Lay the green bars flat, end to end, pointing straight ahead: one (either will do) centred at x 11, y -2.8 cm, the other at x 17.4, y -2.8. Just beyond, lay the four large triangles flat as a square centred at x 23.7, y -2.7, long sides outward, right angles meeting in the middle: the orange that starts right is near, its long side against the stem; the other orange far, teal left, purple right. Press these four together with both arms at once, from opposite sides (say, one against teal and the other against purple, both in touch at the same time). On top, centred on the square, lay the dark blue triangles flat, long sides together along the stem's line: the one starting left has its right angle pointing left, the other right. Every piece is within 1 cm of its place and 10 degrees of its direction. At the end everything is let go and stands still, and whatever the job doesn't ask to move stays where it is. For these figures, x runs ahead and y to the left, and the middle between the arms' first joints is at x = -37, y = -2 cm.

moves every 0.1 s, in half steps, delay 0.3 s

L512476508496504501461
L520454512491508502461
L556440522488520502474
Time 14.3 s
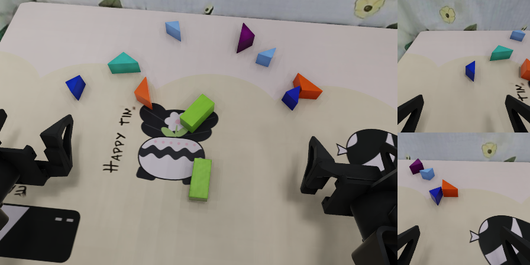C566 R554586285508540591600501491099e553581164 L440586296507539592600501492100e418581178

L585448520484526502495
L605468519478532507500
L615480519471534508500
L624486524472536510500
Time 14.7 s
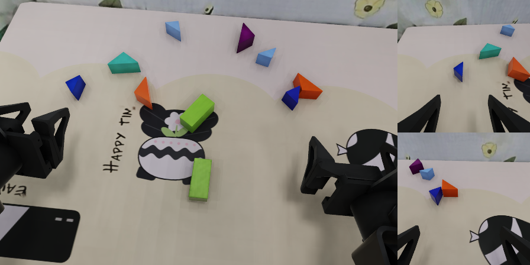C566 R554586285508540591600501491099e553581164 L447583298515551585599501483058e419581186

L631496523469536509500
L636516514467534511500
L631522516470532514500
L617534509473528514500
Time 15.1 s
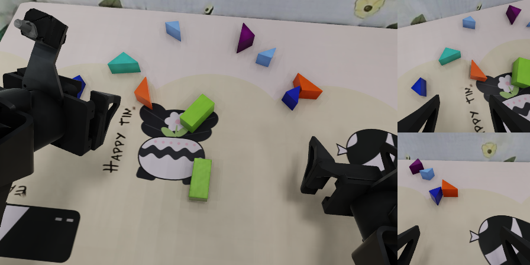C566 R554586285508540591600501491099e553581164 L468579301528569567591503459060e423579205

L607538509476524512500e537468575
L574550503483516508500e516474552
L542556505491510507500
L514542499492504503500
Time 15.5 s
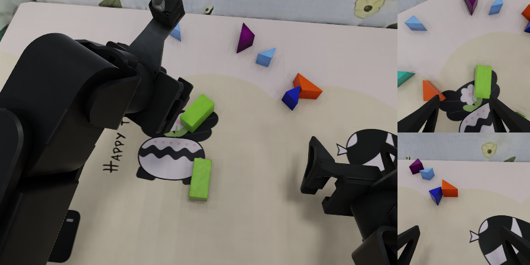C566 R554586285508540591600501491099e553581164 L492582303533582546580501441060e433574222

L508524494494502502500
L508506494
L509504495
L509504495
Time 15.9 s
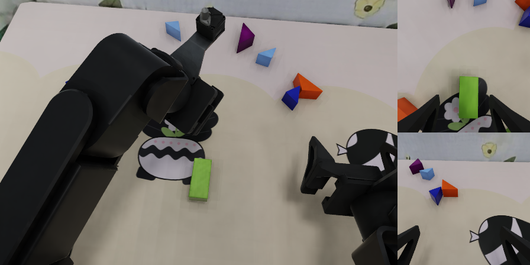C566 R554586285508540591600501491099e553581164 L499589305532586539577501436060e435571228

L509504495
L508502497
L505502496
hold
hold
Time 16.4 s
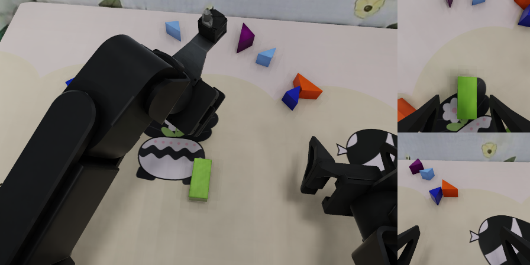C566 R554586285508540591600501491099e553581164 L500589304532587539577500436060e435571228

hold
L493522495
L486542488
L483550488
L485550491495502504500e476500499
L486536501e476494509
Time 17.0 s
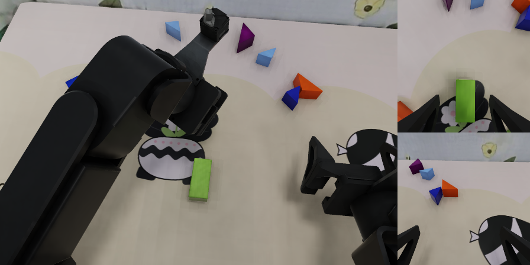C566 R554586285508540591600501491099e553581164 L501590305534585540576500435060e435571228

L477534506499500508500
L480518513501496507500
L487508516502498506500
L488498514
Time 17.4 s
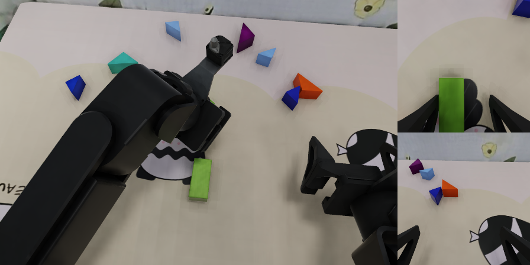C566 R554586285508540591600501491099e553581164 L503597301536586537574497433060e434572226

L487496513
L487496510
L486498508
L485498510
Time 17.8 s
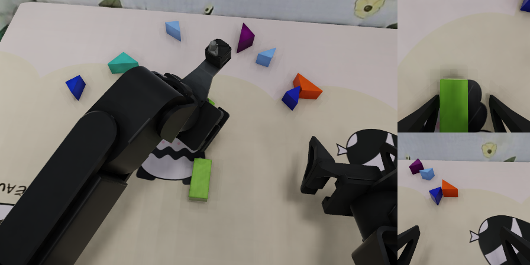C566 R554586285508540591600501491099e553581164 L503599302535586536575497434060e434572227

L485498510
L487498510
L488498507
L488502504
L491502502
hold
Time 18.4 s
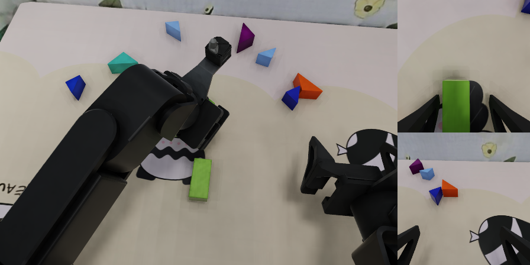C566 R554586285508540591600501491099e553581164 L503599303535586537575498434060e434572227

hold
hold
L500500500500498500460
L500500500500498500460
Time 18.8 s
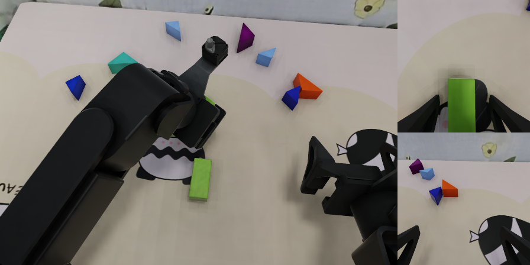C566 R554586285508540591600501491099e553581164 L501599303534586537575499434060e433571227

L502500499499500498460
L503500498499500498473
L502500499499500498473
L502500499499500498473
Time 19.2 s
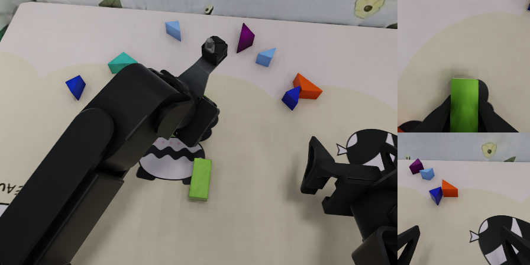C566 R554586285508540591600501491099e553581164 L501599304533586538575500434028e433571227

L504494502
L510486503
L512472506
L513460510
L517448502e499488521
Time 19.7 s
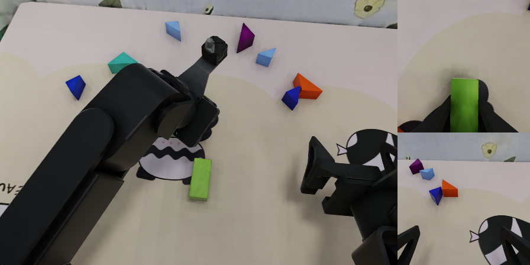C566 R554586285508540591600501491099e553581164 L501599304533587537575500434028e433571228

L524436491503502495490e498490517
L521442501506484498490
L508454519506458498490
L518466532503444498490
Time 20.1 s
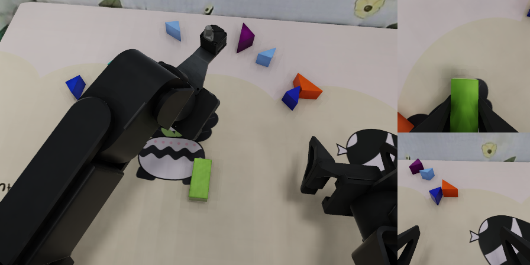C566 R554586285508540591600501491099e553581164 L501594304531588536577499436028e434570229

L536472535501440492490e581482522
L529498536498448491490e568476530
L510518538500458503490
L510546515496478501490
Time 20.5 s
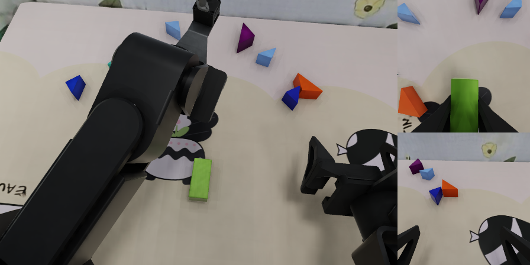C566 R554586285508540591600501491099e553581164 L500587309517586547594501466028e441570230

L520558499494498499490
L509550498e493494511
L509542498493498498490e490490516
L503530500
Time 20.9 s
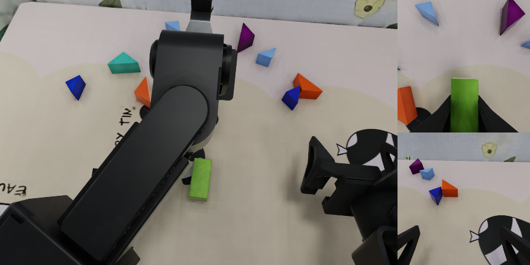C566 R554586285508540591600501491099e553581164 L501590315505585552599501490028e450567234

L492520506
L494512502
L494510499e489496509
L497506500e489496509
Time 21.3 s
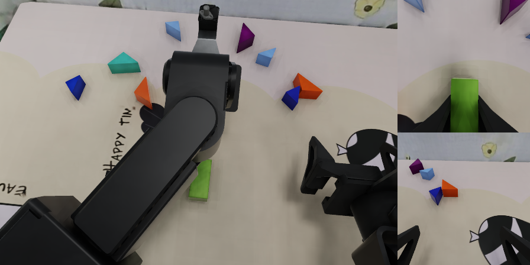C566 R554586285508540591600501491099e553581164 L503597314506587550599499490028e450566234

L495502504
L497498505
hold
hold
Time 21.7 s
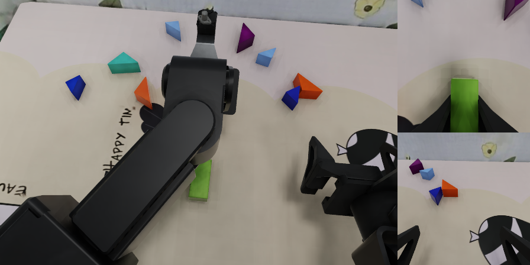C566 R554586285508540591600501491099e553581164 L503599314506587549599499490027e449566235

hold
hold
hold
hold
hold
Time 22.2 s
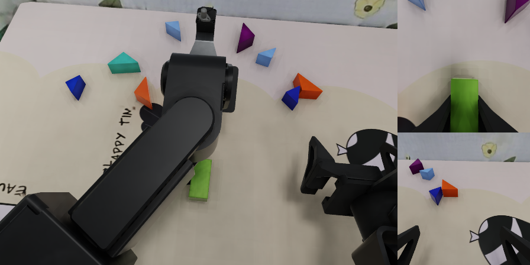C566 R554586285508540591600501491099e553581164 L502598315506587549599499490027e448566236

R500500500500500500462 L500500500500500500534
R500500500500500500462 L500500500500500500534
R500500500500500500475 L502500499500500500530
R500500500500500500495 L502500499500500500510
hold
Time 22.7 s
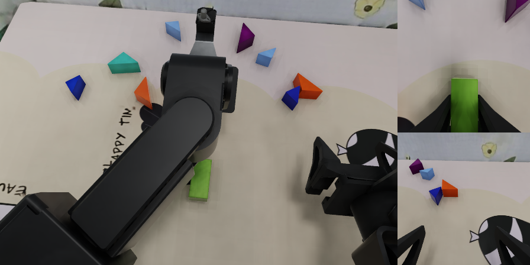C566 R554586285508540591600501491076e553581164 L502599315506587549599499490040e448566236

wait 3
R505478509491486505500 L502488506
R512454518483474511500 L503476510
R511440527477462513500 L502458524
R483448524469452522500 L499450534e488468543
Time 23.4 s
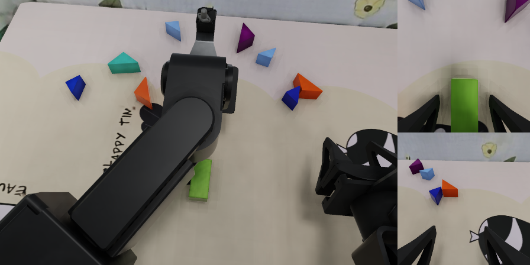C566 R552588284504543590600503494059e555581166 L502599315506587549599499490060e448565236

R435472506455454523500 L485432530500514497500e455468546
R406486491443460525500 L464416526502530499500
R374494480456484512500 L435418518499544493500
R366504476468508492500e432516546 L430422512497558490500
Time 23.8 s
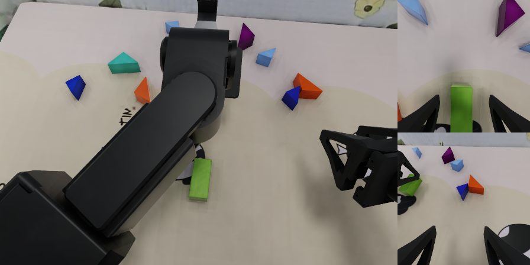C566 R548581286471561573596521521059e567578176 L503592318508588547599498488060e446562241

R343516457479518483500e405522519 L400450503500544497500
R360522459493526465500 L383476494502528503500
R364524460495526471500 L395506474501512504500e390490475
R372526464494524474500 L401526466502496509500e406498462
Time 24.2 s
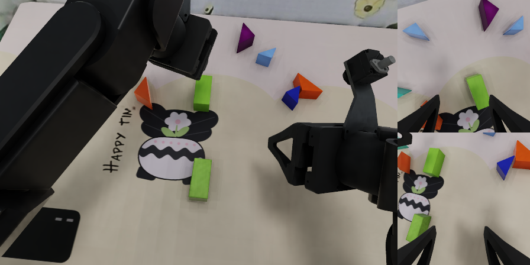C566 R528582282469581550595528512059e559578189 L493580319526590536588493454060e427556246

R417530482495518478500e422500508 L432538470503498510500
R436540487493508488500e455498508 L465534482502498506500
R475530494494504489500 L493518491
R488516497 L498506494e492496499
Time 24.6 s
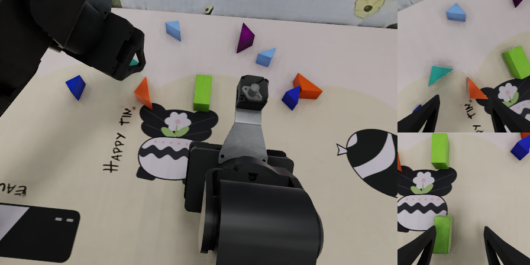C566 R507585277501585553599505489059e537582190 L471581317523591535586498448060e408553244

R489502499 L498504494e492496499
R494500499 L498502494
R494500499 L503498495
R494500499 L505498496
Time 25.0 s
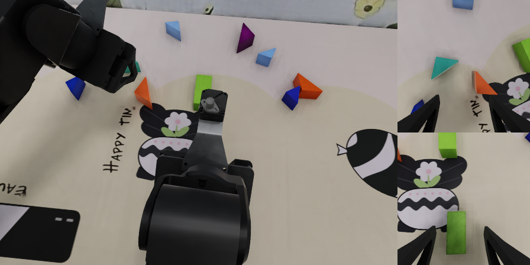C566 R502589276507587550599500486059e533581191 L468584315521591536586500449060e405554241

R496500501 L503496498
hold
hold
hold
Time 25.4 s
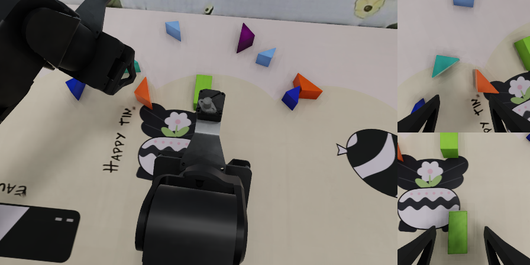C566 R502589276507586550599500486059e532581191 L468584315521591536586500449060e404554241

hold
R502516496
R505532491500498500500
R504540489
R503540490
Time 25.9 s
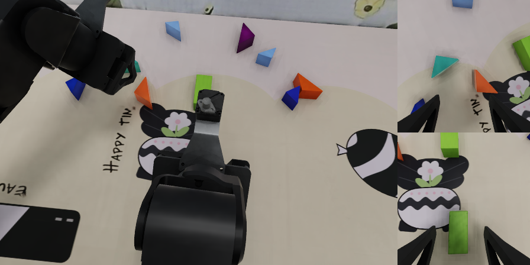C566 R502590276507586550599500486059e532581191 L468584315521591536586500449060e404554241

R507532499e527500504
R509532498e532500508
R508524501
R504512505
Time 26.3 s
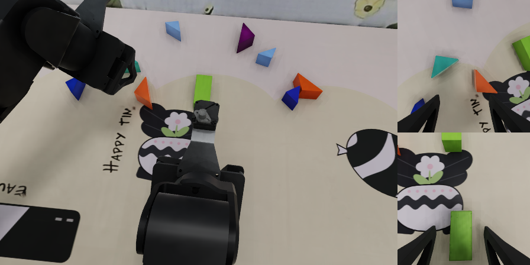C566 R500595275506586550599501486059e532582189 L468584315521591536586500449060e404554241

R499502506
R502500503
R502498503e513498507
R505498503e513498507
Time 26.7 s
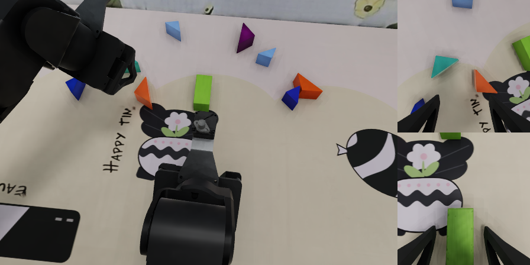C566 R501599275507587549599500486059e535582189 L468584315521591536586500449060e404554241

R504498505
R510502503
R508502501
R506500501
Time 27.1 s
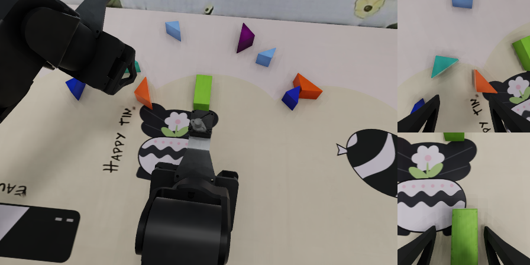C566 R500598275506587549599500487059e535582190 L468584315521591536586500449060e404554241

R504500502
hold
hold
hold
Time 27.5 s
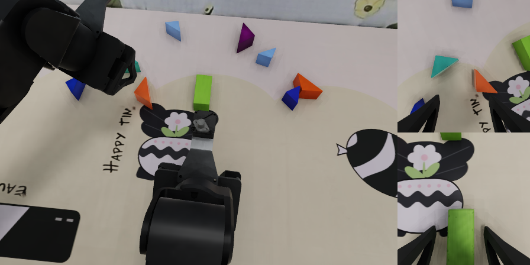C566 R501599275507587549599500487059e536582190 L468584315521591536586500449060e404554241

hold
R500498500500500500460
R500498500500500500460
R501498502501500502460
R501498502500500500473
R500500500500500500473
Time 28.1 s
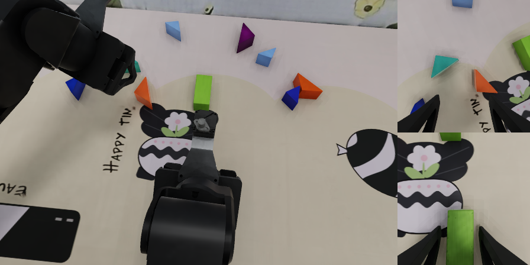C566 R501599275507587549599500487037e536582190 L468584315521591536586500449060e404554241

R500500500502500499473
R498496501
R498494501
R497480505
R493470508
R493452508e506494526
R496440501e508494527
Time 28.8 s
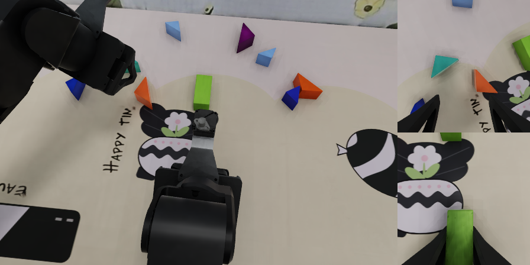C566 R501599275507587548599500487027e536581191 L468584315521591536586500449060e404554241

R498430520508490504490
R502432534509486505490
R498454568507492502490
R491480589
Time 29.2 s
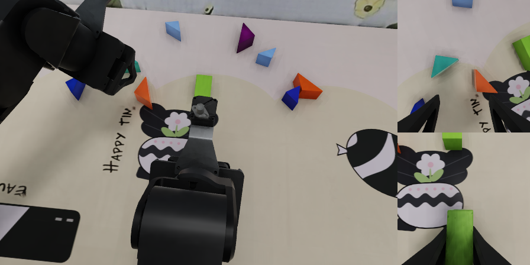C566 R500591275506588548599500488027e537580196 L468584315521591536586500449060e404554241

R491518589498506497490
R486542572493508498490
R487560541493504501490
R498566520494502499490e507494512
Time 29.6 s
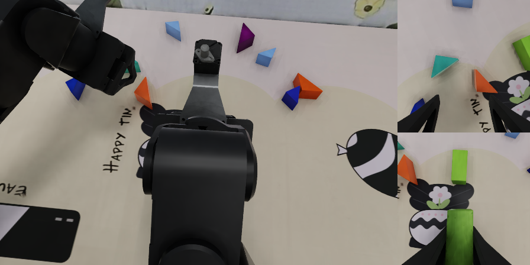C566 R501584289504585552600500492027e539577206 L468584315521591536586500449060e404554241

R502554509e516496510
R503540510496498495490
R506528511
R501524504
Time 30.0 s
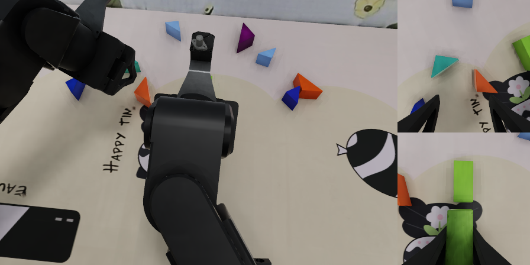C566 R499593297504586550599502489027e537575212 L468584315521591536586500449060e404554241

R500516500e512496506
R500510497e512496506
hold
hold
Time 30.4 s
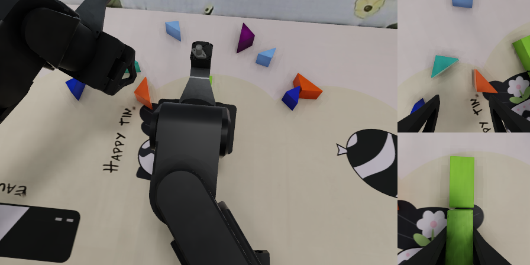C566 R500598299505587550599501489027e538574213 L468584315521591536586500449060e404554241

R496500501
R494500499
R494500499
hold
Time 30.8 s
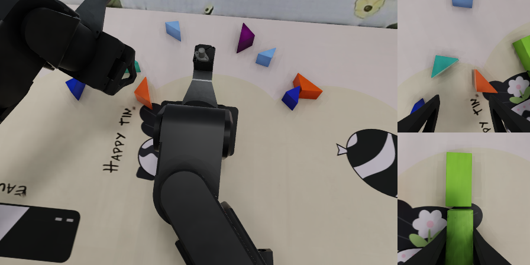C566 R501599298505587549599500489027e540574213 L468584315521591536586500449060e404554241

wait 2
R500500500500500500540
R500500500500500500540
R500500500500500500540
R500500500500500500536
R500500500500500500521
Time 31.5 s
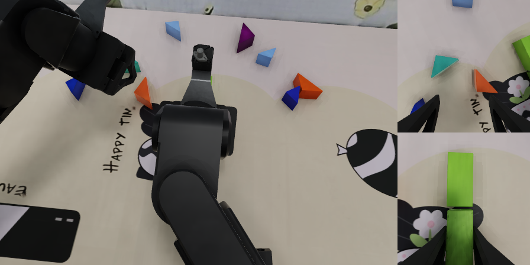C566 R501599298505587549599500490041e540574213 L468584315521591536586500449060e404554241

R500500500500500500511
hold
hold
hold
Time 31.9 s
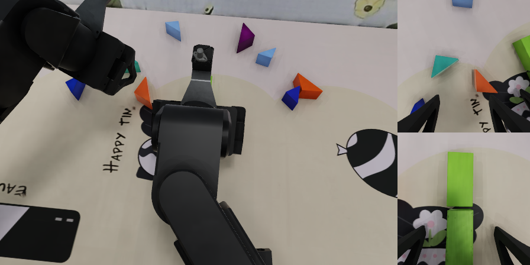C566 R501599298505587549599500490085e540574213 L468584315521591536586500449060e404554241

hold
R498486507
R497474512
R507456525
R515446529
R522438528500472500500e567468546
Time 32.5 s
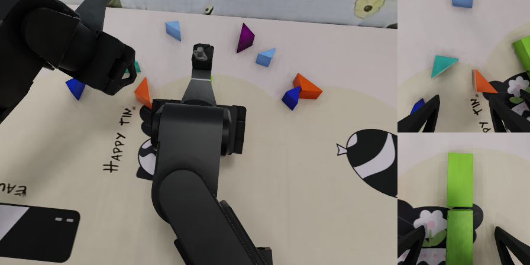C566 R501598299505587549599500490086e540573215 L468584315521591536586500449060e404554241

R527434524496446501500e604456547
R571444531498432491500
R574462528493424495500
R584478528494426492500
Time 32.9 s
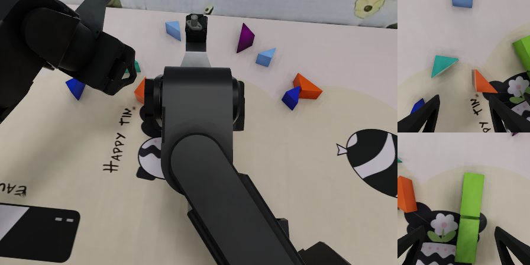C566 R499590303496589545600502506086e546568222 L468584315521591536586500449060e404554241

R595488532494428489500
R593500530492426486500e592388554
R591508527490426485500e567378564
R587510525493428478500
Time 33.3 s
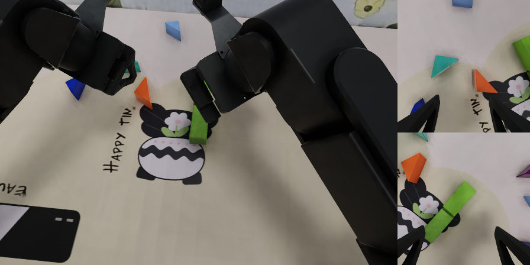C566 R510582306474591532578501562086e569555230 L468584315521591536586500449060e404554241

R573510521491428482500
R569514516492434483500
R569512522495444484500
R547510514495458491500
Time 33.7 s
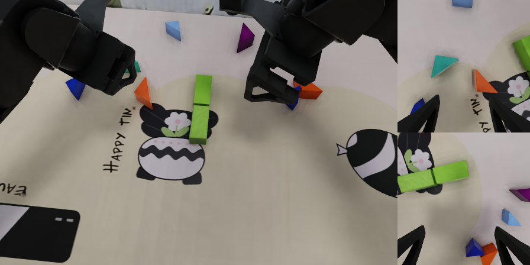C566 R523581310470595511527498596086e580533242 L468584315521591536586500449060e404554241

R526502513494474499500e470434536
R518500506499472498500e479422532
R529500505503466488500
R532510498502456486500
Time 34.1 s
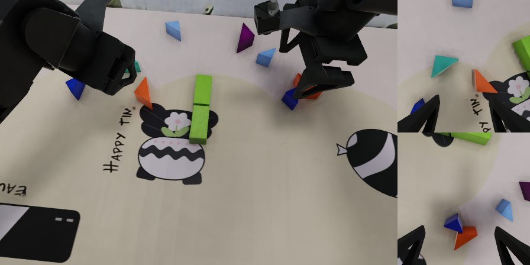C566 R536584313476597498488499599086e574518252 L468584315521591536586500449060e404554241

R525514496500448487500
R534520498503444485500
R528522503504444486500
R528530500501456489500
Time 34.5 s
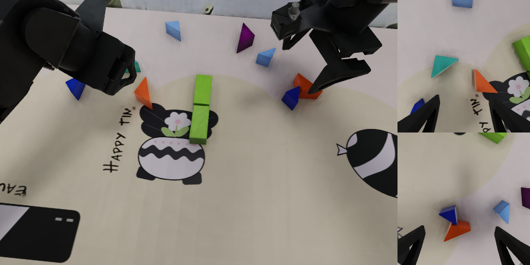C566 R541584315479598494464498593086e570504258 L468584315521591536586500449060e404554241

R527532504499470493500
R512520506500486497500
R506512501
R498506497
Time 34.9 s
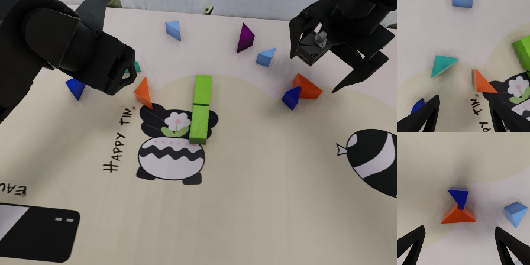C566 R548588316488599491434498575086e565499260 L468584315521591536586500449060e404554241

R498504497
R498504497
R496506495
R498504497
R498504497
R496504495
R496504498
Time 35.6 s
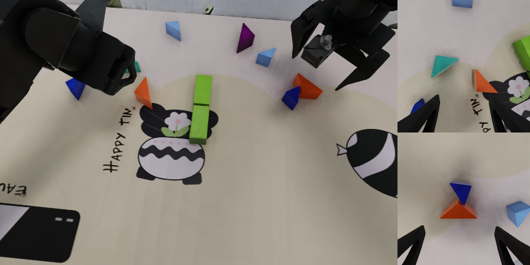C566 R549589317489599492431499573086e563499261 L468584315521591536586500449060e404554241

hold
hold
hold
hold
R495514497
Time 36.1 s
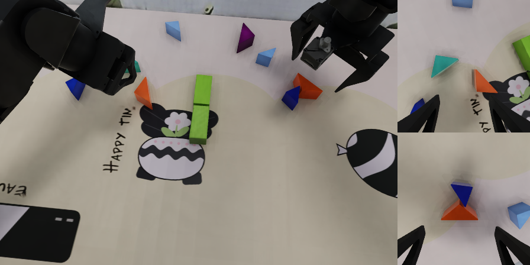C566 R549590317489599491431499573086e563500261 L468584315521591536586500449060e404554241

R492528493
R495534494
R500530497500500500500
R504522505
R504522505
R505516503
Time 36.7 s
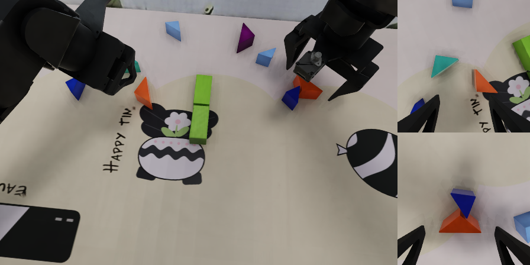C566 R548595315489599491431499572086e562503261 L468584315521591536586500449060e404554241

R505510503
R507502505
R507500505
R506500501
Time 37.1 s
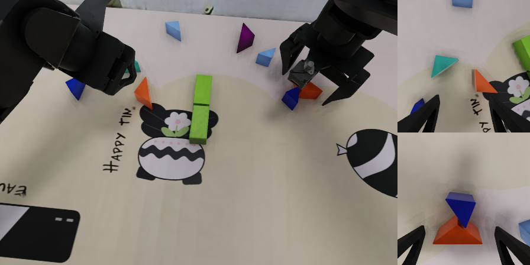C566 R548599316489599491431499572086e560506261 L468584315521591536586500449060e404554241

R506500501
R506500501
R506500501
R506500501
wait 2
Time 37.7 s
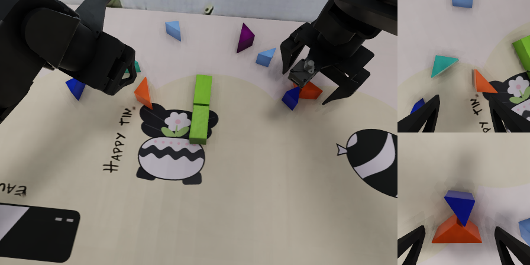C566 R548599316489599491431499572086e560506261 L468584315521591536586500449060e404554241

R503500500500500500494
R503500500500500500494
R503500500500500500489
R500500500500500500489
R501500502500500500489
R501500502500500500489
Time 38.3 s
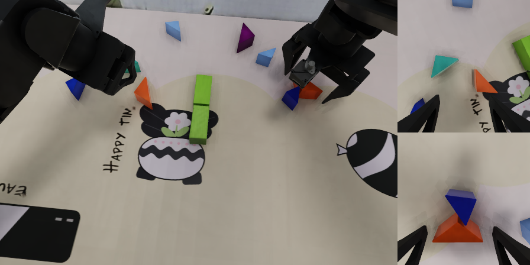C566 R548599316490599491431499572079e560506261 L468584315521591536586500449060e404554241

R500500500500500500489
R497500500500500500489
R496500498500500500489
R494500499500498500489
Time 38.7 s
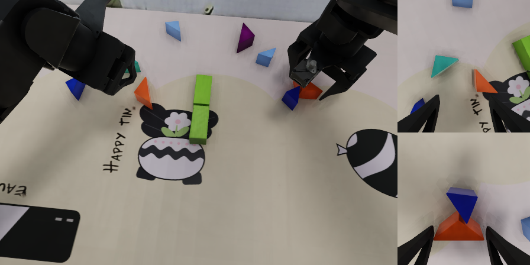C566 R549599317490599492431499572061e560506261 L468584315521591536586500449060e404554241

R497500500498500501494
R497500500500500500494
R497496505502500499494
R496490508500498500505
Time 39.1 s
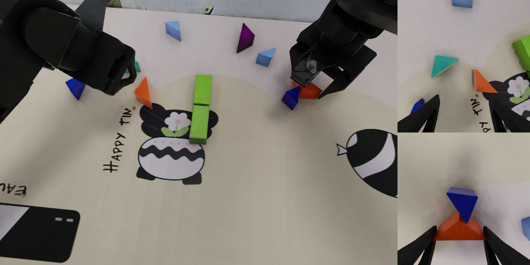C566 R549599316490599491431499573056e560506261 L468584315521591536586500449060e404554241

R498476517
R504464525
R505450532
R505440535
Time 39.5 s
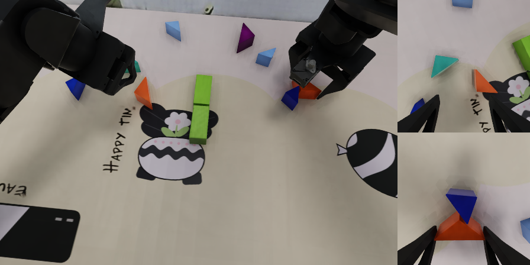C566 R548599316489599490431500572056e559506261 L468584315521591536586500449060e404554241

R479444522503532498500
R457454506502560499500
R437468504503566508500
R441478506505566509500
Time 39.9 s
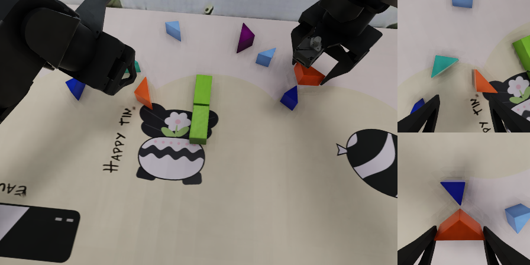C566 R549591320491599491434501575056e557503262 L468584315521591536586500449060e404554241

R455488505500556510500
R466502499498546514500
R474500500499542508500
R468496498500540513500
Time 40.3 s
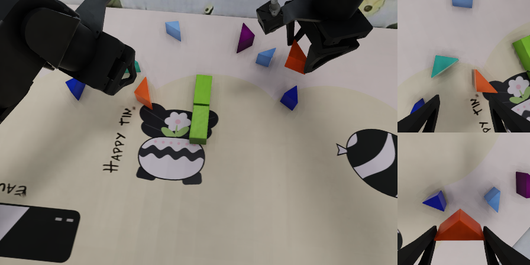C566 R540585321492600499473499596056e559503261 L468584315521591536586500449060e404554241

R469498497500544510500
R468498495499548508500
R453494499502562509500e514584460
R439486507505574506500e503570465
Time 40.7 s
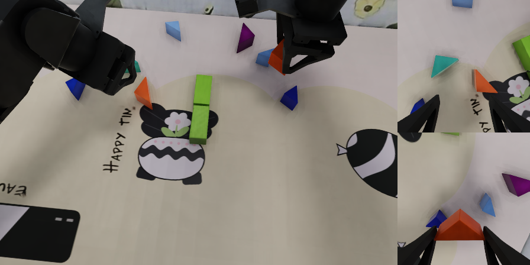C566 R534584321490600501504499600056e564517257 L468584315521591536586500449060e404554241

R438484506507572499500
R433486505507576502500
R425490506505576503500
R415494506505576506500e438532499
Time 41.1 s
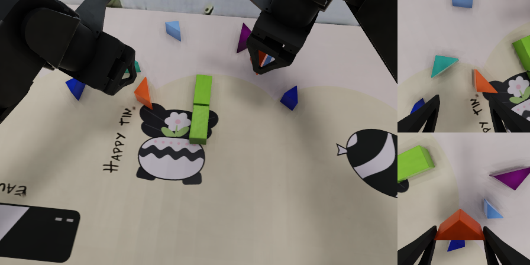C566 R527585321490599505554501584056e565533250 L468584315521591536586500449060e404554241

R425496509505578506500e434514507
R445500511504576499500
R443512509501564502500
R442526508498554504500
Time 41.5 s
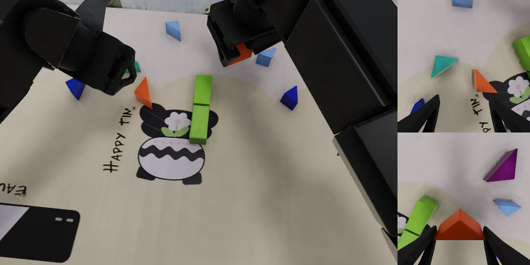C566 R516585323495599512593500536056e555543247 L468584315521591536586500449060e404554241

R468538505496532501500
R484546500494510499500e479484512
R498532504e497482512
R510520510501500492500
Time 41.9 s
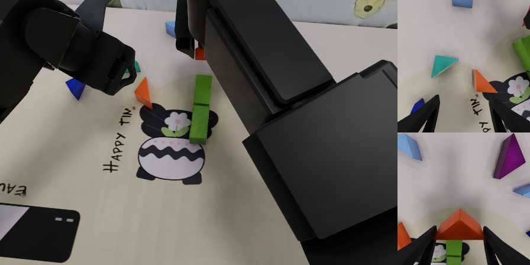C566 R504588324501599515600501493056e541543249 L468584315521591536586500449060e404554241

R511516507
R511518501
R506512501
R504506499e508492504
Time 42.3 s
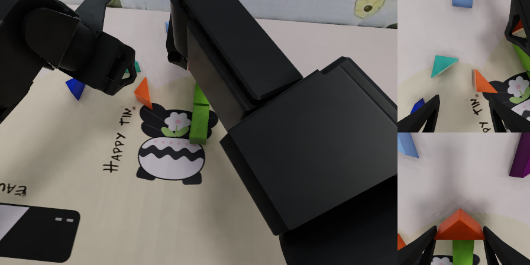C566 R502595324501599514600500490056e538542250 L468584315521591536586500449060e404554241

Re509492505
R511498504
R511496507
R511496507
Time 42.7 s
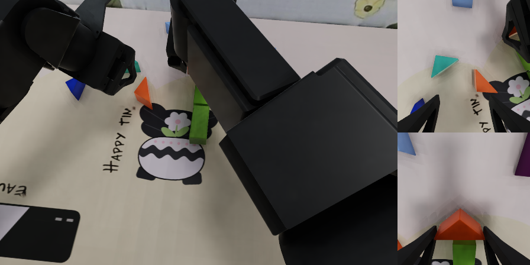C566 R501597323501599513600501491056e537542250 L468584315521591536586500449060e404554241

R511496507
R509496505
R510498503
R504500499
hold
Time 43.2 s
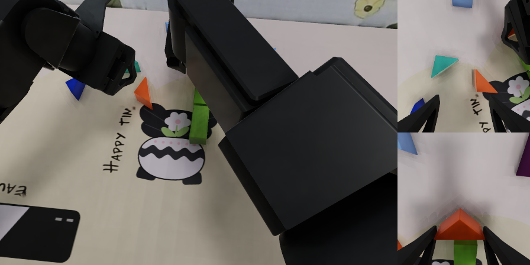C566 R502597324501599514600500491056e537541250 L468584315521591536586500449060e404554241

hold
hold
R495506494
R493510488500502503500
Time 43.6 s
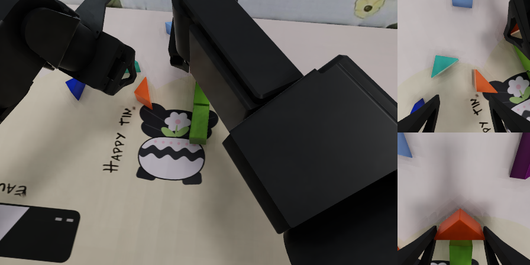C566 R503597324502599514600499490056e538541250 L468584315521591536586500449060e404554241

R493514485
R493518482
R498514484
R500506490e512494503
Re512486508
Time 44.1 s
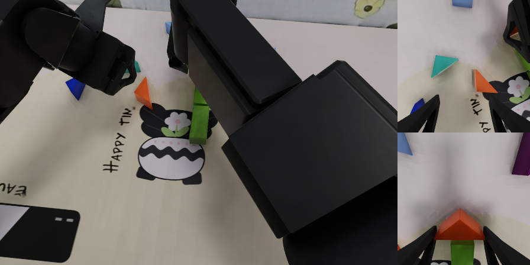C566 R502597323501599514599500489056e538542250 L468584315521591536586500449060e404554241

R506500501
hold
hold
hold
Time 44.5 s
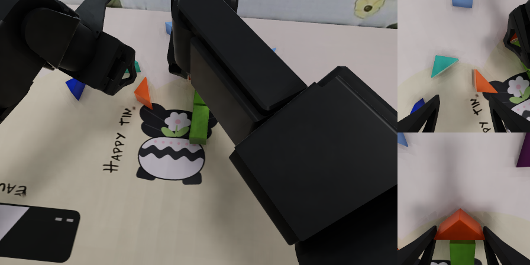C566 R502599322501599514599501489056e540542250 L468584315521591536586500449060e404554241

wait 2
R500502497500502500531
R500502497500502500531
R500500500500500500521
R500498500500500500505
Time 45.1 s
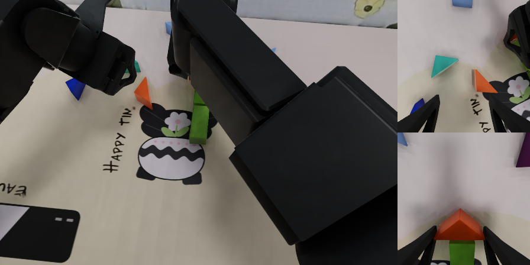C566 R502599322501599514599500489061e540542250 L468584315521591536586500449060e404554241

hold
hold
hold
R502486509
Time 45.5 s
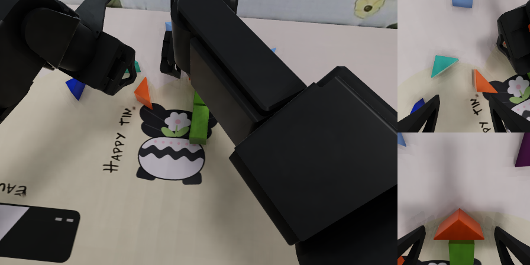C566 R502599322501599514599500488085e540541250 L468584315521591536586500449060e404554241

R505472516
R504462525
R502454532
R513438523504494499500
R524426511507486499500e556468512
R560424527520474499500e597472502
R596426546530466496500
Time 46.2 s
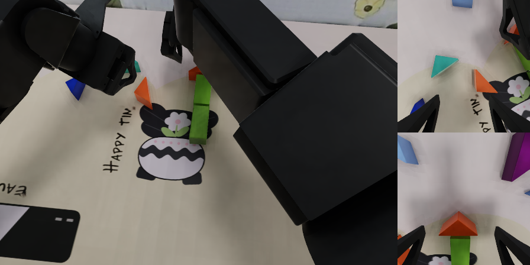C566 R503591325501599514599500489086e542537253 L468584315521591536586500449060e404554241

R613450548528466500500
R617472547527464504500
R613494545522472505500
R615506541517482505500
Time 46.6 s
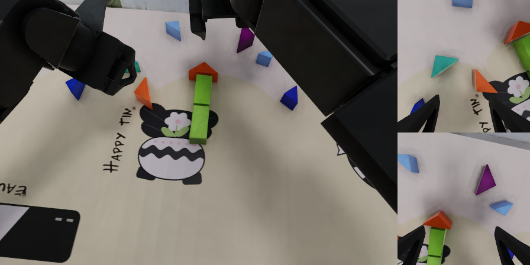C566 R516580331498597526599500510086e557532253 L468584315521591536586500449060e404554241

R582530529508490504500
R563550519503498500500
R530536509
R514518502
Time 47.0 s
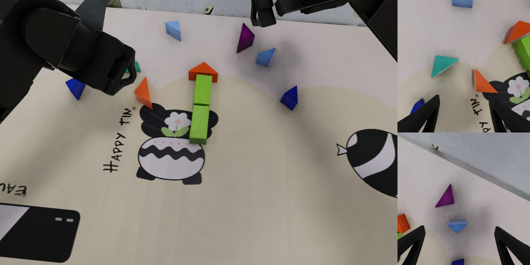C566 R535579339486591539594500534086e573530249 L468584315521591536586500449060e404554241

hold
hold
R496500501
R496500501
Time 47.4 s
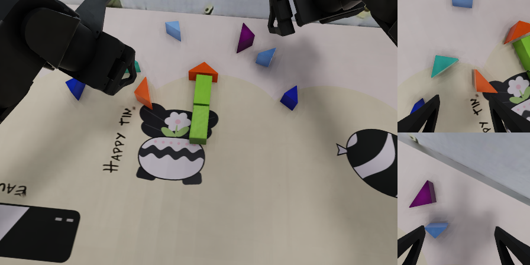C566 R541584341486591540594500534086e574529248 L468584315521591536586500449060e404554241

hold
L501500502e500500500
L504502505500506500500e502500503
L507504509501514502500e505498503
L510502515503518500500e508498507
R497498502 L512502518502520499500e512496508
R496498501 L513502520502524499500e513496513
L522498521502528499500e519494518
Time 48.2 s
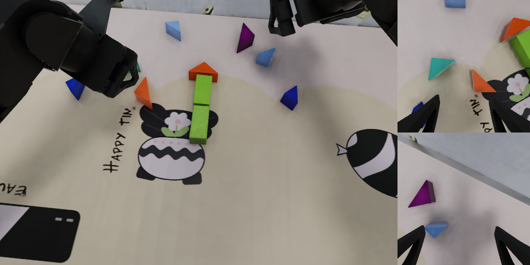C566 R542584341486591540594500534086e574529248 L469585315523591535581502442060e404554241

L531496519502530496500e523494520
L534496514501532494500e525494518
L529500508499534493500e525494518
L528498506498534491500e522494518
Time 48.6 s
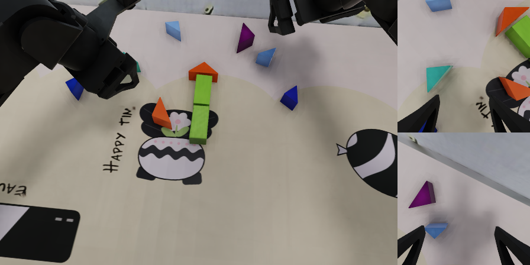C566 R542584341486591540594500533086e574529248 L470587317528591531567504426060e405553242

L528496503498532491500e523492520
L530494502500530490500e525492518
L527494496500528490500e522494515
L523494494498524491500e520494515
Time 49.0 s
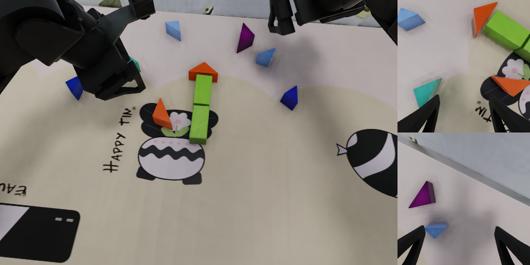C566 R541584341486591540594500533086e574529248 L474589316538590523545503411060e408552244

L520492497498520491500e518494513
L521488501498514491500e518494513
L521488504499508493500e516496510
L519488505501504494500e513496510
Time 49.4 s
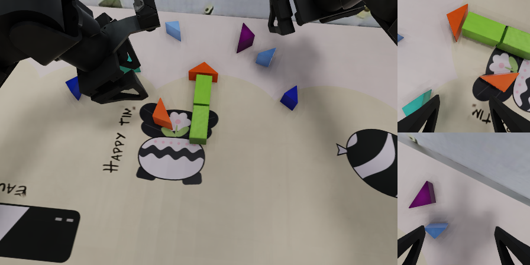C566 R541584341486591540594500533086e574529248 L477590313545588513526502403060e410552246

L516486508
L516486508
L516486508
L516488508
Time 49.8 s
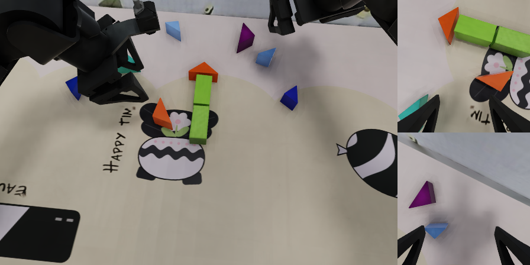C566 R541584341486591540594500533086e574529248 L477590312547587510521500402060e411551247

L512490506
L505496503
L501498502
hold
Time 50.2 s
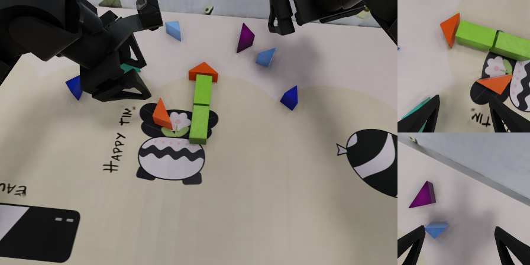C566 R541584341486591540594500533086e574529248 L479588313548587511520501402060e411551248

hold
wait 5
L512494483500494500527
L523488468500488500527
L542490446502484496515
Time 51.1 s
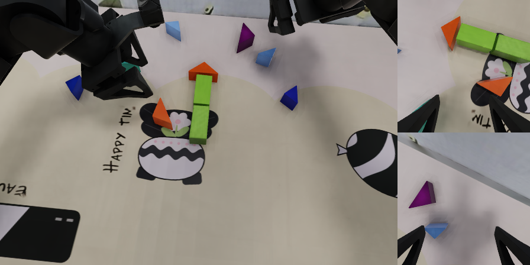C566 R541584341486591540594500533086e574529248 L479588313549587511520500402060e412551247

L549504433500478497500
L539516446502486499500e502536458
L529520466504494499500e495514481
L506520485502500506500
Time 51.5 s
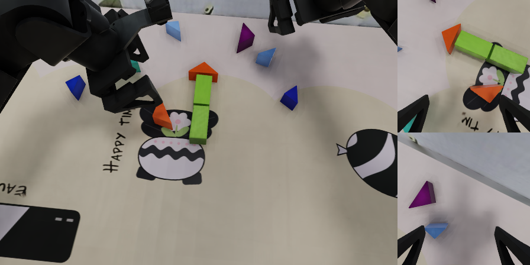C566 R541584341486591540594500533086e574529248 L483586309547587516533499406086e413556243

L489514493502500506500
L488510494
L488512494
L488512494
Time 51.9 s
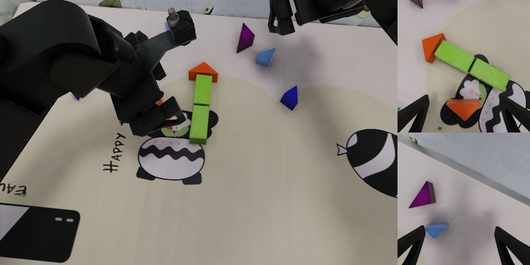C566 R541584341486591540594500533086e574529248 L490588304549585518538498408086e415561239

L488512494502502506500
L488510494
L489510496
L495506497
L498502497
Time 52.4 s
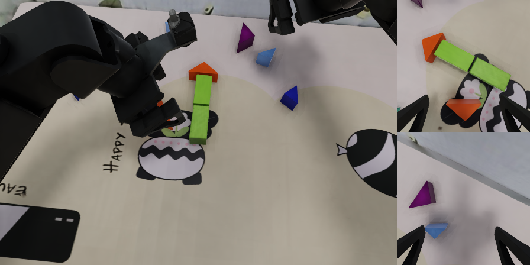C566 R541584341486591540594500533086e574529248 L490588304548586519538499408086e415561239

hold
hold
hold
hold
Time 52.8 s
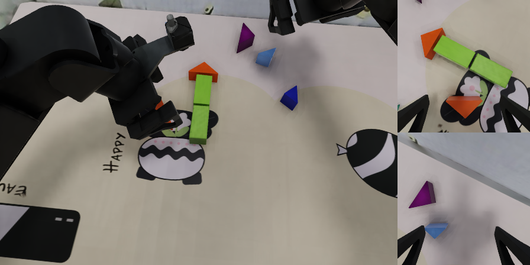C566 R541584341486591540594500533086e574529248 L489589304547586519538500408086e414561238

hold
L499516498
L498532494
L499540493496498501500
L499540496
L501534502
L504532499
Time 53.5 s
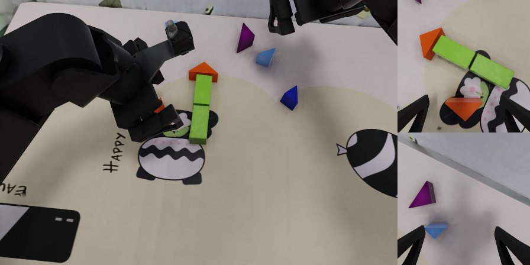C566 R541584341486591540594500533086e574529248 L489591303547586520538501407086e414561237

L504526499
L503518500
L502508503
L504504502
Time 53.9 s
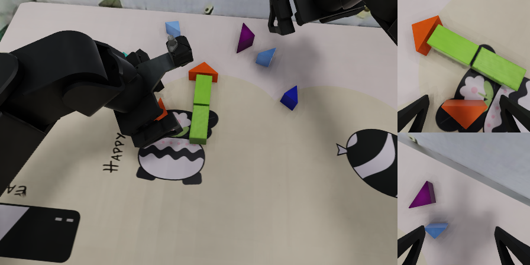C566 R541584341486591540594500533086e574529248 L488596303547586520539501408086e414562237

L505502503
L505502503
L505502503
L505500503
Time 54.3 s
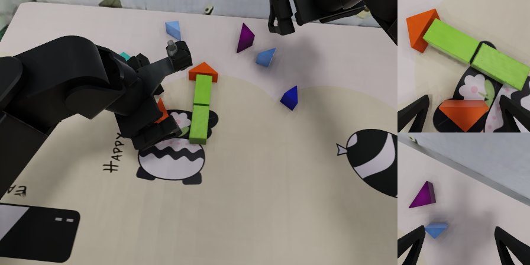C566 R541584341486591540594500533086e574529248 L488598303547586519539500408086e414562237

L507498502
hold
hold
hold
hold
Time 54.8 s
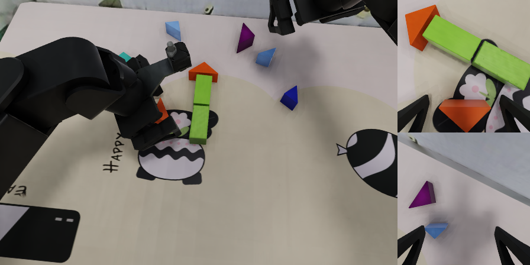C566 R541584341486591540594500533086e574529248 L488599303546587519539499408086e414562237

hold
L503498500502500499494
L503498500502500499494
L502498499500500500489
L502498499500500500489
L504498499502500499489
L504498499502500499489
L502498499500500500489
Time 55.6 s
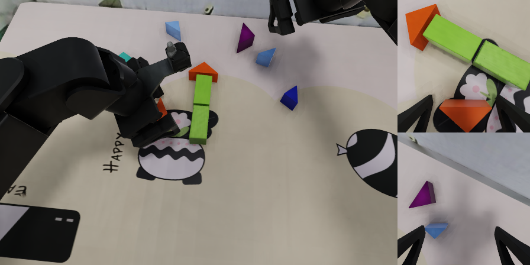C566 R541584341486591540594500533086e574529248 L487599303546587519539500408074e414562237

L503498500500500500489
L503498500500500500489
L502500499500500500489
L500500500500500500494
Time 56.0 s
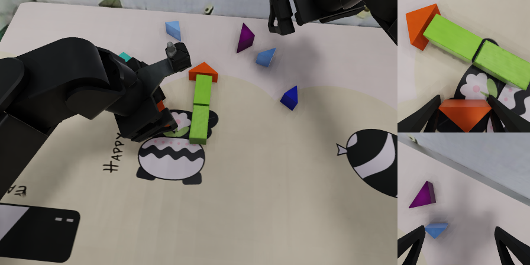C566 R541584341486591540594500533086e574529248 L487599303546587519539500408057e414562237

L500500500500500500494
L501494504500500500494
L501488507500500500505
L500476510
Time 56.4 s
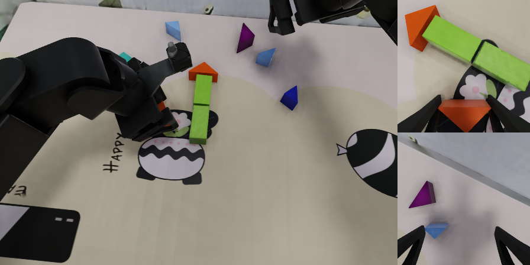C566 R541584341486591540594500533086e574529248 L488599303546587519539500408056e414562237

L500462516
L507444509
L511430501
L513422523493478501500
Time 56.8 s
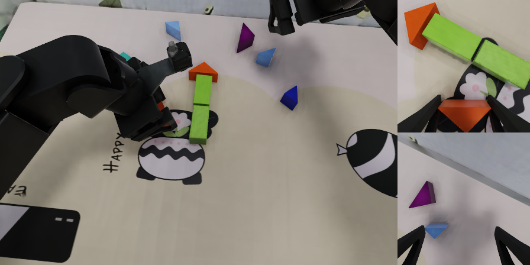C566 R541584341486591540594500533086e574529248 L487598303544588518539499408056e414562237

L510420548482454507500
L527430578483434501500e562468555
L532454595487420500500e572462558
L531492603499414506500
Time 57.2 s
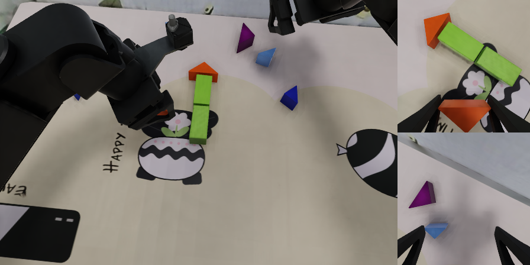C566 R541584341486591540594500533086e574529248 L487589305538591517550496414056e418560240

L551512603511412501500
L563542588515430503500
L553560586519442508500
L524570550506466508500
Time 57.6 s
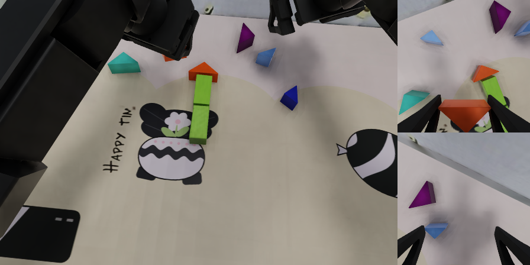C566 R541584341486591540594500533086e574529248 L492580326522591536591494459056e434554249

L513572510489490506500e533462522
L497554500491496502500e505478516
L485538504497498510500
L488524504
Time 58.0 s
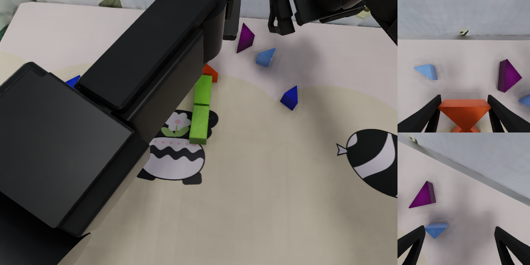C566 R541584341486591540594500533086e574529248 L505588340507585551599497490056e455547253

L493524498
L502516496
L503510495
L502506496
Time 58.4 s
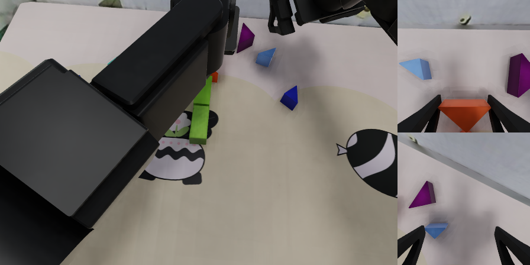C566 R541584341486591540594500533086e574529248 L503595340504586550600501492056e456545255

L499506498
L499506498
L499506498
L499502498
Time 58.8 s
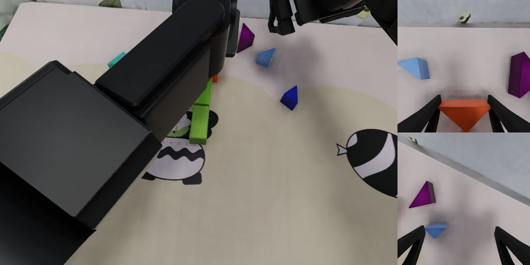C566 R541584341486591540594500533086e574529248 L504596339504586550600501492056e457545255

hold
hold
hold
L497508492502502499500
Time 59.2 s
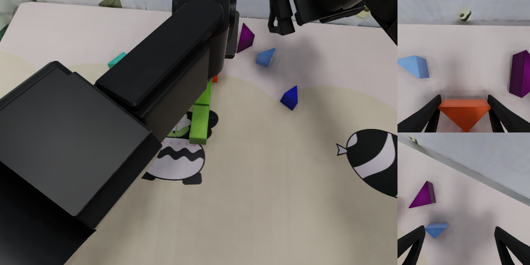C566 R541584341486591540594500533086e574529248 L504597339504587550600500492056e457545254

L493516485502504499500
L490516485
L489514486498502501500
L481506495
L476504502
L476508502e475498507
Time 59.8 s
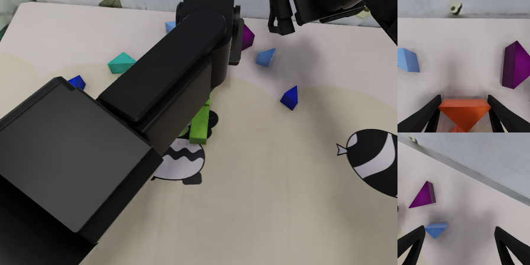C566 R541584341486591540594500533086e574529248 L506598336507587549599499490056e457548253

L478510502e477494510
L476500512505502509500
L476500509
L477498510
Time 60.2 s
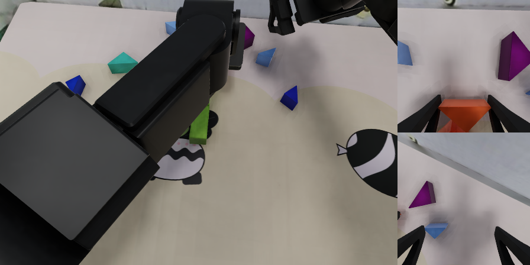C566 R541584341486591540594500533086e574529248 L507599334508587548599497489056e456548252

L475500510
L475502510
L479500509
L487500506
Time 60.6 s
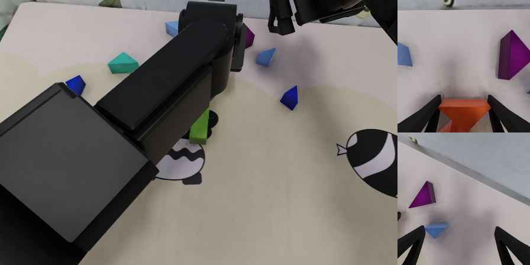C566 R541584341486591540594500533086e574529248 L507599334508587549599498488056e455548253

L496500501
hold
hold
R500500500500500500486 L497502500500500500525
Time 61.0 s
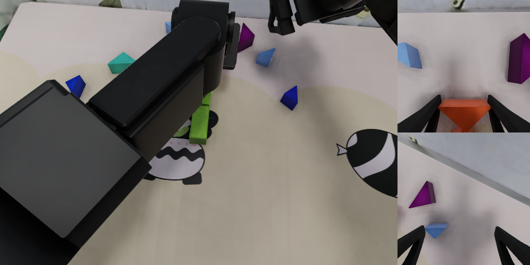C566 R541584341486591540594500533086e574529248 L505599336506587549599499488056e454548253

R500500500500500500486 L497502500500500500525
R500500500500500500491 L500502500500500500517
hold
L506500498
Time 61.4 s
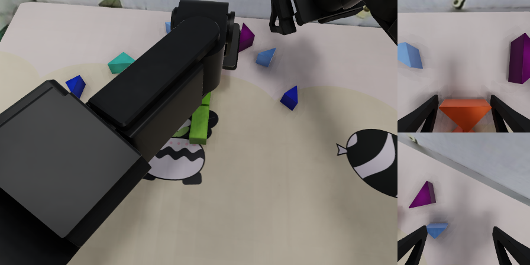C566 R541584341486591540594500533076e574529248 L504599336506587549599500489070e454548253

L506498498
L506500498
L506482508
L507464515
L517448528
L527442534
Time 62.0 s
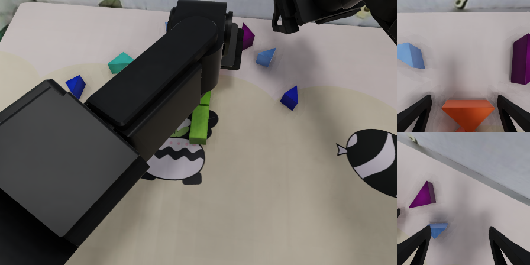C566 R541584341486591540594500533071e574529248 L504599336506587549599500489080e453547254

R492490496504498502500 L495442519499480498500
R482480494508494504500 L469444497493462498500
R448482496519482508500 L433448487493444495500e483488511
R431498496524476511500 L411452484493432495500e477484516
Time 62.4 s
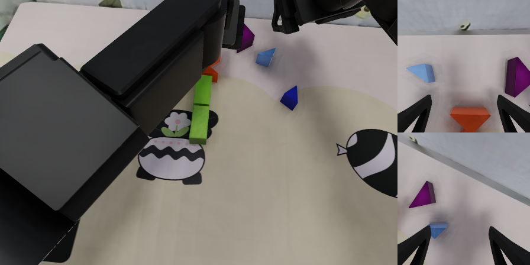C566 R541584341486591540594500533071e574529248 L503591341503587550600501493080e454542257

R436524500520478509500 L386468486496432498500
R444538506516482508500 L369482489498428497500
R461544508508490504500 L380512478496438495500
R475554504 L395530471495448497500
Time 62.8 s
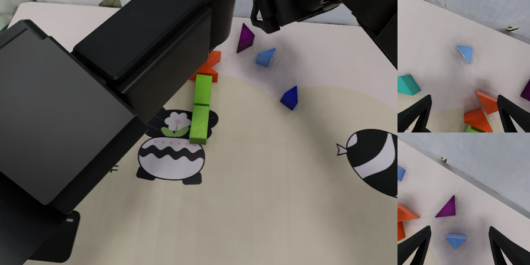C566 R530581342475583550589500545071e574532247 L489584335485591539594500535080e453540259

R497542500 L424536481496464495500
R508524497 L441542491496478495500
R509510498 L469528494496488495500
R506508498 L482516494496494498500
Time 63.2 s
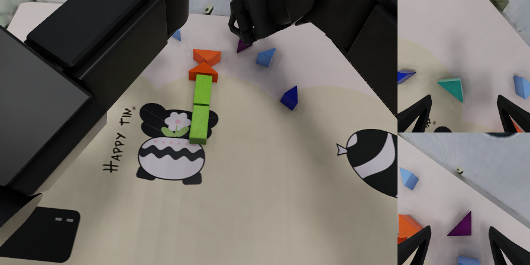C566 R522586344469578554586500551071e569533248 L467585332473592529572500570080e447541259

R506508498 L491514492
R506508498 L489514493
R506508498 L491514495
R503506498 L489514493
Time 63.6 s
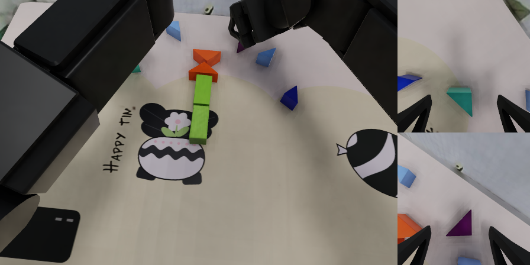C566 R522588344469579553586500550071e568533248 L463587332472592527567498574080e445543258

R502504499 L492512493
L495506497
hold
hold
hold
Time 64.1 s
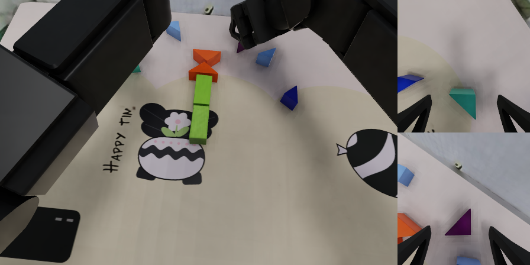C566 R523588344470579553586499550071e568534248 L462589331472593526566499575080e445543258

R501516494501498502500
R500532490
R501542489
R499536496
R492524503
R487518506
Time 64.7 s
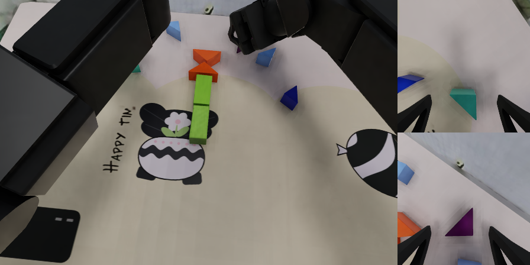C566 R523592343468578554586499551071e568535248 L462589331472593526566499575080e445543258

R488512504
R495508504
R495500504
R494494505
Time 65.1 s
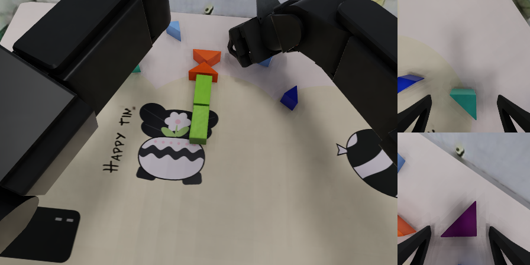C566 R523598342469579553586500551071e566536248 L462589331472593526566499575080e445543258

R489492506
R490492503
R490492503
R491492505
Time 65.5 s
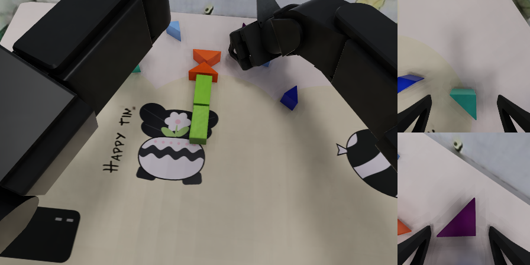C566 R524600342469579553586500551071e565536248 L462589331472593526566499575080e445543258

R492494503
R495492504
R500494503
R502496503
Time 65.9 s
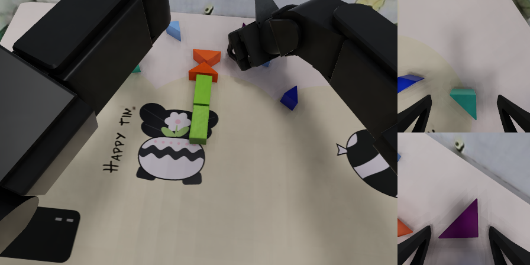C566 R523600342469579553586500551071e565536249 L462589331472593526566499575080e445543258

hold
hold
hold
hold
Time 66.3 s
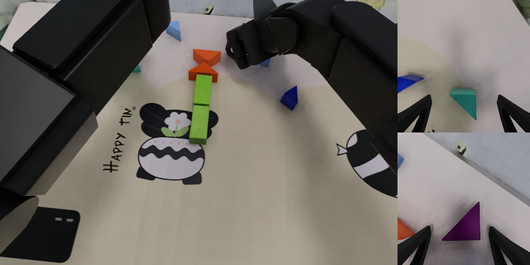C566 R522599342469579553586500551071e564536249 L462589331472593526566499575080e445543258

R503500500500498500494
R502500499500498500494
R504500502499502498489
R504502499499502498489
R502502499500500500489
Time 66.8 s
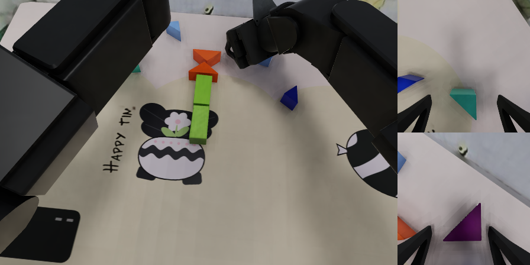C566 R522599342468579553585500552068e564535249 L462589331472593526566499575080e445543258

R499502498500498500489
R499502498500500500489
R503502500500500500489
R502502499500500500489
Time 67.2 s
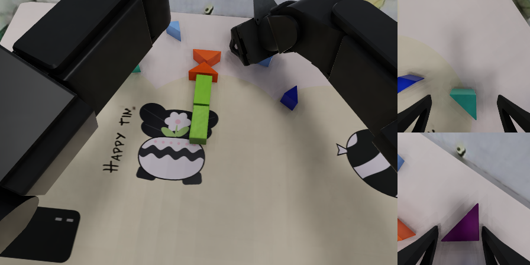C566 R522599343468579553586500552051e564535249 L462589331472593526566499575080e445543258

R503502500500500500489
R500502500500500500494
R502502499500500500494
R507498502500500500494
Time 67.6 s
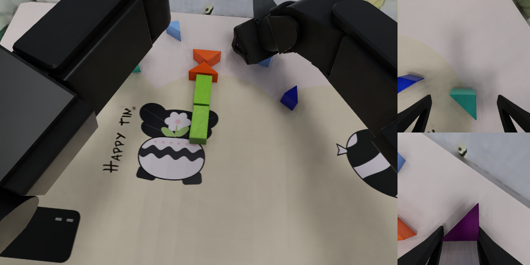C566 R522599343468579553586500552040e564535249 L462589331472593526566499575080e445543258

R509494505498500501505
R511480507
R511468507
R490460500
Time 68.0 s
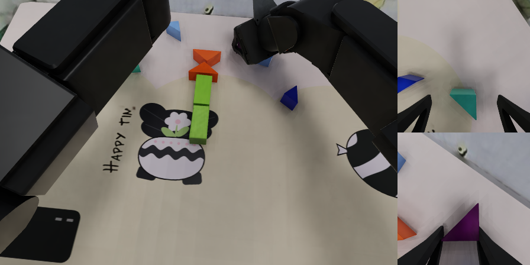C566 R522599343468579552585500552040e565535249 L462589331472593526566499575080e445543258

R479456496
R470456462505522503500
R471458428504546505500
R470462386503558508500
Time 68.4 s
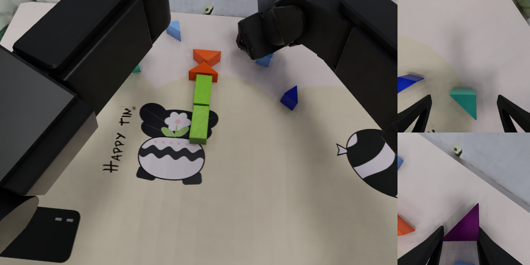C566 R523595343470580552586499551040e566536248 L462589331472593526566499575080e445543258

R476452373506572508500
R489450361510580510500e474590426
R488470353512574511500e466576435
R490514362504558512500
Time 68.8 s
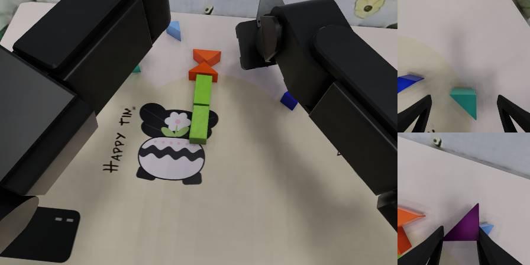C566 R526591329497581558599495511040e570547238 L462589331472593526566499575080e445543258

R496536380501542507500
R505544429500522503500
R493552469e481540451
R497544490e475536456
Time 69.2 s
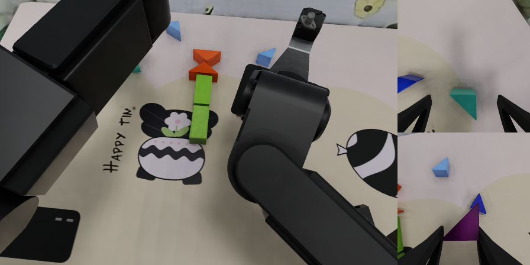C566 R531588302528578556590499457040e566561226 L462589331472593526566499575080e445543258

R492542493498504507500
R493526501
R497512505
R497504505
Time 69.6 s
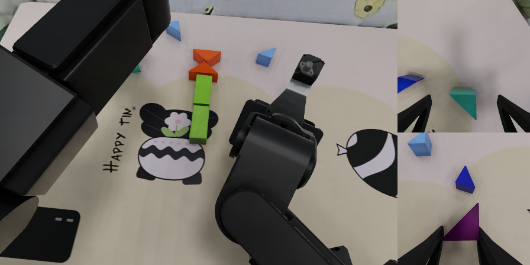C566 R531596296530578555588499453040e563567218 L462589331472593526566499575080e445543258

R496504501
R494504499
R494504499
R494504499
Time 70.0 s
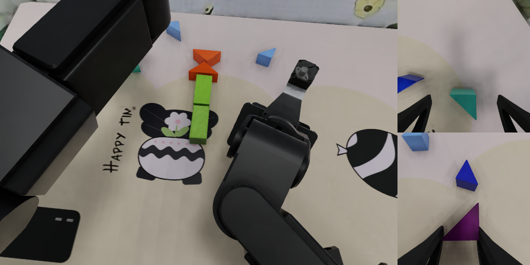C566 R531599297530578555588499452040e561568217 L462589331472593526566499575080e445543258

R496504498
R496502498
hold
hold
R500500500500500500532 L500500500500500500492
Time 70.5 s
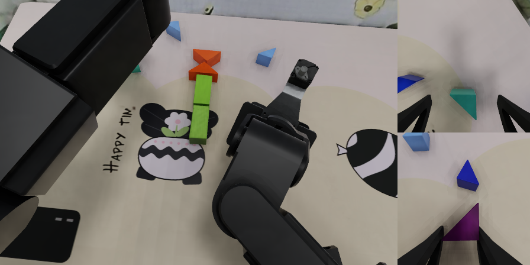C566 R531599297530578554588500452040e561568217 L462589331472593526566499575080e445543258

R500500500500500500532 L500500500500500500492
R500500500500500500522 L500500500500500500495
R500500500500500500505
hold
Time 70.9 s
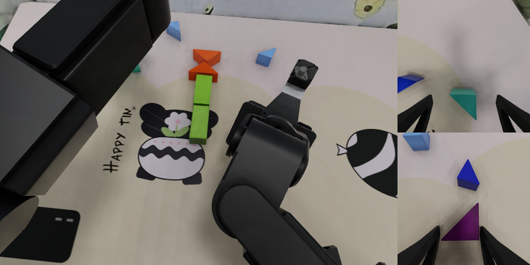C566 R531599297530579554588500452058e561568217 L462589331472593526566499575074e445543258

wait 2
R504482512
R507464522
R517446530
R524440530506500495500
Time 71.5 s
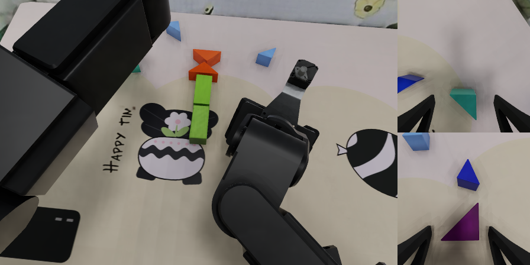C566 R531599296529579553588500452070e561568218 L462589331472593526566499575072e445543258

R516450513500470497500
R507456505496440501500
R518458503496426501500
R523462507494420499500
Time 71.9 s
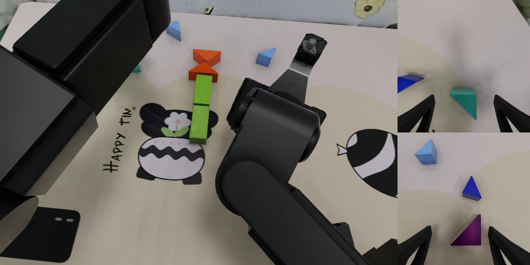C566 R530592300525581553590500456070e564564222 L462589331472593526566499575072e445543258

R535468508495422497500
R537478508495424494500
R536490507493426491500
R537500508492426486500
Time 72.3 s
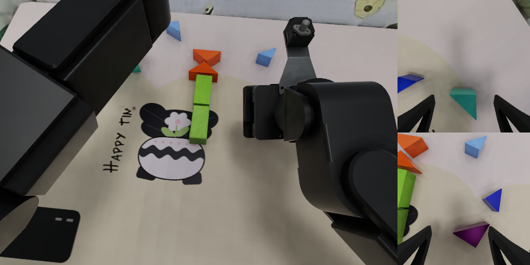C566 R529588300492586550599502512070e582556220 L462589331472593526566499575072e445543258

R532508505490426485500 L505500496
R528510506489426483500 L511502494
R528510506492428481500 L508516494e516516488
R528510506495428481500e477446561 L505530493e519520482
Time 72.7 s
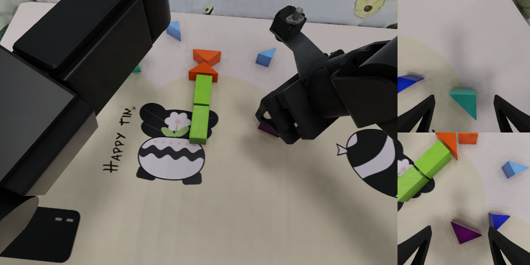C566 R529585299468589533573501568070e594542223 L462589331472593525566499575072e445544258

R521510501496426483500e465454561 L514540489
R510512503496428483500 L530538489495504497500
R511510501498438484500 L531530493495504497500
R510506503500450487500 L525526496
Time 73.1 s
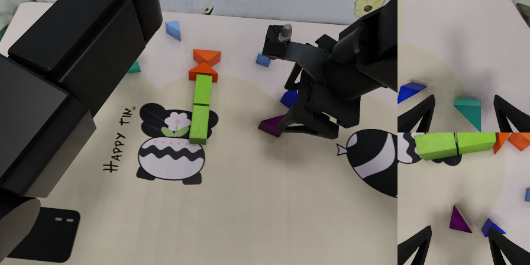C566 R532586298465593509521499598070e594530234 L458591332470592527565499576072e445545257

R506514495501468492500 L516524495
R496516495500482497500e489490512 L517520492
R498512494500490500500e498486507 L518510493
R508508494501494494500 L521506494
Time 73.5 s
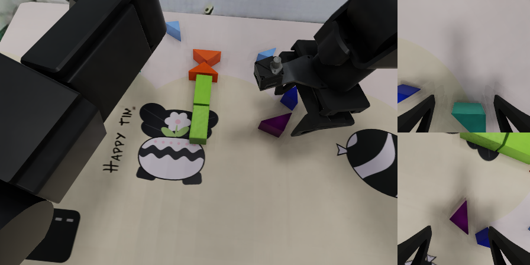C566 R533588297475597495477499597070e585524244 L459597331471592525565500576072e447546256

R508496504 L521504494
R508494504 L521504494
R507496502 L519504495
R507496502 L519504495
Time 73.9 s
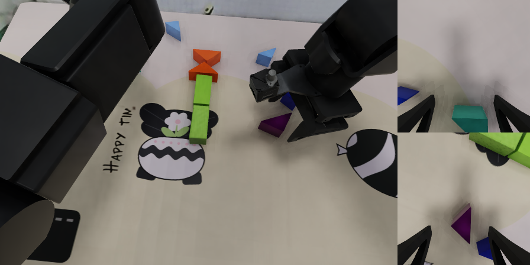C566 R532591296474596492471500596070e584524245 L458598331471592525565500576072e447546256

R504496502 L519504495
L516504495
L508504497
L500504497
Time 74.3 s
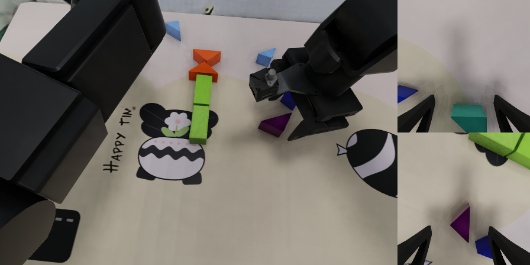C566 R532590296475596493471500596070e584524245 L459598331472592525566500575072e447546256

L500504497
hold
hold
hold
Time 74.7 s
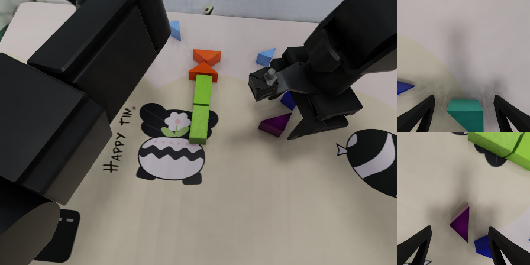C566 R532590296475597493470499596070e584524245 L461598331472593525566499575072e448546255

hold
hold
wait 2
L500500500500500500494
L500500500500500500494
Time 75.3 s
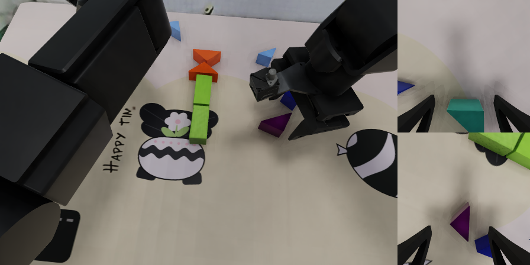C566 R532590296475597493471499596070e584524245 L461598331472593525566500575072e448546255

L498500501500500500489
L500500500500500500489
L500500500500500500489
L500498500500500500489
L498498501500500500489
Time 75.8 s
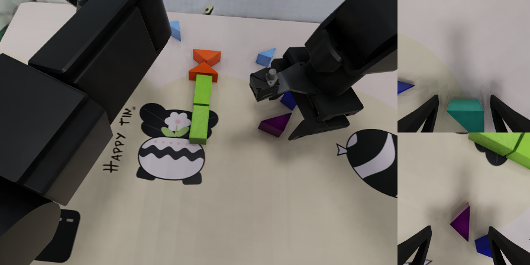C566 R532590296475597493471499596070e584524245 L461598331472593525566500575059e448546255

L498498501501500502489
L498498501501500502489
L501498502500500500489
L500498500500500500489
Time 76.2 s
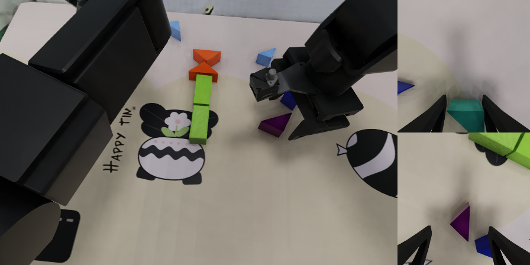C566 R532590296475597493471499596070e584523245 L461598331472593525566500575042e448546255

L500498500500500500494
L500498503501500502494
L490488510501500502494
L484480515500500500505
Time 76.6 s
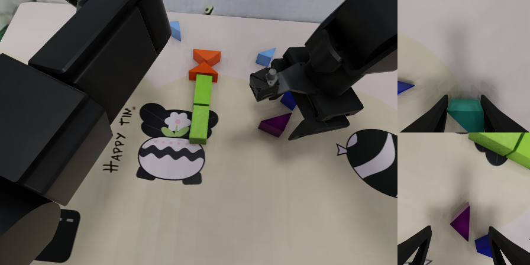C566 R532590296475597493471499596070e584523245 L461598331472593525566500575040e448546255

L484472515
L487462518
L480454513507500505500
L473452504507500505500
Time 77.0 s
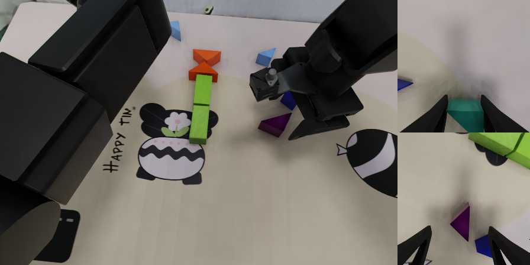C566 R532590296475597493471499596070e584523245 L462598330474594523566500575040e448546256

L487446503508528504500
L509452498507556505500
L519454508509574505500
L528450519510584503500
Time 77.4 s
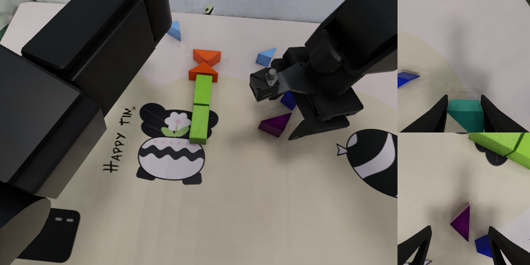C566 R532590296475597493471499596070e584523245 L464591330476594523570500572040e445545257

L530452525507584499500
L527462524507582502500e432472514
L527480522507582502500e440464517
L521482527509582505500
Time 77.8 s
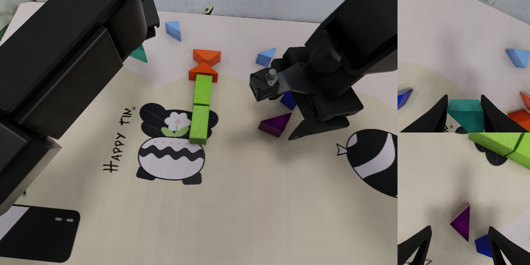C566 R532590296475597493471499596070e584523245 L472584331493594534597499524040e433548255

L527486524507578502500
L535500521504578505500
L524528514501564507500
L516544513499552506500
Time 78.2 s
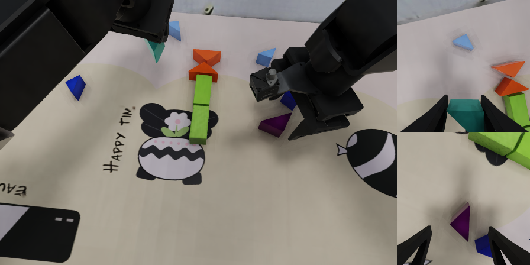C566 R532590296475597493471499596070e584523245 L484582332518593533591497459040e424543257

L507562505497524505500
L504570499497502505500
L508554497
L499546498
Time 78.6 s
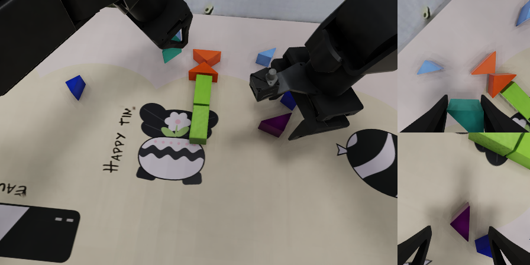C566 R532590296475597493471499596070e584523245 L491587334531592525563500423040e425535263

L491534502
L491522502
L493510501
L496504501
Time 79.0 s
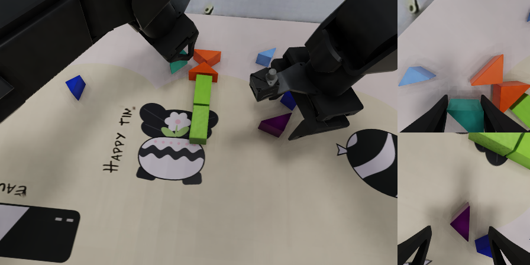C566 R532590296475597493471499596070e584523245 L493595334531592524563499422040e430535263

hold
hold
hold
hold
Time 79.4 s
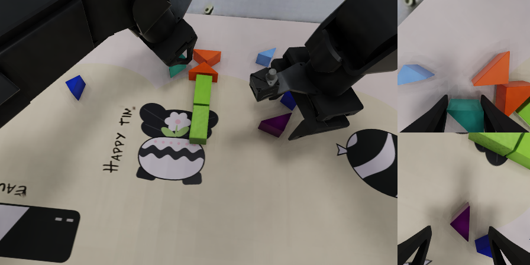C566 R532590296475597493471499596070e584523245 L493597334530592523563499423040e431535263

hold
hold
hold
R500500500500500500490 L500498503500500500521
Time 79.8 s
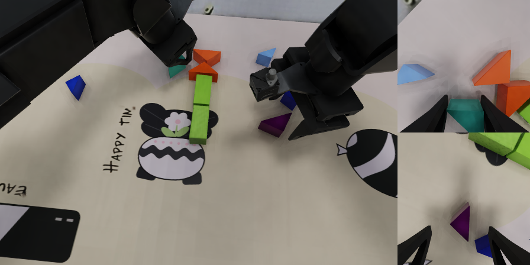C566 R532590296475597493471499596070e584523245 L492598334530593524563500422040e431535263

R500500500500500500490 L498498501500500500521
R500500500500500500494 L498500501500498500514
hold
hold
hold
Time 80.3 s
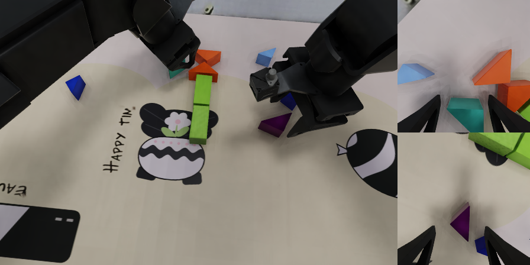C566 R532590296475597493471499596060e584523245 L492598334529593524563500422058e431535263

hold
L502478509
L504456517
R503500498 L506450523
R508498497e511466507 L508448527
R501516492e508472507 L495438504495484491500
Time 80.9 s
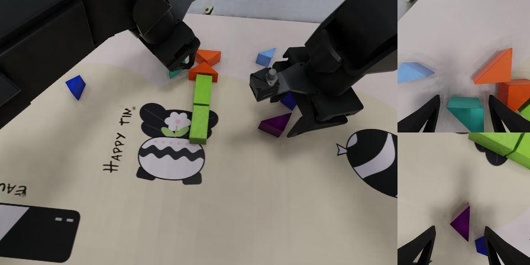C566 R532590296475597493471499596060e584523245 L492598334528593523563500422059e431534264

R506532488501498494500 L475430484488468489500
R490538490 L455424479490450477500
R486544486 L419444478486432473500
R489536493e484496512 L407468480489438473500
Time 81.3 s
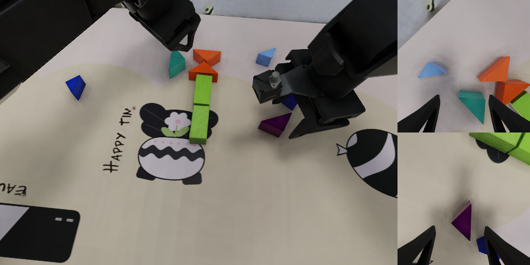C566 R533591296475597494472498596060e585520246 L492587336526594522570498428059e430533264

R487528500e481488518 L412480483493446475500
R498516504 L435506493497462480500
R494498515 L452532497499476486500e463520473
R493498511 L468534495497486492500e474508487
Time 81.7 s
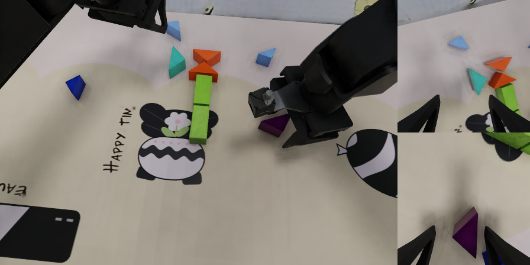C566 R533598294474596493472499596060e585521246 L478579333530592526592480465059e419542257

R492500506 L469518497
R492500503 L480506498
R490500503 L486504498
R490500503 L486504498
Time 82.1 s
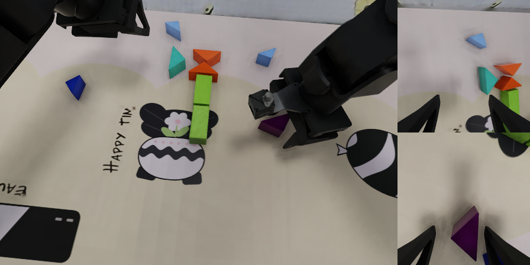C566 R534599295475597493471499596060e584520247 L473582332533589530594472480059e414546253

R490500503 L486504498
R492500503 L486504498
R497498502 L492504499
L498502497
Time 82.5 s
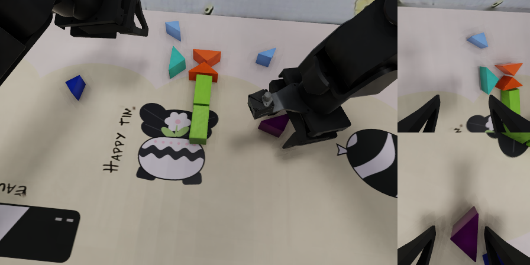C566 R533599295475597493471499596060e583520247 L472582332533589530594472480059e414546253

hold
hold
hold
hold
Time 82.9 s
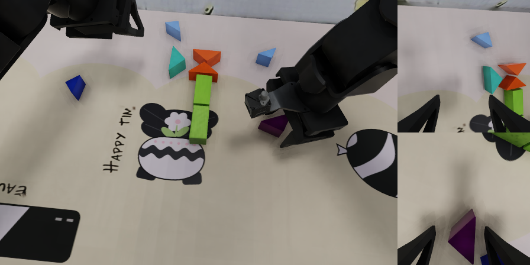C566 R532599295475597493471499596060e583520247 L470582332533590530594472481059e413546252

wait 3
R500500500500500500494
R500500500500500500494
R500500500500500500489
R500500500500500500489
R500500500500500500489
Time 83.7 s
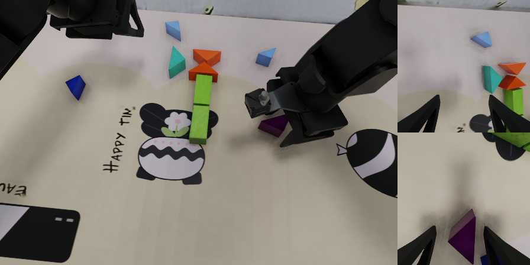C566 R532599295475597493471499596057e583520247 L470582332533590530594472481059e413546252

R500500500500500500489
R500500500500500500489
R500500500500500500489
R500500500500500500489
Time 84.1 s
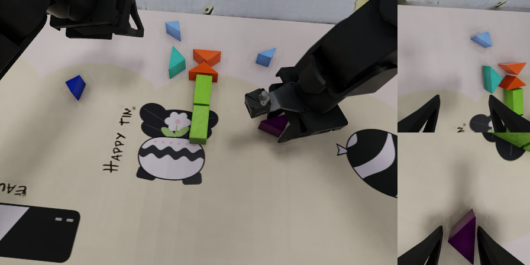C566 R532599295475597493471499596040e583520247 L470582332533590530594472481059e413546252

R500500500500500500489
R500500500500500500489
R500500500500500500494
R500500500500500500494
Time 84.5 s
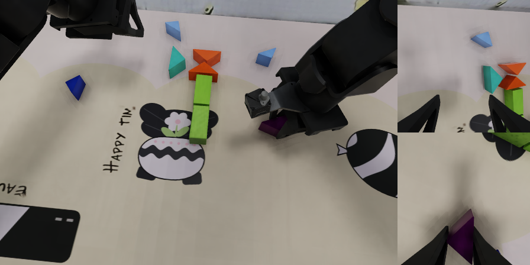C566 R532599295475597493471499596028e583520247 L470582332533590530594472481059e413546252

R504496502500500500494
R508494507500500500505
R509484508
R509478505
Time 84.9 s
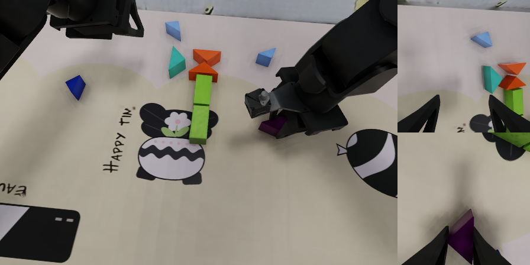C566 R533599295475597493471499596027e583520247 L470582332533590530594472481059e413546252

R505466496e516468500
R504456489e526460497
R512454496503522495500
R500462500500548497500
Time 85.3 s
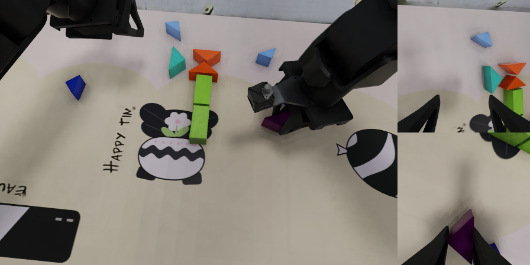C566 R532596296474596492471500596027e583518248 L470582332533590530594472481059e413546252

R489478512499564498500
R469486522499574498500
R463494524497574500500
R457498526498574504500
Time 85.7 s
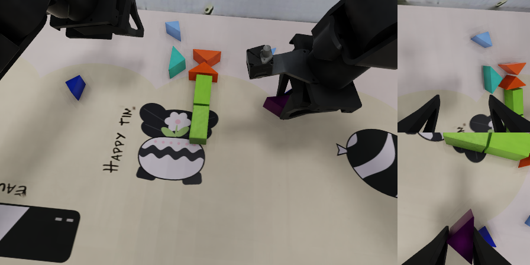C566 R531586299474597501499498600027e588513246 L470582332533590530594472481059e413546252

R462498536499576506500e479554493
R453498535501574507500e463556504
R452504536501576507500
R462506538500574503500
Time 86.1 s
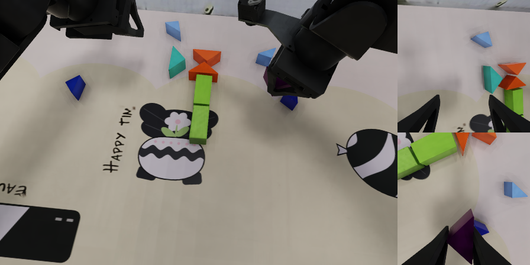C566 R529584309482597516557497582028e588518245 L470582332533590530594472481059e413546252

R468510543500576503500
R473518547500578503500
R484538541497568502500
R487552536497558502500
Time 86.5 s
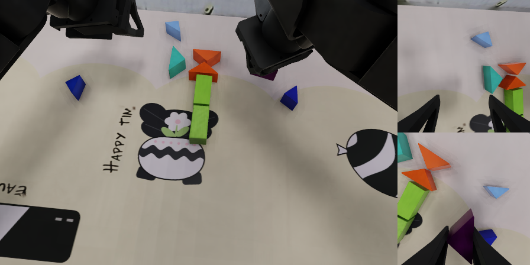C566 R523583318492596525593499536028e578526248 L470582332533590530594472481059e413546252

R489562519497534500500
R485564504494512499500
R495558497494504499500
R500548497
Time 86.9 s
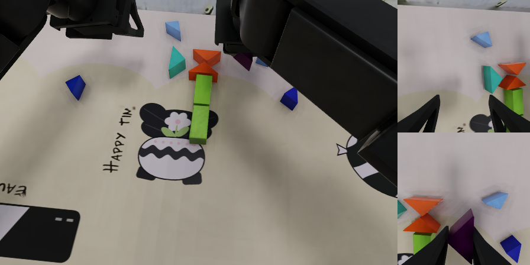C566 R518588327501596528600501493028e561530253 L470582332533590530594472481059e413546252

R506532498
R509522498
R506514498
R502510496
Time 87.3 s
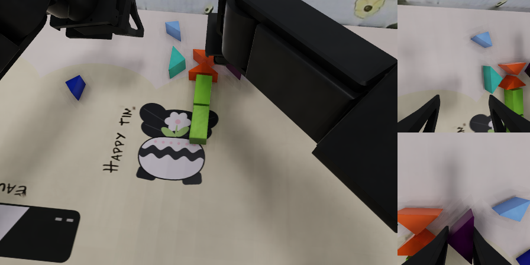C566 R517597328503596527600499491028e555533253 L470582332533590530594472481059e413546252

R496506495
R495506494
R495506494
R495506494
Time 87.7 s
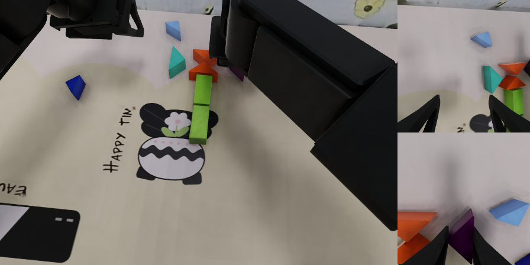C566 R518598328504596526599499490028e554533253 L470582332533590530594472481059e413546252

R495504497
R496502498
hold
hold
hold
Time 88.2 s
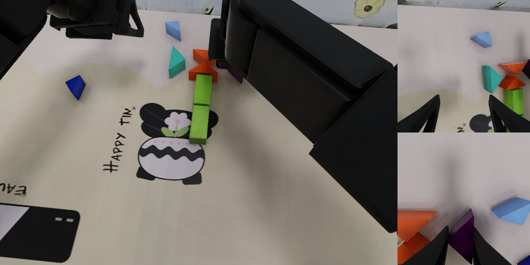C566 R517599328503597525599500490028e554533253 L470582332533590530594472481059e413546252

R503500500500500500515 L500500500500500500460
R503500500500500500515 L500500500500500500460
R503500500500500500511 L500500500500500500460
L500500500500500500475
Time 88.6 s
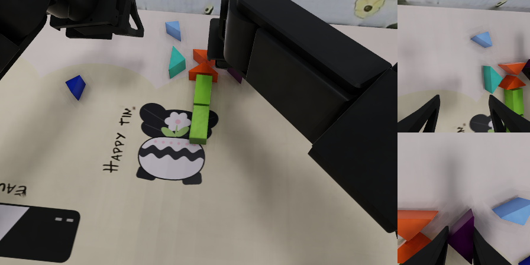C566 R517599328503597526599500490029e554533253 L470582332533590530594472481052e413546252

L500500500500500500493
hold
hold
hold
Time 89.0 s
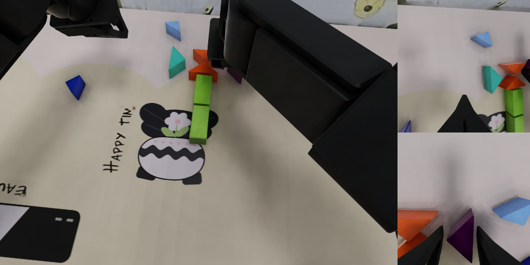C566 R517599328503597526599500490041e554533253 L470582332533590530594472481000e413546252

R500482510 L524478498
R502462519 L546456497
R516460526 L569486494
R530460535 L582520494507506499500
R522458503509496518500 L579546490500506500500
R512452470517490538500 L560554495e547504508
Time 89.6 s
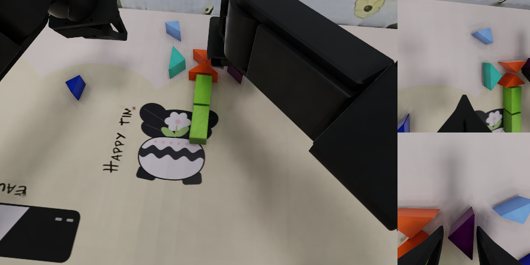C566 R517597328502597525600500491041e555533253 L471581331532590529595472484000e414546253

R532466472520488538500 L530540499
R539492482515488532500 L516518498
R519496495508494517500 L516500500
R507492499 L516498500
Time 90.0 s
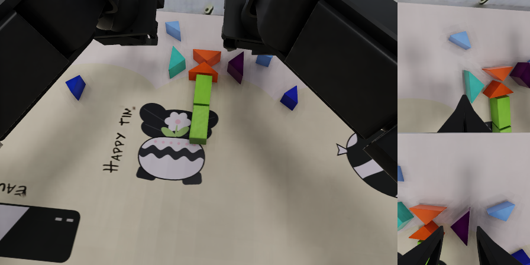C566 R520588329485594532598517496041e565533250 L482586331532590531594473481000e421547254

R497490502 L516498500
R500490503 L516498500
R498492504 L514498499
R498492504 L510496500
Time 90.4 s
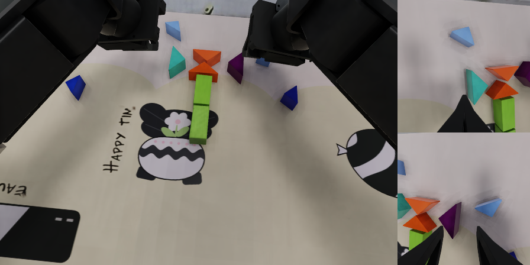C566 R524589327475590535596527500041e574537244 L482588330532590530595473482000e421547254

R500494503 L504496502
hold
hold
L501496502
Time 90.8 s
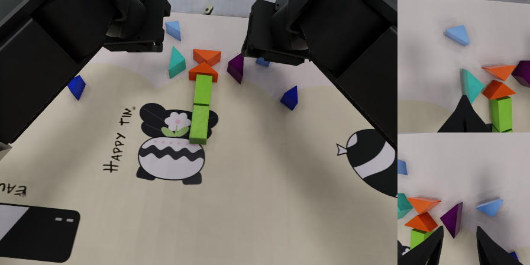C566 R524589327474590535596527500041e574537244 L484588330532590529594472481000e422547254

L501496502
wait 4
R500500500500500500460
R500500500500500500460
R500500500500500500473
R500500500500500500493
hold
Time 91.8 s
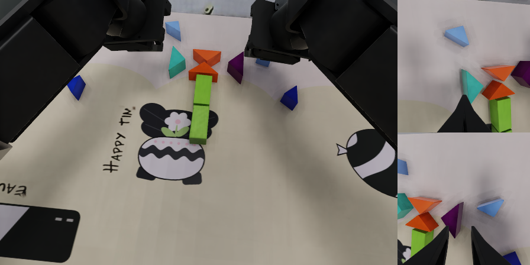C566 R524588327474590535596527500017e574537244 L484588330532590529594472481000e423547254

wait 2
R495520494 L499518498
R488540489 L498536497
R493552491 L498552494
R491560492 L499558496
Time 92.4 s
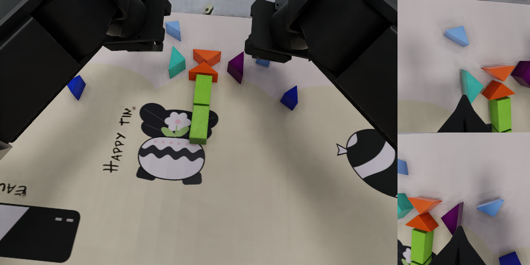C566 R524588327474590535596527500000e574537243 L485588330532590530594472481000e423547254

R494548499 L501556492494498502500
R496538498 L500548490493498501500
R487524500 L505532491
R480516501 L512520493
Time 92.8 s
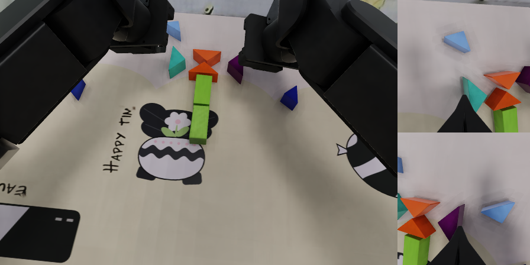C566 R522594327473589537596528502000e572540243 L485592333533589532594473480000e424547254

R471508502 L522512493
R467502506 L529510492
R465506505 L528510493
R467504506 L526510494
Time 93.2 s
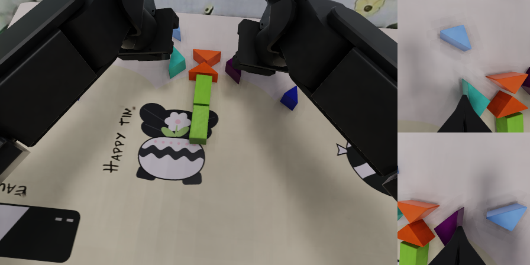C566 R520597327473589536596529500000e569540244 L487596332533590530594472480000e427548254

R474502503 L519508495
R481504502 L512506496
R488504502 L506506498
R488504502 L504506499
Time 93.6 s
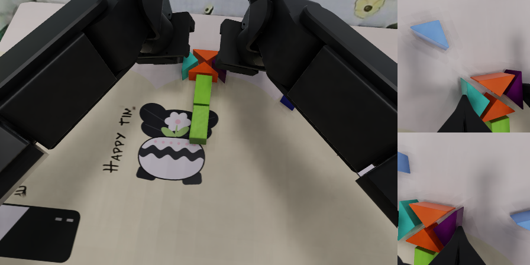C566 R513598328473590535596529500000e565541245 L494596331534589529594471480000e431548255

R496506498 L503510495
R500510497 L501516492
R503510498 L497516492
R503508498 L497514492
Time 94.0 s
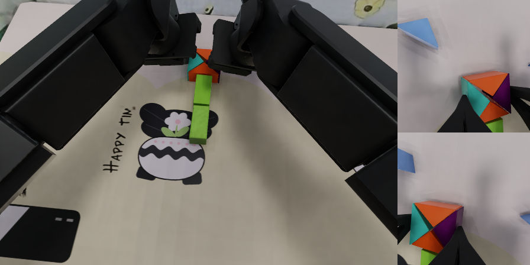C566 R511598328473590535596529500000e563541246 L496596330534589529594471481000e433548255

R503506498 L498512494
R503506498 L498512494
R503508498 L498510494
R504508499 L498510494
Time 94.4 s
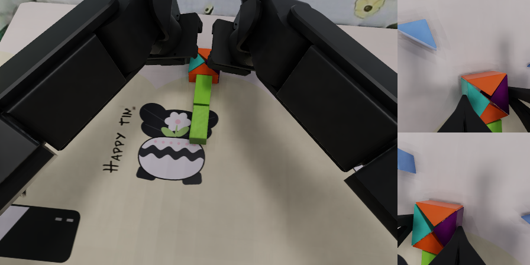C566 R511598328473589536596529500000e563541246 L496596330534589530594471481000e433548255

R502504499 L498508494
R503504498 L498506497
R502504499
hold
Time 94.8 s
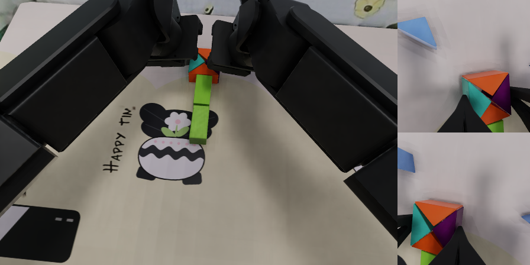C566 R511598328473590535596528501000e563541246 L496597330533590530594472480000e433548255

hold
R511490507 L490488510
R518476513 L479478519
R533464532 L469462538
R547450552 L466446553
R548440531500478497500 L471436546504496499500
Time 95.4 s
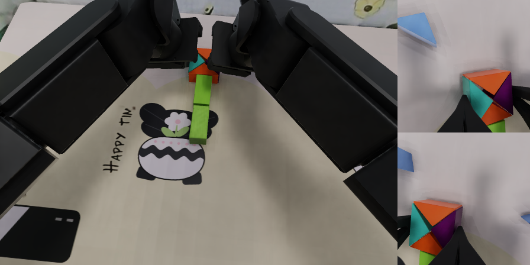C566 R511598327474590535596528501000e563540247 L496598329533590529594472480000e433548255

R533436499499454496500 L483440527503494498500
R541448480501438492500 L487464513
R533452474501426492500 L492474512
R530460476501424492500 L487486510
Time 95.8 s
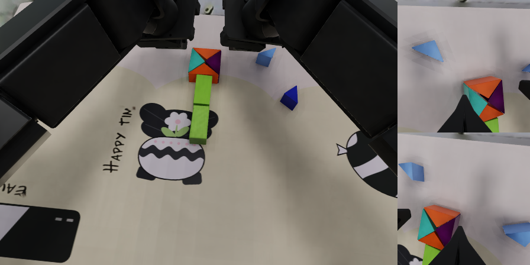C566 R515589332470590530595527515000e566533250 L494590334532590529594473479000e433543258

R529470479503426490500 L486486511
R534484475503428490500e491458520 L486486511
R532490472502428493500 L486486511
R531490475502430493500 L487488510
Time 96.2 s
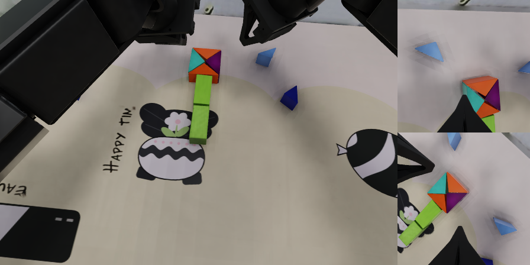C566 R518580325462592512572521566000e572523252 L495589334532590529594473479000e433543258

R518486475505426493500 L492490506
R518482478506436495500 L498492504
R522484480505450496500 L500492503
R521492478504456499500 L500496503
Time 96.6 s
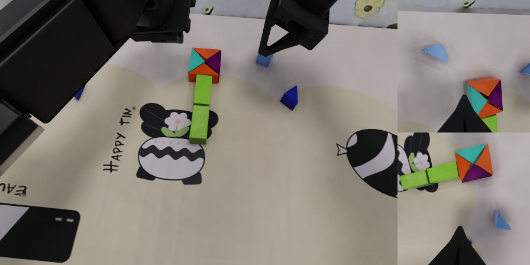C566 R525578317466594493523516596000e569514256 L493588335532590530594473480000e432543258

R501488482503462508500
R508488478508456497500
R499492473506456498500
R512500467504446499500e502442503
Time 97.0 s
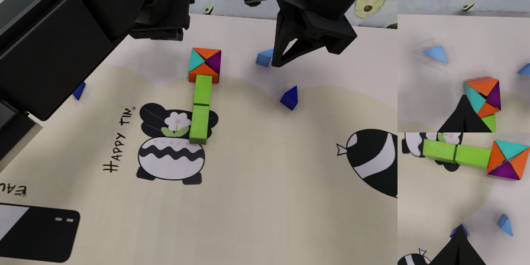C566 R529578312471594484488513598000e564506260 L493587335533590530594472480000e431543259

R521500465506432498500e498426504
R529494459509418493500
R518502452506416498500
R518516442502418499500
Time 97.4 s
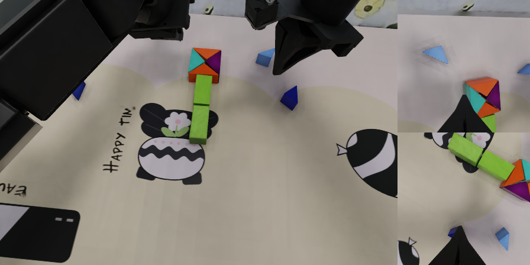C566 R530578308475595480455507589000e563497261 L493587335533590530594472480000e431543259

R515518442501420502500
R515522445500432503500
R515522452500442503500e546512484
R512522470500460503500e538528487
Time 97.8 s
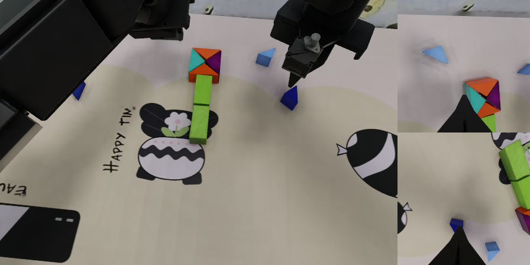C566 R534579302490597477413502549000e564486260 L493587335533590530594472480000e431543259

R494524477494476512500
R494518487497486505500
R496504495
R498500497
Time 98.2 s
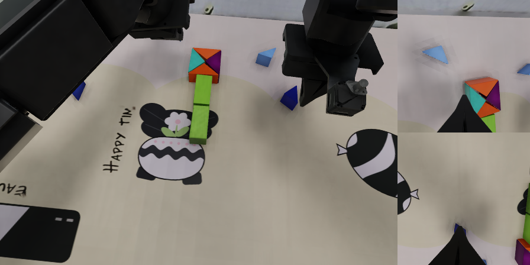C566 R537582297497597477401501514000e570487259 L493587335533590530594472480000e431543259

R498500497
R498500497
R496500495
R498500497
R496500495
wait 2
L499500498e499500498
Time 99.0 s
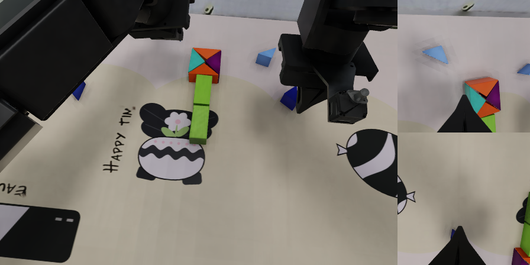C566 R537584296497597476400500510000e570488258 L493587335533590530594472480000e431543259

L498500497502506499500e495504497
L493500495502512496500e488512492
L485500491503514495500e482520484
L480502488505518493500e477526477
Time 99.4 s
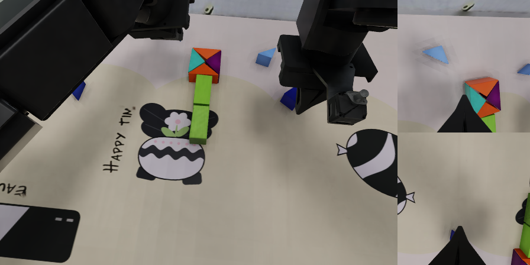C566 R536584296497597475400499510000e570488258 L493587336533589530594472480000e431543258

L473514478505522496500e472534471
L464514477506522498500e468536467
L458506477509524495500e466536463
L449504474513526497500e463538460
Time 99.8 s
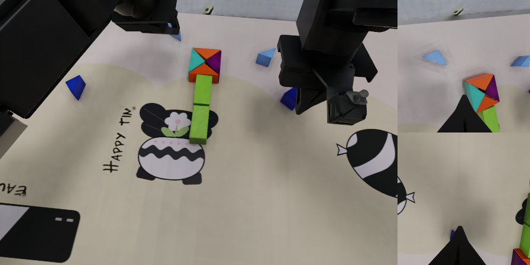C566 R536584296497597475400499510000e570488258 L491584335541587528589468466000e427545256

L438508470514524502500e461538454
L431512468512524503500e461536454
L427510466515526506500e463534453
L420510467515524509500e465532453
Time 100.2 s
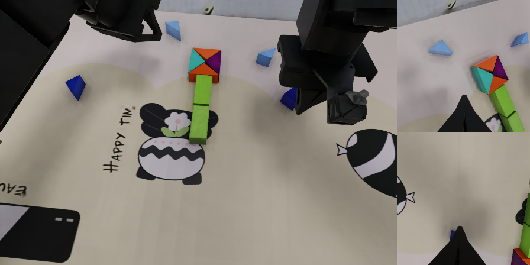C566 R536584296497597475400499510000e570488258 L483584331549583526579470447000e421551250

L417512464514520512500e464530452
L419514462513518513500e467526452
L422516460514518514500e469524455
L426516465512514516500e475520459
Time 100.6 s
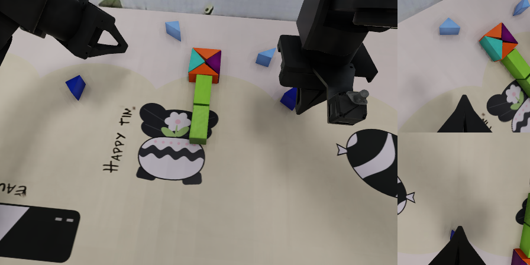C566 R536584296497597475400499510000e570488258 L468584325551582525568480429000e413557242

L433516467510514515500e477516465
L445514472507510512500e482514471
L458512480505506509500e487510477
L475512482502504509500e493508482
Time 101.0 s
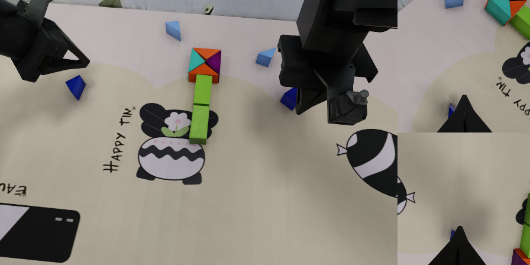C566 R536584296497597475400499510000e570488258 L453586319547584527559493419000e407561235

L488512489e498506488
L498510491
L498510491
L498510491
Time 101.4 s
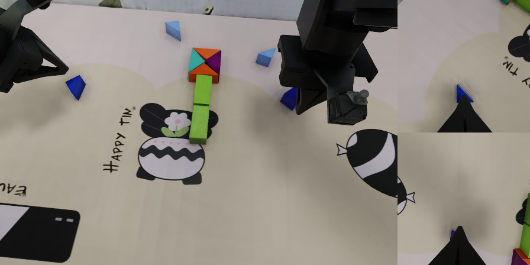C566 R536584296497597475400499510000e570488258 L446586316544585528555499417000e405562232

L498512491
L498512491
L499510493
L500504497
hold
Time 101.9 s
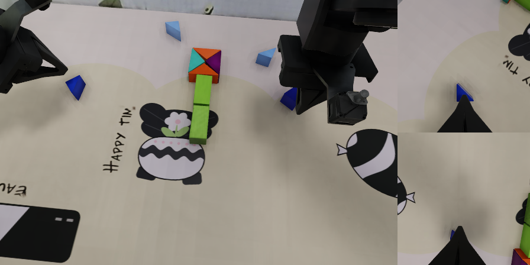C566 R536584296497597475400499510000e570488258 L446587316543586528555500417000e405562231

hold
L499504496500500500540
L496510488500500500540
L496526488500500500540
L497540492500500500531e477496490
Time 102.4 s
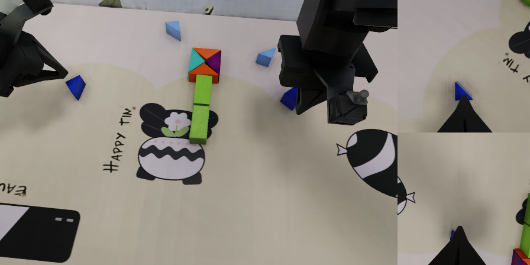C566 R536584296497597475400499510000e570488258 L446587315542586528555500417004e405563231

L500540497497498500518e478490497
L496546495494500505508
L505544496
L506544495
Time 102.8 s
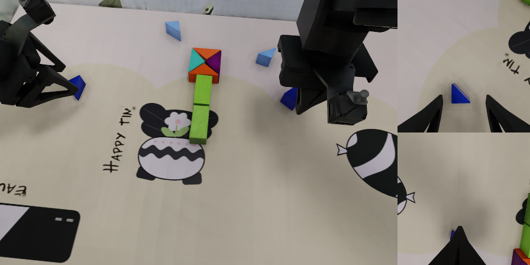C566 R536584296497597475400499510000e570488258 L446590314544585530555501417055e404563229

L506532498
L506522501
L507512502
L508508501
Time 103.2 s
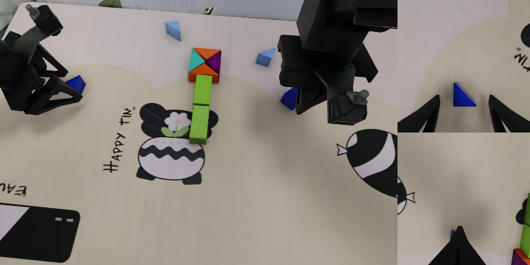C566 R536584296497597475400499510000e570488258 L445596315542586530556501417059e402562229

L508504501
L508504501
L505502503
L502498503
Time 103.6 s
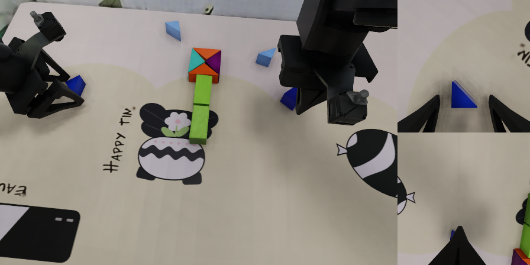C566 R536584296497597475400499510000e570488258 L445598315542586528556500417059e402562229

hold
hold
hold
R500500500500500500540 L503500500500502500494
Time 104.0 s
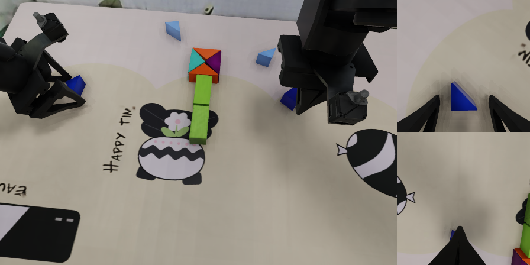C566 R536584296497597475400499510000e570488258 L445599315542586528556499417059e402562230

R500500500500500500540 L501500502500500500494
R500500500500500500540 L498500501500500500489
R500500500500500500527 L499500498500500500489
R500500500500500500514 L500500500500500500489
R500500500500500500505 L502500499500500500489
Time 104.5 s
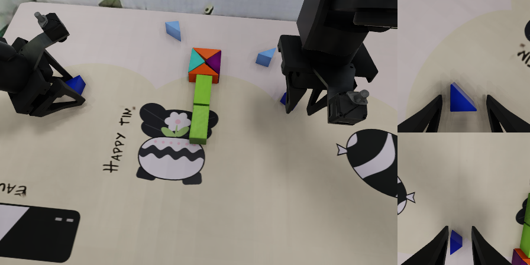C566 R536584296497597475400499510035e570488258 L445599315542586528555500417052e402562230

L500500500500500500489
L500500500502500499489
L500500500500500500489
L499502498500500500489
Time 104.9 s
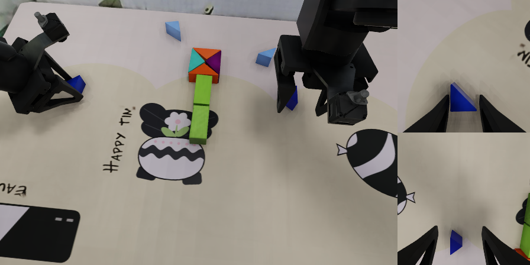C566 R536584296497597475400499510054e570488258 L445599315542586528555500417034e402562230

L499500498500500500489
L499500498500500500494
L500500500500500500494
L500496503500500500494
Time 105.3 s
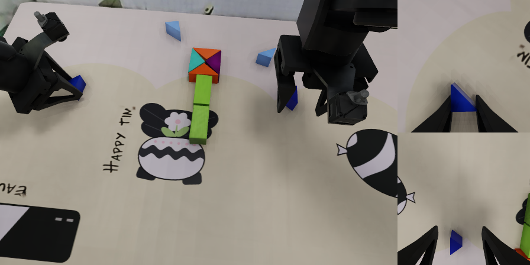C566 R536584296497597475400499510054e570488258 L446599315542586528555500417027e402562230

L501490507500500500505
L497476510
Re513518494 L496464514
Re515522493 L499450511
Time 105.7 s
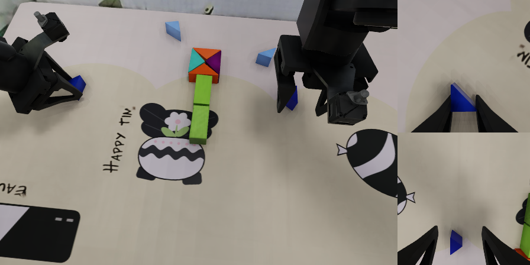C566 R536584296497597475400499510054e571488258 L446599315542586528555500417027e402562230

R492504496 L501444507
R498504497 L528422506506498498500
L555406508506496498500e508490519
L591404522511498494500e523484535
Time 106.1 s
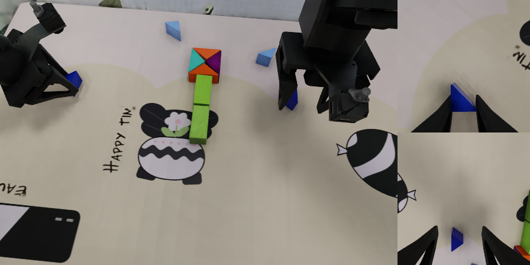C566 R537584296497597476401499510054e572490258 L445595315541588525555498416027e402561232

L612424525510502500500
Re509518495 L632450528503500498500
Re509518495 L649468527502500496500e580486556
R496502495 L653486529502498496500e579478554
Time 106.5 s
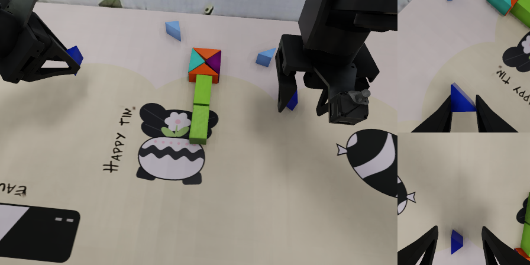C566 R537584296497597476401499510054e573490258 L453581318539587529560499420027e405559235

R506498501 L636506530501498504500
R507496502 L627534521496498501500
R504498502 L622550515
R505480516 L571568502
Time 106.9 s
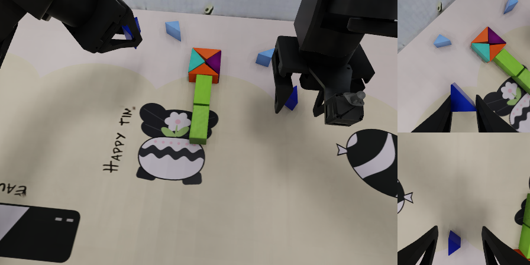C566 R536584296497597476400499509054e573492257 L479575324539586533563501423027e419556245

R505462529 L533574494
R513492558 L511562494
R523526584506502498500 L509550493
R516548574503506495500 L511532494
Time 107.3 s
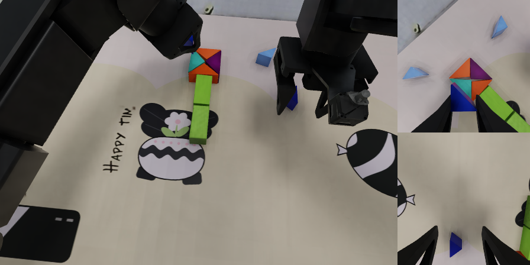C566 R536583295496596473400499509054e573493257 L498583328540586533563500423027e432554249

R506562549498504494500 L511522494
R505536529 L511512494
R508512519502504496500 L511506494
R506500508 L513504494
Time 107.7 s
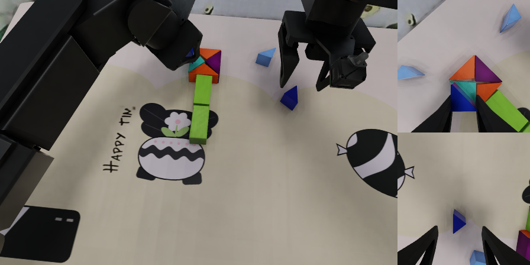C566 R539586308495597475400498509054e567495260 L497590328539586533564500424027e432554249

R502498506 L513502494
R501500504 L513504494
R501498504 L509502495
R502500503 L503502498
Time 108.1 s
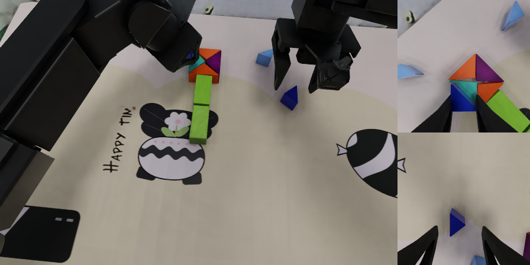C566 R539590309496597474400498510054e562500261 L497591328539586532565500424027e432554249

hold
hold
hold
hold
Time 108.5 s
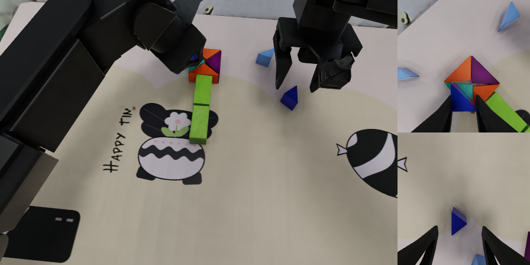C566 R540590310496597474401499510054e562500261 L499591328539587532564499423027e433554250

hold
L500500500500498500533
L500500500500498500533
L503498500502500499523
L503498500502500499505
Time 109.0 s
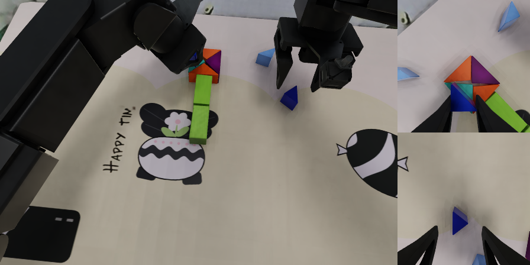C566 R540590310497597475401499510054e562500261 L499591328539587532564500423032e433554250

hold
hold
hold
L501480507
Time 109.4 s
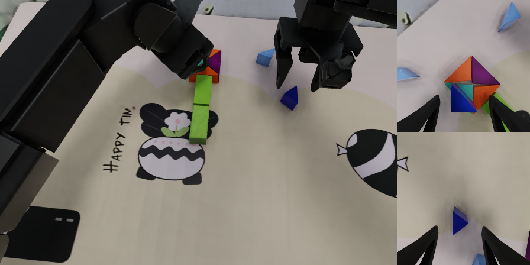C566 R540590310497597475401499510054e562500261 L499591328539586532564500423059e433554250

L502458516
R497498500 L506450521
R494498499 L508442527
R493516495 L477442510502488496500
R494534489 L445442495502476496500
R499538493 L412440489507466492500
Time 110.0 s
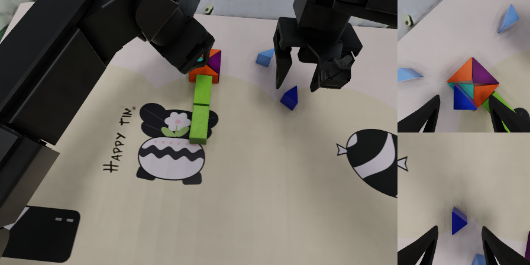C566 R540590310497597475401499510054e562500261 L499588329537588531564501423059e434553250

R502540493 L379458484503456495500e434538453
R503532500 L354478491504456499500e420530454
R501526502 L359486497506464501500
R504518499 L401512497504474499500
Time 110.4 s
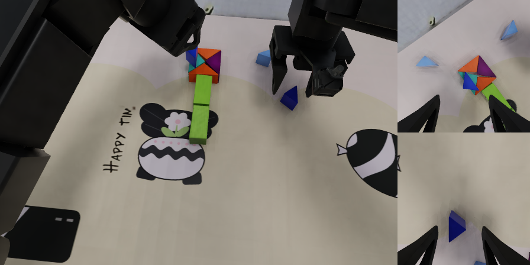C566 R539594309497597475400499509054e561502261 L491578327532587537577499436059e432556247

R507512499 L432534501503484500500
R506506501 L460530498498492501500
R503504500 L468512502
R499504496 L471498508
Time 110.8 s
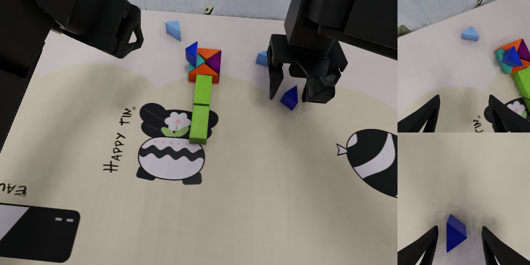C566 R539598310497597475400499510054e559505261 L471578326524586544588499453059e421561240

R499504496 L471498508e478492502
R499504496 L471498508
R499504496 L472500507
R500504497 L488500502
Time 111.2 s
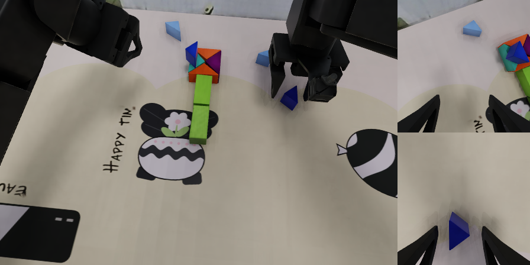C566 R540598310497597475401499510054e559506261 L470580325524586544589498455059e421563238

R500504497
hold
hold
hold
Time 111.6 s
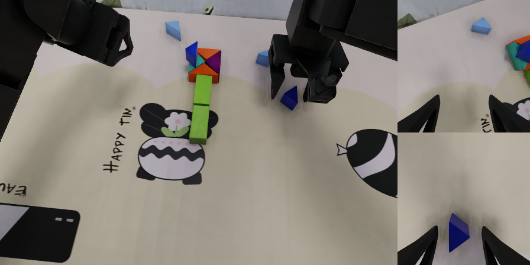C566 R540598310497597475401499510054e559506261 L467581326522587545590500456059e419562238

hold
hold
hold
hold
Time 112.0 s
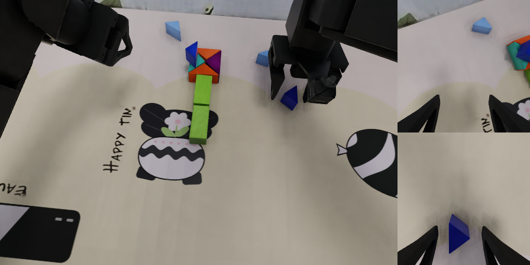C566 R540598310497597475401499510054e559506261 L466581326522587545590500456059e418562238

R500500500500500500494
R500500500500500500494
R500500500500500500489
R500500500500500500489
R500500500500500500489
R500500500500500500489
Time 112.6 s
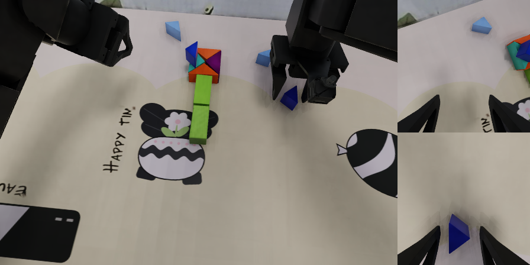C566 R540598310497597475401499510047e559506261 L466581326522587545590500456059e418562238

R500500500500500500489
R500500500500500500489
R500500500500500500489
R500500500500500500489
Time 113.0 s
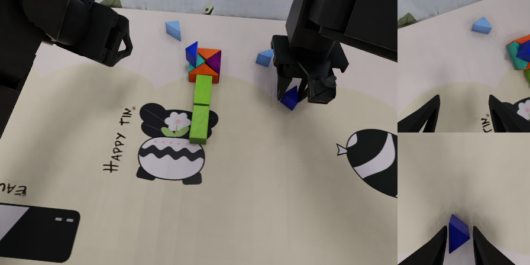C566 R540598310497597475401499510029e559506261 L466581326522587545590500456059e418562238

R500500500500500500489
R500500500500500500494
R500500500500500500494
R501494504500500500494
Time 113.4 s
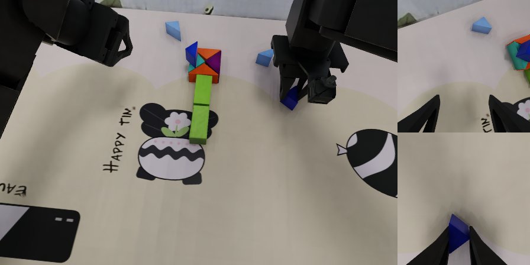C566 R540598310497597475401499510022e559506261 L466581326522587545590500456059e418562238

R502488509500500500505
R506474511
R509464511
R506452511
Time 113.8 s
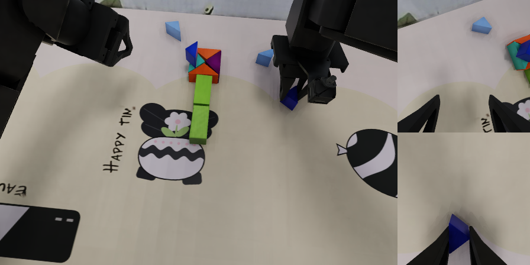C566 R540598310497597474400499510022e559506261 L466581326522587545590500456059e418562238

R499442508
R491430507503530500500
R478422507503558500500
R460434511504572505500
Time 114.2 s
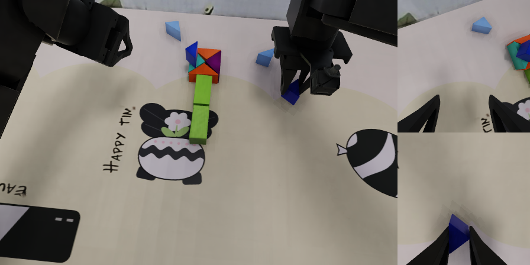C566 R539593311497597474400500510022e559503261 L466581326522587545590500456059e418562238

R452452510504582505500
R453468515501584504500
R452474517501584507500
R459482522501574507500
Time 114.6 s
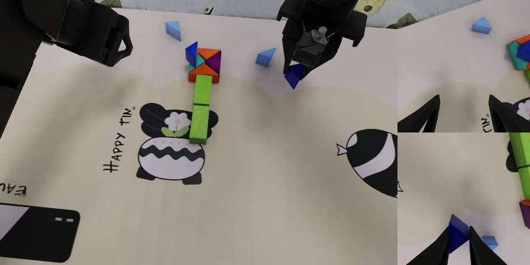C566 R536582312489597479416502554022e562497261 L466581326522587545590500456059e418562238

R467482523500564513500
R481488518502550512500
R480494511501538514500
R505500506500534503500
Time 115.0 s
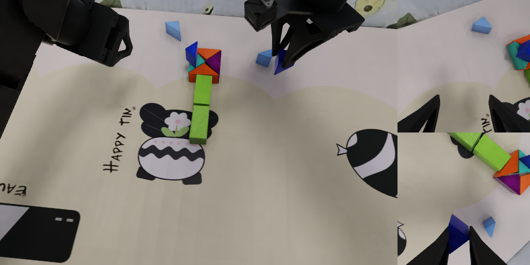C566 R531577315482598490456501590022e563504260 L466581326522587545590500456059e418562238

R504504499497538505500
R502506499497548505500
R493504498497556505500e547546465
R488498504500566497500e549534466
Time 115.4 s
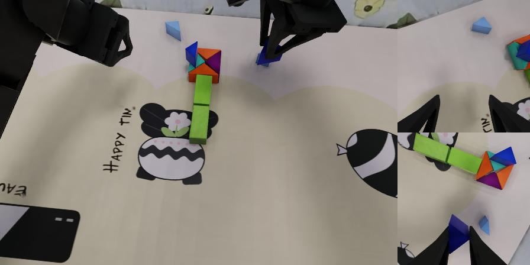C566 R525575316477597497481498598022e566513257 L466581326522587545590500456059e418562238

R477488513503576495500
R450478514507578502500
R442486511505580503500
R446490512505580503500e471536495
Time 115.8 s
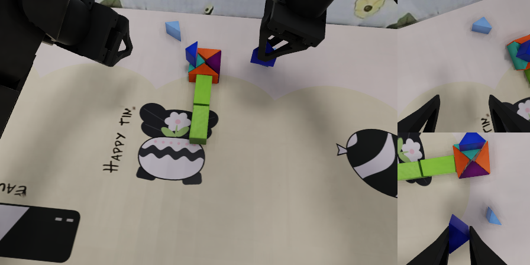C566 R524577319478597507533501594022e572525251 L466581326522587545590500456059e418562238

R438488516505578506500e455522508
R458498518503578500500
R462504520502580503500
R462526513501570504500
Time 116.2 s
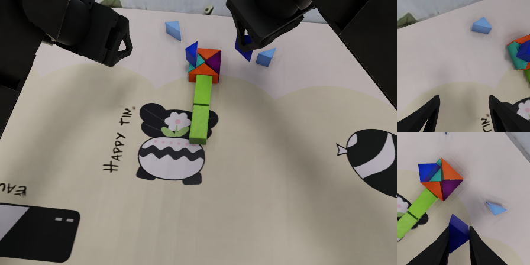C566 R518577322487597520585500553022e569535247 L466581326522587545590500456059e418562238

R472540512498560504500
R482552507496534501500e450498511
R484558502496510501500e472496507
R497544502
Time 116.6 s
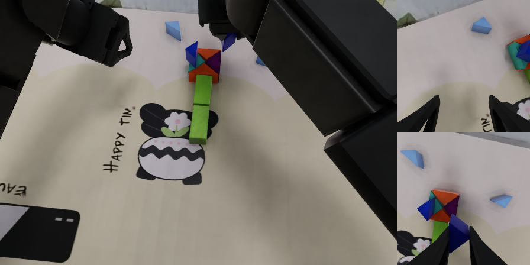C566 R511578326500596528600500501022e556538250 L466581326522587545590500456059e418562238

R500534503
R497522502
R500518500
R506510501
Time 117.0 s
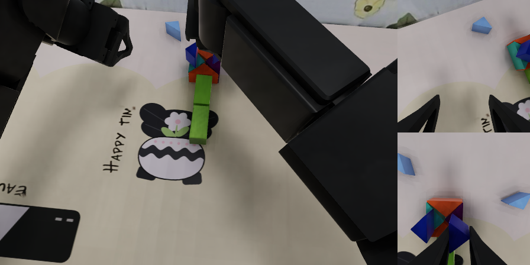C566 R509588328503596527600499492022e550538251 L466581326522587545590500456059e418562238

R504506499
hold
Re504492505
Re504492505
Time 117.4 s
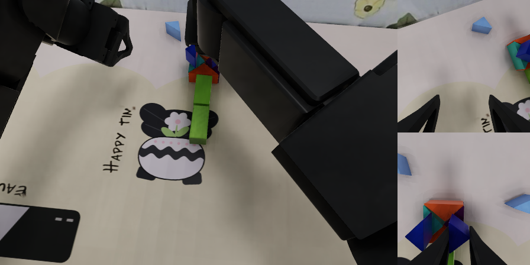C566 R509590328503596527600499492022e548539251 L466581326522587545590500456059e418562238

R508496504
R504498502
R505498503
R505498503500502500521
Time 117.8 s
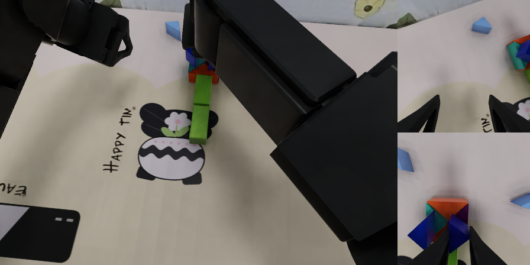C566 R508591327501597525600501492022e548539251 L466581326522587545590500456059e418562238

R504498502500502500521
R504496502500502500515
R502498503
hold
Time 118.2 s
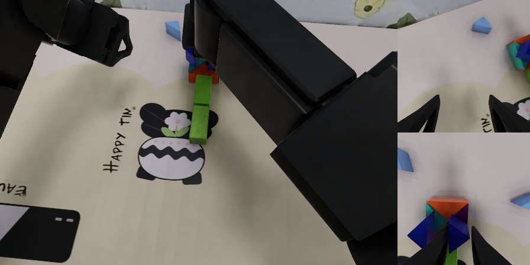C566 R508591327501597525600501492034e548538251 L466581326522587545590500456059e418562238

hold
hold
R500480510
R501460520
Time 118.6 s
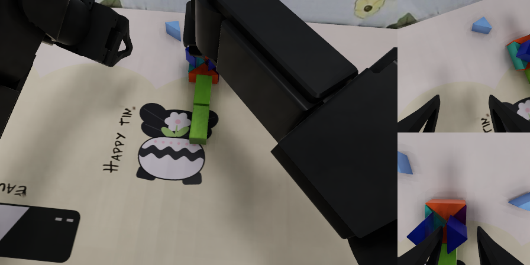C566 R508591327502597526600500491042e548538252 L466581326522587545590500456059e418562238

R501446527
R497448522
R495476509
R493494501
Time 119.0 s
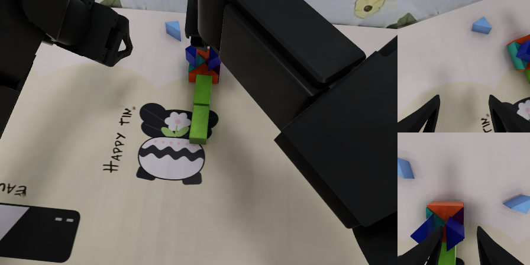C566 R509586330502597526600500491042e548535253 L466581326522587545590500456059e418562238

R493504498
R492504496
R492504496
R492502496
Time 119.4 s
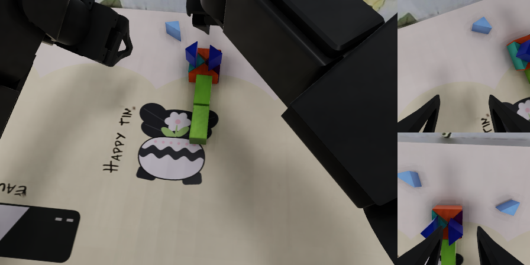C566 R510581332503596526600500491042e548532255 L466581326522587545590500456059e418562238

R493500498e500494503
R496500498
hold
R498494504
R500496503
R500496503
hold
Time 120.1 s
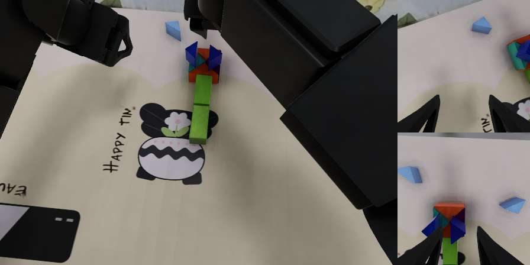C566 R509583331501597524600501491042e548532255 L466581326522587545590500456059e418562238

hold
hold
hold
R488494492500500500540
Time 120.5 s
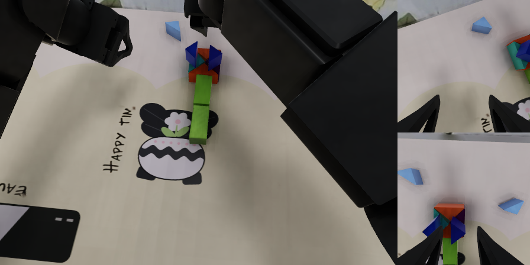C566 R509582332502597525600501491042e548531255 L466581326522587545590500456059e418562238

R476488483500500500540
R462510472500498500540
R459536464502498499525
R467548468498498501513
R473548478497496502500e489510496
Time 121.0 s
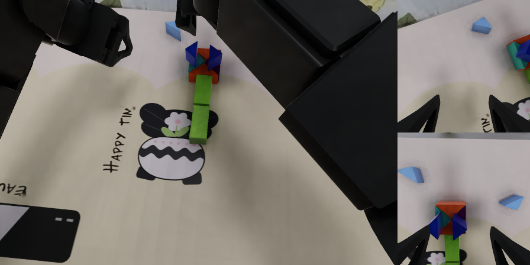C566 R508580330503597525599500489080e548532255 L466581326522587545590500456059e418562238

R487534493e491496502
R500528500
R504528502
R499530498
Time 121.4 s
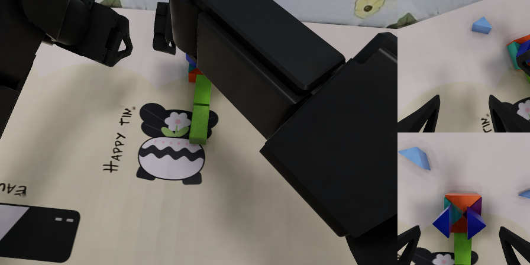C566 R502588326501597526600501490097e546535254 L466581325522587545590500456059e418562238

R500518500
R505510503
R504506502
R503508498
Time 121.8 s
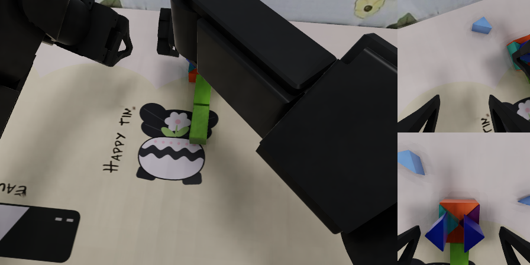C566 R504591328504596528600499491097e545535254 L466581325522587545590500456059e418562238

R499504498
R498504497
R499504498
R496504498
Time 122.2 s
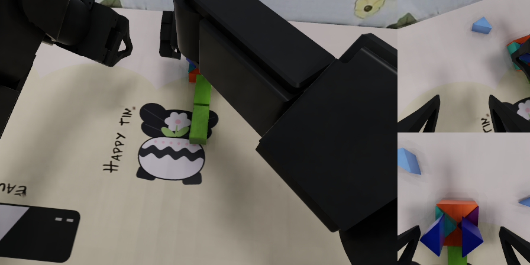C566 R504592328504596527600499491097e545535254 L466581325522587545590500456059e418562238

R498504497
R496502498
R494500499
R496498501
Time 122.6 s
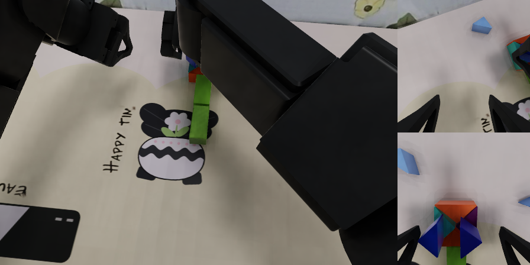C566 R505592328503597526599499490097e545535254 L466581325522587545590500456059e418562238

hold
hold
hold
hold
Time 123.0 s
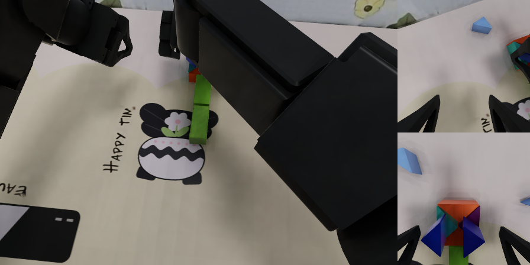C566 R504592328503597526600500490097e545535254 L466581325522587545590500456059e418562238

R502500499500500500460
R502500499500500500460
R500500500500500500460
R501500502500500500475
R502500499500500500492
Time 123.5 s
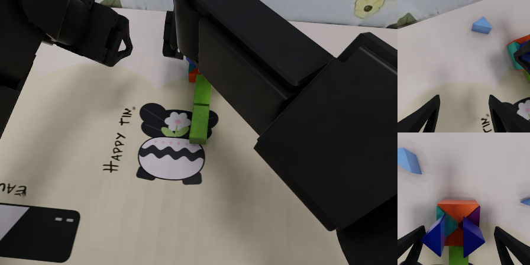C566 R504592328503597526600500490075e545535254 L466581325522587545590500456059e418562238

hold
hold
hold
hold
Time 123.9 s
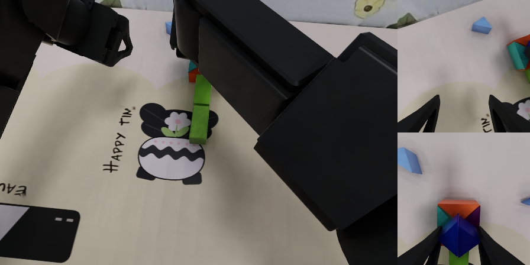C566 R504592328503597526600500490043e545535254 L466581325522587545590500456059e418562238

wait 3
R501500502500500500533
R500500500500500500533
R500500500499500498522
R500500500500500500505
hold
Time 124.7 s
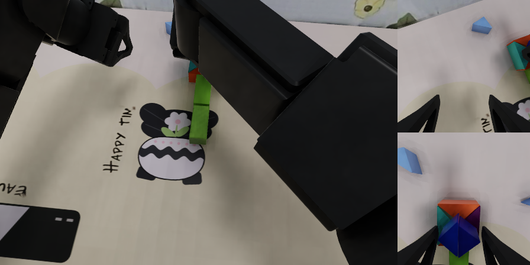C566 R504592328503597526600500490062e545535254 L466581325522587545590500456059e418562238

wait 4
R499482508
R500464516
R504452530
R507450541
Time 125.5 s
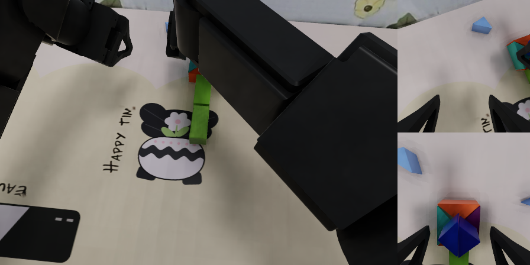C566 R504592328503597526600500490074e545534254 L466581325522587545590500456059e418562238

R512438521
R513424500
R528422468
R555428444506498498500e610480487
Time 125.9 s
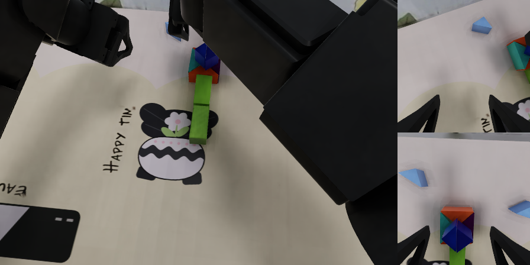C566 R505584332503597525599500490074e546529256 L466581325522587545590500456059e418562238

R574464433506496498500e622488474
R577492433505492496500
R553514458503492500500
R537542473
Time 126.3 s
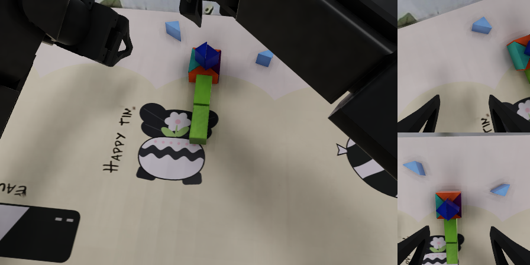C566 R513572325502597524599501487074e558526256 L466581325522587545590500456059e418562238

R517534486e519500492
R507512492e508488501
R511494501
R508488507
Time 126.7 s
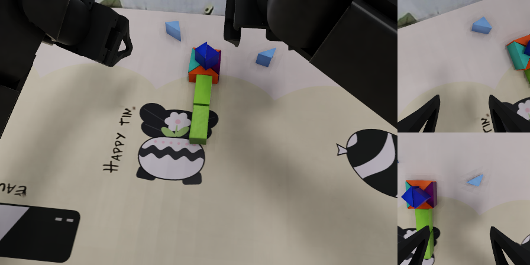C566 R523575317502597525600501490074e572527250 L466581325522587545590500456059e418562238

R505494503
R505494503
R505494503
R504496502
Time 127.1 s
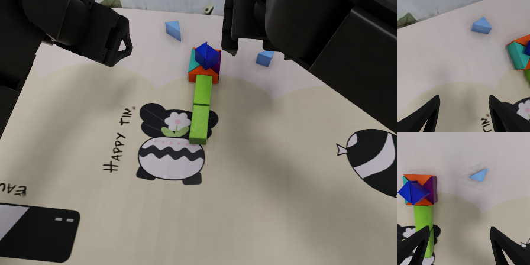C566 R523576316501597524600501491074e572527250 L466581325522587545590500456059e418562238

hold
hold
hold
hold
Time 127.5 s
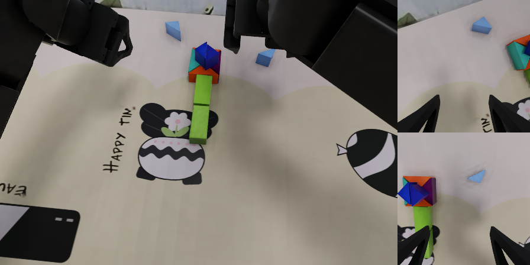C566 R524576317502597525600500491074e572526250 L466581325522587545590500456059e418562238

hold
hold
hold
hold
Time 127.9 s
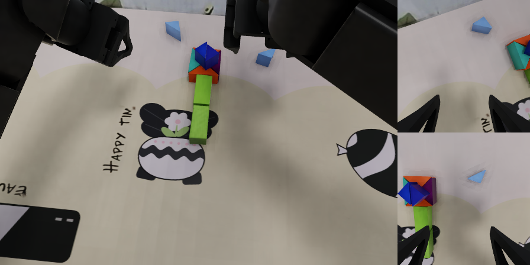C566 R524576317502597525600500491074e572526250 L466581325522587545590500456059e418562238

hold
hold
hold
hold
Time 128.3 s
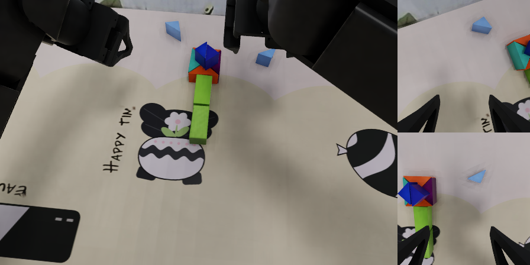C566 R524576317502597525600500491074e572526250 L466581325522587545590500456059e418562238

hold
hold
hold
hold
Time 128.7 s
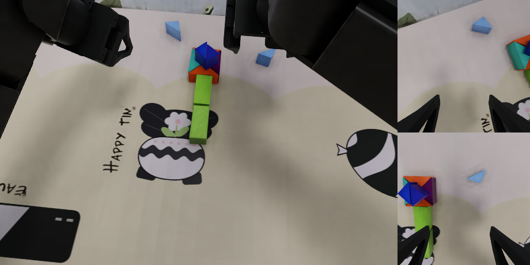C566 R524576317502597525600500491074e572526250 L466581325522587545590500456059e418562238

done
